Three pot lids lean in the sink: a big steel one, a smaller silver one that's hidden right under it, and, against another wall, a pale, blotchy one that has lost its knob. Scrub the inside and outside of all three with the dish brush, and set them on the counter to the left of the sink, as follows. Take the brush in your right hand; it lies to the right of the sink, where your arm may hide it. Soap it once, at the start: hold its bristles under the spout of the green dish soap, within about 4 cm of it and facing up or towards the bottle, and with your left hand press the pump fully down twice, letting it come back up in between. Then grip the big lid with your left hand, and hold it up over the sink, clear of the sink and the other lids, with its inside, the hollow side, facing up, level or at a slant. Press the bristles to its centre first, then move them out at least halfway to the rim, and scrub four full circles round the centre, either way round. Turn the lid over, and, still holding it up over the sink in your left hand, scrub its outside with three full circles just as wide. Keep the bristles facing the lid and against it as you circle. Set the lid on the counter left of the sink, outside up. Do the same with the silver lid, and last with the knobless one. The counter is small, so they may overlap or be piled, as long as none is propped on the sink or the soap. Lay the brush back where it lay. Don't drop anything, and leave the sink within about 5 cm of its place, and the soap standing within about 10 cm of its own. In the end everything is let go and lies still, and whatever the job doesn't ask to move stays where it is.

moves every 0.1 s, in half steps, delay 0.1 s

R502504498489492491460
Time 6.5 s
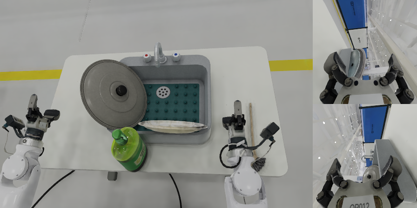C560 R533686344502491600495599509127e531693202 L369670357516489598502401489126e349680216

R506510497478484481460
R513506494477482477460
R511508493475482477460
R509508495475482477460
R509504495477482477464
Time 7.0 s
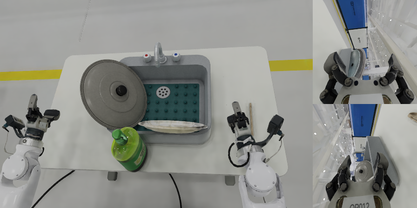C560 R534690343487515598514598487055e543687202 L369670357516489598502401489126e349680216

R509504495477482477479
R511504495475482475491
R508506497475482475500
R508506497477482477500
R510508497475482477500
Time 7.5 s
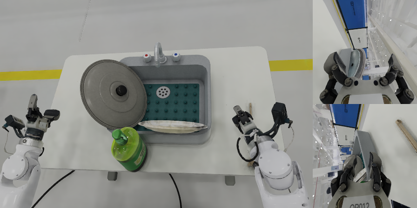C560 R536692342478540589537588470034e556676207 L369670357516489598502401489126e349680216

R512508498475482477500
R510508497475482477500
R511510495475482477500
R513508496475482477500
R513510496475482477500
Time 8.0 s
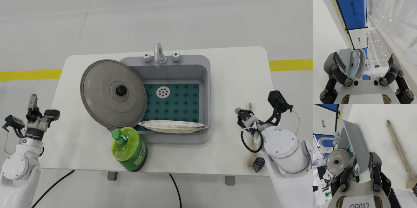C560 R539695340475564572559569459034e565664216 L369670357516489598502401489126e349680216

R513512494475482477500
R513514492475482477500
R513514492477482477500
R513514492477482477500
R511516489475482477500
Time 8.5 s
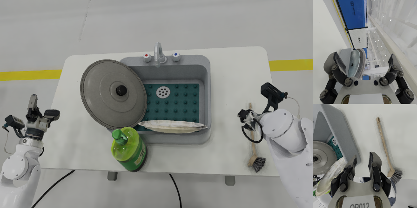C560 R542700337481583552579544458034e567656227 L369670357516489598502401489126e349680216

R509518489475482478500
R509518491475482478500
R511518489475482477500
R509516489475482477500
R511518489475482478500
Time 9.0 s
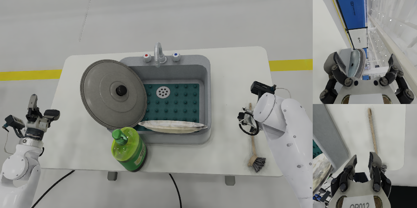C560 R545705333493596528592517464034e564651239 L369670357516489598502401489126e349680216

R511518489475482478500e488464545
R512518487475482477500e486460545
R511508493486488484500
R509508495487490488500
R511512491484490486500
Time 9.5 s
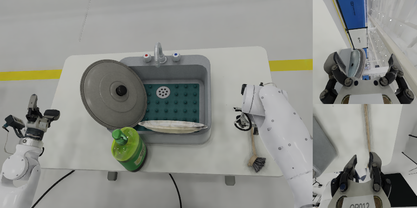C560 R547708331505599512597498475034e561646247 L369670357516489598502401489126e349680216

R505514493484490486500e488464531
R509510491484490486500
R515508494486490484500
R511510493486490486500
R509508493487490488500
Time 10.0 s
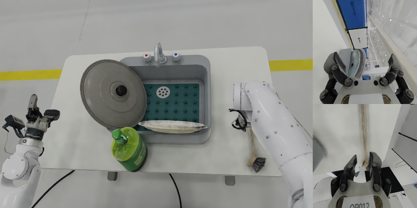C560 R549712329517599498598483487034e558639254 L369670357516489598502401489126e349680216

R507502495493496493500
hold
hold
hold
hold
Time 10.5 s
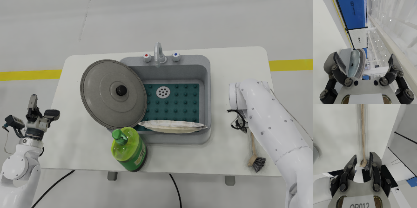C560 R550712328520598496597480489034e556638256 L369670357516489598502401489126e349680216

R506526501
R510552501
R512560498
R511554495e493506505
R508544497e495498505
R512532498
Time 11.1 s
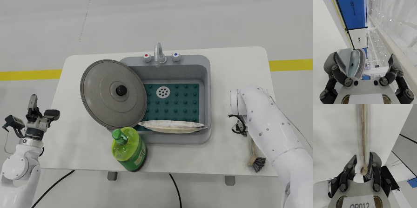C560 R552724328519598496597480489034e554640257 L369670357516489598502401489126e349680216

R508516499500500498466
R502508498500500500466
R500504500500500500479
R500502500500500500487
R500502500500500500487
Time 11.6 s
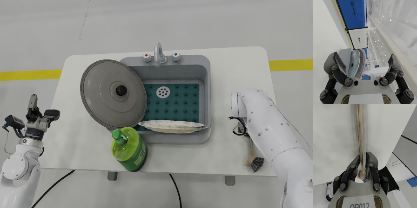C560 R553726328520598496597479488014e554640257 L369670357516489598502401489126e349680216

R500502500500498500487
R496480501502494500490
R492458501504492499490
R485444506510484499490
R477446509512476498490e525458481
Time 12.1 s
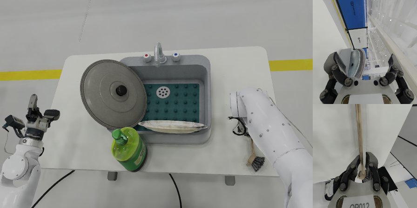C560 R552720328521598500598479494014e557637255 L369670357516489598502401489126e349680216

R470450512514470498490e523458479
R470452512517466496490
R468454512519466496490
R464454511518464498490
R462454511518464498490
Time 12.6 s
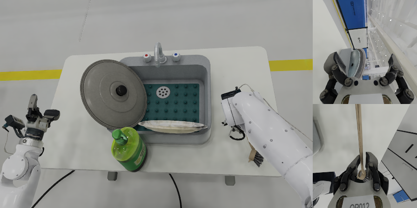C560 R543709331520596520595476520014e562631249 L369670357516489598502401489126e349680216

R464454511519466496490
R462454511519464496490e515476478
R464454511516464498490e515478476
R468454510517466496490
R466454512519466496490
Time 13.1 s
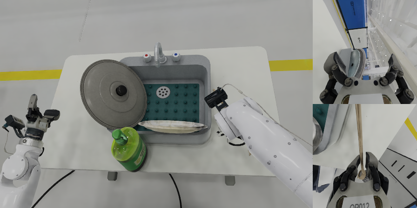C560 R536700334514592538586470542014e566627244 L369670357516489598502401489126e349680216

R462454509518464498490
R462452509518464498490
R464454509518466498490
R463456507517466496490
R463458503517466496490
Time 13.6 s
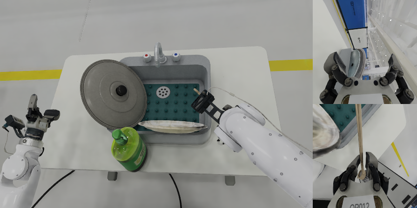C560 R526689336501584554568460561014e569626238 L369670357516489598502401489126e349680216

R461460503517464496490
R462464499515464496490
R460466495515464496490
R459466493515464496490
R459468493513464496490
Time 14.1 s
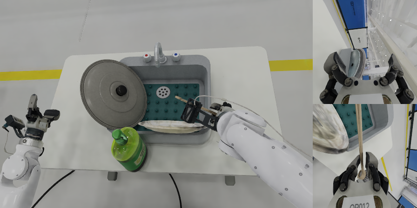C560 R515680335483576563541448575014e571625233 L369670357516489598502401489126e349680216

R461468493513464496490
R463468493515466496490
R461468493515466496490
R459468493513464494490
R461468493513464494490
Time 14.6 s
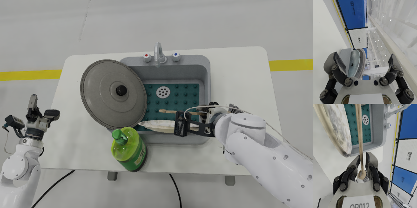C560 R504674333466570562513438577014e572626230 L369670357516489598502401489126e348680216

R460466495515464496490e500510500
R460468495515466496490e500510502 L522488485492512503460
R463470493513466496490 L544476470485524506460
R461472487511464495490 L552462460485530508460
R464472485513464496490 L552464460483530508460
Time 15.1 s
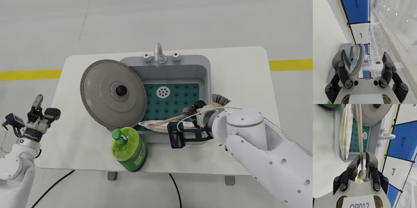C560 R494667330449565556485429569014e572626230 L376667352529499596504400498084e344677215

R467474477511464495490 L549464462483528508460
R468476468509464495490 L551462462485528508460
R469476458507464495490 L552464460485530508460
R472480450506464497490 L552464460485530508460
R473480446504464497490 L549462464485530508474
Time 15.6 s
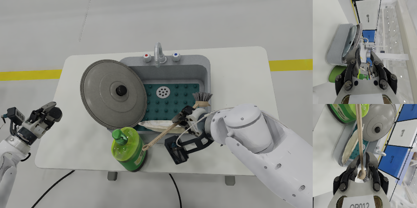C560 R485662320435564541461426554014e572625231 L390659342553517583511401513009e334669217

R475484442505462495490 L551462464485530506492
R473482442505462495490 L551464464487528506500
R474484440505462495490 L553468465487528506500
R474484440505462495490 L557474465491528507500
R474484440505462495490 L559478467493528505500
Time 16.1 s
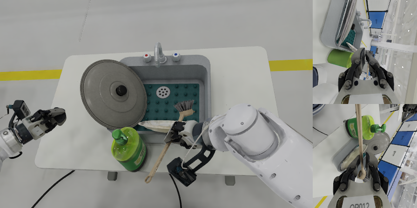C560 R479658305428567518442427535014e572623231 L403652333571530564521405521000e328662225

R473484442505462495490e495474509 L563488466496528503500
R472484440505462495490e492472511 L562492470500528502500e488472533
R475488442503464494490 L564498470502528500500e490476533
R477492443501464496490 L562502470502528500500
R479502447494468497490 L565502468500528500500
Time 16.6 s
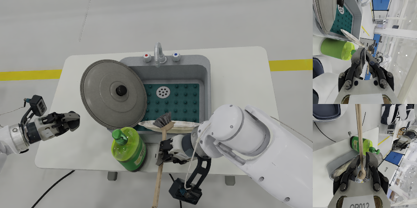C560 R472656289428569495431429512014e570618234 L419650324584531544527405516000e326657234

R482510451488472496490 L564500470502526500500
R487518460482478496490 L560498472502526500500
R492522471480484497490 L552500477502522500500
R495522479484488498490 L541498483502516500500
R497514490492492499490 L524500489500510500500
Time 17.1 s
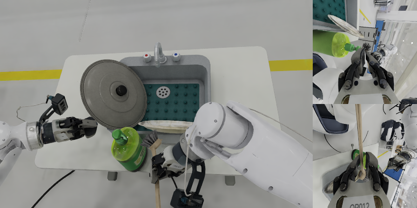C560 R469660279433568472427432508014e567616240 L433650317591531527530405509000e329657242

R497512490490494499490 L519500492500508500500
R499512490488496498490 L521500493500508500500
R499514490488496498490 L522498489500508498500
R499512492492496501490 L517498492502508500500
R499510494492496501490 L515500494502506500500
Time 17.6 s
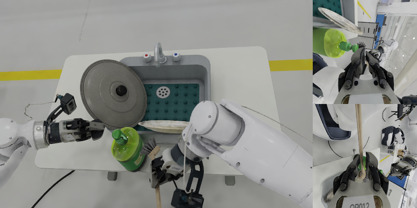C560 R468663277434566464427433510014e565616243 L437650315593531520530405507000e331658246

R499508494492496499490e493488509 L515498494500506500500
R499508494492498499490e493486509 L515500494500506500500
R501510494494498499490 L513500496500506500500
R500506498 L506500497
hold
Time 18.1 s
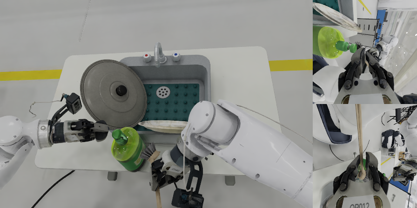C560 R468665275435564458426433512014e564615246 L440650314594531516531405506000e332658248

hold
hold
R483504508502500502490
R464508515503502504490
R459508519 L518512502
R463506517502500502490 L536524505
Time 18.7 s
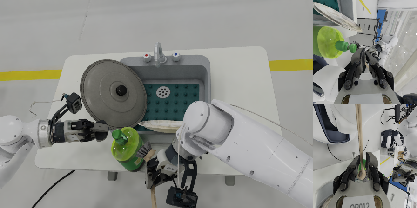C560 R464666277434563459428432512014e562616248 L441651314594531516531405505000e333658248

R478502511 L528518500
R483502510 L520516501
R482500514 L518520504
R487500510 L514518502
R495500507 L506518501
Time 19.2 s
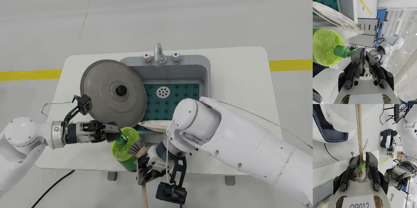C560 R458666280434563459428432512014e559616253 L447656314594531516531405505000e336661250

R497500504 L502520500
L500524500
L500516500
L498520500
L498522500
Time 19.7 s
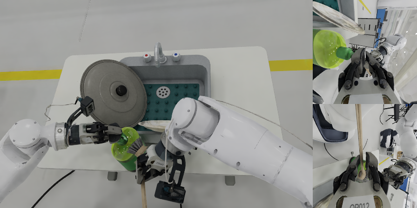C560 R458666280434563460428432512014e558616253 L447658315594530516530405504000e337662249

L498526500
L498528500
L498524500
L498518500
L498514500
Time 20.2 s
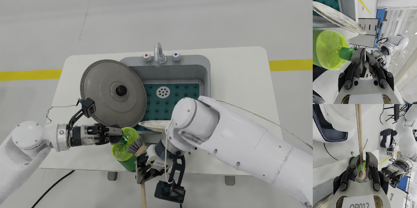C560 R458666281433563460428431512014e558616253 L447660315594530516529405504000e337662249

L498514500
L498516500
L498516500
L498514500
L498514500
L498516500
L498516500
L498514500
L498514500
L498514500
L498516500
L498498500
L498482500
L500468500
L500464500
L500478500
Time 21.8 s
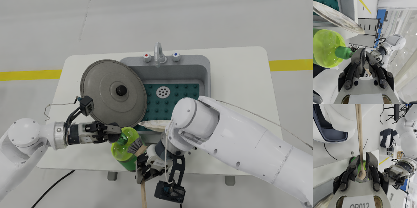C560 R458666281433563460428431512014e558616253 L447657315594531516531405506000e337662250

L500488500
L500512500
L500524500
L500532500
L500520498
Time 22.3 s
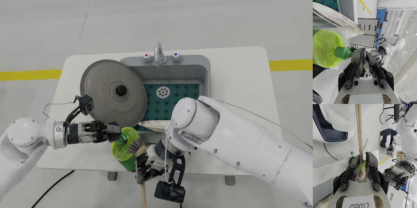C560 R458666281433563460428431512014e558616253 L447657315594530516530405505000e337662250

L500518498
L498522498
L498526498
L498528498
L500528498
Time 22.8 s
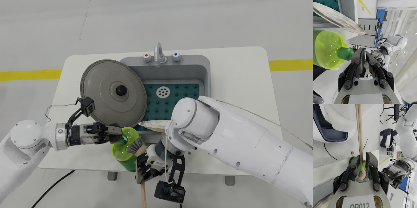C560 R458666281433563460428431512014e558616253 L447659315594530516530405504000e337662249

L500528498
L498522498
L496520499
L496520499
L496522499
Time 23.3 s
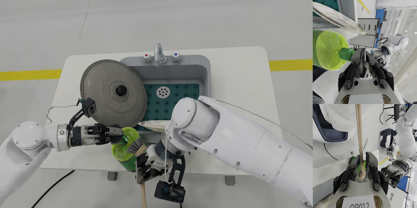C560 R458666281433563460428431512014e560616251 L448660315594529516529404503000e336662248

L496522499
L496520499
L496520499
L496522499
L496522499
L496520499
L496520499
L496520499
L496522499
R519466509501510508490 L490486503499496504500
R536434517500520516490 L483450506503494504500
R537422527498528518490 L470436512516492504525
R527428526496530516490 L457444521526490505525
R516432528494534511490 L447458523529486506519
R512434528495534509490 L442468525531484506500
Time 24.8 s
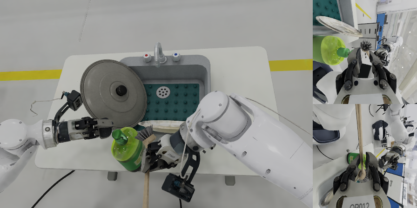C560 R464649287418552476443424531014e567617241 L439649318591530528533406492024e332658246

R509436527495534509490 L441476522533484508500
R508438529495536509490 L440478524533484508500
R509438527495536509490 L438478524533484508500
R509438527495534509490 L438478524531484508500
R509438527493534509490 L462488513559502528500
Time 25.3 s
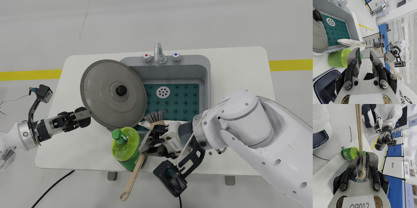C560 R466634294410543501463423552014e571618232 L424642325584524549542414470024e324651238

R509438527493534509490 L488500502585520547500
R514444530491532509490 L501506494589526556500
R520450533489532511490e505484476 L501504496589526556500
R527460538486530512490e505486478 L503500496589526556500
R533466543484526514490 L502500498589526556500
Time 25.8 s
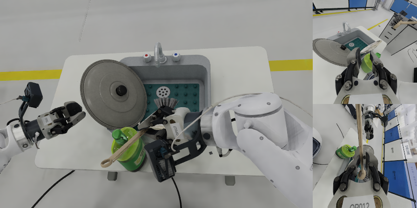C560 R469621301409536521486426566014e572616227 L422642326583523551555482418024e319643236

R538474547480524517490 L503498496590526554500
R544478550477524519490 L503500496590526554500
R548482553477524519490 L503500494589528556500
R548482553477522519490 L503500494589528556500
R548482553475522519490 L503498496590526554500
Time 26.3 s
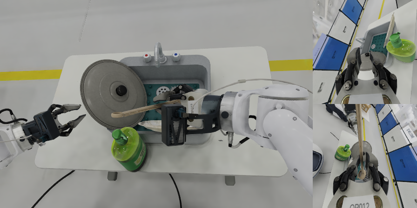C560 R479614314410526535514443581014e573616225 L422642326583523551514580441024e318639236

R548482553475522519490 L503500496590528554500
R548484553477522519490 L490526503557528540500
R548484553477522521490 L474550515525526527500
R548484551475522521490 L464562526515524524500
R548486551475520519490 L466558528515524522500
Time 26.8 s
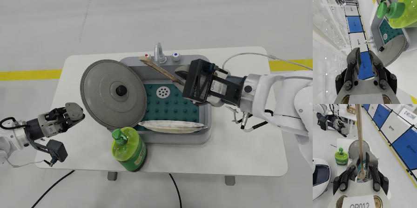C560 R491610327413519546539468586014e573615225 L419650328586530541473596487024e318637238

R548488549477520519490 L466558526513524522500
R550492549477522521490 L466556526513526522500
R551496545479522523490 L466556526515526522500
R551498541479520523490 L466556526515524522500
R551504539479520523490 L467558524515524524500
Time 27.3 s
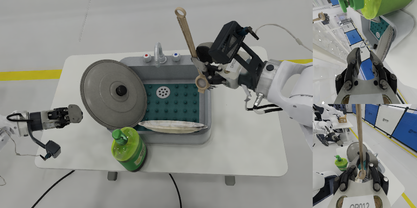C560 R502607338419513558558495581014e572614226 L410665333586544526453588510024e322640246

R553506539478520525490e502518502 L469556524515524522500
R552508537478520525490e502520502 L477552525514522520500
R554506537480520526490 L482552526512520520500
R552506537480520526490 L503546527508516513500
R554508537480520526490 L518542529505512509500
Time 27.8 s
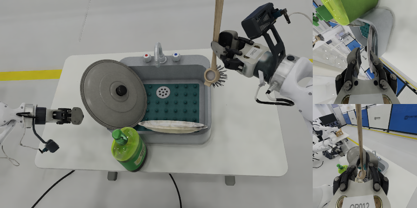C560 R515608348429507570569524568014e572617227 L405679339581557516441576530024e327643254

R552510537478520525490 L516524516501506504500
R552510537478520525490 L505506505
R550508537481520524490
R552508535481520524490
R552508535480520526490
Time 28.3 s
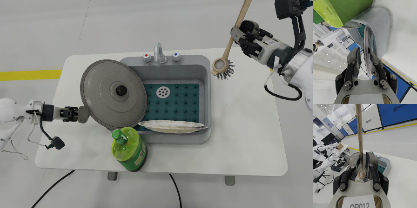C560 R528609357441505580570552549014e572617228 L407682341580558514441574532024e330644258

R552508535480520526490
R548508533481520522490
R541506528485516518490
R532502520490512515490
R519502513493508509490
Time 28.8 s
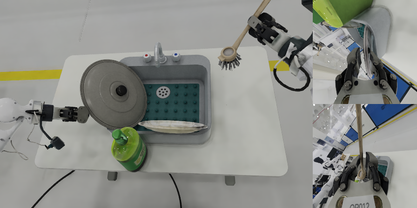C560 R539611364452507587564571529014e571617231 L407682341580558514441574532024e330644258

R515500510495506507490
R517500512495506507490 Le496488501
R519502513495508507490 Le496488503
R515502510495506507490e499508506
R513502508495506507490
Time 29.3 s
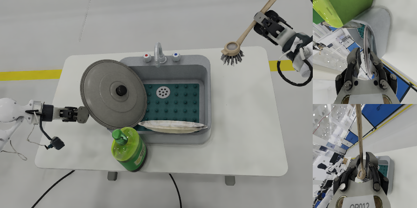C560 R542611367456509590561576522014e571616232 L407682341580558514441574532024e330643258

R515502508495506505490
R515500510495506505490
R511500508497504504490
R504500503
hold
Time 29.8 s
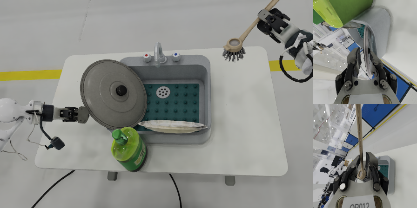C560 R544611368459510591559579518014e571617233 L407682341580558514441574532024e330643259

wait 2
L521510511
L540520519
L544520518
L534514515
L528510514
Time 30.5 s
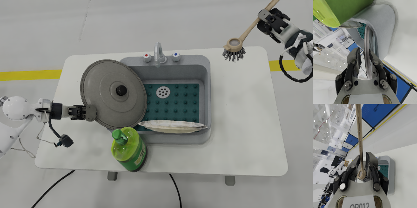C560 R544611368459510591559579518014e571617233 L414685345580558514441574532024e334645262

L531510512
L517508506500500500476
L506504503500500500476e499492504
L498502502500500500487e496490501
hold
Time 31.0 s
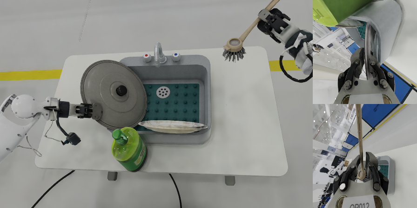C560 R544611368459510591559579518014e571617233 L418687346581558514441574532004e337646264

hold
hold
L508482499
L516464498
L520436499502500498497
L520420503504498497497
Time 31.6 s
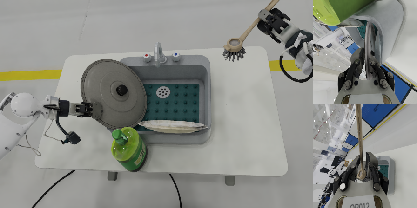C560 R544611368459510591559579518014e571617233 L420682345580558514441574531004e336644265

L509408511507494493497
L502406516508490489497
L498440514507494493497
L499476504
L502496498
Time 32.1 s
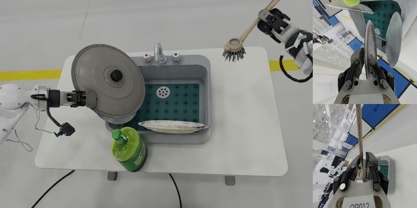C560 R544611368459510591559579518014e571617233 L421666348582554520443576531004e334640264

L502496500
L502496500
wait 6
L501470510501492490497
L501442520504486482497
L499432526507484481497
L499434524505484480497
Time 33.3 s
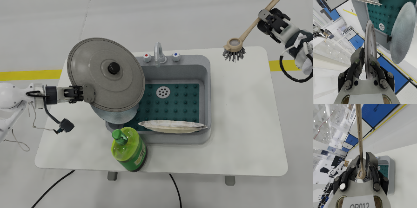C560 R544611368459510591559579518014e571617233 L421656351585545528448581529004e333640264

L501432524505484480497
L501434524507484481497
L501434522507484481498
L499434522505484480497
L499432524507486481497
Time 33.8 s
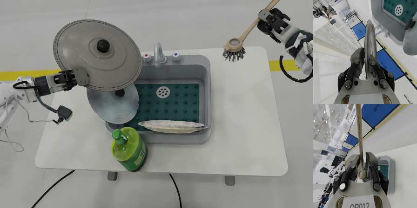C560 R544611368459510591559579518014e571617233 L422639358587528542459588526004e333641263

L501432524507486479497
L503432523505484478497
L501434522505486480498
L501432522507486481497
L501430524507484479497
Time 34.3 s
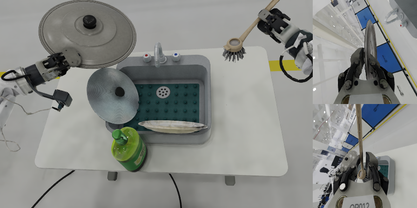C560 R544611368459510591559579518014e571617233 L422622364583510555472592526004e335643264

L503430521507486479498
L503462510465492461497
L502490502425498440497
R475490503 L500502500412498434497
R449480503 L498500500412498434497e538542505
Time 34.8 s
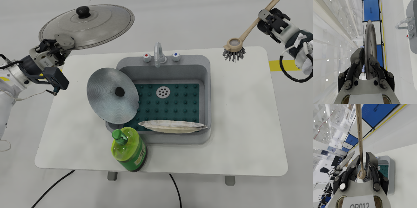C560 R544611369460510591559579517014e570616233 L422614367580502560511598483004e341649266

R429470503502496498490 L498496498414500432497e542540505
R429466503 L498498500414500434497
R433470503502498498490 L500500500412500432497
R431470503 L498498500410498430497e528520504
R431476501502498498490 L498500500408498429497e516510502
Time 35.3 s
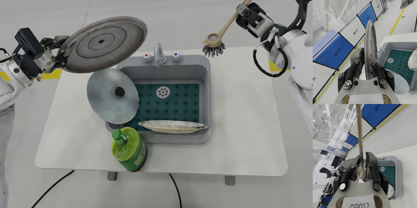C560 R528605370459510591559579518014e569614236 L422613367580500560557535425004e352658268

R431478501 L498504500406500431497
R431484503503498496490 L500502498410502432497
R431486503e489502525 L498498500412500432497
R431494501e489506525 L509522507435502455497
R431498503 L521542511461504477497
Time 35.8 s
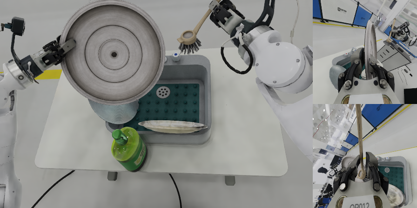C560 R512601371460509591561577519014e566612241 L423614367581502559549443434004e358661269

R431506503500498498490 L526556516466506483497
R431508503 L528556514466508483497
R433516501500498498490 L526558514466506485497
R431520501503496496490 L526554514466506485497
R433524503 L528552514466508483497
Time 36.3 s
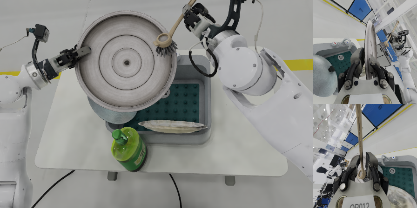C560 R496603371459509591562576521014e562612247 L430628370585508553537419454004e365663270

R433528503 L528552514468506484497
R439530502e482516530 L526550514470506486497
R447526501e482516526 L523542511473506488497
R455520502500498498490 L517532510479504491497
R474510501 L509518505489502494497
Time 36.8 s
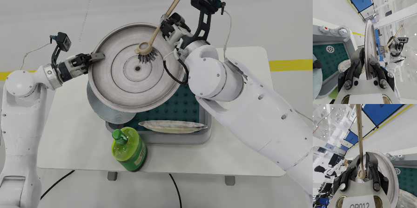C560 R482609372458509590563575522014e558613253 L435640373588511546525406475004e370663272

R480510501 L510516503491502495497
R482510502 L510516503491502495497
R478512501 L509516505491502495497
R482510500 L507512505493502495497
R484510500 L508510503493502495497
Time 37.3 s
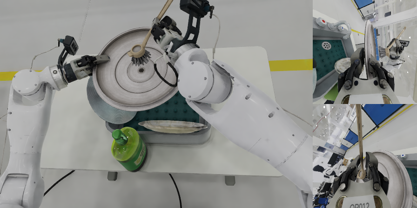C560 R478611373458509590563575522014e556614255 L437643373590511543521404482004e372663273

R484508500 L506510503492500497497
R484508502 L505510505492500497497
R484508502 L505508505495502495497
R492506501 L506506503
R498504500 L502502500
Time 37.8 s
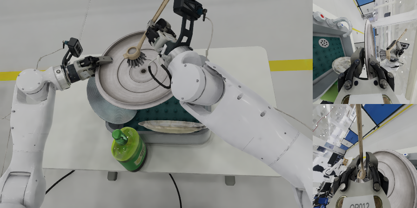C560 R475612373458509590563574522014e555614257 L439646374590511541518402487004e373662273

hold
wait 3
R506518503503498504490
R511536506505498509490
R515552506503498510490
R512548504503496510490
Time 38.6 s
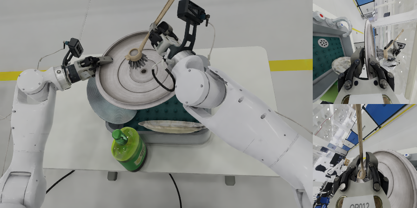C560 R476617373456504590559577525014e556617257 L439646374590511541518402487004e373662273

R510532503501498506490
R506526503
R502520500
R500524500
R500520500
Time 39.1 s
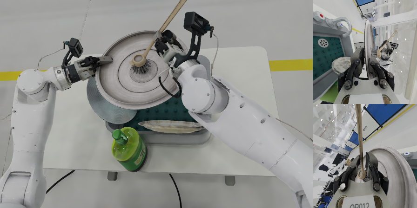C560 R478624374456502590556578526014e557621256 L439646374590511541518402487004e373662273

R500512500
R500510500500500502490
R502512500
R502516500499498504490
R502510500
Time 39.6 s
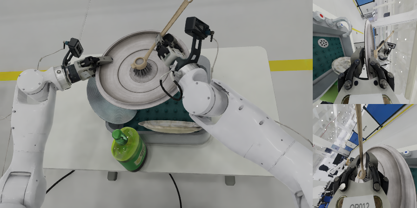C560 R478627374455501589555579526014e557623256 L439646374590511541518402487004e373662273

R502508502
R502506500500500502490
R502506500
hold
hold
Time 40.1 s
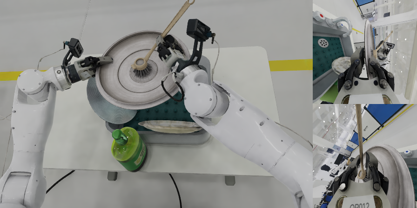C560 R478628374455500589553580527014e557624256 L439646374590511541518402487004e373662273

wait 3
R500502502496502497490
R500502502
R527498510504500503490
R554498517509500507490
R552504517505504505490
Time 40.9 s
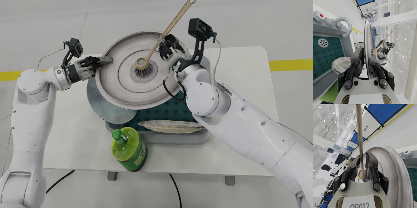C560 R483628375455497589552581529014e558624255 L439646374590511541517402487004e373662273

R550502517507502505490
R558500520511500508490
R554504519505504505490
R552498517505502505490
R558488520511500508490
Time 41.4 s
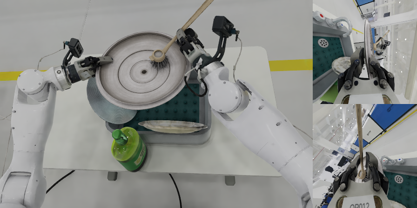C560 R494628379454488588547581535014e559627254 L439646374590511541518402487005e373662273

R552490519507504505490
R508500531496502503490e484512518
R474504547487500506490e465510538
R464506558485500508490
R464504558487500506490
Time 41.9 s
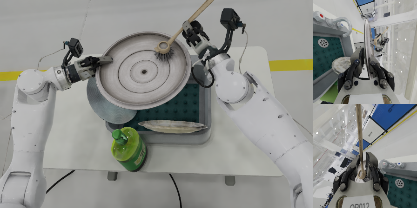C560 R495628388456489589543585532014e554629258 L439646374590511541518402487005e373662273

R455502551486502502490
R442502541484502498490
R435498534484500496490
R433494517489500494490
R429494505491500495490
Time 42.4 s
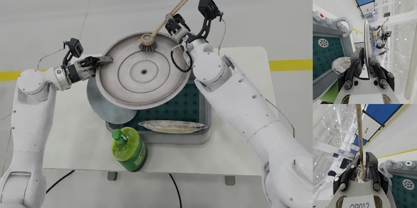C560 R482629397456501590544587520014e543627268 L439646374590511542518402487005e373662273

R424496496491500495490
R431498475495500495490
R439498456499498496490e506508497
R446500449499498496490e513512494
R455498444500498498490
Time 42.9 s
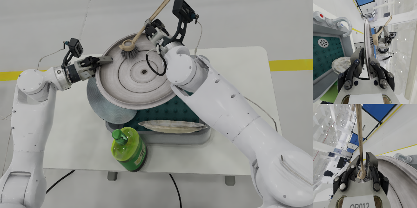C560 R467629391457507590548586517014e541626269 L439646374590511541518402487005e373662273

R456498436502498498490
R460496434503498496490
R458494434501496494490
R469488431501498492490
R477486426501498490490
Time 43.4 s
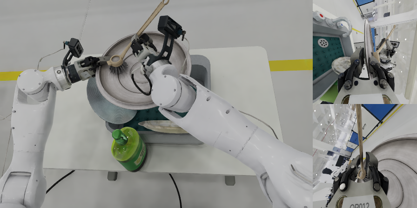C560 R459628376457506590552584519014e547627265 L439646374590511541518402487005e373662273

R498488425501496490490
R516488427504496488490e543506463
R525490433504498488490e544510459
R534490440505498493490
R545490447509498493490
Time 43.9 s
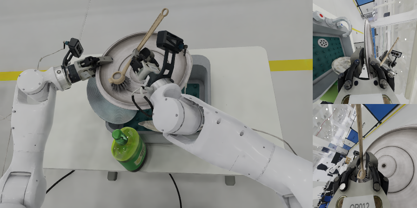C560 R463625359456507589558578523014e556627256 L439646374590511541518402487005e373662273

R553492452509498493490
R559494465509498495490
R567494479510500497490
R572492487510502497490
R570496501510500499490
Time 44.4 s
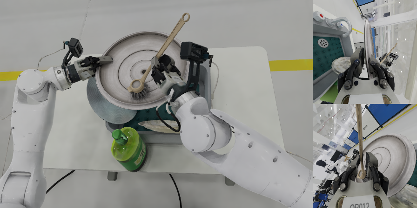C560 R479624351455500589561573531014e566628243 L439646374590511541518402487004e373662273

R570496517510500503490
R573500526507502505490
R565500539507504505490
R558502550507504507490e495520505
R548504551507502509490e492522513
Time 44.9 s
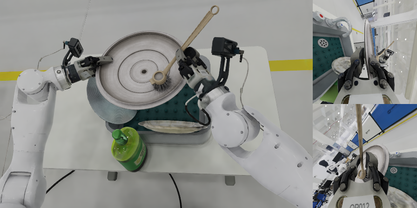C560 R494623358455490589558573537014e569630238 L439646374590511541518402487004e373662273

R532502532503502506490
R520504531501502506490
R512502534501500506490
R509502536499500506490
R508500529
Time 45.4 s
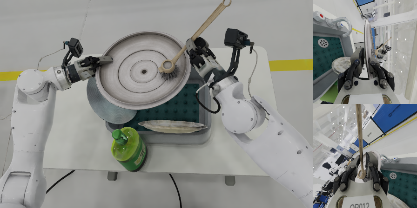C560 R500624367455486588553575539014e567633241 L439646374590511541518402487004e373662273

R507500523499500504490
R508500519
R506500517499502504490
R506500515
R506500515
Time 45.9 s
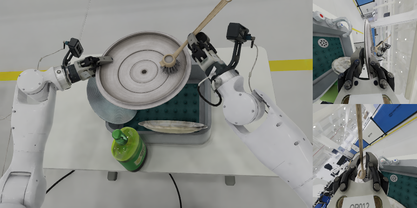C560 R501625371456485588551577539014e565634244 L439646374590511541518402487004e373662273

R506500515500500502490
R505498511
R503498506
hold
hold
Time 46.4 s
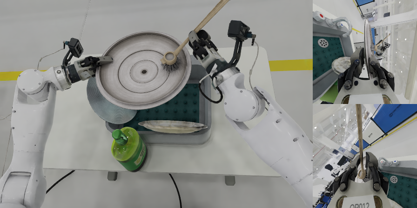C560 R501625373455484588550577539014e564634247 L439646374590511541518402487005e373662273

hold
R496500530495500505490
R490504559492500511490
R489504565494500511490
R478504562491500509490
R468504560487500506490
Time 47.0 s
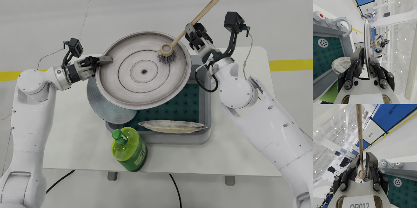C560 R499627385456487589545583534014e557634255 L439646374590511541518402487005e373662273

R458504557487500504490
R453502548486500502490
R442500539486500500490
R437496534486500498490
R433494519488500496490
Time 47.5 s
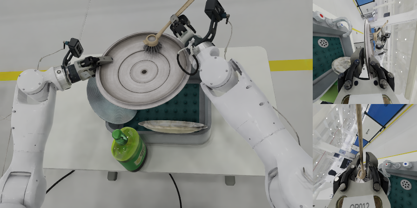C560 R485629396456499590543587523014e546632266 L439646374590511541517402487005e373662273

R429492505491500495490e465498524
R428496497491500495490e467502520
R433498475494498497490
R441498456
R448498451500500498490
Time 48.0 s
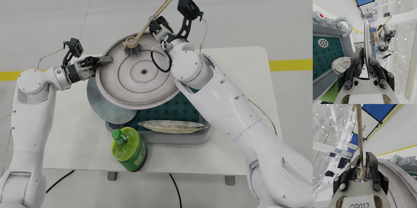C560 R470629393456506590547587517014e540632269 L439646374590511541518402487005e373662273

R455498444
R460496436502498498490
R464494435503498496490
R462490435503498496490
R471486432501496494490
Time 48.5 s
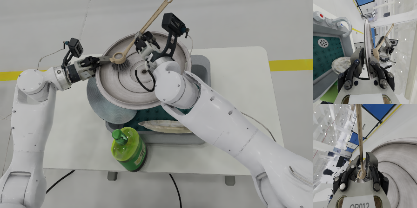C560 R460629378457507590550585518014e545633266 L439646374590511541518402487005e373662273

R481484429501496490490
R503484430504498488490e534506472
R516486427506498489490e541508465
R525488433505498491490
R536484440507498491490
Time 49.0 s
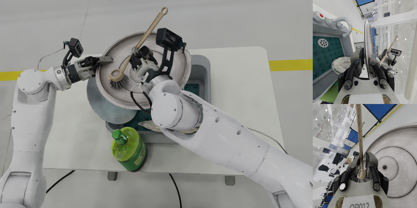C560 R462626361456509589557579520014e554633259 L439646374590511541518402487005e373662273

R547486448509498491490
R554490455509498491490
R561490468511498493490
R567490479512500498490
R570492487512500500490
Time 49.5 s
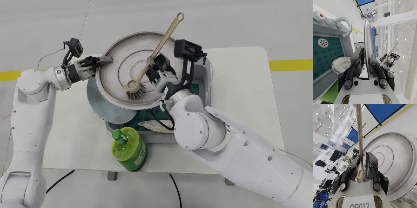C560 R476623352455503589561574528014e564633246 L439646374590511541518402487004e373662273

R568496501512500502490
R571498515512502504490e517516464
R572500524510502503490e512518471
R564500537507502507490
R560502550507502509490
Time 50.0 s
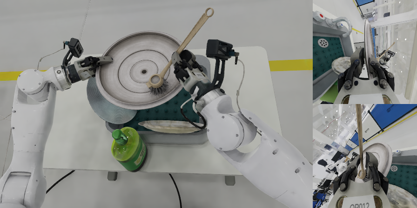C560 R491623354455494589559572535014e569635237 L439646374590511541518402487004e373662273

R551504553507502509490
R541506560505502511490
R527508568500500512490
R521510569500500512490
R509508570498500512490
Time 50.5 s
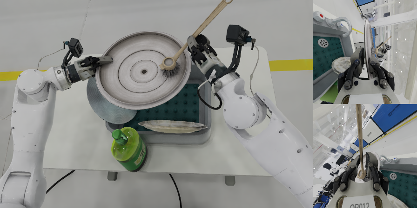C560 R501624371455485588551577539014e565638244 L439646374590511541518402487004e373662273

R497510572494500513490
R489508571492500511490
R477508566491500509490
R466504562487500506490e449508554
R460504559485500506490e445506551
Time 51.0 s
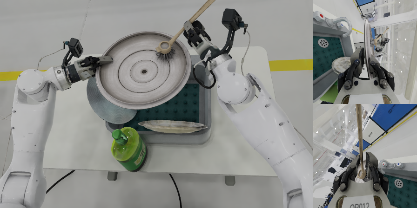C560 R496627387456489589545584532014e554639257 L439646374590511542518402487004e373662273

R453502548485500504490
R444502539486500500490
R437496534486500498490
R431496519488500496490
R427492504491500495490
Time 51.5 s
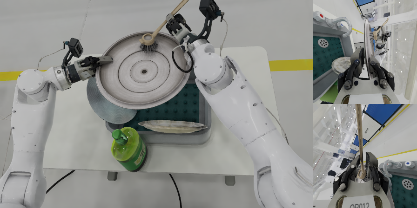C560 R482629397456501590544587521014e543638267 L439646374590511542518402487004e373662273

R428496497491500495490
R433496475495498495490
R441498456
R448500449500498498490
R457500444
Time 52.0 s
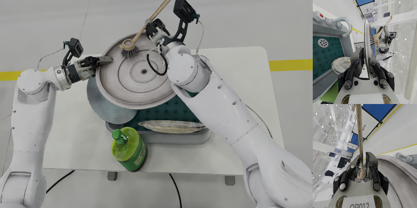C560 R467629390456507590548586517014e540637269 L439646374590511541517402487004e373662273

R462496438504500499490
R464494435504500497490e516524486
R460492434501498496490e512522487
R471486432501496494490
R481484429501496492490
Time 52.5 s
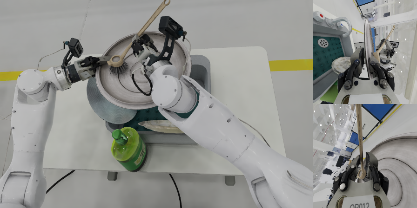C560 R460628377457507590550585518014e544640266 L439646374590511541518402487004e373662273

R503486430503498490490
R518484428506498489490
R527486433506498489490
R538484442508498489490
R547486448509498489490
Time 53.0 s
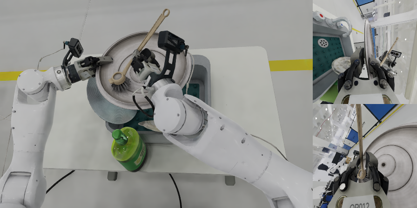C560 R464625359456508589558578522014e555640257 L439646374590511541518402487004e373662273

R553488452511498491490
R559490467513498496490e544506441
R567492481512500498490e538508440
R572494487510502499490
R570494501510500501490
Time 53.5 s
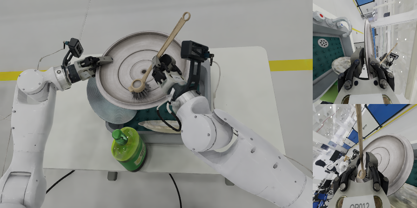C560 R480623351455501589561573530014e565639244 L439646374590511541518402487004e373662273

R571496515512500504490
R572498524510502503490
R564502537507502507490
R556502548507502509490
R550504549505502509490
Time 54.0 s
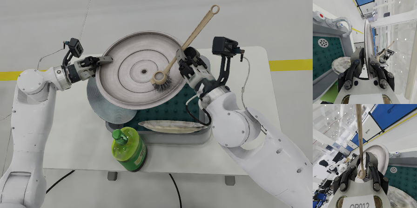C560 R495623358455491589557573537014e568640237 L439646374590511541518402487004e373662273

R532502532503502504490
R518502531501502504490
R510502532501500506490
R510504532501500506490
R509502527e488516517
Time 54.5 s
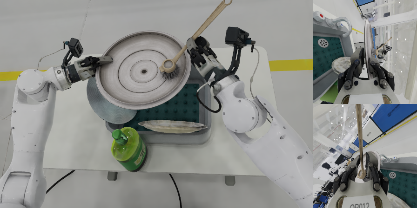C560 R500624366456487589554575538014e566642241 L439646374590511541518402487004e373662273

R505502521499500504490e488514515
R508502517
R506500515501500504490
R506500515
R506502517
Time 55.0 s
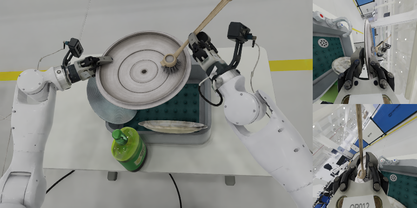C560 R501624371456485588552576539014e564643244 L439646374590511541518402487004e373662273

R504502515500500502490
R503500508
hold
hold
hold
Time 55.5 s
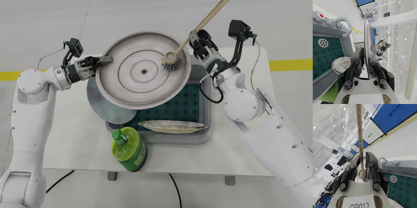C560 R502625372456485588551577539014e561644247 L439646374590511541518402487004e373662273

R496502530495500505490
R490508559493500509490
R489508569492498511490
R477508566489498509490
R468508562487500506490
R458506557487500506490
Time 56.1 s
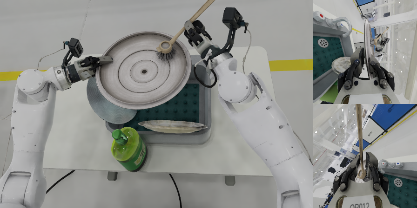C560 R497627388455490589544584532014e553644257 L439646374590511541518402487004e373662273

R451506548486502502490
R440504539486502500490
R435502532486498498490
R431498517488498496490
R431494505491500495490
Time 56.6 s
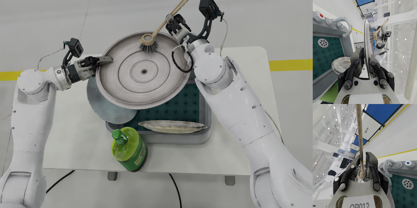C560 R483629397456501590544587520014e542641267 L439646374590511541518402487004e373662273

R426498496493500495490e465502520
R433500475494500497490e483514506
R442502454496498499490
R448502449
R459498444502498498490
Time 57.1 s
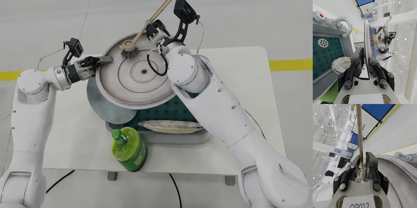C560 R468629391456507590547587516014e538642269 L439646374590511541518402487004e373662273

R464500437
R464496435503500496490
R460492436503498494490
R469486431501496492490
R483486431499498490490
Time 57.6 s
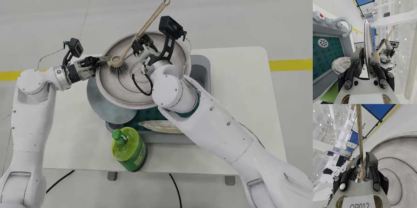C560 R459628375456508589551584517014e543645265 L439646374590511541518402487004e373662273

R501486430502498488490
R516484427506496487490
R527486433506498487490
R538486442509498489490e546502456
R547488448511496491490e549504448
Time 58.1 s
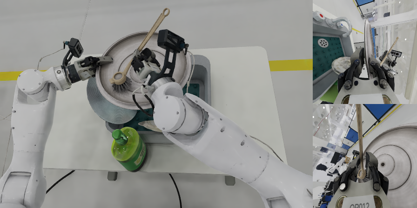C560 R463626360456510589559578520014e552644258 L439646374590511541518402487004e373662273

R554492455509498493490
R561492468511500495490
R565492478512500498490
R570494487512500500490
R568496501512500502490
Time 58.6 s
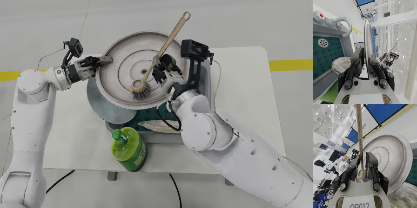C560 R480623351455502589562573529014e563644244 L439646374590511541518402487004e373662273

R571498515510500503490
R572500524510502503490
R566500537509502507490
R556504548507502509490
R553506553505502509490
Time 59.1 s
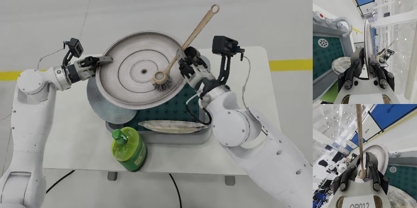C560 R494623357455493589559573536014e567644238 L439646374590511541518402487004e373662273

R539506560505500511490
R529508568502500512490
R521510567500500512490
R509510570496500512490e461522549
R497512572494500511490e452520556
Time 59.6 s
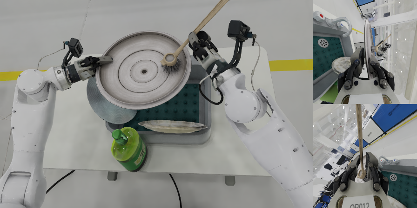C560 R501625374455487588551578537014e560647247 L439646374590511541518402487004e373662273

R489510571494500513490
R477510566491500511490
R466506562487500508490
R460508557487500506490
R452506546486500502490
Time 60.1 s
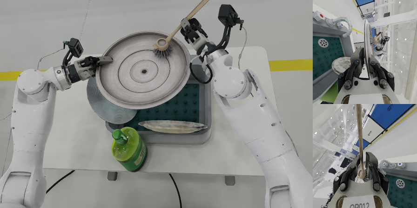C560 R494628391456491589543585530014e548647260 L439646374590511542518402487004e373662273

R442504539484500498490
R435500532486500498490
R431498517488500496490
R429496503490500497490
R428498497493500495490
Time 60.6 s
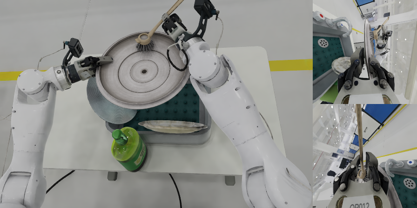C560 R479629397456503590545587519014e539644268 L439646374590511541518402487004e373662273

R433500475495498495490
R441500456
R448502451e503526490
R457502444502500498490e508532485
R464500437
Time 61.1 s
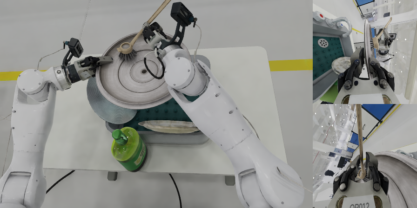C560 R466629388457507590547586516014e537646268 L439646374590511541517402487004e373662273

R464496435503498496490
R462492435501496494490
R471486432501498492490
R481484431501498490490
R499486429504496488490
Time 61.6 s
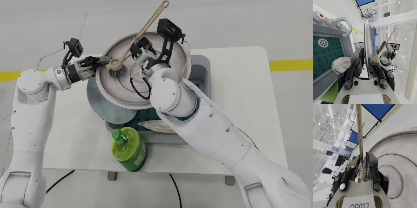C560 R459628371456509589553583517014e542650264 L439646374590511541518402487004e373662273

R517486430504496486490
R527488433506498487490
R536484440509498491490
R547488448509498491490
R552492456509498491490
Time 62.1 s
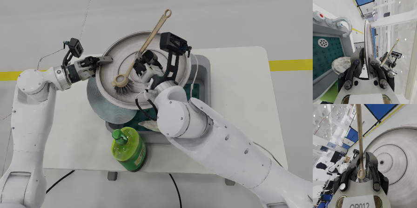C560 R467625356456509589560577522014e552648256 L439646374590511541518402487004e373662273

R532494474507498495490
R520452486
R515406490504500501490
R515416496508502501490
R504466499
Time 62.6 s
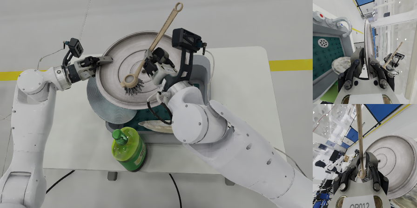C560 R473613352456506589562574526014e558644252 L439646374590511541518402487004e373663273

hold
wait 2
R509458495 L493452489513494494497
R519420492500502498490 L487404478528490488497
R527382493504506499490 L484380468537488483497
R523376495504506501490 L482386467535488482497
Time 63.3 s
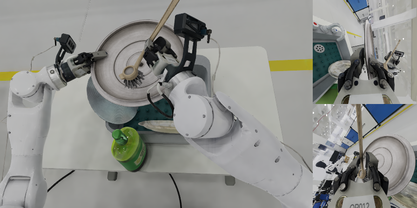C560 R475605352457508590563574524014e558639254 L437633372588500547513404475004e373665271

R520372499 L482388467535490482497
R522372503502504500490 L482386467535490482497
R524420505502506500490e498436502 L490434481557486512497
R519466507502506498490e509462491 L497480492579480541497
R521500513501506496490 L500508500582476553497
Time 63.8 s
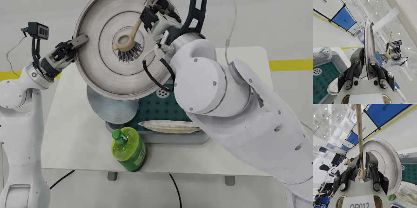C560 R480580352460507591564574522014e556625258 L433609365583476551516423438004e373668268

R518498515500506498490 L502508500582476553497e452488498
R518498516 L504506499584478553497e456486498
R516498516500504500490e505480493 L504506497584478553497
R514498518500506500490e505478493 L504502497584478553497
R517498520500508498490 L503500496582478551497
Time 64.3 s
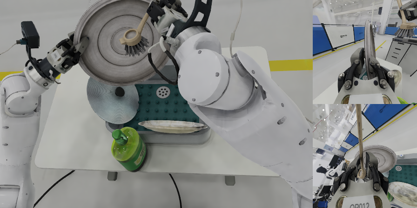C560 R484581356463508593565573519014e557621256 L433610366583477552554504416004e363665268

R515498522 L503500496582480551497
R513496522500504498490 L503500496584480551497e447470501
R513498524500506498490 L503500496584478553497e437462500
R511498524 L502506498583478555497
R511482526500504500490e494466501 L515522480560494532497
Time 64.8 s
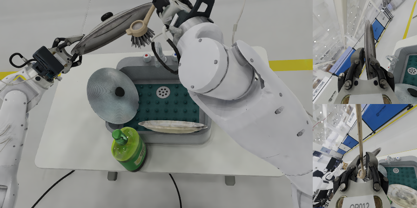C560 R487581362468509594567572516014e555618257 L433610365583477551542586471004e354660267

R513462526500506500490e488452502 L521538464537510511497
R514482528502506498490 L524554459527516506497
R510518530500504498490 L519554462527514506497
R509554536498506498490 L519550462530514504497
R507560537498506498490 L519552462530514504497
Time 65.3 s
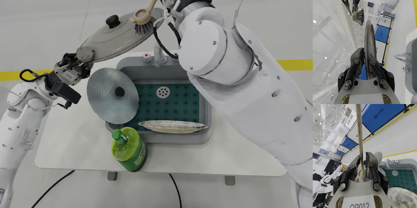C560 R490581369472509596568572513014e554615258 L438619354589468532535594496004e351660265

R505560539 L521552462528514504497
R505550541498504500490 L521550462527514506497
R507542541500506500490 L521546464526512505497
R503534537 L516538470522510503497
R502528531498504500490e491496509 L513532476518510502497
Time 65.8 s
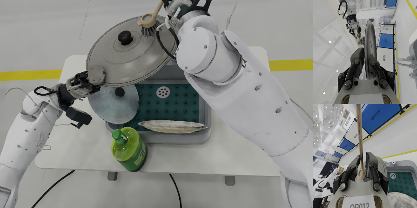C560 R491593379475510596569571510014e551619261 L443629344593466512532593515004e353662265

R504514517e496490503 L507520491508504501497
R502506514 L505514495506502501497
R502506516 L505514491510504501497
R500512516 L508516489510504501497
R500512514500502498490 L507512491508502501497
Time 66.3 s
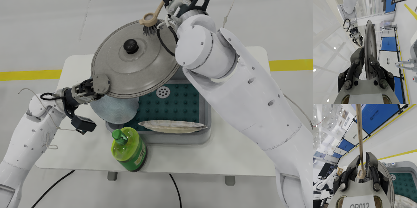C560 R491596383477511597570571509014e550618262 L445633341594466505532592521004e355663265

R502510514 L505510491508504501497
R500508512 L505512493506504501497
R502510512 L505512495506502501497
R501508510 L505510495506502501497
R501504506 L504506497
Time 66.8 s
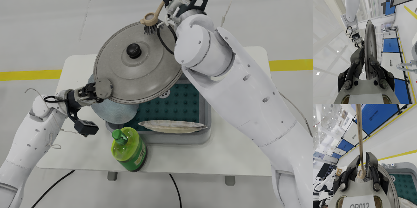C560 R491598386478511597570571508014e548619264 L446636339594467500532591526004e356663266

hold
hold
hold
R491514509502498498490
R482530516503496494490
R506548503498498502490
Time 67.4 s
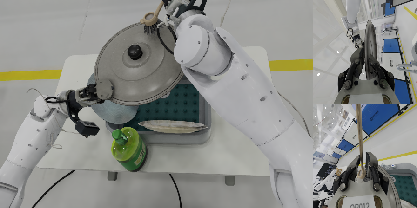C560 R489601388476510597571569510014e549621263 L446636338594467499532591527004e356663266

R534552488497500510490
R550544472498502516490
R543538463497502520490
R540538459495500520490 L498496502
R540542459495500520490 L498496502
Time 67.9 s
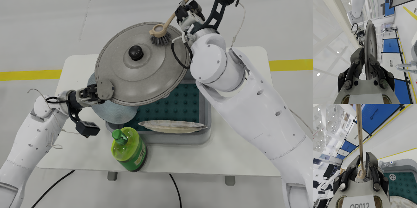C560 R498609382476509597562578509014e555627258 L447637338595468499531591526004e356663266

R531536448498502518490 L498496502
R519532434500500516490 L498496502
R507528428502498514490 L498496502
R495522429505500511490e527534449
R481516427507500509490e520532456
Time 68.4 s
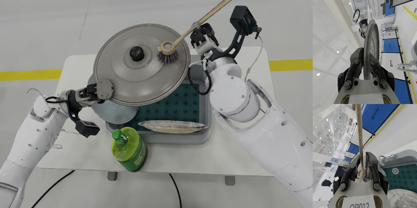C560 R504615368476504597550586509014e565635245 L446637339594467500532591526006e356663266

R471512428507498507490
R460512434503498506490
R449510441
R445508444501498504490
R437510457501498510490
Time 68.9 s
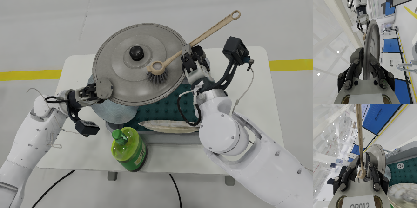C560 R496616352476497597545588513014e567640239 L446636339594467500532591527006e356663266

R430514469498498514490
R425514472496496514490
R427514486502498516490
R427512501508498519490e454550546
R434514524512498516490e447548548
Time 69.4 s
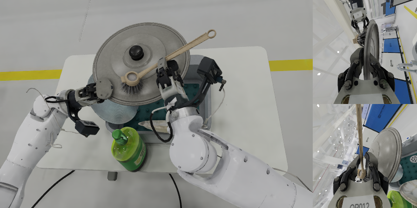C560 R477618346476491597531593517014e560645248 L446636339594467500532591527005e356663266

R446510541515498512490
R452496546517502492490
R450484544519506476490
R453480538514506470490
R455484534506504469490
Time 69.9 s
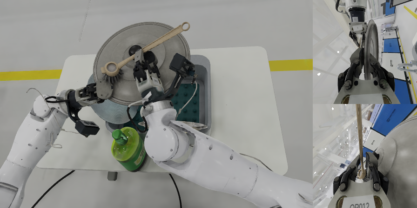C560 R466616355476478595537588530014e549649259 L446636339594467500532591527005e356663266

R460484531504506470490
R458484531504506470490
R470488540497504473490
R484490548493504479490
R491490553492504481490
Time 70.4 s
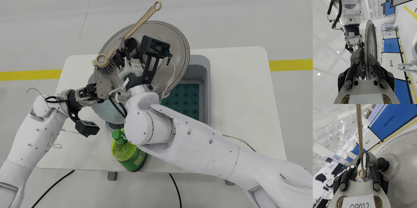C560 R456612365474484595560575529014e541640268 L446636339594467500532591527004e356663266

R489492553490504481490
R508494562488504484490
R523496570485502490490
R535498573485504492490
R544502566486504496490
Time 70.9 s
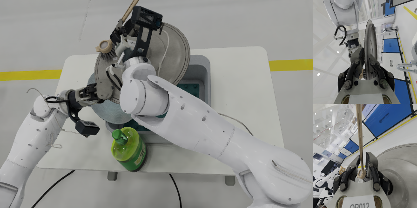C560 R456610380474497596568570521014e536630272 L446636339594467500532591526004e356663266

R555504560486502500490
R559508556486502500490
R569510545488504502490
R576512536489504505490
R578514533489504505490e517506490
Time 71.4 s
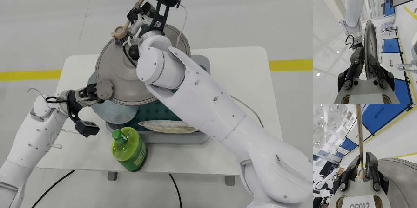C560 R469611391473507596567573514014e537626271 L447637339595467499532591526004e356663266

R582514517491504505490e528514486
R580514503493504507490
R579516496493502507490
R571516481493502507490
R569516469495502509490
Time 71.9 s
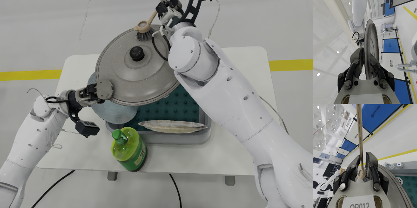C560 R488612392475510596563578508014e545628266 L447637339595467499532591526006e356663266

R563516464497502510490
R554518455497502510490
R546516443499502510490
R538516444499500508490
R523514465499500506490
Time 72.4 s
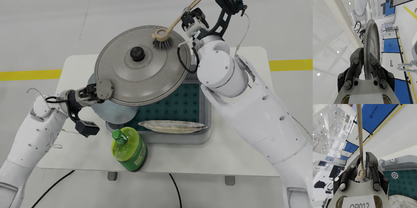C560 R501615380475509596556583507014e557632256 L446636339594467500532591527007e356663266

R510510469501500506490
R505508464
R505508464501500504490
R504506472e511520481
R501506478500500502490e508518485
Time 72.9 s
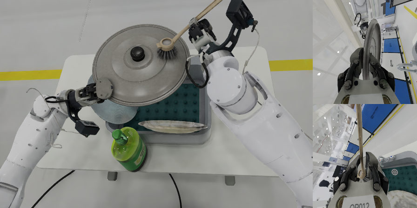C560 R503616373475506597552585508014e562635249 L446636339594467500532591527007e356663266

R500506482499500504490
R502506484
R502506484502500502490
R504504484
R502506486
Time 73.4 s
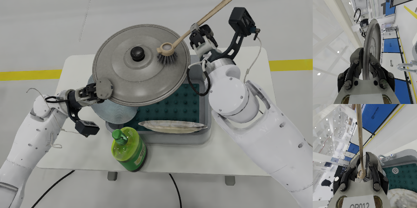C560 R504616368475505597550586509014e564637246 L446636339594467500532591527007e356663266

R501504492
R501504496
hold
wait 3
R495498475506502503490
R488492450512502502490
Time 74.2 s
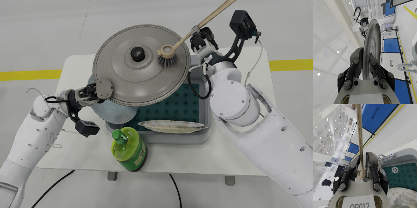C560 R504616367475504597550586509014e565638244 L446636339594467500532591527007e356663266

R482492437512500500490
R482490435512500500490
R468494439510500503490
R451500443505498505490
R445506446503498506490
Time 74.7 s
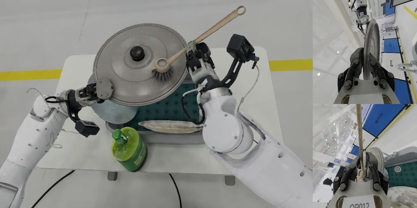C560 R497615351477494597549586517014e568641238 L446636339594467500532591527006e356663266

R439508458501498510490
R430510467498498514490
R427510472498496514490e468538540
R427510488504496517490e460546543
R429512503509498521490
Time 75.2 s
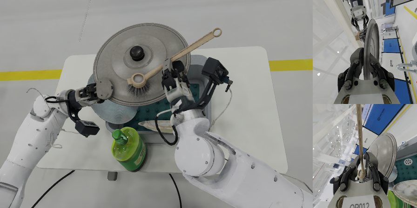C560 R482617344477491597538591518014e562646245 L446636339594467500532591527005e356663266

R434512524512498516490
R440510541515496510490
R449494548519500494490
R448482544521504479490
R453478538514506472490
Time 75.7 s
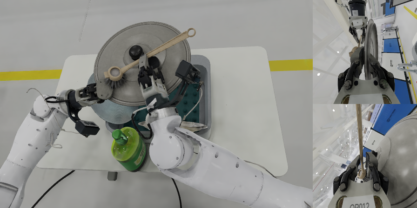C560 R468616351477476594535588531014e552652255 L446636339594467500532591527004e356663266

R455480534506506471490
R458478531506508469490
R456480530506506469490
R467484538499504474490
R482486548493504479490e472468527
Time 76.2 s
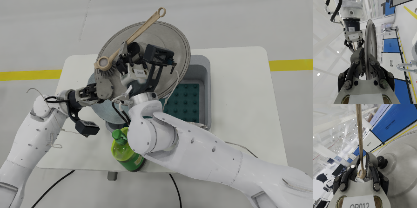C560 R456612360475478594560573533014e542644266 L446636339594467500532591527004e356663266

R489486553492506481490e473466525
R491486553492506481490
R506488561490504485490
R521488569485502490490
R531490573485504492490
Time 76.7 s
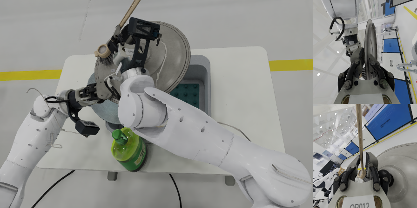C560 R455609374474491596570567525014e537634271 L446636339594467500532591527004e356663266

R542492564488504496490
R551496557488502500490
R557498556488502500490
R566498547490504503490
R574500536491504505490
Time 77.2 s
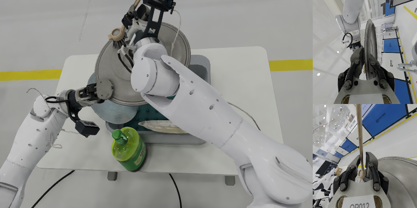C560 R466608388475501597571569517014e537628271 L446636339594467500532591527004e356663266

R575502530491502505490
R579504516491502507490
R580504503493504507490
R579504496495504507490
R569508481495502507490
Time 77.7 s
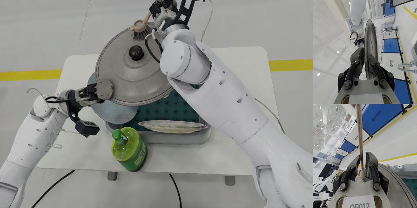C560 R485609391477506597566574512014e545627267 L446636339594467499532591526004e356663266

R567512468497500508490
R563512464497500508490
R554514455497500510490e546532458
R544514445499500510490e545536451
R538514440500500512490
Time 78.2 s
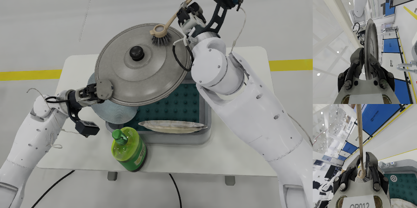C560 R500611380477506597560579510014e556632256 L446636339594467499532591527005e356663266

R527514435503500510490
R515512429505500511490
R505512428505498511490
R491512428507498509490
R481512429507500507490
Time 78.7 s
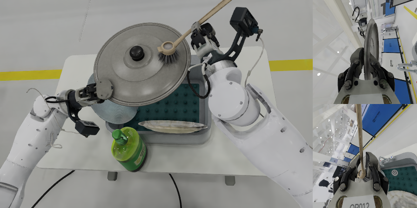C560 R505613364477499597552584513014e565638244 L446636339594467500532591527005e356663266

R472512434507498505490
R479508457506496503490
R480508471
R477506475500500502490
R473506474e496516501
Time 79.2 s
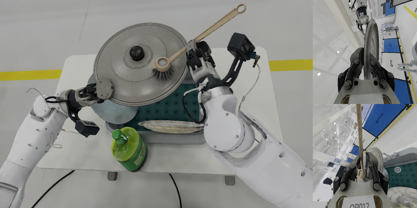C560 R500614353477494597550585517014e568640237 L446636339594467500532591527005e356663266

R477504479500498502490e496516501
R480504483
R485504488500500502490
R485504488
R485504488500498502490
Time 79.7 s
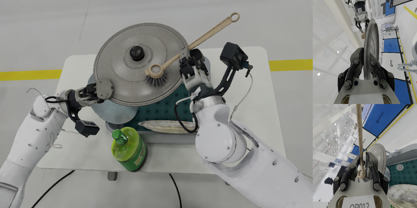C560 R496615349477494597548586517014e568642237 L446636339594467500532591527005e356663266

R485504488
R489502491
R493502495
R496500497
hold
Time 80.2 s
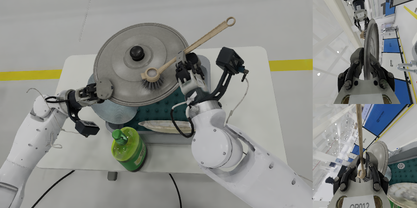C560 R494615347476494597548586517014e567643238 L446636339594467500532591527005e356663266

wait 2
R471506490501500508490
R444510481500500514490
R425514474498496516490
R427514488502496516490
R427514502508496519490
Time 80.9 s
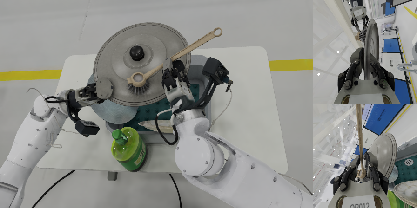C560 R482617344477490597538591518014e562648245 L446636339594467500532591527005e356663266

R434512524512498516490
R444508541515498510490
R450494546519500492490
R450482544521504479490e454502546
R453478538514506472490e456488547
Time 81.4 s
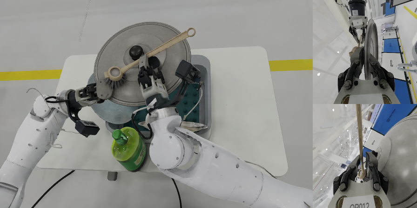C560 R468616351477476594535588531014e551653255 L446636339594467500532591527005e356663266

R455482534506506471490
R457480533506508471490
R456480530506508469490
R467484538499504474490
R482486548493504479490
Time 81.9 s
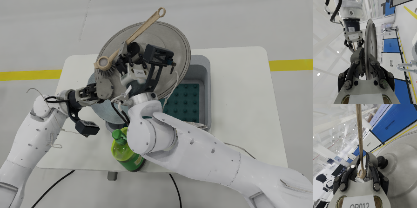C560 R456612360475478594560573533014e541645266 L446636339594467500532591527004e356663266

R491486553492506481490
R489486553492504481490
R506488561490504485490
R523488570487504490490
R533490573485504492490
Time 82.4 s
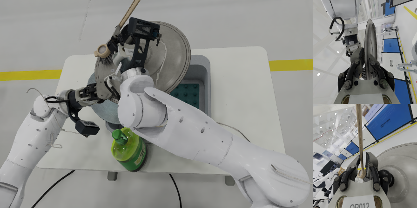C560 R455609374475490596570567525014e537635271 L446636339594467500532591527004e356663266

R542492564486502496490
R553494559488502498490
R559496556488504500490
R569500545490504503490
R572502536491504505490
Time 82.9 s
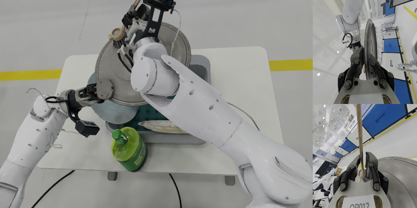C560 R466608388475501597571569517014e537628271 L446636339594467499532591527004e356663266

R576504532491504505490
R579504516493502507490
R582504503493502507490
R579506496493502507490
R571508481495502507490
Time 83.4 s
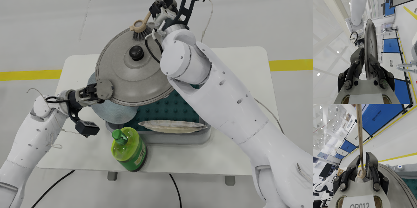C560 R483609391476506597567573512014e543628268 L446636339594467499532591526004e356663266

R569510469497502508490
R565512464497502508490
R554512455499500510490e546532458
R546514445499500510490e545536451
R540516441498500512490
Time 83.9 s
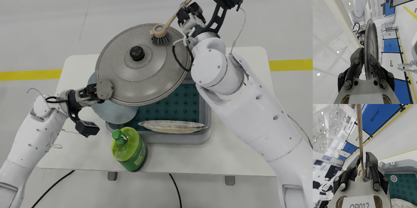C560 R500611380477506597560579510014e556633256 L446636339594467499532591527005e356663266

R527514435503500510490
R515512429507500511490
R505512428505500511490
R493512429505498509490
R481510429509498507490
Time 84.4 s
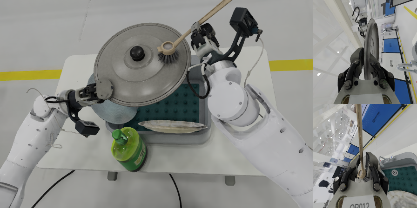C560 R504613365477500597553584512014e564638245 L446636339594467500532591527005e356663266

R475510430509498505490
R462512436505498505490
R451510443501498504490
R445510446501498504490
R437512457501498510490e484530516
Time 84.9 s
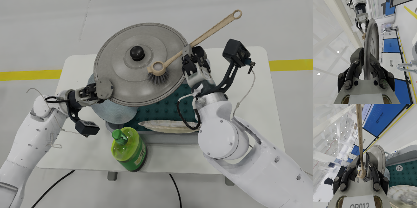C560 R496615348478493597548586517014e567643239 L446636339594467500532591527005e356663266

R428514466498496514490e473540533
R427514472498496516490
R429514489504496519490
R427514502508496519490
R434514526510498515490
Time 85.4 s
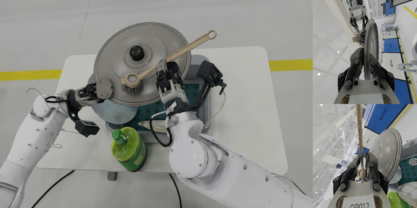C560 R480617344477488597536591520014e561650245 L446636339594467500532591527005e356663266

R444508539513498510490
R470506530509500505490
R482460518506500499490
R484408512507502495490
R489418505508500497490
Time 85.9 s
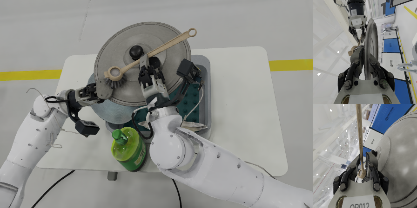C560 R469612350477480595532591527014e551654254 L446636339594467500532591527004e356663266

R498460500e491498509
R502496502e496508499
hold
hold
hold
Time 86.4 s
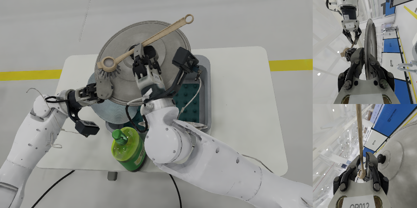C560 R469607350476478595532590529014e551651257 L446636339594467500532591527004e354663264

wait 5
R522482505498500498490 L475506489498496502497
R545466510495502493490 L448512479494490503497
R567466515495504491490 L433516475491488505497
R569480515495502491490 L435514473493490505497
R570490517495504491490 L437512474493490505497
R570490517495504489490 L435514473491488505497
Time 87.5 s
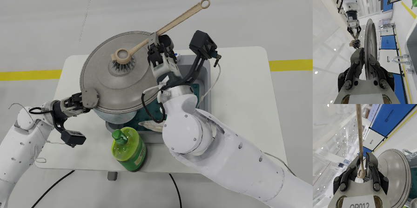C560 R482602353475484596539589525014e557646252 L432639333595471510526593524004e342663254

R570494517493502489490 L435514473491488505497
R574500518493502489490 L435516473493490505497
R576504518495504489490 L435514473493490505497
R576506520495504489490 L435514475491488505497
R574510520493504491490 L437514474493488507497
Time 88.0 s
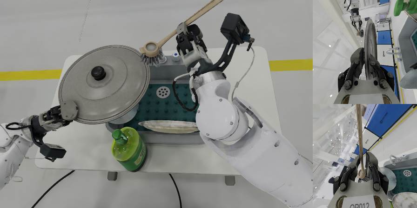C560 R499602357475492596547586520014e564641244 L416642326595475521521596519004e329658239

R576510518493504491490e516494474 L437516474493488507497
R574510518493502489490 L435516473493488505497
R576510520493502491490 L435520475493488507497e456436448
R576510520493504491490 L437522476491486507497e458426450
R576510518493504489490 L437522476491486507497
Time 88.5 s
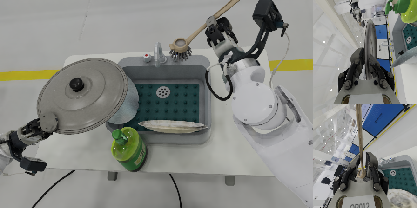C560 R517604362475500597555582514014e568638238 L399646320593481533514598515004e319646225

R574510518493502489490 L437524474493488507497
R576510518493504489490 L437522476493486509497
R549506510495504495490 L437522476491486509497
R520502505 L437522474491486507497
L435520475493486507497
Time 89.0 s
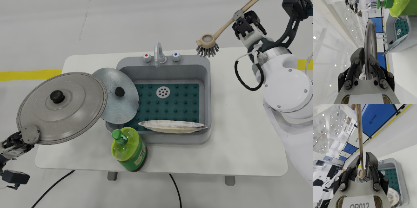C560 R530606365477505597561579510014e570635236 L384651314589490544507599509004e315634212

L433518475493484505497
L436516478495484505497
L438520480493486507497
L451526486493488507497
L461534493493488505497
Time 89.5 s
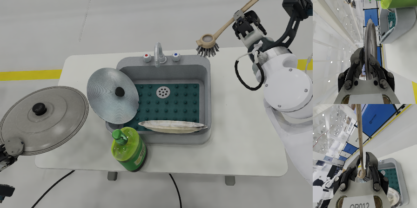C560 R530606365477505597561579510014e569635236 L369657308584498555500600504004e318637199

L476544499489488505497
L487550506489490505497
L503558510490492503497
L512564516488492502497
L518566518488494502497
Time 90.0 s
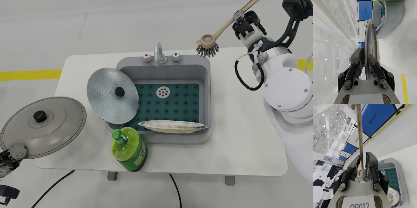C560 R530606365477506597561579510014e569635236 L367670310578506562497600495004e318637198

L520566519487496504497
L516566518489496505497
L514564516492496503497
L512562514492496501497
L511558511494496501497e498512530
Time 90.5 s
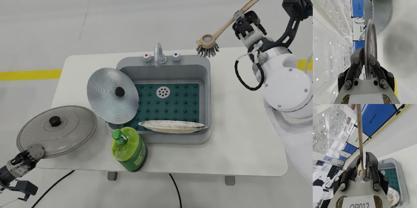C560 R530606365477506597561579510014e569635236 L371685314576513564495599486004e317639204

L507550509e501514522
L503544504
L497542496485498504523
L494542487473494507523
L494544483468494510532
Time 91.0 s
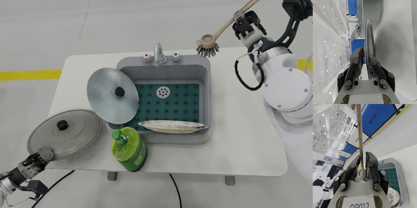C560 R530606365477506597560579510014e569635236 L372697314574520565494597477015e317641208

L494548481468496510518
L494548487468496510523
L495548491466494510515
L497548496464494509524
L498546500464496509516
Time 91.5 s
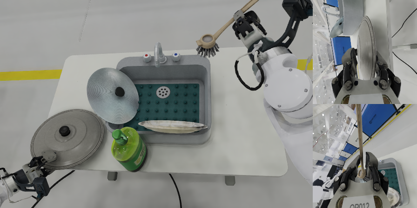C560 R530606365477506597560579510014e569635236 L370711311567547558488583446058e315635212

L499542508464494509530
L496538516464494511522
L496530516464494511519
L496524518464492509508
L496512497481496506500
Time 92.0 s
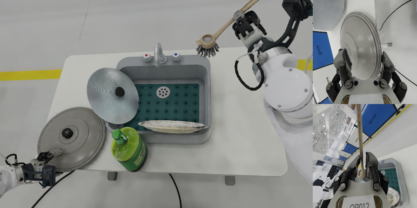C560 R530606365477506597560579510014e569635236 L370721312558570541486559420092e315636218

L496498485
L492502471
L493504479
L494504483
L494502485
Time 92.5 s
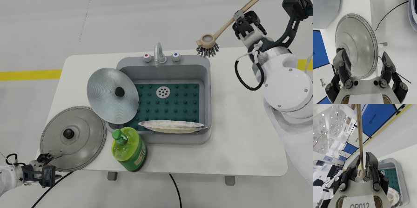C560 R530606365477506597560579510014e569635236 L369720309558570541486558420093e314633219

L494504483
L494504481
L494502481
L494504483
L495504489
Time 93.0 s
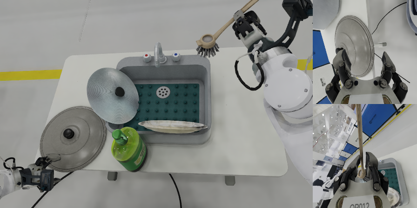C560 R530606365477506597560579510014e569635236 L368720305558570541486558420093e313629218

L497504496e499488508
L496502497e499490508
L496504497
L496504497
L496504497
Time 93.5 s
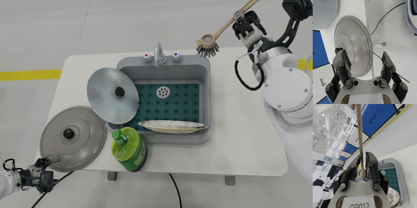C560 R530606365477506597560579510014e569635236 L368720305558571540486558420093e313627219

L496502499
hold
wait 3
L501472496504500499500
L507464495
L516444488506506501500
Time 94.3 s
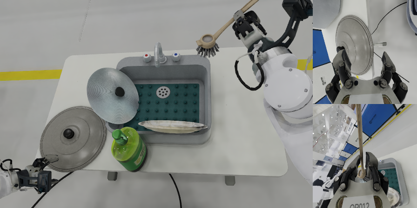C560 R530606365477506597560579510014e569635236 L368716305558570542486559421093e313625216

L526440487516506498460
L535436495527506493460
L548452488531508492460
L552460489535510493466
L551470493535512495478
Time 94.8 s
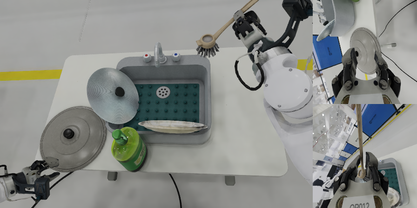C560 R530606365477506597560579510014e569635236 L377703302563557552482576438039e314628206

L549476498533514496490
L545482512531518498500
L541488524528522500500
L531496540526524505500
L525502552523526507500
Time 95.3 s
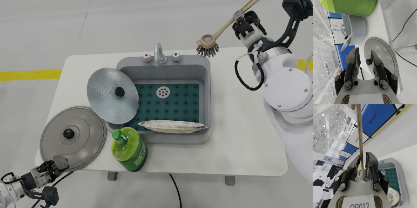C560 R530606365477506597560579510014e569635236 L388699306573542554475590465029e314632211

L522506563525528509500
L521506569525530511500
L524500578525528507500
L524496580525528507500
L524492578523526509500
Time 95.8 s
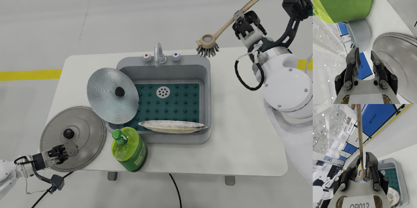C560 R530606365477506597560579510014e569635236 L393702321582540540459591493029e319646225

L522484576525526509500
L523468572524526513500
L521458569522524515500
L524438566524520517500
L526432562522518519500
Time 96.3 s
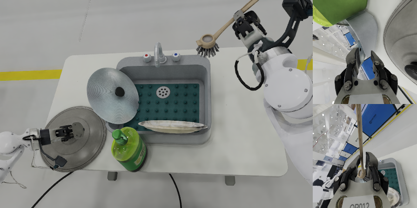C560 R530606365477506597560579510014e569635236 L398697336585544531450584518029e327654240

L533436555518516516500
L538444551516512514500e518476561
L525470527509506507500e507478535
L509488509
hold
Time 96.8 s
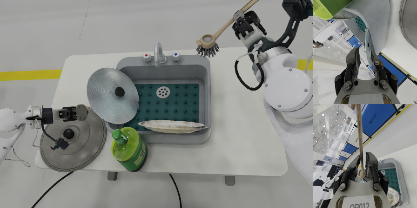C560 R530606365477506597560579510014e569635236 L404686346582550528443575533029e331651253

hold
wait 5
L521510513
L539520523
L546520522
L536516519e518494529
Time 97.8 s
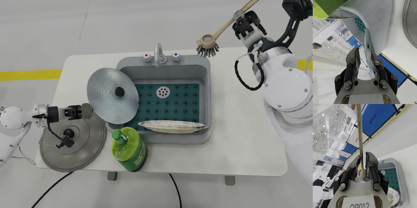C560 R530606365477506597560579510014e569635236 L410688350582550528443575533029e334652256

L528514518e513486526
L524516513
L515510508498502500471
L508504503500502500471
L500502500500500500483
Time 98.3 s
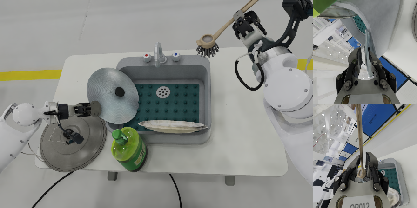C560 R530606365477506597560579510014e569635236 L414691353582550528443575533010e337652260

hold
hold
hold
L504486499
L504472499498500498498
L508450499499498494498e484474502
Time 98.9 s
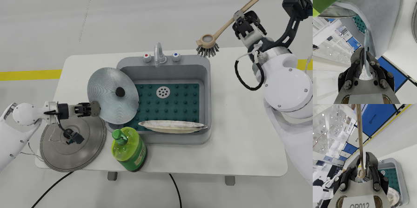C560 R530606365477506597560579510014e569635236 L414689352582550527443576532003e336651260

L510432499501498492498e480468501
L511426495500496488498
L515424492496494481498
L513440494496494485498
L513442492496494483498
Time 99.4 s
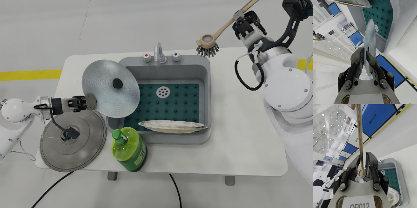C560 R530606365477506597560579510014e569635236 L417673351586541530451583527003e333647259

L515432490493490477498
L513442490494492481498
L513442490497494479498
L516434488493490475498
L511446491494492481498
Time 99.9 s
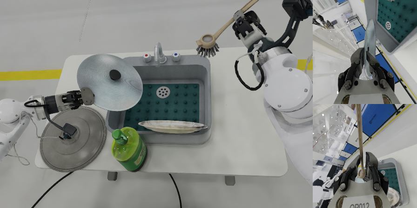C560 R530606365477506597560579510014e569635236 L421658349590526535466592518003e330647256

L514444488496494481498
L516434488493490475498
L514444488497492479498
L514446488496494481498
L516436488493492477498
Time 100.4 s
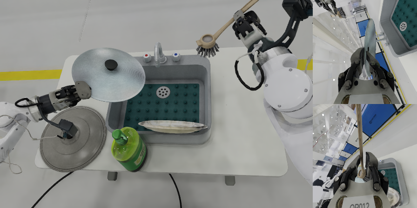C560 R530606365477506597560579510014e569635236 L425644346591512540482598511003e329649252

L513442490495494479498
L514442488495492479498
L516434488493490475498
L516442486496494481498
L516444488494494481498e502504498
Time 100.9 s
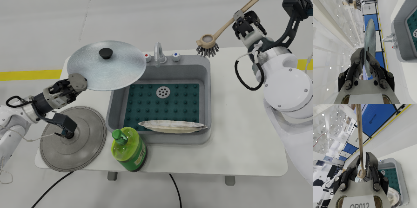C560 R530606365477506597560579510014e569635236 L428629344588497547500600505003e329651251

L516432488493492475498
L516444486497494479498
L509472491462502469498
L503494496425510454498
L500494498416512447498
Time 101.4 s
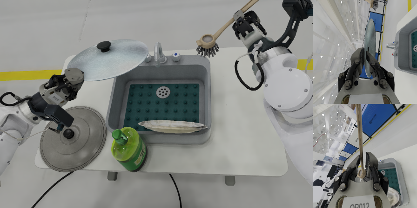C560 R530606365477506597560579510014e569635236 L430621342585489551528592473003e332655251

L498494500416510447498
L498494500416510447498
L498494500418512447498
L498494500418512447498
L498496502416510449498
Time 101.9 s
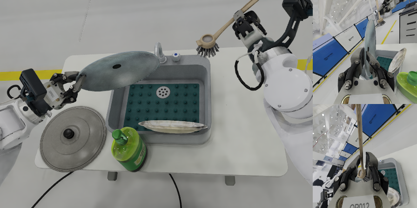C560 R530606365477506597560579510014e569635236 L431620342585488551552533421003e338663250

L498498502414512448498
L498496500416512447498
L498496502416510449498
L498498502414512448498
L505516521435506469498
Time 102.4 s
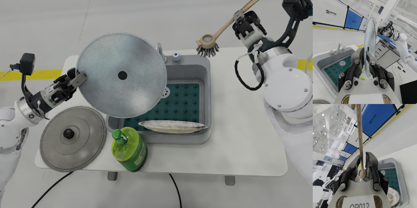C560 R530606365477506597560579510014e569635236 L431620342585489551533436431003e344666252

L511538542457502492498
L518546549464504499498
L518544551464504499498
R473504503500496498490 L518544551462502501498
R447508507500492498490 L518542551462502501498
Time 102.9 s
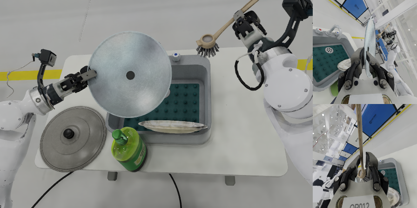C560 R528606365477506597561579510014e569636237 L434633353586507550530414459003e350665259

R430510509500492500490 L520542549462504499498
R434512508500492500490 L520544551462504499498
R432512507500492500490 L518544551462504501498
R434512509500492500490 L518544551462504501498
R432512509500490500490 L512522532478502499498
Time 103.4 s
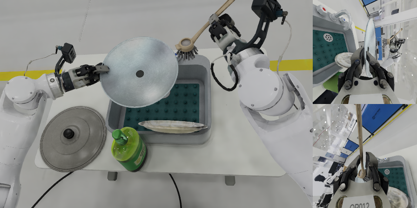C560 R511609368470506595560579515014e565637243 L438645365588524541530405490003e356660269

R434514508500492500490 L504502513
R436514508500492500490 L502494502
R434514509500492500490 L502496500
R436512510500492500490e472516533 L502496500
R436512510500492500490 L502494500
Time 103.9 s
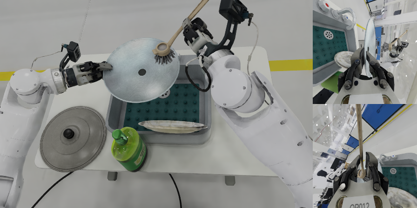C560 R497611370463505593559579519014e561638250 L439646367588525541530405493003e359658272

R461508505 L502496500
R467506504500496500490
R465506505
R459508507500496500490
R477504503
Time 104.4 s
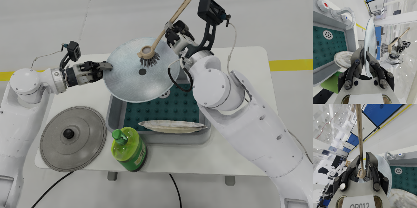C560 R484614371459506591558579521014e556641255 L439646367588525540530405493003e359658272

R485504504500498500490
R481504504
R479504503500496500490
R484502502
R488502502
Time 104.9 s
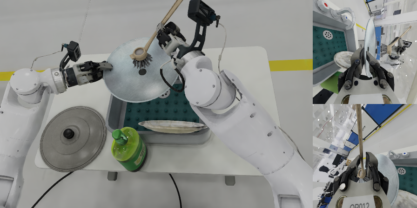C560 R480615372457506590557579523014e554641258 L439646367588525540530405493003e359658272

R484500502
R486502502500498498490
R490500503
R496500501
hold
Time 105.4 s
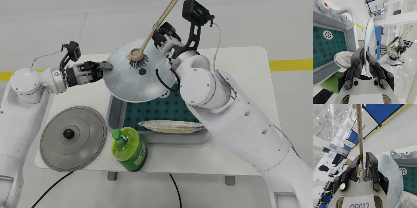C560 R477615372456506589558578523014e553641259 L439646367588525540530405493003e359658272

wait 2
R500516502
R498532502500500502490
R500546502
R500546502500500502490
R500546502
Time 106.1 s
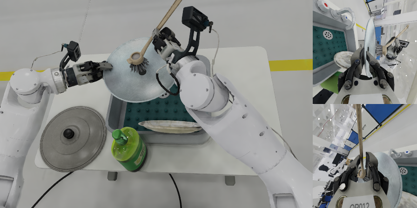C560 R477621373456505589557579524014e553644258 L439646367588525540530405493003e359658272

R500550500
R502540500498500502490
R504528501
R504514501499502504490
R504512501
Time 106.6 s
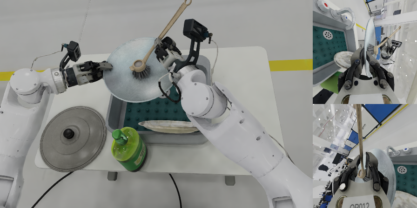C560 R477629373456505590555580523014e553647256 L439646367588525540530405493003e359658272

R502508500
R500506500
R525502507504500503490
R551500515511500508490
R570500521513502510490
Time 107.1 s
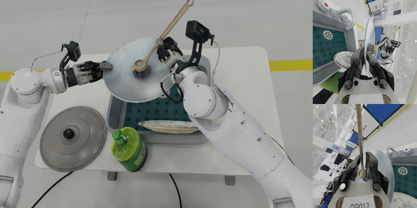C560 R479629373455501589553581526014e554648255 L439646367588525540530405493003e359658272

R570502521513502510490
R568498519513502508490
R568496519513502508490
R527504538503502508490e480514515
R490514559491502509490e454512542
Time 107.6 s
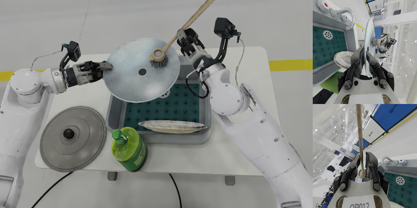C560 R495627380457486589546581536014e554650253 L439646367588525540530405493003e359658272

R471512549491498509490
R465506538489500505490
R451506536487500504490
R435504534487498504490
R435506516487500504490
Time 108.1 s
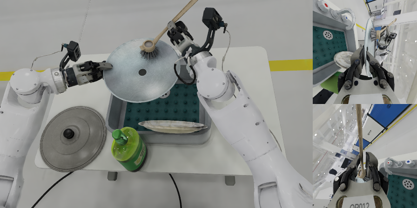C560 R485629389456492589542586528014e545651262 L439646367588525541530405493003e359658272

R432506499487500504490
R429508491487498504490
R437512474487498506490
R449516455487500506490
R466516439489498505490
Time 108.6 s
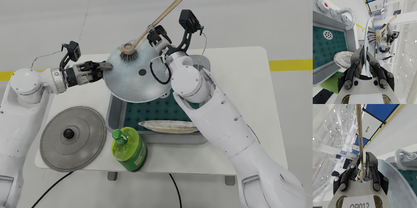C560 R468631386457501590537591517014e539652265 L439646367588525540530405493003e359658272

R481514431490498501490
R483502433495500491490e519518478
R472488434498498482490e514508488
R477480432501496478490
R489478432503496476490
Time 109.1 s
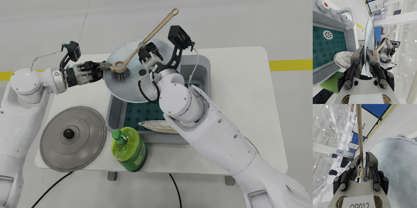C560 R463631370457509590546588513014e544654260 L439646367588525540530405493003e359658272

R513480435509496477490
R530480437515496478490
R542484445515498480490
R550486458516498486490
R562490472517498492490
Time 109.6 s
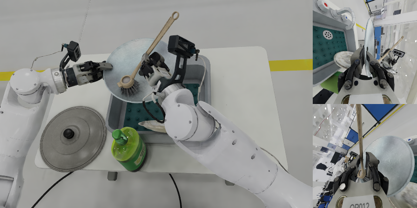C560 R469626357456508590559577523014e554651253 L439646367588525540530405493003e359658272

R569498481517500496490
R569498499514500502490
R571502515511500506490
R574504524509502505490
R563508541507502507490
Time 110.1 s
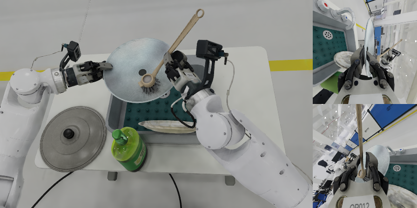C560 R487624356455494589559573535014e563650242 L439646367588525540530405493003e359658272

R551508555507502511490
R547512559504502513490
R530512564500500512490
R515512573496500512490
R507508571496500514490
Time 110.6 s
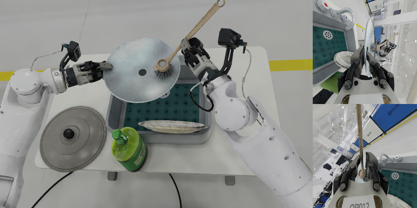C560 R496627371456487589551578537014e559652246 L439646367588525540530405493003e359658272

R491508567494500511490
R475510567491500511490
R468510562491498511490e445506553
R457508551489498509490
R448506544487500506490
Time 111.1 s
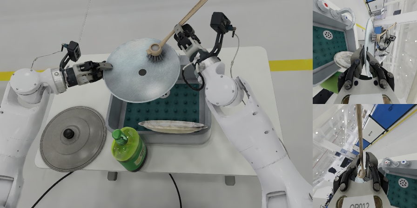C560 R490629386456489589543585531014e548653258 L439646367588525541530405493003e359658272

R439504536487500504490
R433506517487500504490
R432506499487500504490
R429508491487498504490
R439510472487498506490
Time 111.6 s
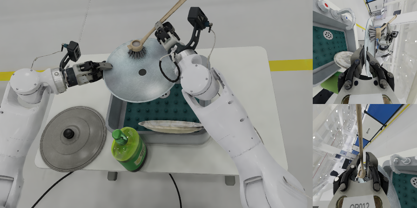C560 R473630390457498590539590521014e539653265 L439646367588525541530405493003e359658272

R449514455487498506490
R468516439489498505490
R483514433490500501490e518534472
R483502433495500491490e517520478
R470488434500498484490
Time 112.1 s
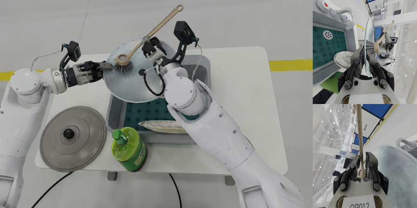C560 R466633376457506590539591513014e540656262 L439646367588525540530405493003e359658272

R479480433503496476490
R487478430503494474490
R513480435507496475490
R530480437513496478490
R540484445515498480490
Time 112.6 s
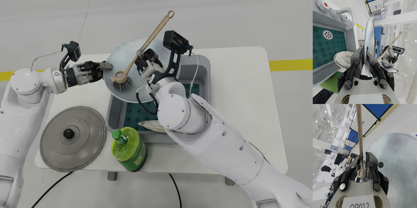C560 R465628362456510589555582518014e548654258 L439646367588525540530405493003e359658272

R550486458516498488490
R560490472517498494490
R571496481517502496490
R569500499514500500490
R571502515514500504490
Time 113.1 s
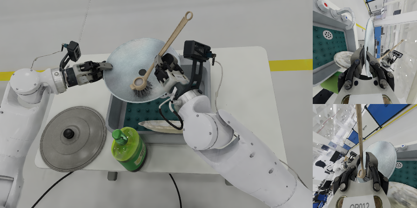C560 R480624354455499589560573532014e560652245 L439646367588525540530405493003e359658272

R575504526511502506490
R563508541507502509490
R551510553505502511490
R543510554503502510490
R528506536501502506490
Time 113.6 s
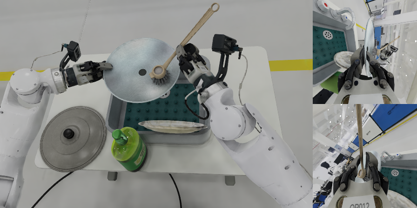C560 R494625364456489589555575537014e562652242 L439646367588525540530405493003e359658272

R514506532499500506490
R504504533499498506490
R505504535499500506490
R504504529499500506490
R501502522
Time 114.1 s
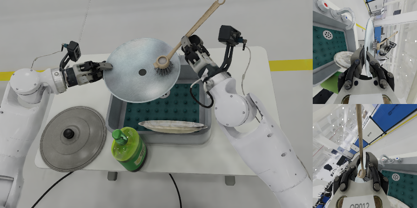C560 R496626371456487589551578537014e559654246 L439646367588525540530405493003e359658272

R502502518497500504490
R502502514
R502502514
R500502514500500502490e487510510
R500502514e487510510
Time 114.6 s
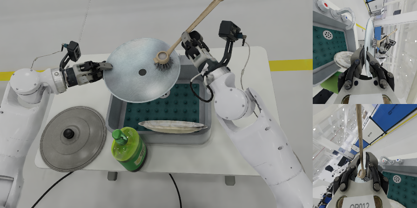C560 R496627375456486589549579536014e556654249 L439646367588525540530405493003e359658272

R503502508
R504502503
hold
hold
R488506527497500508490
R475510553492498513490
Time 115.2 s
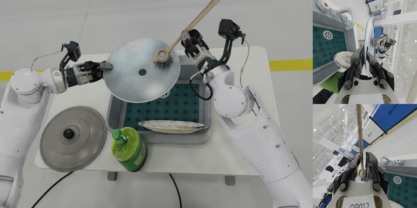C560 R496627378457486589547581536014e553655252 L439646367588525540530405493003e359658272

R470510559491498511490
R461506547489500507490
R446506539487500504490
R435506534487498504490
R433504517487498504490
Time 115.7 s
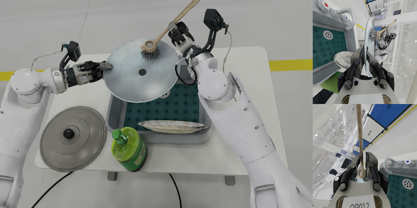C560 R486629389456491590541586529014e543655261 L439646367588525541530405493003e359658272

R429506501487500504490
R429506491487500504490
R437508472489498505490
R449512455489498507490
R468514439489498505490
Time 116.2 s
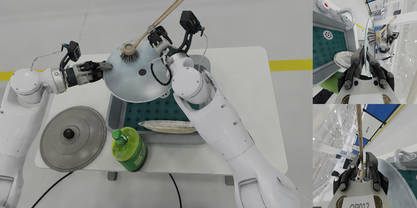C560 R469631385457500590537591518014e537656264 L439646367588525540530405493003e359658272

R481512431492500501490
R483500431497500494490e515524476
R471490432498498486490e512512485
R477482432501496480490
R489478432503496474490
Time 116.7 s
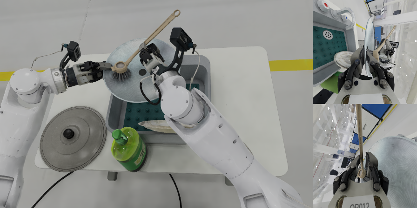C560 R464632371457507590543589514014e541660260 L439646367588525540530405493003e359658272

R513478435509496475490
R528478437513494478490
R542484445515496480490
R552484458518498486490
R562490472517500492490
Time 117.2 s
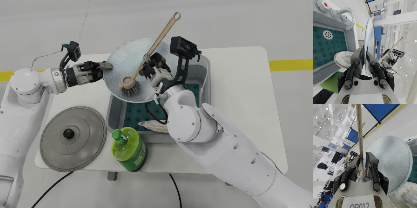C560 R471626355455505589559576525014e554655251 L439646367588525540530405493003e359658272

R569496481517502496490
R567498499514500500490
R571502515511500506490
R573504526511502508490
R561508540507502509490
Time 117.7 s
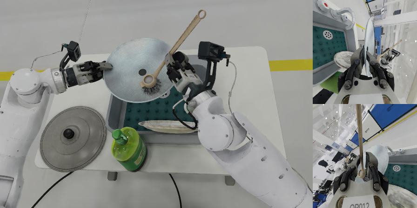C560 R488624355455492589558573536014e561654241 L439646367588525540530405493003e359658272

R551510555505502511490
R545508558505502511490
R530510564500502512490
R515510573498500514490
R505510571498498514490
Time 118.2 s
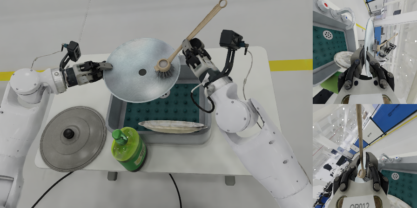C560 R497626368456486589551577538014e559656244 L439646367588525540530405493003e359658272

R491510569492500511490
R477510568489500511490
R468508562491498509490
R457508553489498507490
R444506543485500504490
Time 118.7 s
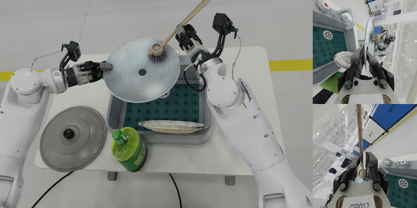C560 R492628385457487589543584533014e547657257 L439646367588525540530405493003e359658272

R437504536485498504490e446496541
R431504515487498504490e454504530
R432506499487500506490
R431504491489500505490
R437508472489498505490
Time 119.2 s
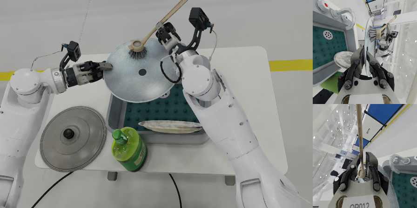C560 R474630390457497590539589522014e537657264 L439646367588525540530405493003e359658272

R447514455487498506490
R466514439489500505490
R483512431494500503490
R483500431497498494490
R474490434498498484490
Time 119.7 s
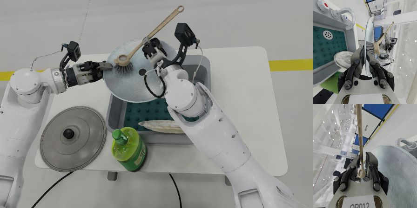C560 R466633376457504590538591514014e538661261 L439646367588525540530405493003e359658272

R477480432501496478490
R487476430503496474490
R513478435509496475490
R530480437515496478490
R542484445515498480490
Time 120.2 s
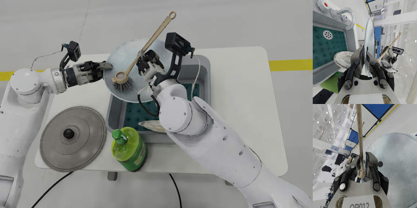C560 R466628361456509590554582518014e546658256 L439646367588525540530405493003e359658272

R548486458516498486490
R562490472517498492490
R569496481517500496490
R569498499514502502490
R570500517513502506490
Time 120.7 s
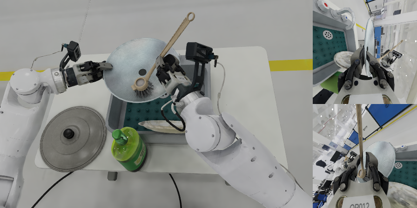C560 R481625353455497589560573532014e559656244 L439646367588525540530405493003e359658272

R573504526511502506490
R563508541507502509490
R551510555505502511490
R545510558504500513490
R530510564500500512490
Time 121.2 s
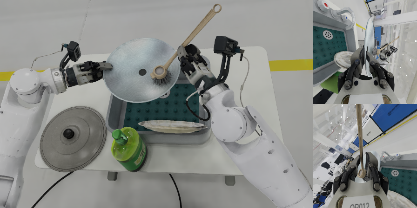C560 R495626363456486589553575538014e559657242 L439646367588525540530405493003e359658272

R517510573496500512490
R505508571496500514490
R491510569494500511490
R473510567491498511490
R467510564491498511490
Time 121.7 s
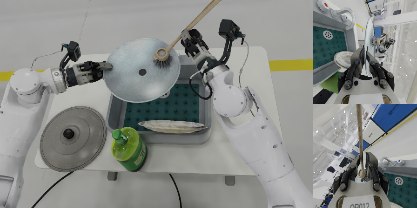C560 R494628380456486589545582535014e550658253 L439646367588525540530405493003e359658272

R457508553489500507490
R444506541485500504490
R435504534485498504490e446494541
R431504515487498504490e454502530
R430504499487500504490
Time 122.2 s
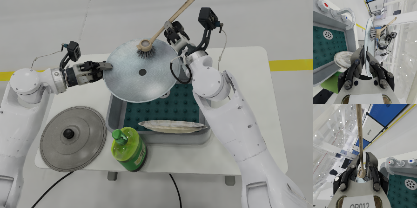C560 R482630390456493590541587526014e539657262 L439646367588525540530405493003e359658272

R430504493487500504490
R437508472489498507490
R449512455489498507490
R468514439489498505490
R483512431492500501490
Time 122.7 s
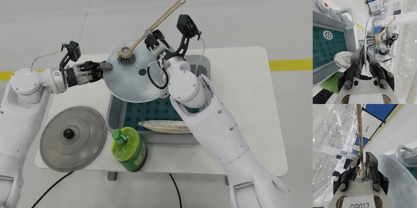C560 R468632384457501590537592517014e534660264 L439646367588525540530405493003e359658272

R483500431497500494490
R472488434500498486490
R479480433501496478490
R489478432503496474490
R513476435509496475490
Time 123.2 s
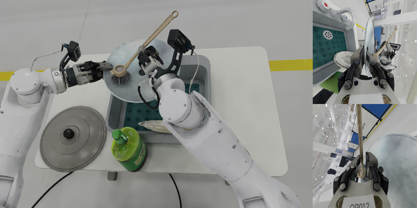C560 R464630366457509590549586514014e541661258 L439646367588525540530405493003e359658272

R528478437515496478490
R539484447515498480490
R521492466508498487490
R515452482505498495490
R514410488504498497490
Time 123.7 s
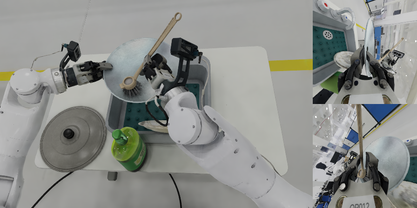C560 R470626355456508590560577522014e551657253 L439646367588525540530405493003e359658272

R513422494506500499490
R506466499
hold
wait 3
R511486522 L507482481515502496498
R525474544 L515464464527506491498
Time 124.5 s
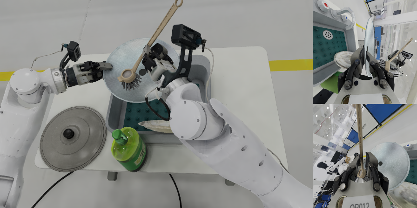C560 R472615356455507589560576525014e551651256 L440644366589522541528405489003e359659271

R530450546498502500490 L515466460527508491498
R523438537 L510476467521506493498
R518426531 L508478471519504494498
R514452520 L504488482513502496498
R514452520 L505486480513502496498
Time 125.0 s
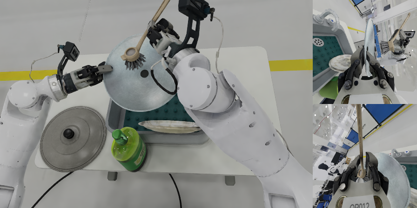C560 R478602364456507589560576523014e549642261 L443636358592508539521407469003e358664266

R513444524 L507482477517504494498
R517426526500502502490 L512474469521506495498
R512448518 L508486483513502496498
R510450515e495454509 L509486481513502496498
R512442520e492444511 L509482475517504494498
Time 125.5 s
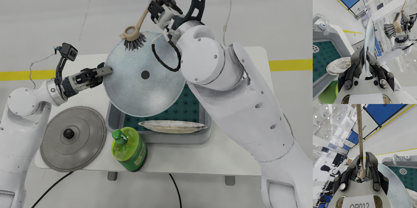C560 R480590369456508589560577522014e547634265 L445632353593499537516411457003e358666264

R517426524 L512474469519506492498
R510448515 L507486481513504496498
R512456520498502500490 L509480475517504494498
R515452526 L515468464527506491498
R518468531 L512476471559498508498
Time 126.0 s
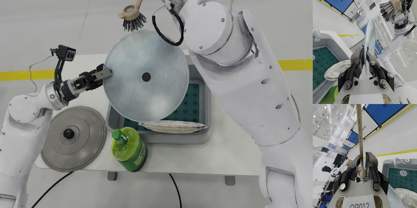C560 R483576375456510589560577521014e544624267 L448624345594486531508421439003e358668262

R520498529 L503496492587488526498
R516542528496500499490 L500506498595486533498
R514560528 L502504498595484531498
R514574528 L502500498595484531498
R517574526496502499490 L503502496595486531498
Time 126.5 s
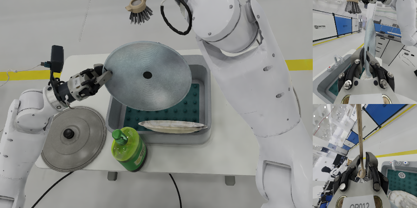C560 R487584382456510589560577521014e543623268 L448624344594485531531501405003e356667262

R515558524 L500500498595486531498
R511540524 L500500498597486531498e476484501
R511520522498502502490 L500500498605484532498e457470504
R510510519 L501504494610484537498
R508500515 L503506492610484539498
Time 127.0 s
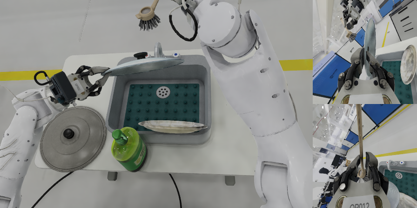C560 R489593387457512589560578519014e543627268 L448623345593483532532578447003e353665262

R506498513498502500490 L505506493606486538498
R505516511 L498522498571500515498
R501534508 L491538507539516495498
R501536506498500500490 L487554521527518491498
R501526504 L489546521523516491498
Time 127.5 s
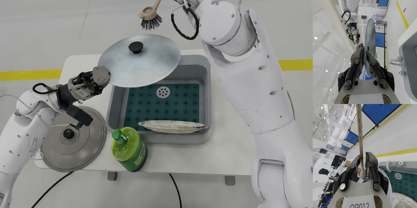C560 R490597389457513589560578517014e542628269 L446628344596475517524597503003e350661264

R500510502 L492530515515510494498
R500518500498502500490 L494522513510506497498
R500522498 L495516507510506497498
R498524498 L497516508508506497498
R500520498 L497514508506504497498
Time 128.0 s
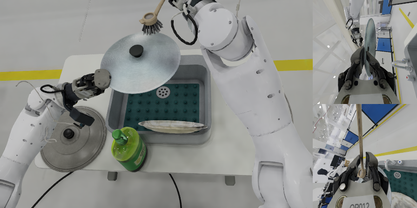C560 R490601389458514589560578516014e542630268 L445634346595470505529595512003e356660269

R500516498 L497512508506504497498
R500514500 L497512506506504499498
R500514500 L499510506506504499498
R500512500 L499508504506502499498
R500508500 L499506504
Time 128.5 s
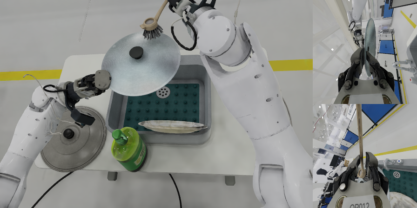C560 R489605389458515589560578516014e543632268 L444636347595468500532593517003e360659271

R500502500 L500504502
hold
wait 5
R482516514497498494490
R462534527496496487490
R484548514494496497490
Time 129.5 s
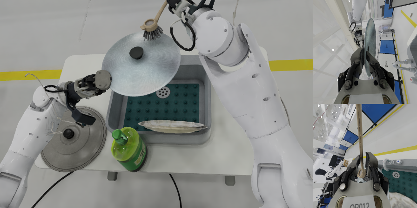C560 R486608392457517589563576516014e543634267 L444637347595468500531593517003e360659271

R521550495495500509490
R552540475496502516490
R550526456498502516490
R551522450498502516490
R536518440502500514490
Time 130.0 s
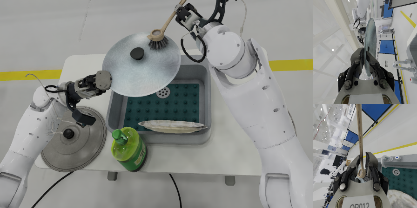C560 R496615385456513589553584514014e549641261 L444637347595468500531594517003e360659271

R523516432504500513490
R513514431507500511490
R495512431507500509490
R481510429509498507490
R471508430509496505490
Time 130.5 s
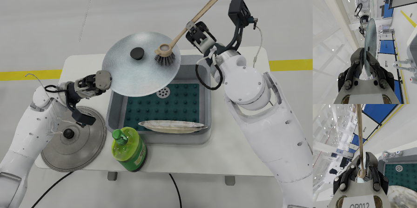C560 R499616368456502590544587520014e558650249 L444637347595468500531593517003e360659271

R462508438508498501490
R447506443506498499490e498530482
R443504446506498501490e493530489
R434506463505498505490
R426510476503498506490
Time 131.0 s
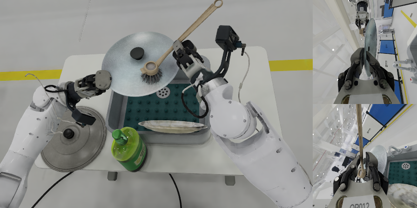C560 R489616356456495590543586526014e559656243 L444637347595468500531593517003e360659271

R424510482503496508490
R426508498513496510490
R429502515522498513490
R443502519520500501490
R460498515516504488490
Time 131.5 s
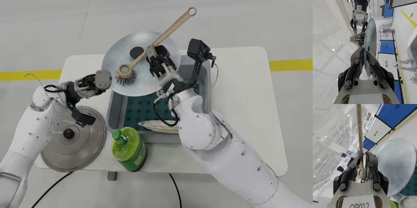C560 R471615355456478587536585539013e551662249 L444637347595468500531593517003e360659271

R470490514514506484490
R468490514514504484490
R469490518509504479490
R471492520503506476490
R471490518501506476490
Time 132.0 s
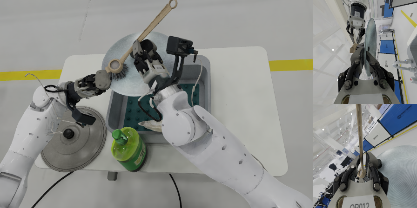C560 R464611359457476587552573545013e546659256 L444637347595468500531593517003e360659271

R471490518499506476490
R473494523495504477490
R474496527491502479490
R478496529490502481490
R478496529490502481490
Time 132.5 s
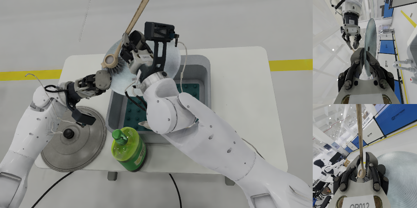C560 R458609364456489589566564540013e542650264 L444637347595468500531593517003e360659271

R483502540486502484490
R491502549481500489490
R497504554479502491490
R501504557479502491490
R512508560480502499490
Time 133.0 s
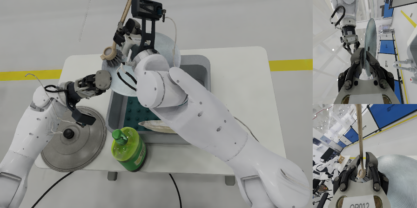C560 R454610375455507589572562531013e536640270 L444637347595468500531593517003e360659271

R532510567483502506490
R538514565483504508490
R551514557487504510490
R558514548491502511490
R565514543492504511490
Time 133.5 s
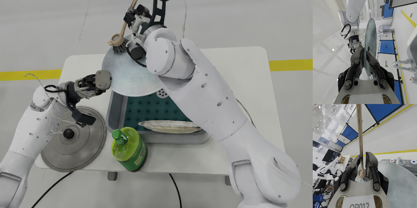C560 R463612389455514588566571523013e533635273 L444637347595468500531593517003e360659271

R570514531491504509490
R574514520491504507490
R577512516493504507490e517508490
R573514499493502507490e526518485
R571516485493502509490
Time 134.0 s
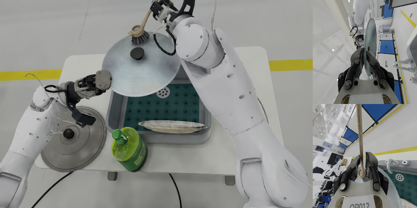C560 R481614394456515588561577517013e537636271 L444637347595468500531593517003e360659271

R565516480493502509490
R538514487495502505490
R524512483497500504490
R519512476497500506490
R523512477497500506490
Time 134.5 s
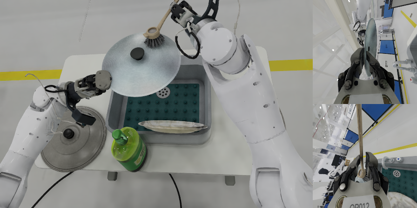C560 R491615390456515588557581515013e543639267 L444637347595468500531593517003e360659271

R516512482499500504490
R514510486
R510510487497500504490
R509510489
R509510489
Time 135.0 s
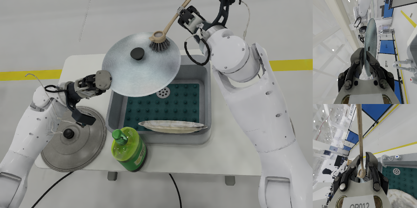C560 R495616385456513589553584514013e547643263 L444637347595468500531593517003e360659271

R509508489498500502490
R507508491
R503508494
R500508498
R498508500
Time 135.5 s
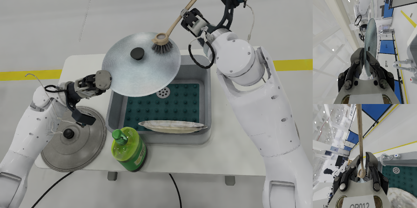C560 R497616383456513589552584514013e549643261 L444637347595468500531593517003e360659271

R498508500
R498508500
R498508500
R498506500
R498504500
R498504500
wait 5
R523484497492502497490
R545468494487506494490
R566466492481510489490
R570476493478510487490
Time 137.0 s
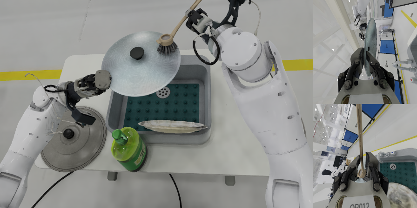C560 R503616382459526587557582502013e550638261 L444636347595468500532593517003e360659271

R573488494474512484490
R576496492472514484490
R570502489474512482490
R566506489476510483490
R556516487478508481490
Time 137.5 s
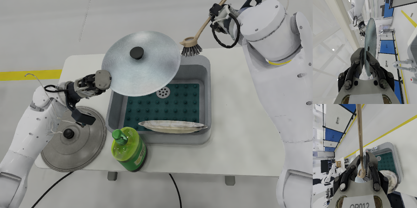C560 R520620379472554579567570476013e552625261 L444636347595468500532593517003e360659271

R548522484483506480490
R535534480487502476490
R531542478491498475490
R523550477493496475490
R519552476493496475490
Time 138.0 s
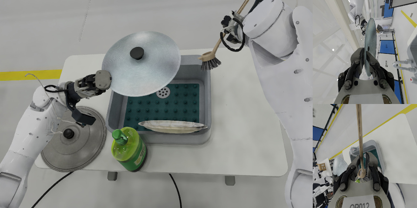C560 R529631374486568572580551467013e554620259 L444637347595468500531593517003e360659271

R516556474493494475490
R516556474493492473490
R518556474495494473490
R516556474495494475490
R516558474493494475490
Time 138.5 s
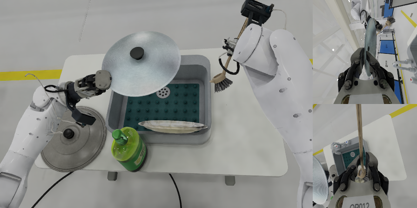C560 R533647367499575566590529469013e558623254 L444637347595468500531593517003e360659271

R515558476493494475490
R513558476493492475490
R516558474493492473490
R516556474493494473490
R515558476493494475490
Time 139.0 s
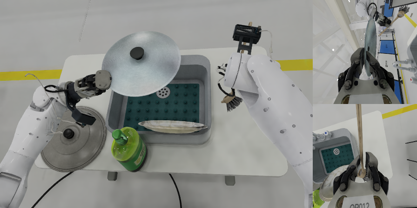C560 R538663360514578561596504472013e561625251 L444637347595468500531593517003e360659271

R515558476493492475490
R516558474493492475490
R514558474493494475490
R513558476493494477490
R514558474490494481490
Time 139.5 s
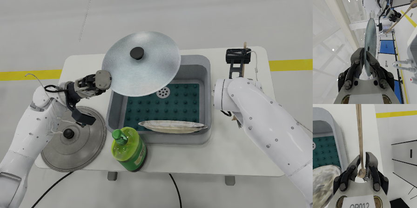C560 R542679353528578556596481478013e563627249 L444637347595468500531593517003e360659271

R518556470486496484490
R519554466481498491490
R519550466478500497490e498516502
R521548464473502505490e497514504
R519546464468504510490
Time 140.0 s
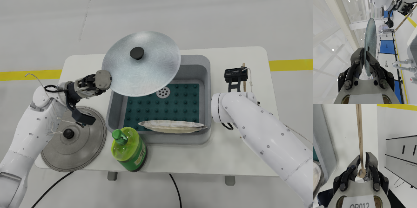C560 R546695343532586540595472485013e562629250 L444637347595468500531593517003e360659271

R523542465468506510490
R521544464466506510490
R523546463466506510490
R521546466468506510490
R520550470472504510490
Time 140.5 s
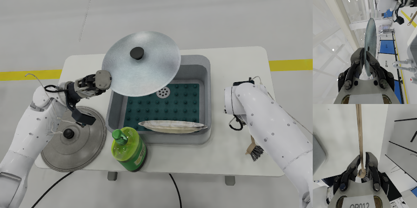C560 R551708332525596509596476488013e559631253 L444637347595468500531593517003e360659271

R518552474477504509490e481500522
R512530487487504504490e488488515
R512524500
R505528505500500500490
R502534498
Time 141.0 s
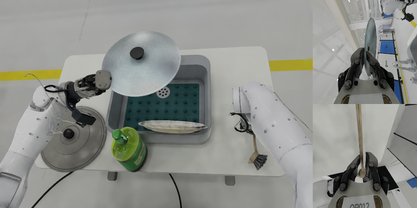C560 R554718327521598496597479489013e556632257 L444637347595468500531593517003e360659271

R501522504500500502490
R499518506e491494511
R499516508e491492511
R505510509
R501504508
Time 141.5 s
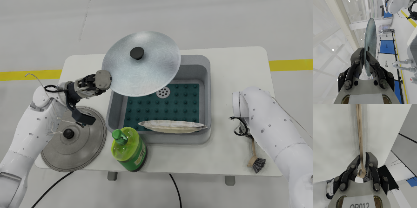C560 R554724327520598495597479489013e555633258 L444637347595468500531593517003e360659271

R497500508502498500514
R499496508502498500510
R499496508502500500508
R499496508
R497496506
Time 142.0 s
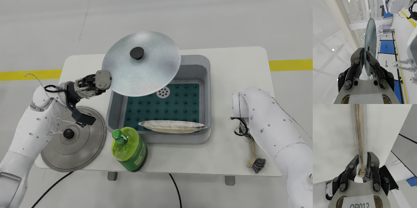C560 R554724327520598495597479489022e554633259 L444637347595468500531593517003e360659271

R497496506
R499502504
R504508503
R502514500
R502516500
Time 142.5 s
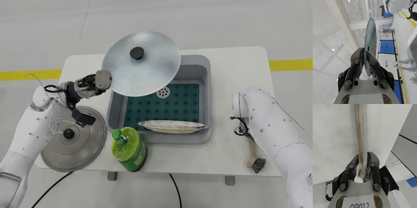C560 R554725327520598496597479489022e554634259 L444637347595468500531593517003e360659271

R500510500
Re497492504
Re497490504
hold
hold
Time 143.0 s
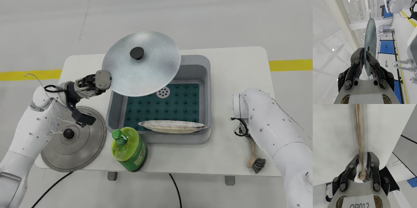C560 R554727328520598496597480488022e553633259 L444637347595468500531593517003e360659271

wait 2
R500502500
R500504500
R500504500500500500478
R500504498500500500478
R502502498500500500486
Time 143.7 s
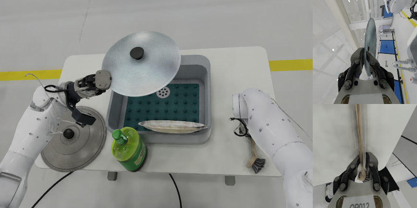C560 R554727328520598496597480489014e554633259 L444637347595468500531593517003e360659271

R502502498500500500486
R502502498500500500486
R502478498
R500456500
R494426515506498503490
R486412526509494505490
R479400536513492508490
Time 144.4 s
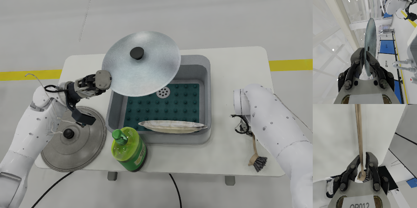C560 R553716329519598498598481490014e555628258 L444637347595468500531593517003e360659271

R472394541515492510490
R467392548519490513490e503446492
R465392554521488513490e499448494
R469392554521488513490
R463394554520490515490
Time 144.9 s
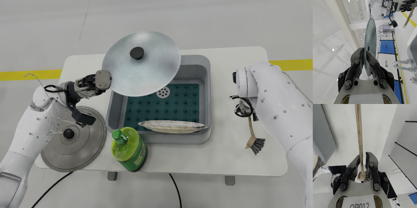C560 R545691340507599513600493498014e556618256 L444637347595468500531593517003e360659271

R461392553522494519490
R459392553521496521490
R461392551521502525490
R457392549523504527490
R458392547522506529490
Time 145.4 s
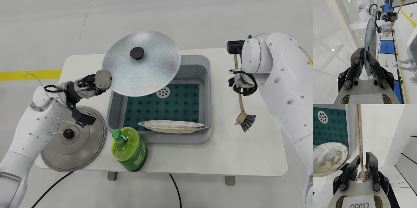C560 R535666352488594530599513500014e555612256 L444637347595468500531593517003e360659271

R455390549522506531490e487474504
R457390549522508533490e485476506
R461392547522508531490
R460392547520508533490
R458392547520508533490
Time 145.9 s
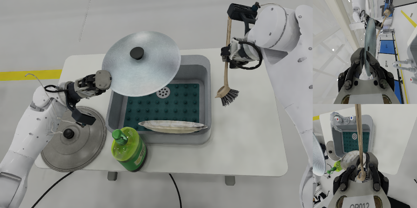C560 R523641363464581547591541499014e552608258 L444637347595468500531593517003e360659271

R458390547522510533490
R458392545522508533490
R456396545522508531490
R456402545520508531490
R452416542522510529490
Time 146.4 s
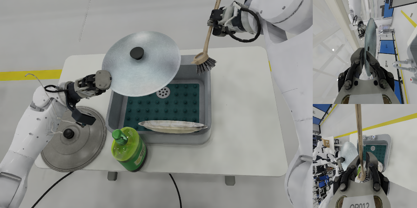C560 R512615375449558563576565503014e548607261 L444637347595468500531593517003e360659271

R452430542525512525490
R447452537525514522490
R445464533524516517490
R461484517515508510490
R466492514513506506490
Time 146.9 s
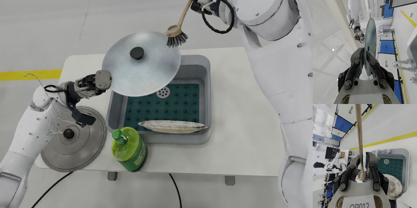C560 R500604385450535579565575508014e547611263 L444637347595468500531593517003e360659271

R469494520515512506490
R462498515515510506490
R473500509509504505490e499526508
R481502506505504505490
R485500508507504505490
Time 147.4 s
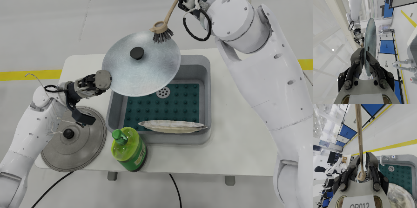C560 R495604389456524586563577511014e547616264 L444637347595468500531593517003e360659271

R479502505508502503490
R483502506506504503490
R485502504504504503490
R485502504504502503490
R487500504506502503490
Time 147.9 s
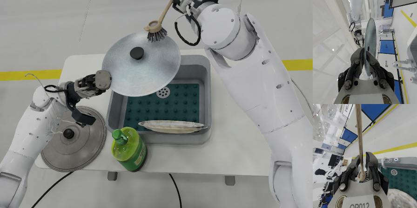C560 R491606391458520589562578512014e546619265 L444637347595468500531593517003e360659271

R490498503
R494496499
R498492500
R500492500
R500492500
R500492500
R500494500
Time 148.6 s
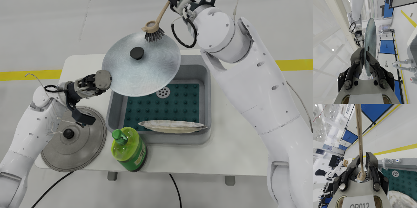C560 R490606391458518589561578513014e546620266 L444637347595468500531593517003e360659271

R500496500
hold
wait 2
R487508508499500496490
R474516517499500494490
R465522520497500494490
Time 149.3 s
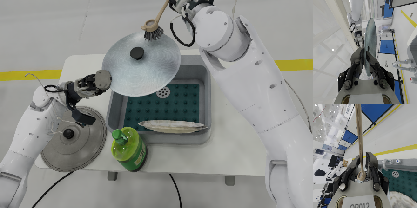C560 R487607392459519589563577513014e545620266 L444637347595468500531593517003e360659271

R469524522497500494490
R499536510496500499490
R527546495495500507490
R553542477494502513490
R558528461496502516490
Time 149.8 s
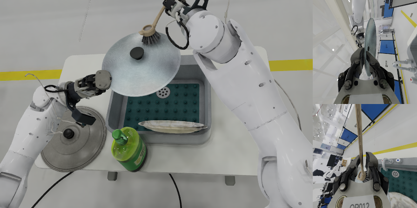C560 R489614393458520589560579511014e545622266 L444637347595468500531594517003e360659271

R556520455496502516490
R542518445500502514490
R527516433504500513490
R519514432505500511490
R503512430507500509490
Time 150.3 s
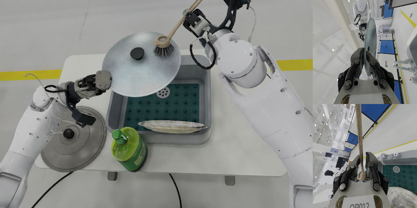C560 R500616379458512590550586512014e559630254 L444637347595468500531593517003e360659271

R488510426509498507490e535538450
R479508427509496505490e529536451
R466506435510498503490
R453504441510498501490
R445502442510498499490
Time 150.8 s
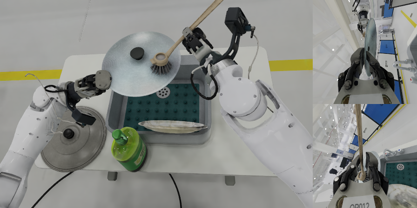C560 R495615363457501590546587521014e565637244 L444637347595468500531593517003e360659271

R441504456510498499490
R430504469508498499490
R427504474508498501490
R425504486514498504490
R428504497517498506490
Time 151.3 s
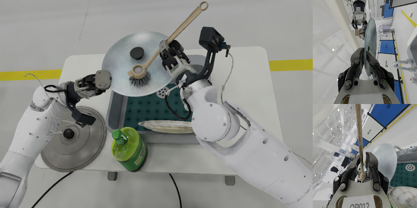C560 R479613356458490590545584530014e562640247 L444637347595468500532593517003e360659271

R429502515525500507490
R440496530533502506490e445542549
R448498546521504495490e447524551
R458498555508506483490
R469490552499506480490
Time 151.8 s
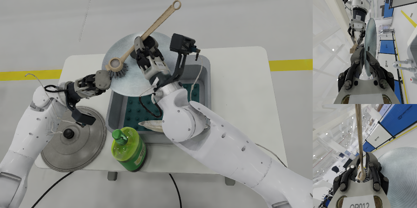C560 R464610363459472587547575546014e551644258 L444637347595468500531593517003e360659271

R477496551488504480490
R479498550486504482490
R481498552486504482490
R490502559482502484490
R505504571478502485490
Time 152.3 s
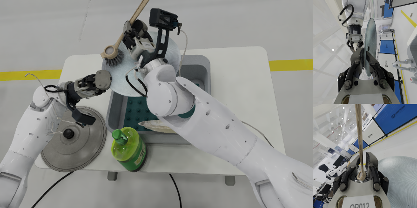C560 R459610376457490590559572536014e543636267 L444637347595468500531593517003e360659271

R515504573478504485490
R530508566479502489490
R545510560481502493490e476476513
R553512557480504495490e478480511
R561514542482502500490
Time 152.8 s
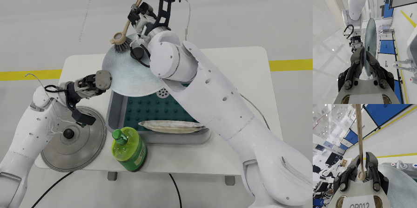C560 R465611392458510590565572523014e537627271 L444637347595468500531593517003e360659271

R572514532483502504490
R577514526485504504490
R576514508487504504490
R574514492489504507490
R570514487491502507490
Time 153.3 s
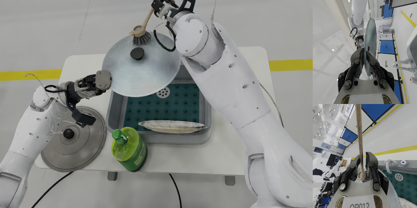C560 R483613395458518589562577513014e539625270 L444637347595468500531593517003e360659271

R540514491493500505490
R528512486496502503490
R523512477497500506490
R525514477497500506490
R520514483
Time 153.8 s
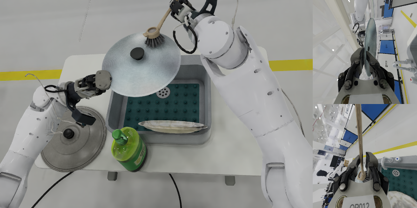C560 R492614391458518589558581511014e546627266 L444637347595468500531593517003e360659271

R514512486498500502490
R513512490497500504490
R511512489
R511512489498500502490
R511512489
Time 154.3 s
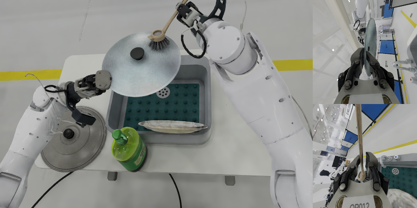C560 R494615389457518589556582510014e550629263 L444637347595468500531593517003e360659271

R511512491498502502490
R505510495
R500510498
R498510500
R500510500
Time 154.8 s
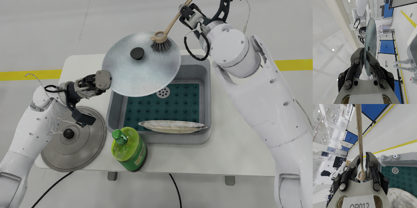C560 R496615387458518589555583510014e551630262 L444637347595468500531593517003e360659271

R500508500
R500508500
R500508500
R500508500
R500506500
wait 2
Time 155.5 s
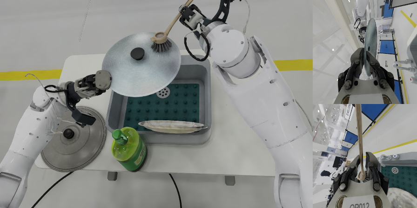C560 R496616387458518589555583509014e553631260 L444637347595468500531593517003e360659271

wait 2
R510504471503500506490
R519506444505500511490
R525508435507500511490
R503502430511500509490
R490498426513500508490
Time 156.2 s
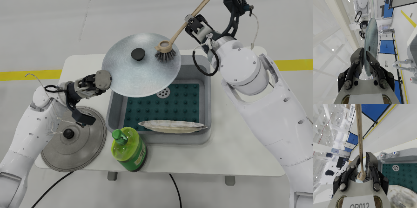C560 R501618376458511590549586512014e560635252 L444637347595468500531593517004e360659271

R479496427513496508490
R468494435512498504490
R457492442512500502490
R447490443512498500490
R441492456512498502490
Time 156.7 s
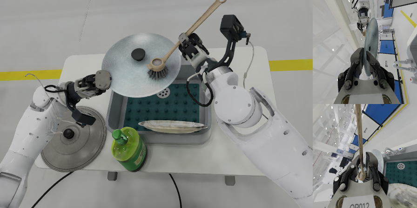C560 R492617360457500591546586522014e565640244 L444637347595468500531593517004e360659271

R432492467512498502490e484526516
R429494472510498501490e478530525
R427494484513498508490
R428494497521500511490
R443496507521500509490
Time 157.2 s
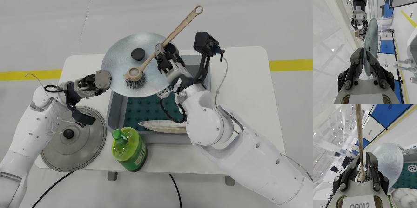C560 R477615355458489590544584531014e561645247 L444637347595468500531593517004e360659271

R462494515520500505490
R477492521520502503490
R477494521518502504490
R473488537513506494490
R467482552510508483490
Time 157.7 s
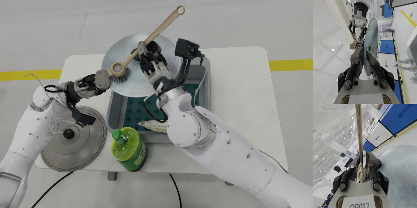C560 R466613360458472586543578546014e553649256 L444637347595468500531593517004e360659271

R472484557500508482490
R481490554490506483490
R483490552488504482490
R485490552488506482490
R496494564482504484490
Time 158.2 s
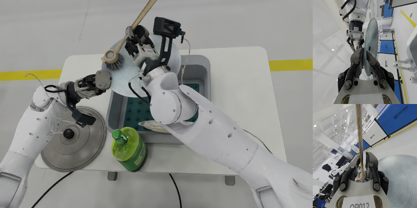C560 R460611371458483589556572541014e545643265 L444637347595468500531594517004e360659271

R506498573478502485490
R518496577480504485490e462458529
R533500569481504489490e469466520
R550502563480504495490
R557502560482504498490
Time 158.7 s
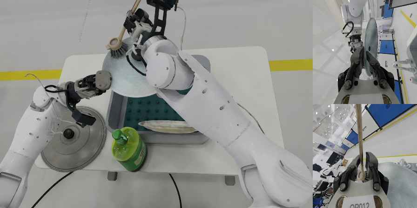C560 R461613387456505590564572527014e537633271 L444637347595468500531594517004e360659271

R565502545484504500490
R572504532486504502490
R577502526488504502490
R577504510489504505490
R577502494491504509490
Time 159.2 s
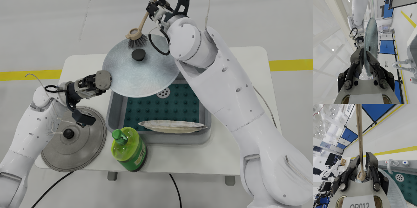C560 R478615395458518589564576515014e538628271 L444637347595468500531593517004e360659271

R576502488493504509490
R566504472494502511490
R558506459496502514490
R554506457498502512490
R539502447502502512490
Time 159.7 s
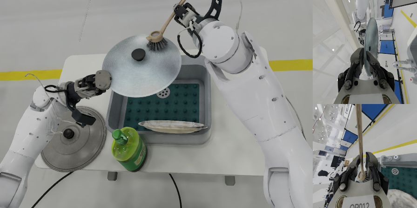C560 R493617389458519589557582509014e548631264 L444637347595468500531593517004e360659271

R531500435506502513490
R521500432508500513490e544546445
R505498432511498509490e537544448
R491496428513500508490
R485494429513500508490
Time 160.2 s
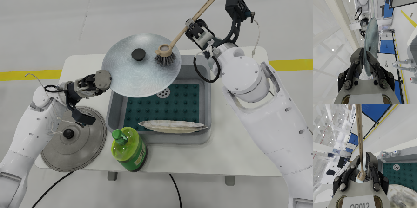C560 R499618372458508590548587514014e560641250 L444637347595468500531593517004e360659271

R468492435514498504490
R457490440512498502490
R449488443512498500490
R443490456512500500490
R434490467512500502490
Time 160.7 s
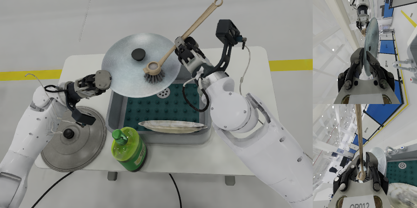C560 R490616358458498591547585523014e563646244 L444637347595468500531593517004e360659271

R429492472512498504490
R429494487515498506490
R428494497519498511490
R443496507521500509490e460538531
R464494515520502505490e465532524
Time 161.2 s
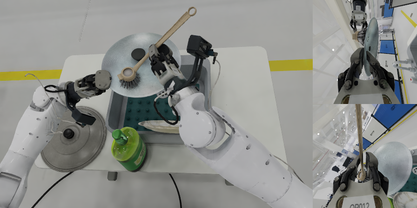C560 R472615355457483589542583537014e557651250 L444637347595468500531593517004e360659271

R477492521520502505490
R479492521520502505490
R473488537513506494490
R467484552508508483490
R472482557500506482490
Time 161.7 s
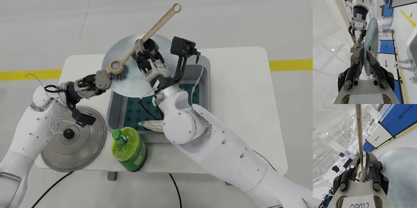C560 R464612362458472586547575547014e549653257 L444637347595468500531594517004e360659271

R481490554490506483490
R485490552488506482490
R483490552488506482490
R496494564484504484490
R506496573480502485490
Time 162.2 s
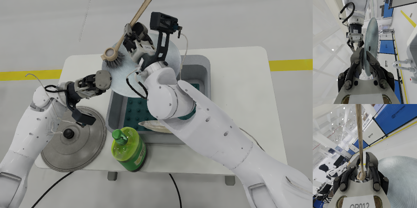C560 R458611375457489590559572537014e541644267 L444637347595468500531594517004e360659271

R516498575478504485490
R531500569479504489490
R548500563480502495490
R557502560482504496490
R565502545484504498490
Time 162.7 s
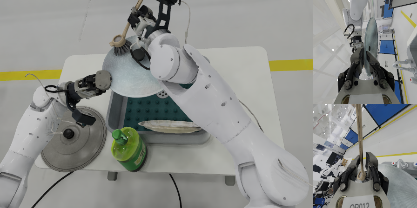C560 R465613391457510590565572523014e536633272 L444637347595468500531593517004e360659271

R570502531486504502490
R577504526487504504490e506490497
R577504510489504507490
R579504494491504509490
R576504488493504509490
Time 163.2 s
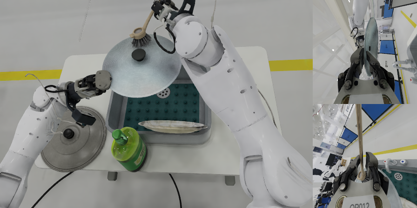C560 R482615395458519589562577513014e539631270 L444637347595468500531593517004e360659271

R566504474494502511490
R558504459498502514490
R554506455498502512490
R541504447502502512490
R530500437506502513490
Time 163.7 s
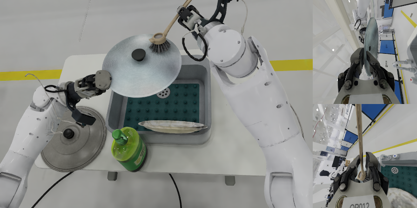C560 R497617385458517589554584509014e551637261 L444637347595468500531593517004e360659271

R523502434506500513490
R507498430511500509490
R493496429513500508490e531544448
R481494427513498506490e524540453
R470492436514498504490
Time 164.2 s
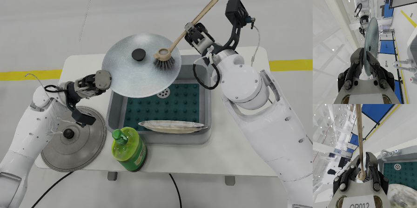C560 R498618368457506590547587516014e560645249 L444637347595468500531593517004e360659271

R457490440514500502490
R451490443512500502490
R443490456512498502490
R435490469512498502490
R431492475510498501490
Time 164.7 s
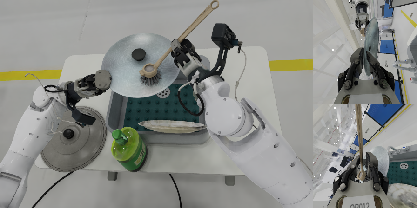C560 R486616357457496590546585525014e560651245 L444637347595468500531593517004e360659271

R427494484515500506490
R432494495519500511490
R454500500511498508490
R479454503507500505490
R491406507510502503490
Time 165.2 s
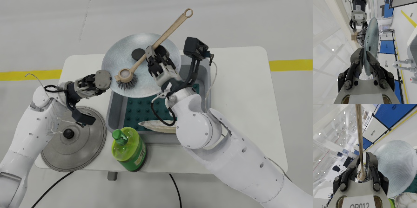C560 R473614355457486589542584533014e554655250 L444637347595468500531593517004e360659271

R496416501510500503490
R502456500506500503490e491500511
R504488501e494508503
R504490501
R504490501
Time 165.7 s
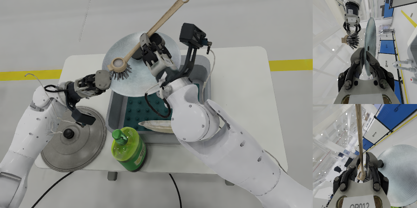C560 R472605356457483589542584536014e552654254 L444636347595468500532593517003e360659272

R504488499
R504490501
R502494500
hold
hold
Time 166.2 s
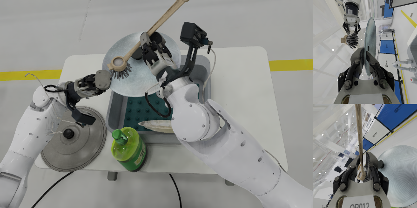C560 R472604355457482589541583537014e552653254 L444637347595468500531593517003e360659271

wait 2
R522486505498500498490 L480514515496490501498
R543472512495500495490 L458526531491480505498
R562474518495502495490 L445534537487474506498
R564486519495502493490 L445530535489474507498
R564498519493502493490 L447530531489476507498
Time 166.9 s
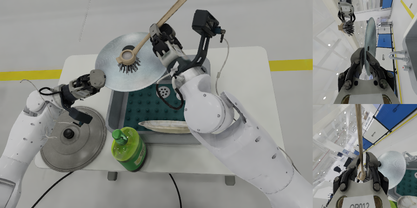C560 R482601358457487589544583533014e556649252 L435642354594472518525596514003e354661267

R564494517493502493490 L445530533489476507498
R564498517493502493490 L447530533489476507498
R566500519493502495490 L447530533489474505498
R566506519491502495490 L447532533491474505498
R566508519491502493490 L447534533489474507498
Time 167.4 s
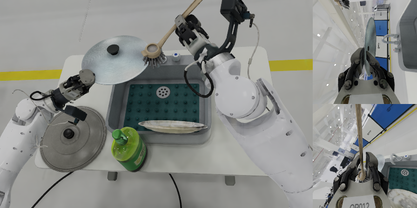C560 R497601362457496590549583527014e561644248 L422650363589480541518598510003e347662260

R566508519493502493490 L447532533489474507498
R566510519493502493490 L449530532491474505498
R568512519493502493490 L449534534491474505498
R568510519491502493490 L449534534489474507498
R568512519491502493490 L449534534489474507498
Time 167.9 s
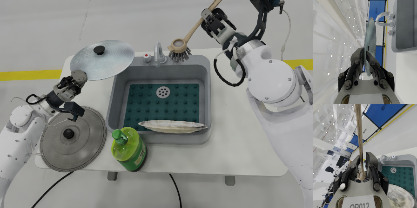C560 R513603367457505590555581521014e564640246 L409659372577490563511599503003e343663256

R566508517493500495490 L449532532491474505498
R568512517493502495490 L453536532491476505498
R568510519491502493490 L455538532489476505498e492496497
R541506511495502495490e495496507 L457542533489476507498e496496499
R516500504e495504505 L462548531489478507498
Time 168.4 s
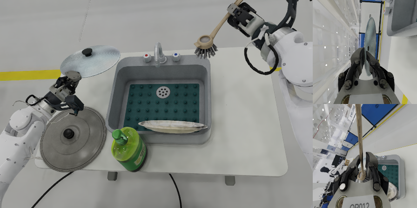C560 R528605371459512590559579516014e564636246 L398669381562500579506600495003e342663254

L466548530489478507498
R498504500 L470552530489478507498
L470552530489480505498
L470552530489480505498
L472552527491480507498
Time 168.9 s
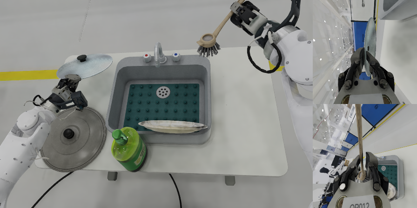C560 R528605371459512590559579516014e564637246 L390681388547510588503599487003e344664255

L477552523491482505498
L483552520492488503498
L484550518494490503498
L488542513498492502498
L495538505
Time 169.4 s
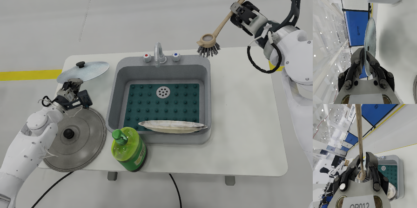C560 R528605371459512590559579516014e564637246 L385695392535518592501598480003e349666258

L499534494486496502518
L498530484471494502518
L498528482468492500522
L498534484468492500511
L498538488469492502515
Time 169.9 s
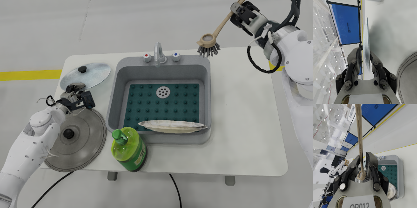C560 R528605371459512590559579516014e564637246 L385706389529540587503591458027e350666259

L499536492470492500510
L501536496468492500518
L496536499466492502513e518480535
L495532505466492502523e524472546
L494530511466492502517
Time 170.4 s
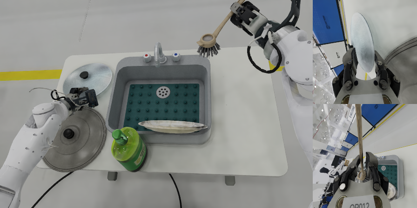C560 R528605371459512590559579516014e564637246 L384717387523565572506573432053e355663265

L494522515466490502527
L491512519466490502519
L496496501482494500512
L498488484
L497496473
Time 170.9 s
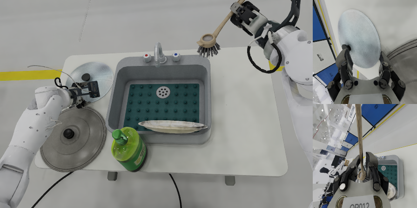C560 R528605371459512590559579516014e564637246 L384719388520579559510558419080e362656274

L498500484
L500498488e479496493
L496498485e475494493
L492500483
L500500484
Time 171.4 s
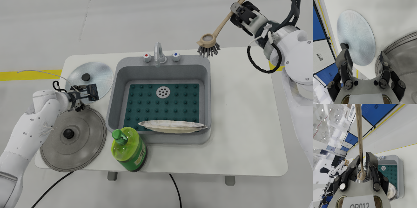C560 R528605371459512590559579516014e564637246 L384718384520578559510558419080e356658270

L500500484
L496498485
L497500492e486494496
L497502496e490490501
L494502499
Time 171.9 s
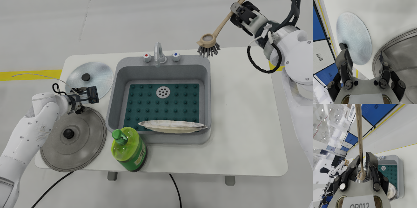C560 R528605371459512590559579516014e564637246 L385718381520579558510558419080e354659268

L496500501
hold
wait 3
L501458492500502498500
L504418482503504496500
L513396478511510489460
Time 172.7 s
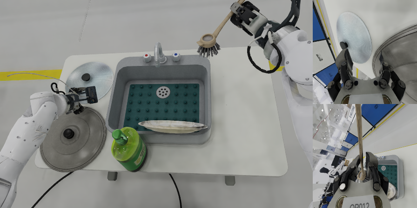C560 R528605371459512590559579516014e564637246 L385710380521579558510558419080e349657266

L520404468514516486460e430472467
L524414459515520482461e422460464
L522416456516522484480
L528418453516524482492
L528418453517524480500
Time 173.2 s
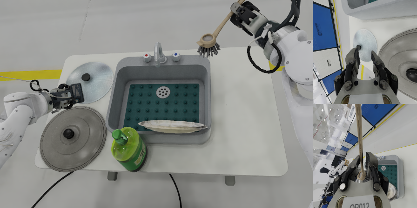C560 R528605371459512590559579516014e564637246 L391687371544565562506567426031e335651258

L526416455519522478500e449460461
L526416453519522478500e452456463
L525422451516524482500
L529420451517524480500
L526418455517522480500
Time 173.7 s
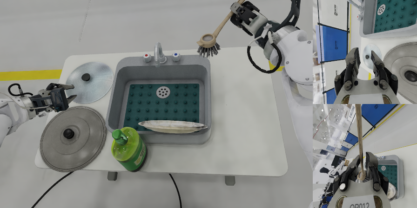C560 R528605371459512590559579516014e564637246 L398667360566545560506576436031e325643250

L526418453517522480500
L528416453517522480500
L528416453517524480500
L528416455517524478500
L526418457517522478500
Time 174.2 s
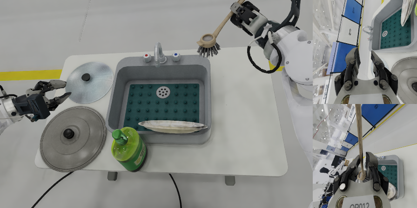C560 R528605371459512590559579516014e564637246 L406642348585520548510585448031e321639245

L526418455517522478500
L526416453517522478500
L516450472469510472500
L505486493422500464500
L500502498408498464500
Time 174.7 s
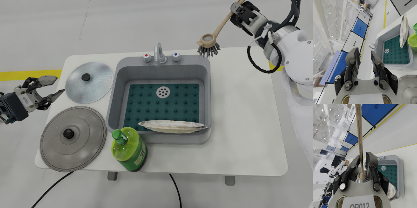C560 R528605371459512590559579516014e564637246 L410627340593503538526569432031e320638244

L500504500408498464500
L500504500406498463500
L500506498402498463500e490466501
L500506498396498462500e490466499
L500508498390498459500
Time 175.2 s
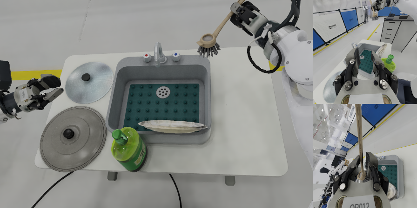C560 R528605371459512590559579516014e564637246 L410627340593502538538489408031e320635245

L500506498387498457500
L501506496387498457500
L503506494389498457500
L503504494396498460500
L503502496406500463500
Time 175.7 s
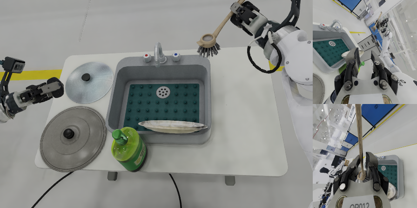C560 R528605371459512590559579516014e564637246 L410627340592503538521413455031e319632245

L500500498408498464500
L500500500408496462500
L502502498408498462500e504518499
L502504498406498463500e506520501
L502500500406496461500
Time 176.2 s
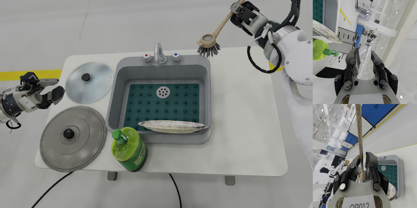C560 R528605371459512590559579516014e564637246 L410627340593503537484414548031e319633245

L523516493442496494500
L548536484477500525500
L563530480488502533500
L563532480486502532500
L563530480486502532500
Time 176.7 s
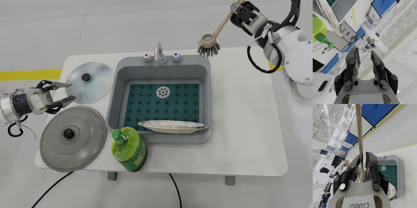C560 R528605371459512590559579516014e564637246 L418635338589526537489432572031e321635249

L563530480487500535500
L565530480487502535500
L565530478488502533500
L563530482488502533500e542466564
L563532482487502535500e548456567
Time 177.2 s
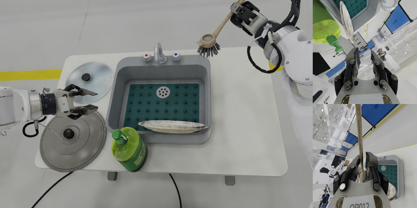C560 R528605371459512590559579516014e564637246 L433645334576557532508442581031e330633263

L560534486487500537500
L561534484485500536500
L561534484485500534500
L560534486487500535500
L558536485487502535500
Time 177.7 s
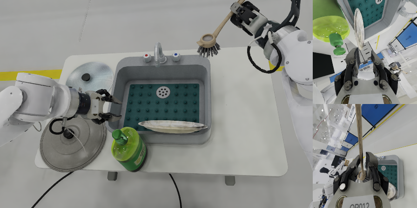C560 R528605371459512590559579516014e564637246 L449655329551583522525461589031e347623279

L554536485488500533500
L531522494494500517500e551462523
L525524493494500513500e539466513
L519530496494498515500
L528530490494500515500
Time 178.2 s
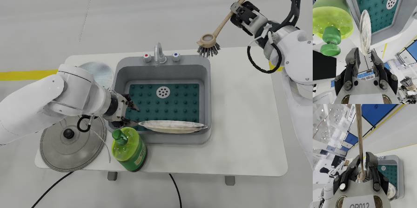C560 R528605371459512590559579516014e564637246 L457662327536592516531473591031e362616286

L515516494497500510500
L509514495
L504518497e504488501
L507522493e504488501
L503518494499500504500
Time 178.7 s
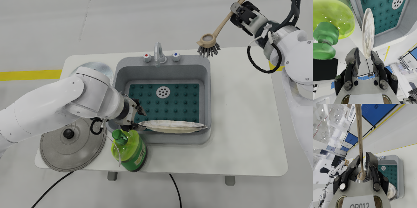C560 R528605371459512590559579516014e564637246 L460667325530594513532477592031e368615288

L503516494
L505514495
L505516495
L507514493
L505510493
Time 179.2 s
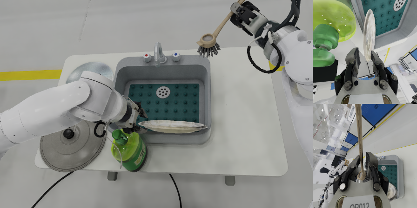C560 R528605371459512590559579516014e564637246 L461670324529595513532477592031e368615288

L503504496
L503502496
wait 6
L508526503
L516550504500500502500
L516554502
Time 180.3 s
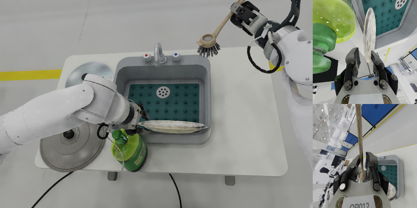C560 R528605371459512590559579516014e564637246 L463675324529595513533477592031e370617289

L514542502
L512534504
L512534504
L506520503500498500470
L500508502500498500470
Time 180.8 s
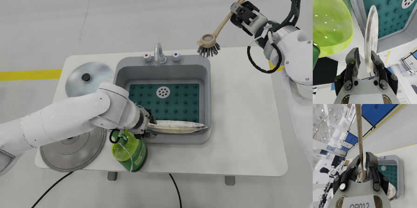C560 R528605371459512590559579516014e564637246 L466684325529595513532478592019e373621289

L498500502500500500481
hold
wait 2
L499486508504502499497
L498472512509504495497
L499448520515508490497
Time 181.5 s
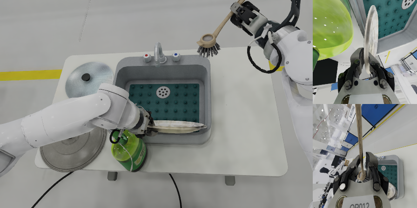C560 R528606371459512590559579516014e564637246 L466682325530594515533475591004e372621289

L501432526520510488497
L498426530522510487497e471490494
L496424530522510487497e467492492
L495434526518510488497
R480502501 L492434527520510486497
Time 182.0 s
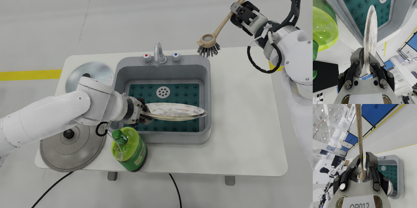C560 R528606371459512590559579516014e564637247 L465666332541587527538457582004e365619287

R460502501500500498490 L490428531522510485497
R452502500 L490434527520510488497
R449502501503498496490 L488438529520510486497
R445504503503498494490 L484434532524512485497e458480482
R454504500 L482450528518508488497e466474485
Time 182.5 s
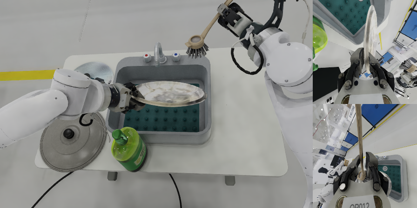C560 R518606371459512590561578517014e562638248 L462653339553577537540440569004e358618285

R450504499 L478454529522510489497
R443504503501502496490 L475450535526514485497
R427506502501498494490 L463456539529514482497
R427502501503498494490 L461464537529516482497e448500469
R431500501 L459480533526516483497e452498469
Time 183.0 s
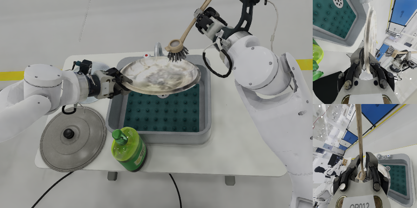C560 R503607372459514590564575517014e558639254 L455641348569557545537419546004e346617279

R429502501503498496490 L457488535528514486497
R429502501503498494490 L460500531526514483497
R429502501501500494490 L462510529526516483497
R434500499 L465520524524514485497
R443500501503498496490 L469522520520510486497
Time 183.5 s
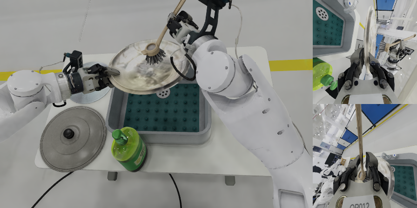C560 R486608372460514590566573518014e552639259 L446640355582534545529406518004e337620273

R458500500 L478520513515508490497
R478498501 L487512508509504495497
R482498500 L491508507507504495497
R480498501502502498490 L491504507509506493497
R478500501 L489508509509504495497
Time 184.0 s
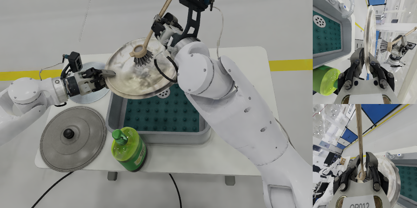C560 R479609373460514591567571519014e548639263 L443644357587525543524403507004e336624271

R480500499 L491506509509504495497
R484498500500500498490 L493504507507504495497
R484498500 L493506507507502495497
R484498500 L496504503507504495497
R488498500 L496504503506504497497
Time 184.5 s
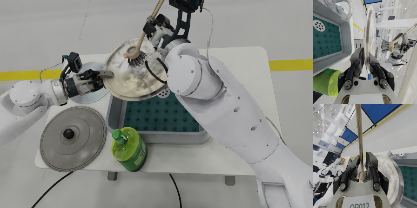C560 R474609373460514590568571519014e546639265 L441646358589519541520402501004e336626271

R494498501 L497500504
hold
L502494500
L502494500
L502494500
L502496500
L502496500
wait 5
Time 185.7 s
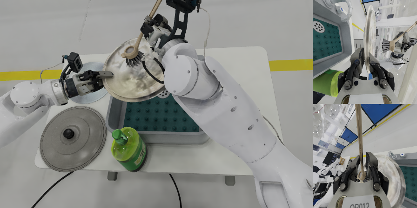C560 R473609373460514590568571519014e546640265 L440646359590518541520402499004e336626271

hold
R504518503500500502490
R507538507497498504490
R509554509493498505490
R511552509493500507490
R509550505495500505490
R508550503
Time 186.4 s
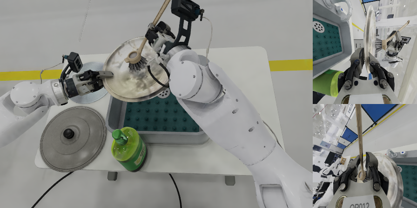C560 R475619375458515590565574518014e546644263 L440646359590518541520402499004e336626271

R508542501497500504490
R506536501497500506490
R506524501497500506490
R504516501497500506490
R504508501
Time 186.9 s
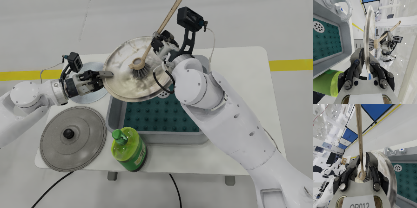C560 R476626375458515589562577517014e548648261 L440646359590518541520402499004e336626271

R502504500
R527502506505500505490
R553498513511500509490
R574504520513502512490
R570506519513502512490
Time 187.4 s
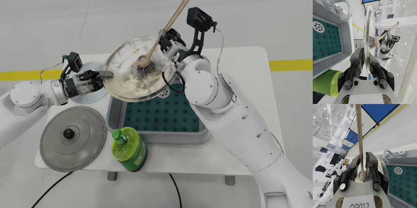C560 R484624377456505590557579524014e549650258 L440646359590518541520402499004e336626271

R570504519513502512490
R570500521513502512490
R529508538501502510490
R485518554491502507490
R454514558489498507490
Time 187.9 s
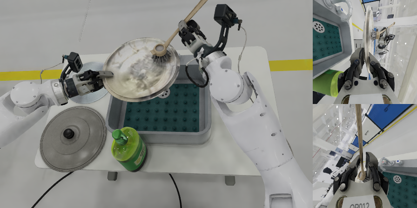C560 R494624384457495590550582528014e550652257 L440646359589518541520402499005e336626271

R468510540491498505490
R462508525492500503490
R443508521492500503490
R429508519492498503490
R434510499489500505490
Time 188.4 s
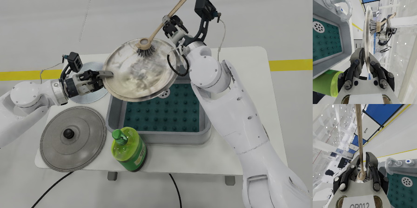C560 R479627393456501590547586522014e539651266 L440646359589518541520402499005e336626271

R436510483489500509490
R431512475489498509490
R442518462483498510490
R454522448474500511490
R478518437472500498490
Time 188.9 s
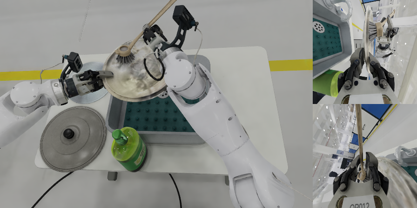C560 R466631386457512590540591507014e534653267 L440646359589518541520402499005e336626271

R491512430471498488490
R499492431490496481490e530492488
R493476432509492477490
R497474433517492478490
R499472433517494480490
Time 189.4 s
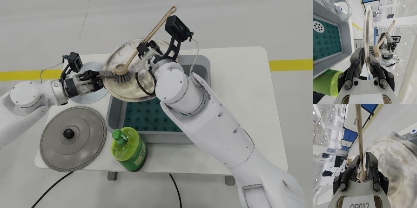C560 R465629369458523588554584504014e541652264 L440646359590518541520402499005e336626271

R520474438516496482490
R540476445520496485490
R548480454518496486490e567478450
R554488471517498490490e561480448
R566486487519500494490
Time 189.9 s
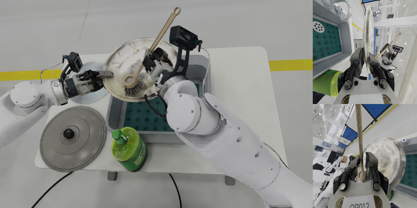C560 R474622357457513589564574520014e554650254 L440646359590518541520402499005e336626271

R571494493516500498490
R567500511512500504490
R565504529509502505490
R564508537509502507490
R552512549505500511490
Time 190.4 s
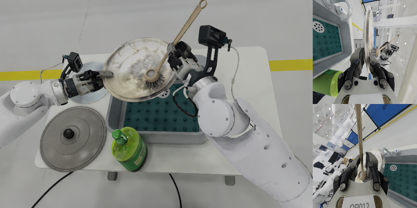C560 R490620361457500590562573529014e561649246 L440646359590518541520402499005e336626271

R543516560501500510490
R533514559501500510490
R519508537501502508490
R506508531499500506490
R498508534497500506490
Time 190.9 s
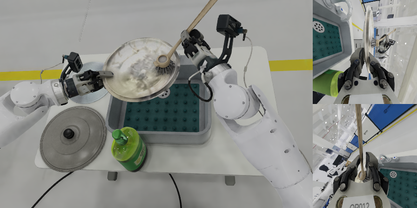C560 R496622372457495590556577531014e559651248 L440646359590518541520402499005e336626271

R498508534
R497506526497500504490
R497504520
R498504516497498504490
R498504516
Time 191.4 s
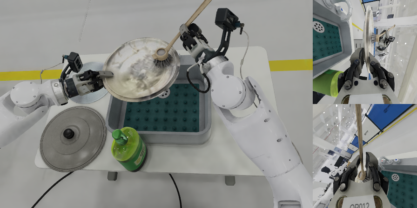C560 R495624379457495590553580529014e554651253 L440646359590518541520402499005e336626271

R498504516
R498506514498500502490
R498506512
R499506508
R500504502
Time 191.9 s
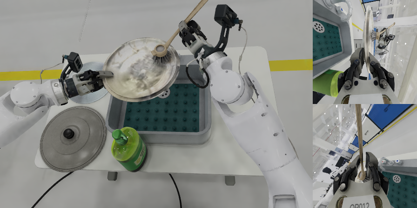C560 R495624382457495590552581529014e552651256 L440646359589518541520402499005e336626271

R500504500
R500504500
R500504500
R500504500
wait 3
R483508524496500503490
R464512546491500507490
R456512547491498507490
R449506534491498507490
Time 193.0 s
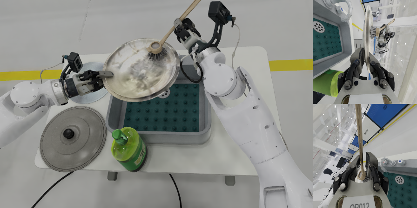C560 R489626388457498590549583525014e546650261 L440646359589518541520402499005e336626271

R438504526491500505490
R431502521494500503490
R431504501493500507490
R434508483491500511490
R431510475491498511490
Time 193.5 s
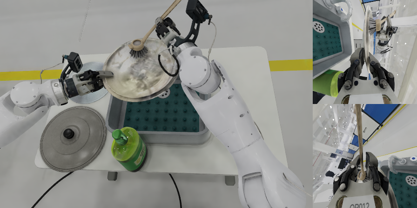C560 R474629391458504590544588517014e537650267 L440646359589518541520402499005e336626271

R442514462482498512490
R454522450472500512490
R474512452475500503490
R487502460483498494490
R499498464485498490490
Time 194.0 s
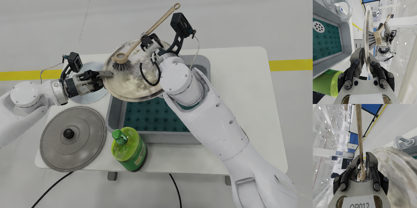C560 R465633381458520588541591499014e536653267 L440646359589518541520402499005e336626271

R497498463485498490490
R494486451500496486490
R492474440515492480490
R494470435521492479490
R495468433518494482490
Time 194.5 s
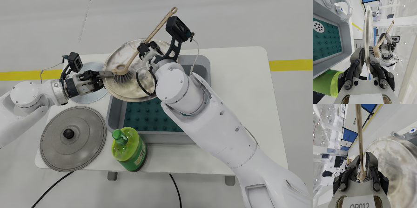C560 R465629369458524588554584503014e543650263 L440646359590518541520402499005e336626271

R516470438520496485490
R536472444522496485490e565478454
R545478451518496484490e567472450
R555478469519498490490
R563484484519498496490
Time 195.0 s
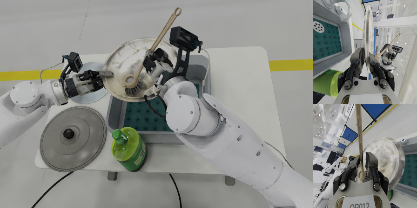C560 R474623357458513590564575519014e555647254 L440646359590517541520402498005e336626271

R570492493516500498490
R565492509514500502490
R563496526513500506490
R564500535511502508490
R552506547507502511490
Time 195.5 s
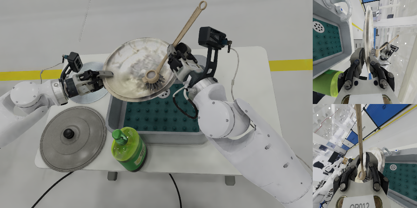C560 R490621360457501590562573529014e562647245 L440646359590518541520402499005e336626271

R541508560502500512490
R532510563502500512490
R517508567500500512490
R501510571496500512490
R493508570496500512490
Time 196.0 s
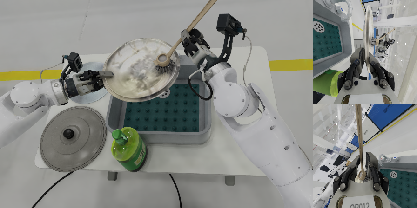C560 R496624376457496590554579529014e557649251 L440646359589518541520402499005e336626271

R478506564494500511490
R464510560491498509490
R457508553491498507490
R448504540491500505490
R436504528491500505490e447504537
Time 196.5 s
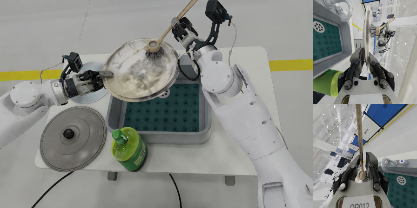C560 R487627390457500590548584523014e545649262 L440646359589518541520402499005e336626271

R431502521493500505490e447504533
R431506501491498509490
R433508485491500511490
R432508477491498511490
R440514462482498512490
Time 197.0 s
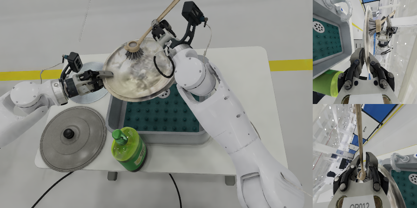C560 R471629390457505590543589516014e537650267 L440646359589518541520402499005e336626271

R456520450472500512490
R474512450477500503490
R487502458483498494490
R499500464485498490490
R498498466485498490490
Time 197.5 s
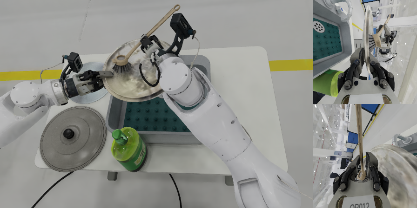C560 R465633380457521588542591498014e537652267 L440646359590518541520402499005e336626271

R494486453500496486490
R492474438515494480490
R493468432521494479490
R495468433521494481490
R518470440520494485490e557478465
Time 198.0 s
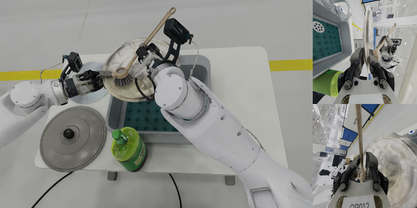C560 R465628366458522588557582506014e545649262 L440646359590517541520402498005e336626271

R538472444520496485490e567474454
R547476452520498485490
R551478468519498490490
R563484484519498496490
R570490493516500498490
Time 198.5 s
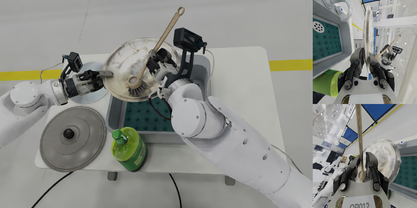C560 R477622356458511590564574521014e558646251 L440646359590517541520402498005e336626271

R565494509514500502490
R563496526513500508490
R564500535511500508490
R552506547507502509490
R541508558502502512490
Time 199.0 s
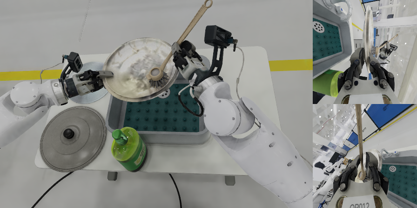C560 R493622363458499591561574529014e563646244 L440646359590518541520402499005e336626271

R529508558502500512490
R519506537501500508490
R506506531499500506490
R498504534499498506490
R496502534499500506490
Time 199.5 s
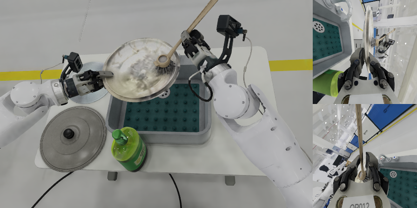C560 R496624373457496590555578530014e559648248 L440646359589518541520402499005e336626271

R499500526
R497498520499500504490
R498498518
R498500516499498504490
R498500514
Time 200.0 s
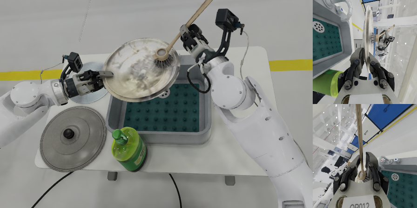C560 R496624378457495590553580529014e556648252 L440646359589518541520402499005e336626271

R498500514
R498500514500500502490
R497500508
hold
hold
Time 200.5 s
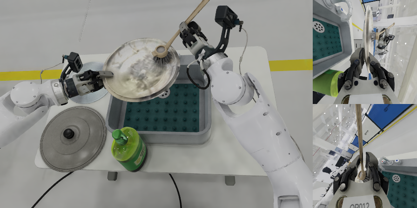C560 R496624381457495590552580529014e553648256 L440646359589518541520402499005e336626271

hold
R481504522496500503490
R462508545493498507490
R453510552493496509490
R448506540491500507490
R440504528492500503490
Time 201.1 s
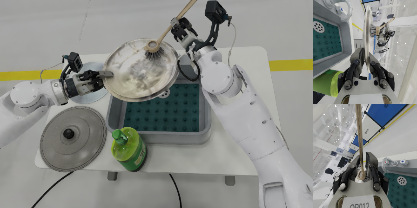C560 R487627390457499590548585524014e546648262 L440646359589518541520402499005e336626271

R431502521494498503490
R433506501491500507490
R434508483489500509490
R433508475491498511490
R444514462482500512490
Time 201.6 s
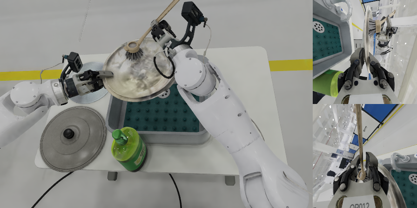C560 R471629390456504590543589517014e538648267 L440646359590518541520402499005e336626271

R456522450472500512490
R474512452475498503490
R489504460483498494490e504502497
R501498464485500490490e508494497
R497500463485498492490
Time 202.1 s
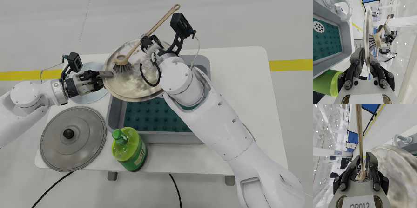C560 R465633379457523587543590497014e539650266 L440646359589518541520402499005e336626271

R496486453500496484490
R494474441515494478490
R495468433521494479490
R497468433520494483490
R518470440520494485490e555478463
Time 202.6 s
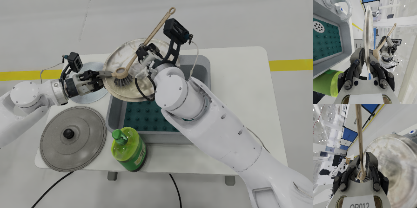C560 R465628365458522588557582507014e546647262 L440646359590517541520402498005e336626271

R538474444520496485490e565474452
R549476452520498485490
R553480469519498490490
R563486484519498494490
R570490493516500498490
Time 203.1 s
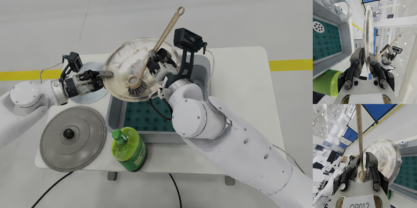C560 R477622356457510590564573522014e559644251 L440646359590517541520402498005e336626271

R567494509514500502490
R565496527513500506490
R564502535509502507490
R552506547505502511490
R541508560504500513490
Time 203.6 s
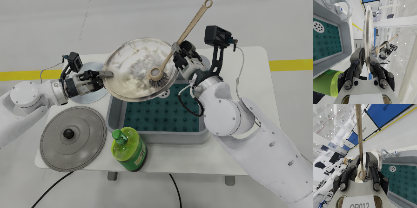C560 R491621361457500590561574530014e563645244 L440646359590518541520402499005e336626271

R534510563504500513490
R519512567498500512490
R501512571496500512490
R493508570496500512490
R479508564495500509490
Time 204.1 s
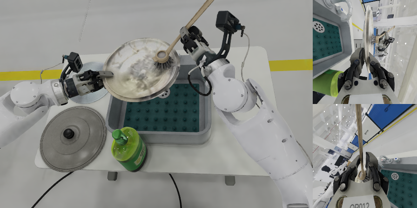C560 R495624379457495590552580530014e556647253 L440646359589518541520402499005e336626271

R466508560491500509490
R457508553491498507490
R446506539491500505490e446504541
R438504528491500505490e449506538
R431502519491498505490
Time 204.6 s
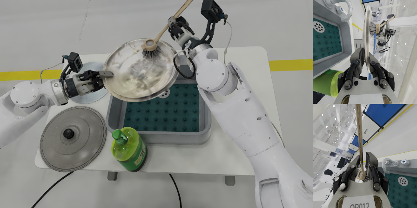C560 R483627391457500590547585523014e544647264 L440646359589518541520402499005e336626271

R435506502491500507490
R433508485491500509490
R430510477491498511490
R444514462482498512490
R456522448472500512490
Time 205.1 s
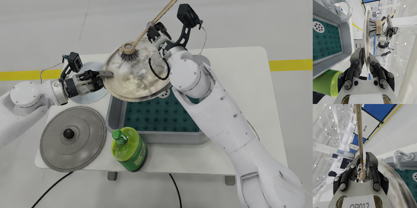C560 R468630388457507590541590512014e537649267 L440646359589518541520402499005e336626271

R476514450475500503490
R489502460483498494490
R500498466485498490490
R499498464485498490490
R496486451500496484490
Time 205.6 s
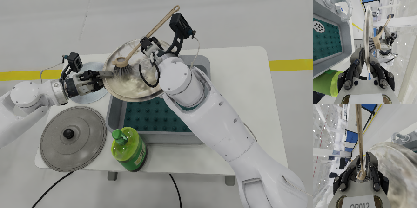C560 R465633378457524587544590496014e539649266 L440646359590518541520402499005e336626271

R494474441515494480490
R494470435521494481490
R497468433521494481490
R518470438520494483490
R536472444520496485490
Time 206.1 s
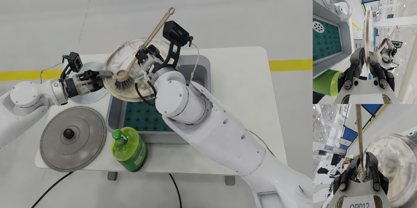C560 R466626362457520588559580511014e548646261 L440646359590517541520402498005e336626271

R542476453518498486490e559476451
R522486471511498491490e538476469
R514448488507498495490
R511406493506498499490
R512418498508500501490
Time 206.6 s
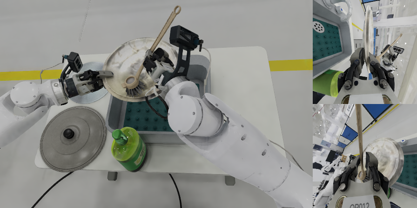C560 R473616356457515589564574518014e556641255 L440646359590517541520402498005e336626271

R504464497
hold
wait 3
R511474522500502500490 L500476488503504490496
R525450544500504498490 L501452474506510483496
R533424553502506498490 L502442466507512479496
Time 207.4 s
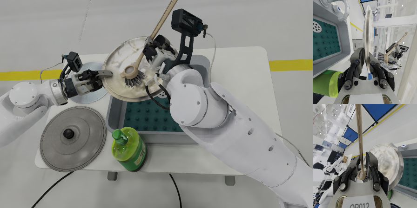C560 R476608360458514590565574518014e555635257 L441641356592511538514401496005e335626270

R530414550500506498490 L502444466507512479496
R526420546502506498490 L501470480550510505496
R525428544502506498490 L499492494591504528496
R520434535 L500500500585500529496
R515426526502504500490 L500498500569500525497e500506498
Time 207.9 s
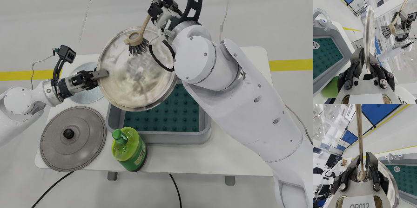C560 R482591371462515591567573516014e550624262 L441634352594501534520417448005e334626269

R515422522502506500490 L500498498564502522496e500510498
R508448513e488454502 L500496500539502511497
R510462517e490460501 L500500500556500519496
R517468526501504496490 L500500502591500532497
R518504529500506498490 L500496498597502533497
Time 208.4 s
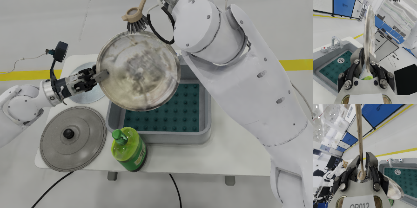C560 R485579376465515592567573514014e547615264 L441635352594502534533469411005e334627269

R508516515 L500496498558502520497
R508546517498504498490 L500498498560502520497
R510554519 L500498500591500530497e500514498
R511572524500506498490 L500496500602500534497e501516496
R508548515 L500496500560502520497
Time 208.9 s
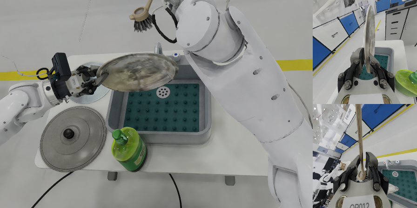C560 R488589381469515594569572511014e546617265 L441635352594502534529547417004e333627268

R503540510 L502494498552502517497
R507538511500502498490 L500498502566500521497
R508546513 L500498500562500520497
R503526508 L500498500533500512497
R505516511500504500490 L500496500554502519497
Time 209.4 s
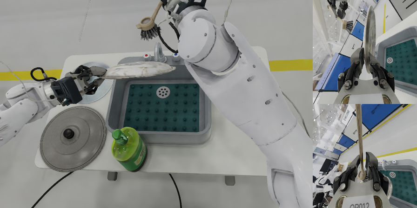C560 R488597383470516594570571510014e547622265 L441635352594501534519581445004e333628268

R508514513 L500496500587502530497
R503514510500504498490 L498498500558500520497
R503506508 L502502500529504496497
R501500510500504498490e496488501 L504504499526508483497
R503498510500506498490e496486501 L506516501525510479497
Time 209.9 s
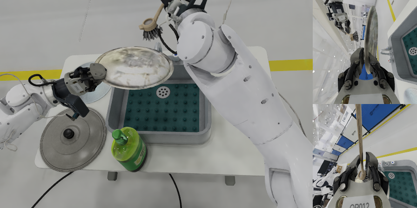C560 R490600386473516595570571508014e546623265 L441633352595495531509599489004e335628269

R501496506500506498490 L504514503525510479497
R498496502500504498490 L505514505527508479497
R498498500502504498490 L505512505527508479497
R495496495502506498490 L506512503525510479497
R491500493 L503512504527508479497
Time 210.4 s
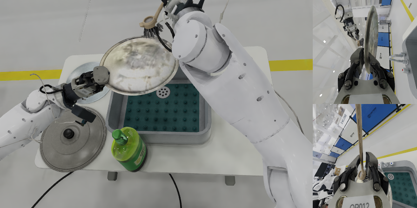C560 R490600387478516596572570505014e546621266 L443635351594471516528595511004e343637274

R491498493 L501508508516502488497
R496498497 L499506508
L497500504
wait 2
R493516509
R483534520
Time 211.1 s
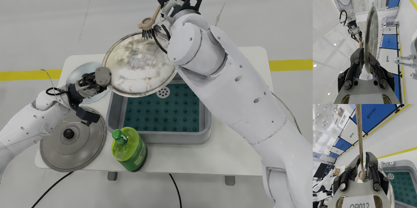C560 R489600386479515597572569504014e545622267 L444637351592463511535592519004e349642276

R478548525498498502490
R480548526
R507548511497498506490
R529552496494500511490
R553542477494502515490
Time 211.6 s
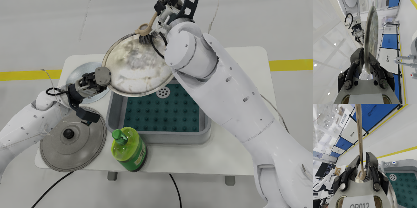C560 R488612390477517596568573504014e545627267 L443637351592463511535592519004e349642276

R554528461496502516490
R556526455496502516490
R534522470495500509490
R521518460499500508490
R514516439501500510490
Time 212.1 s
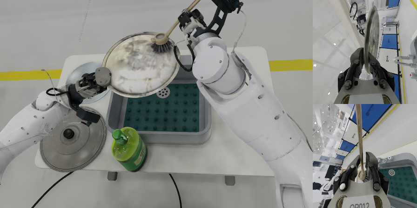C560 R498615381476515596559581502014e555634257 L443637351592463511535592519005e349642276

R519518432500502512490
R499516429503500510490
R483514427505498509490
R475514428507498509490
R462512436505498509490
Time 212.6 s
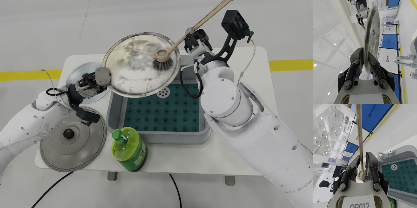C560 R500617365476509597551586504014e562640248 L443637351592463511535592519005e349642276

R449512443503498506490
R443510446503498504490
R435512461501498506490
R425514474499498510490
R422514480497498510490
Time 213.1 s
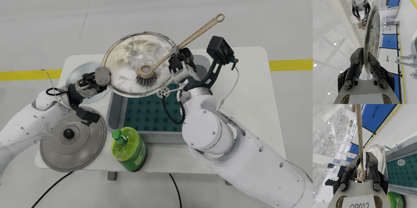C560 R488618353477504597545589507014e561646247 L443637352592463511535592519005e349642276

R427514502498498512490e460514541
R430516525500498516490e456514545
R439518534500498516490
R452514546502498512490
R466510560505500507490
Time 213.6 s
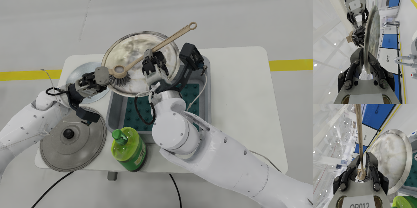C560 R470620358474499597532594510014e549650258 L443637352592463511535592519005e349642276

R475506567506502501490
R477502570509502495490
R482494562510502483490
R489488553510504473490
R491484549512504469490
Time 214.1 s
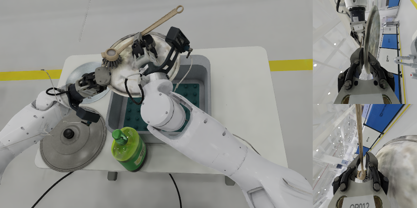C560 R465618373475492597540590518014e541646266 L443637352592463511535592519005e349642276

R491484549512504469490
R508488547502504470490
R522492545491504473490
R534490547489504474490
R532490547489504474490
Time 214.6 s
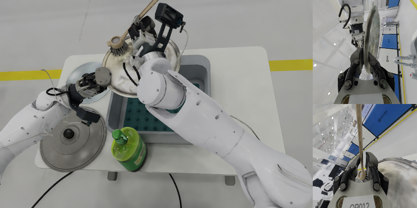C560 R466614385475497597561577518014e539636270 L444637351592463511535592519005e349642276

R551496541484504482490
R566502533481502491490
R577504528480502495490e515480492
R577508510484502500490e526496485
R575510494489504505490
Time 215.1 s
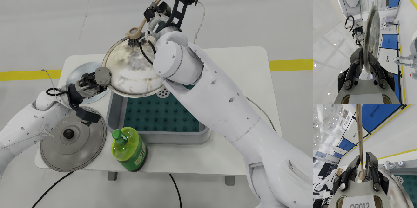C560 R480613391475513596567574507014e541628269 L444637351592463511535592519005e349642276

R570512487491504507490
R540512489493500505490
R528510484496500503490
R523512477497500504490
R523512477497500504490
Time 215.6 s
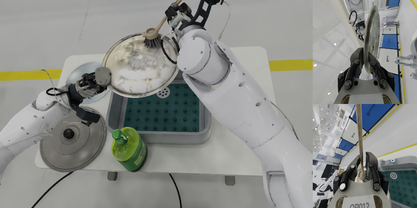C560 R492615388476516596564577503014e548629264 L444637351592463511535592519005e349642276

R518512482497500504490
R516510486
R514510488498500502490
R511510489
R509510489498500502490
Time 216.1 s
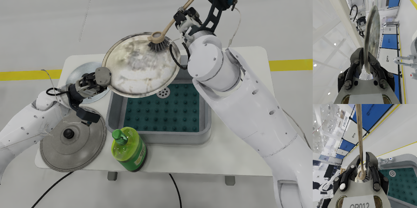C560 R496615384476516596562579502014e552631261 L444637351592463511535592519005e349642276

R509510489497502504490
R509510491
R505508495
R502506498
R500506498
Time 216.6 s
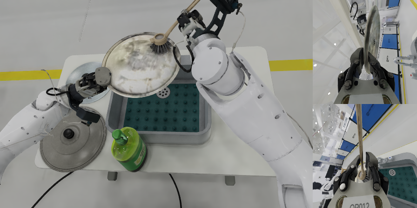C560 R498616383476516596560580502014e554632259 L444637351592463511535592519005e349642276

R500508498
R500506500
R500506500
R500506500
R500506500
R500504500
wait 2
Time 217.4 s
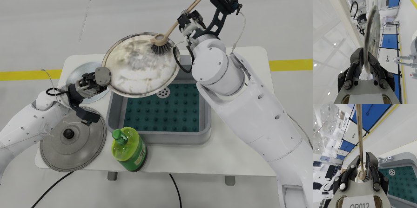C560 R498616382477516596560580501014e555632257 L443637352592463511535592519005e349642276

hold
R508500471502500502490
R514498441503500506490
R518496428505500509490
R509494451505498505490
R494496451507500507490
R484498437509500511490
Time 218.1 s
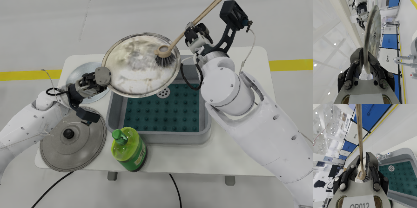C560 R501617369476512596556583503014e562636249 L443637352592463511535592519006e349642276

R479500429509500509490
R466500437509500507490
R451498443507498507490
R445500446507498507490
R440500462505500509490
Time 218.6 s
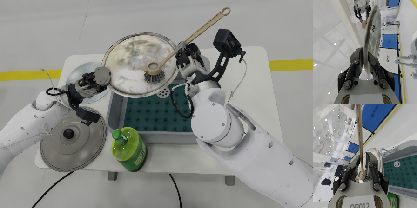C560 R493618355476505597550586508014e564641245 L443637352592463511535592519006e349642276

R428502476501498510490
R424504482498498512490
R431506505500498514490
R434508526502498516490
R443508537504500517490
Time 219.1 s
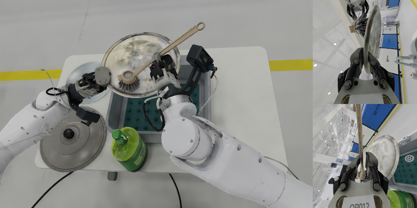C560 R475620353475502597540591509014e555646254 L443637352592463511535592519006e349642276

R455506549504500513490
R468502560505502509490
R479496568508502503490
R481494570510502499490
R490486563512504485490
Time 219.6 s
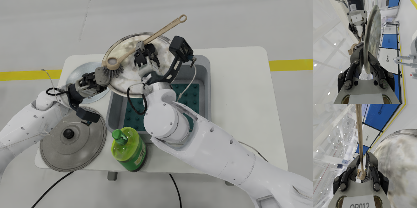C560 R466620365474495596534593514014e545648262 L443637352592463511535592519006e349642276

R491478553514504474490
R495472550514506470490
R495472550514506470490
R510478548504504470490
R526482546493504473490
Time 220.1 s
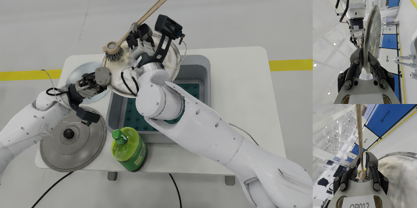C560 R463615378474490596554581523014e540640269 L443637352592463511535592519006e349642276

R538480547491506475490
R534480547491504477490
R551486539486504484490
R570492531483504492490
R577494528482504496490e515478492
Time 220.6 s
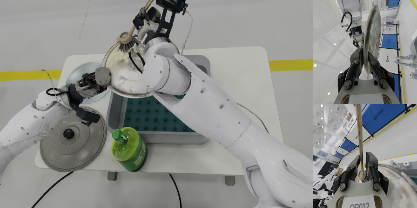C560 R473613389475508597569571512014e540629270 L444637351592463511535592519006e349642276

R577496512488504502490e524494485
R577498494491504509490
R576502486493502509490
R562502470495502509490
R556502455496502512490
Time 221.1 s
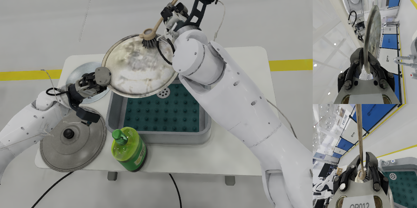C560 R491615387477516596566575503014e549628263 L443637351592463511535592519006e349642276

R551500450499500510490
R540502443503502510490
R525502435504502513490
R515502431504500513490
R501502430506500513490
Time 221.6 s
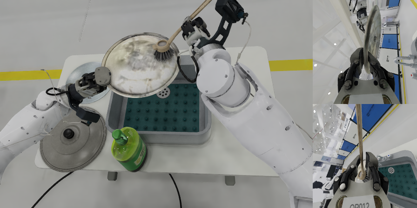C560 R500617373476514596558582502014e560633252 L443637351592463511535592519006e349642276

R487500428509500511490
R475500428509498509490
R464500437509498509490
R451500443507500507490
R445500446507498507490
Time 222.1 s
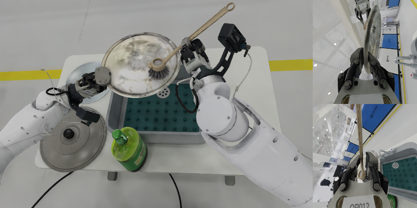C560 R495618357477506597551586507014e564639245 L443637352592463511535592519006e349642276

R436500461503498508490e482528518
R428502476501498510490e469530536
R424502482498498512490
R431506505500498514490
R434506526504498517490
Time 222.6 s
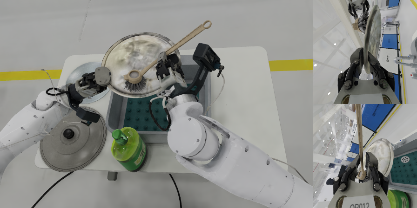C560 R480619351475504597544590508014e559644250 L443637352592463511535592519006e349642276

R443510535504502517490
R456506547504502513490
R466502560505500509490
R479498570508500503490
R483494570510502499490
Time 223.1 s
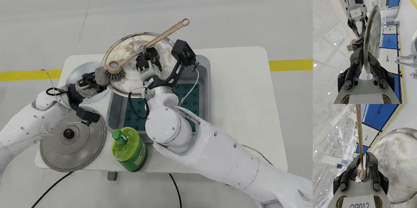C560 R466620364474496596534593513014e547647261 L443637352592463511535592519006e349642276

R490486563512504485490
R493478554514504474490
R497472550514506470490
R497472550514506470490
R510478548504504472490
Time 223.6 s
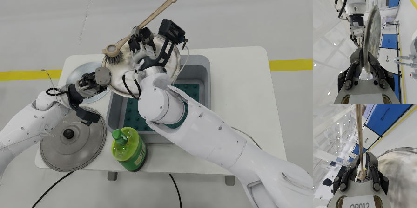C560 R463616377474489596552582523014e541640268 L443637352592463511535592519006e349642276

R524482548493504475490
R536480547491506475490
R534480547491506475490
R551486539486504484490
R569492531483502492490
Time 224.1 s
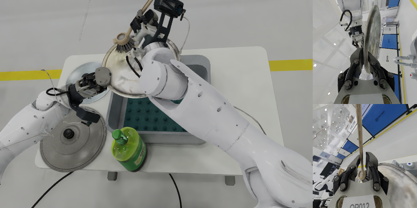C560 R468613387475502597567572516014e539630270 L444637351592463511535592519006e349642276

R579494529482504496490
R579496512488504502490e524494485
R577498494491504507490e535510476
R576502486493504509490
R562502470495502509490
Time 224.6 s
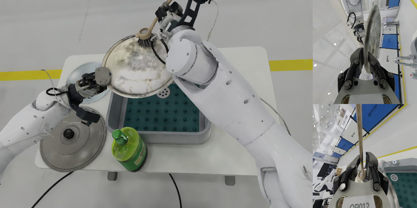C560 R488614389477515596567574504014e547627265 L443637351592463511535592519006e349642276

R556502455496502512490
R551502450498500512490
R538502442503500510490
R525502435504502513490
R515502431504500513490
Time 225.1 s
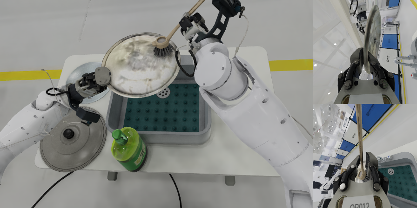C560 R500616376476515596559581502014e558632254 L443637351592463511535592519006e349642276

R499502429507500511490
R487502428509500511490
R475502428509498511490
R466500437507500509490
R451500443507500507490
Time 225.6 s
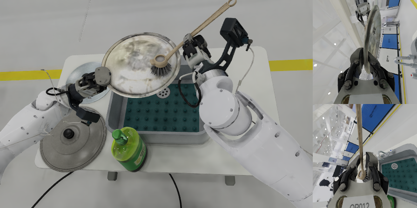C560 R498618361476508597552585506014e564638245 L443637352592463511535592519006e349642276

R445498446507498505490
R436502461503498508490
R428502476501498510490
R430502483499498510490
R455502488499498506490
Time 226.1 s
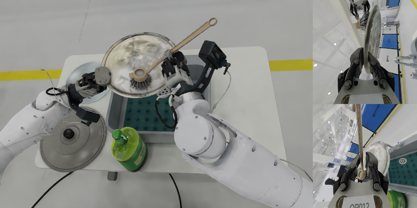C560 R484619351476504597546588508014e562641248 L443637352592463511535592519006e349642276

R472456496501498504490
R481410504501500506490
R490418503505502505490
R502454500506502503490
R504488501
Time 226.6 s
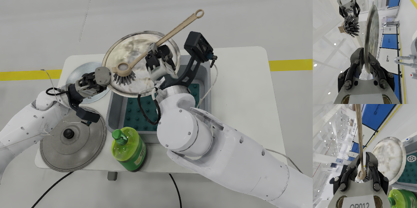C560 R477610351475505597543590507014e557640255 L443637352592463511535592519005e349642276

R504488501
R504488501
R504488501
R502490500
R502494500
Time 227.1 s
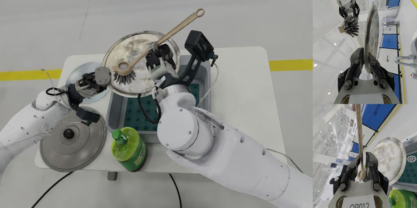C560 R477609351475504597543590507014e557640254 L443637352592463511535592519005e349642276

hold
hold
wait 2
R526506499490490499490 L476516497494488503496
R555510499478478495490 L451532491489476507496
R580506504474478495490 L435544485487470508496
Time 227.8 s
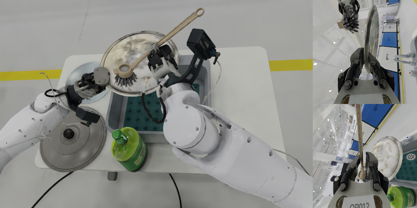C560 R481610350466512593544590504014e560637251 L439639352591465521531593519005e344641272

R580504504474478495490 L440544482485472506496
R574510504475478493490 L442542480485474506496
R572514503475480491490e520458468 L442544482485472506496
R564524502478484487490e513462479 L442542482487470506496
R560530502482488484490 L442544480487472506496
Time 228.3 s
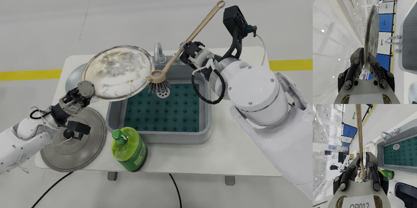C560 R496613350451533581550587495014e567629241 L425648350584473547523596515005e329637260

R546544500483492480490 L442544482485472506496
R540552499485494476490 L442546484485472506496
R531562496488496472490 L444546483485472508496
R527566495488498470490 L444546483485470508496
R523570493488496468490 L444546483487470506496
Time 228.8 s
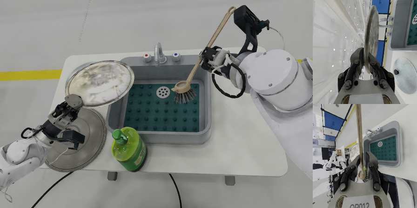C560 R508626350456553572568573489014e568624240 L409659347569485571514599508005e320632249

R523568495488496468490 L444546483487472506496
R523568495488498468490 L444548483485472506496
R523568495490498468490 L444546484485472506496
R521570493488496470490 L446548483487474506496
R521570491488496470490 L444548483487474508496
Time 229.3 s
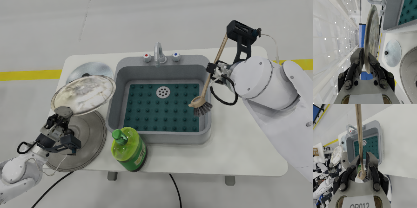C560 R515644349474571565587546484014e567621241 L393670344546498589507600498005e317629241

R523568493488496468490 L444550483487472508496
R523570493488496468490 L446548483487474506496e496506483
R521570493488498468490 L448550483487474504496
R523570493488498468490 L446548485489474507496
R521568491488496470490 L451550486489476507496
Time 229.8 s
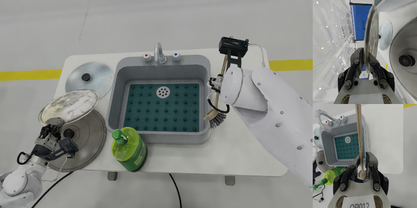C560 R522661348495581558597518483014e565619244 L378682340522510597504599488005e316630238

R526568489488496472490 L457554486489478505496
R528568486485498478490 L465554487491484505496
R528566484482500482490 L469552490491486505496
R533564480480500485490 L481548493496492501496
R533564476477500489490 L492546497
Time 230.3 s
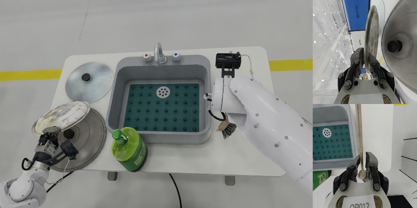C560 R528675345509587549599498484014e563619247 L370693338508517598503598482005e316632238

R538562475475502493490 L499544490484502496519
R538562475472502496490 L502540484471504492519
R538560473474502497490 L504530484467506490525
R538560473474502497490 L504526488469506488513
R538560473474502497490 L501526490469506488516
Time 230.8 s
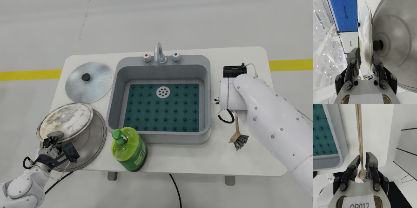C560 R538690339514595528598489486014e561620251 L371705334513539591511591459031e316631238

R538560473474504497490 L501526494469506490511
R538562471474504497490 L498524498469506490517
R538562471474502497490 L496522501469506488511
R538562471474502497490 L493516507469506488516
R536560472474502497490e474508529 L492508511469506490510
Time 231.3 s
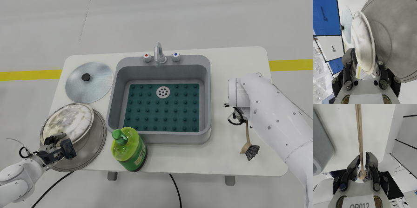C560 R547703334517598509598484487014e558622255 L372712332523561576517574435052e315627236

R531562476476502495490e472510531 L495498493485502494506
R531556480483502494490 L499492478
R518540484488502498490 L504502470
R509536489492502499490 L503506474
R503534492 L501504476
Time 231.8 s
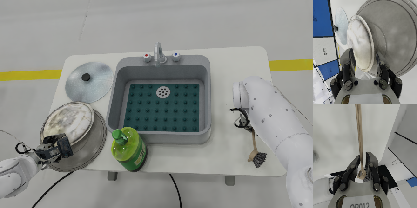C560 R553716330520598494597480489014e552626261 L372711330527566570519568429060e314624235

R501534492 L501506474
R503528492496500499490e489502511 L501506478
R503524494e486500512 L500506482
R506512497 L498506488
R504512499 L497506494
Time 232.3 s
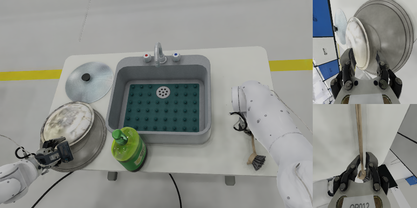C560 R554721329520598493597479489014e550628263 L373711326527566570519567429060e314623234

R498516498 L497506496
R499518496 L497506496
R499518496 L497506496
R498512498 L497506496
R498506498 L496504497
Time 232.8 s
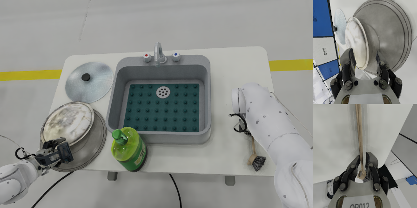C560 R554725329520598493597479489014e550629263 L373712325527567569519567428060e314623233

hold
R498502498
R498502498
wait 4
R500502498500500500522 L495480489
R500502498500500500522 L493460479498500502500
R500500500500500500518 L490444485496500501500
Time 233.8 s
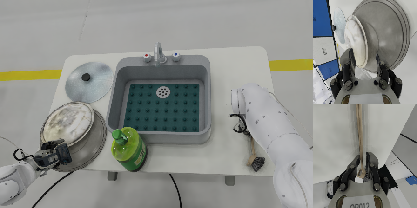C560 R554725328520598492597479489031e549629263 L371709322526568568518566427060e313620231

L491440495494502501500
R498482502 L486438500494500503500
R494466503 L488436502494500503500
R494444503 L488436502494500503500
R496434499 L488438502496500503500
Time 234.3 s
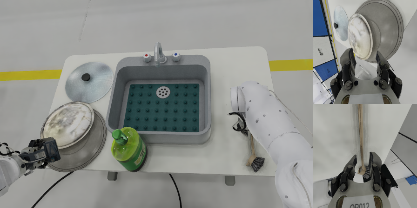C560 R552719328520598492597479489034e550625262 L368696320524575562516560421060e313612225

R496424497 L488438502493500505500
R496418497e506442489 L485438504491500505500
R499406496e504434484 L485434508491502505500
R503394492 L485436508491500505500
R501434494 L491456511
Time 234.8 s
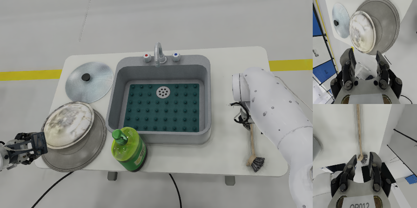C560 R551701327520598492597479489034e552615260 L364684319522581554514552416060e313608221

R502476500 L497480510
L500496502
hold
hold
hold
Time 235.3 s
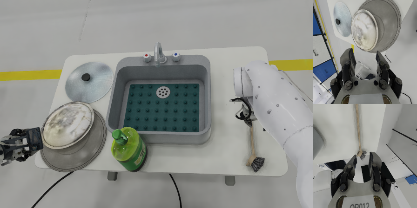C560 R551695327520598493597479489034e553611258 L363680320521582554514552416060e313608220

hold
hold
hold
hold
hold
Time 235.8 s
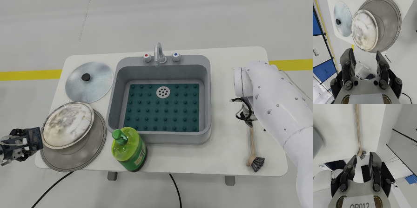C560 R552695327520598493597479489034e553611258 L363680321521581554514552416060e313608220

hold
hold
hold
hold
hold
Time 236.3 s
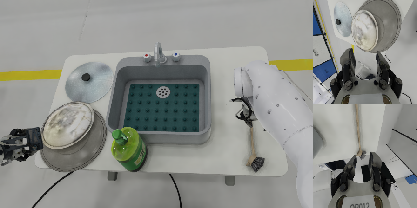C560 R552695327520598493597479489034e553611258 L363680321521581554514552416060e313608220

done
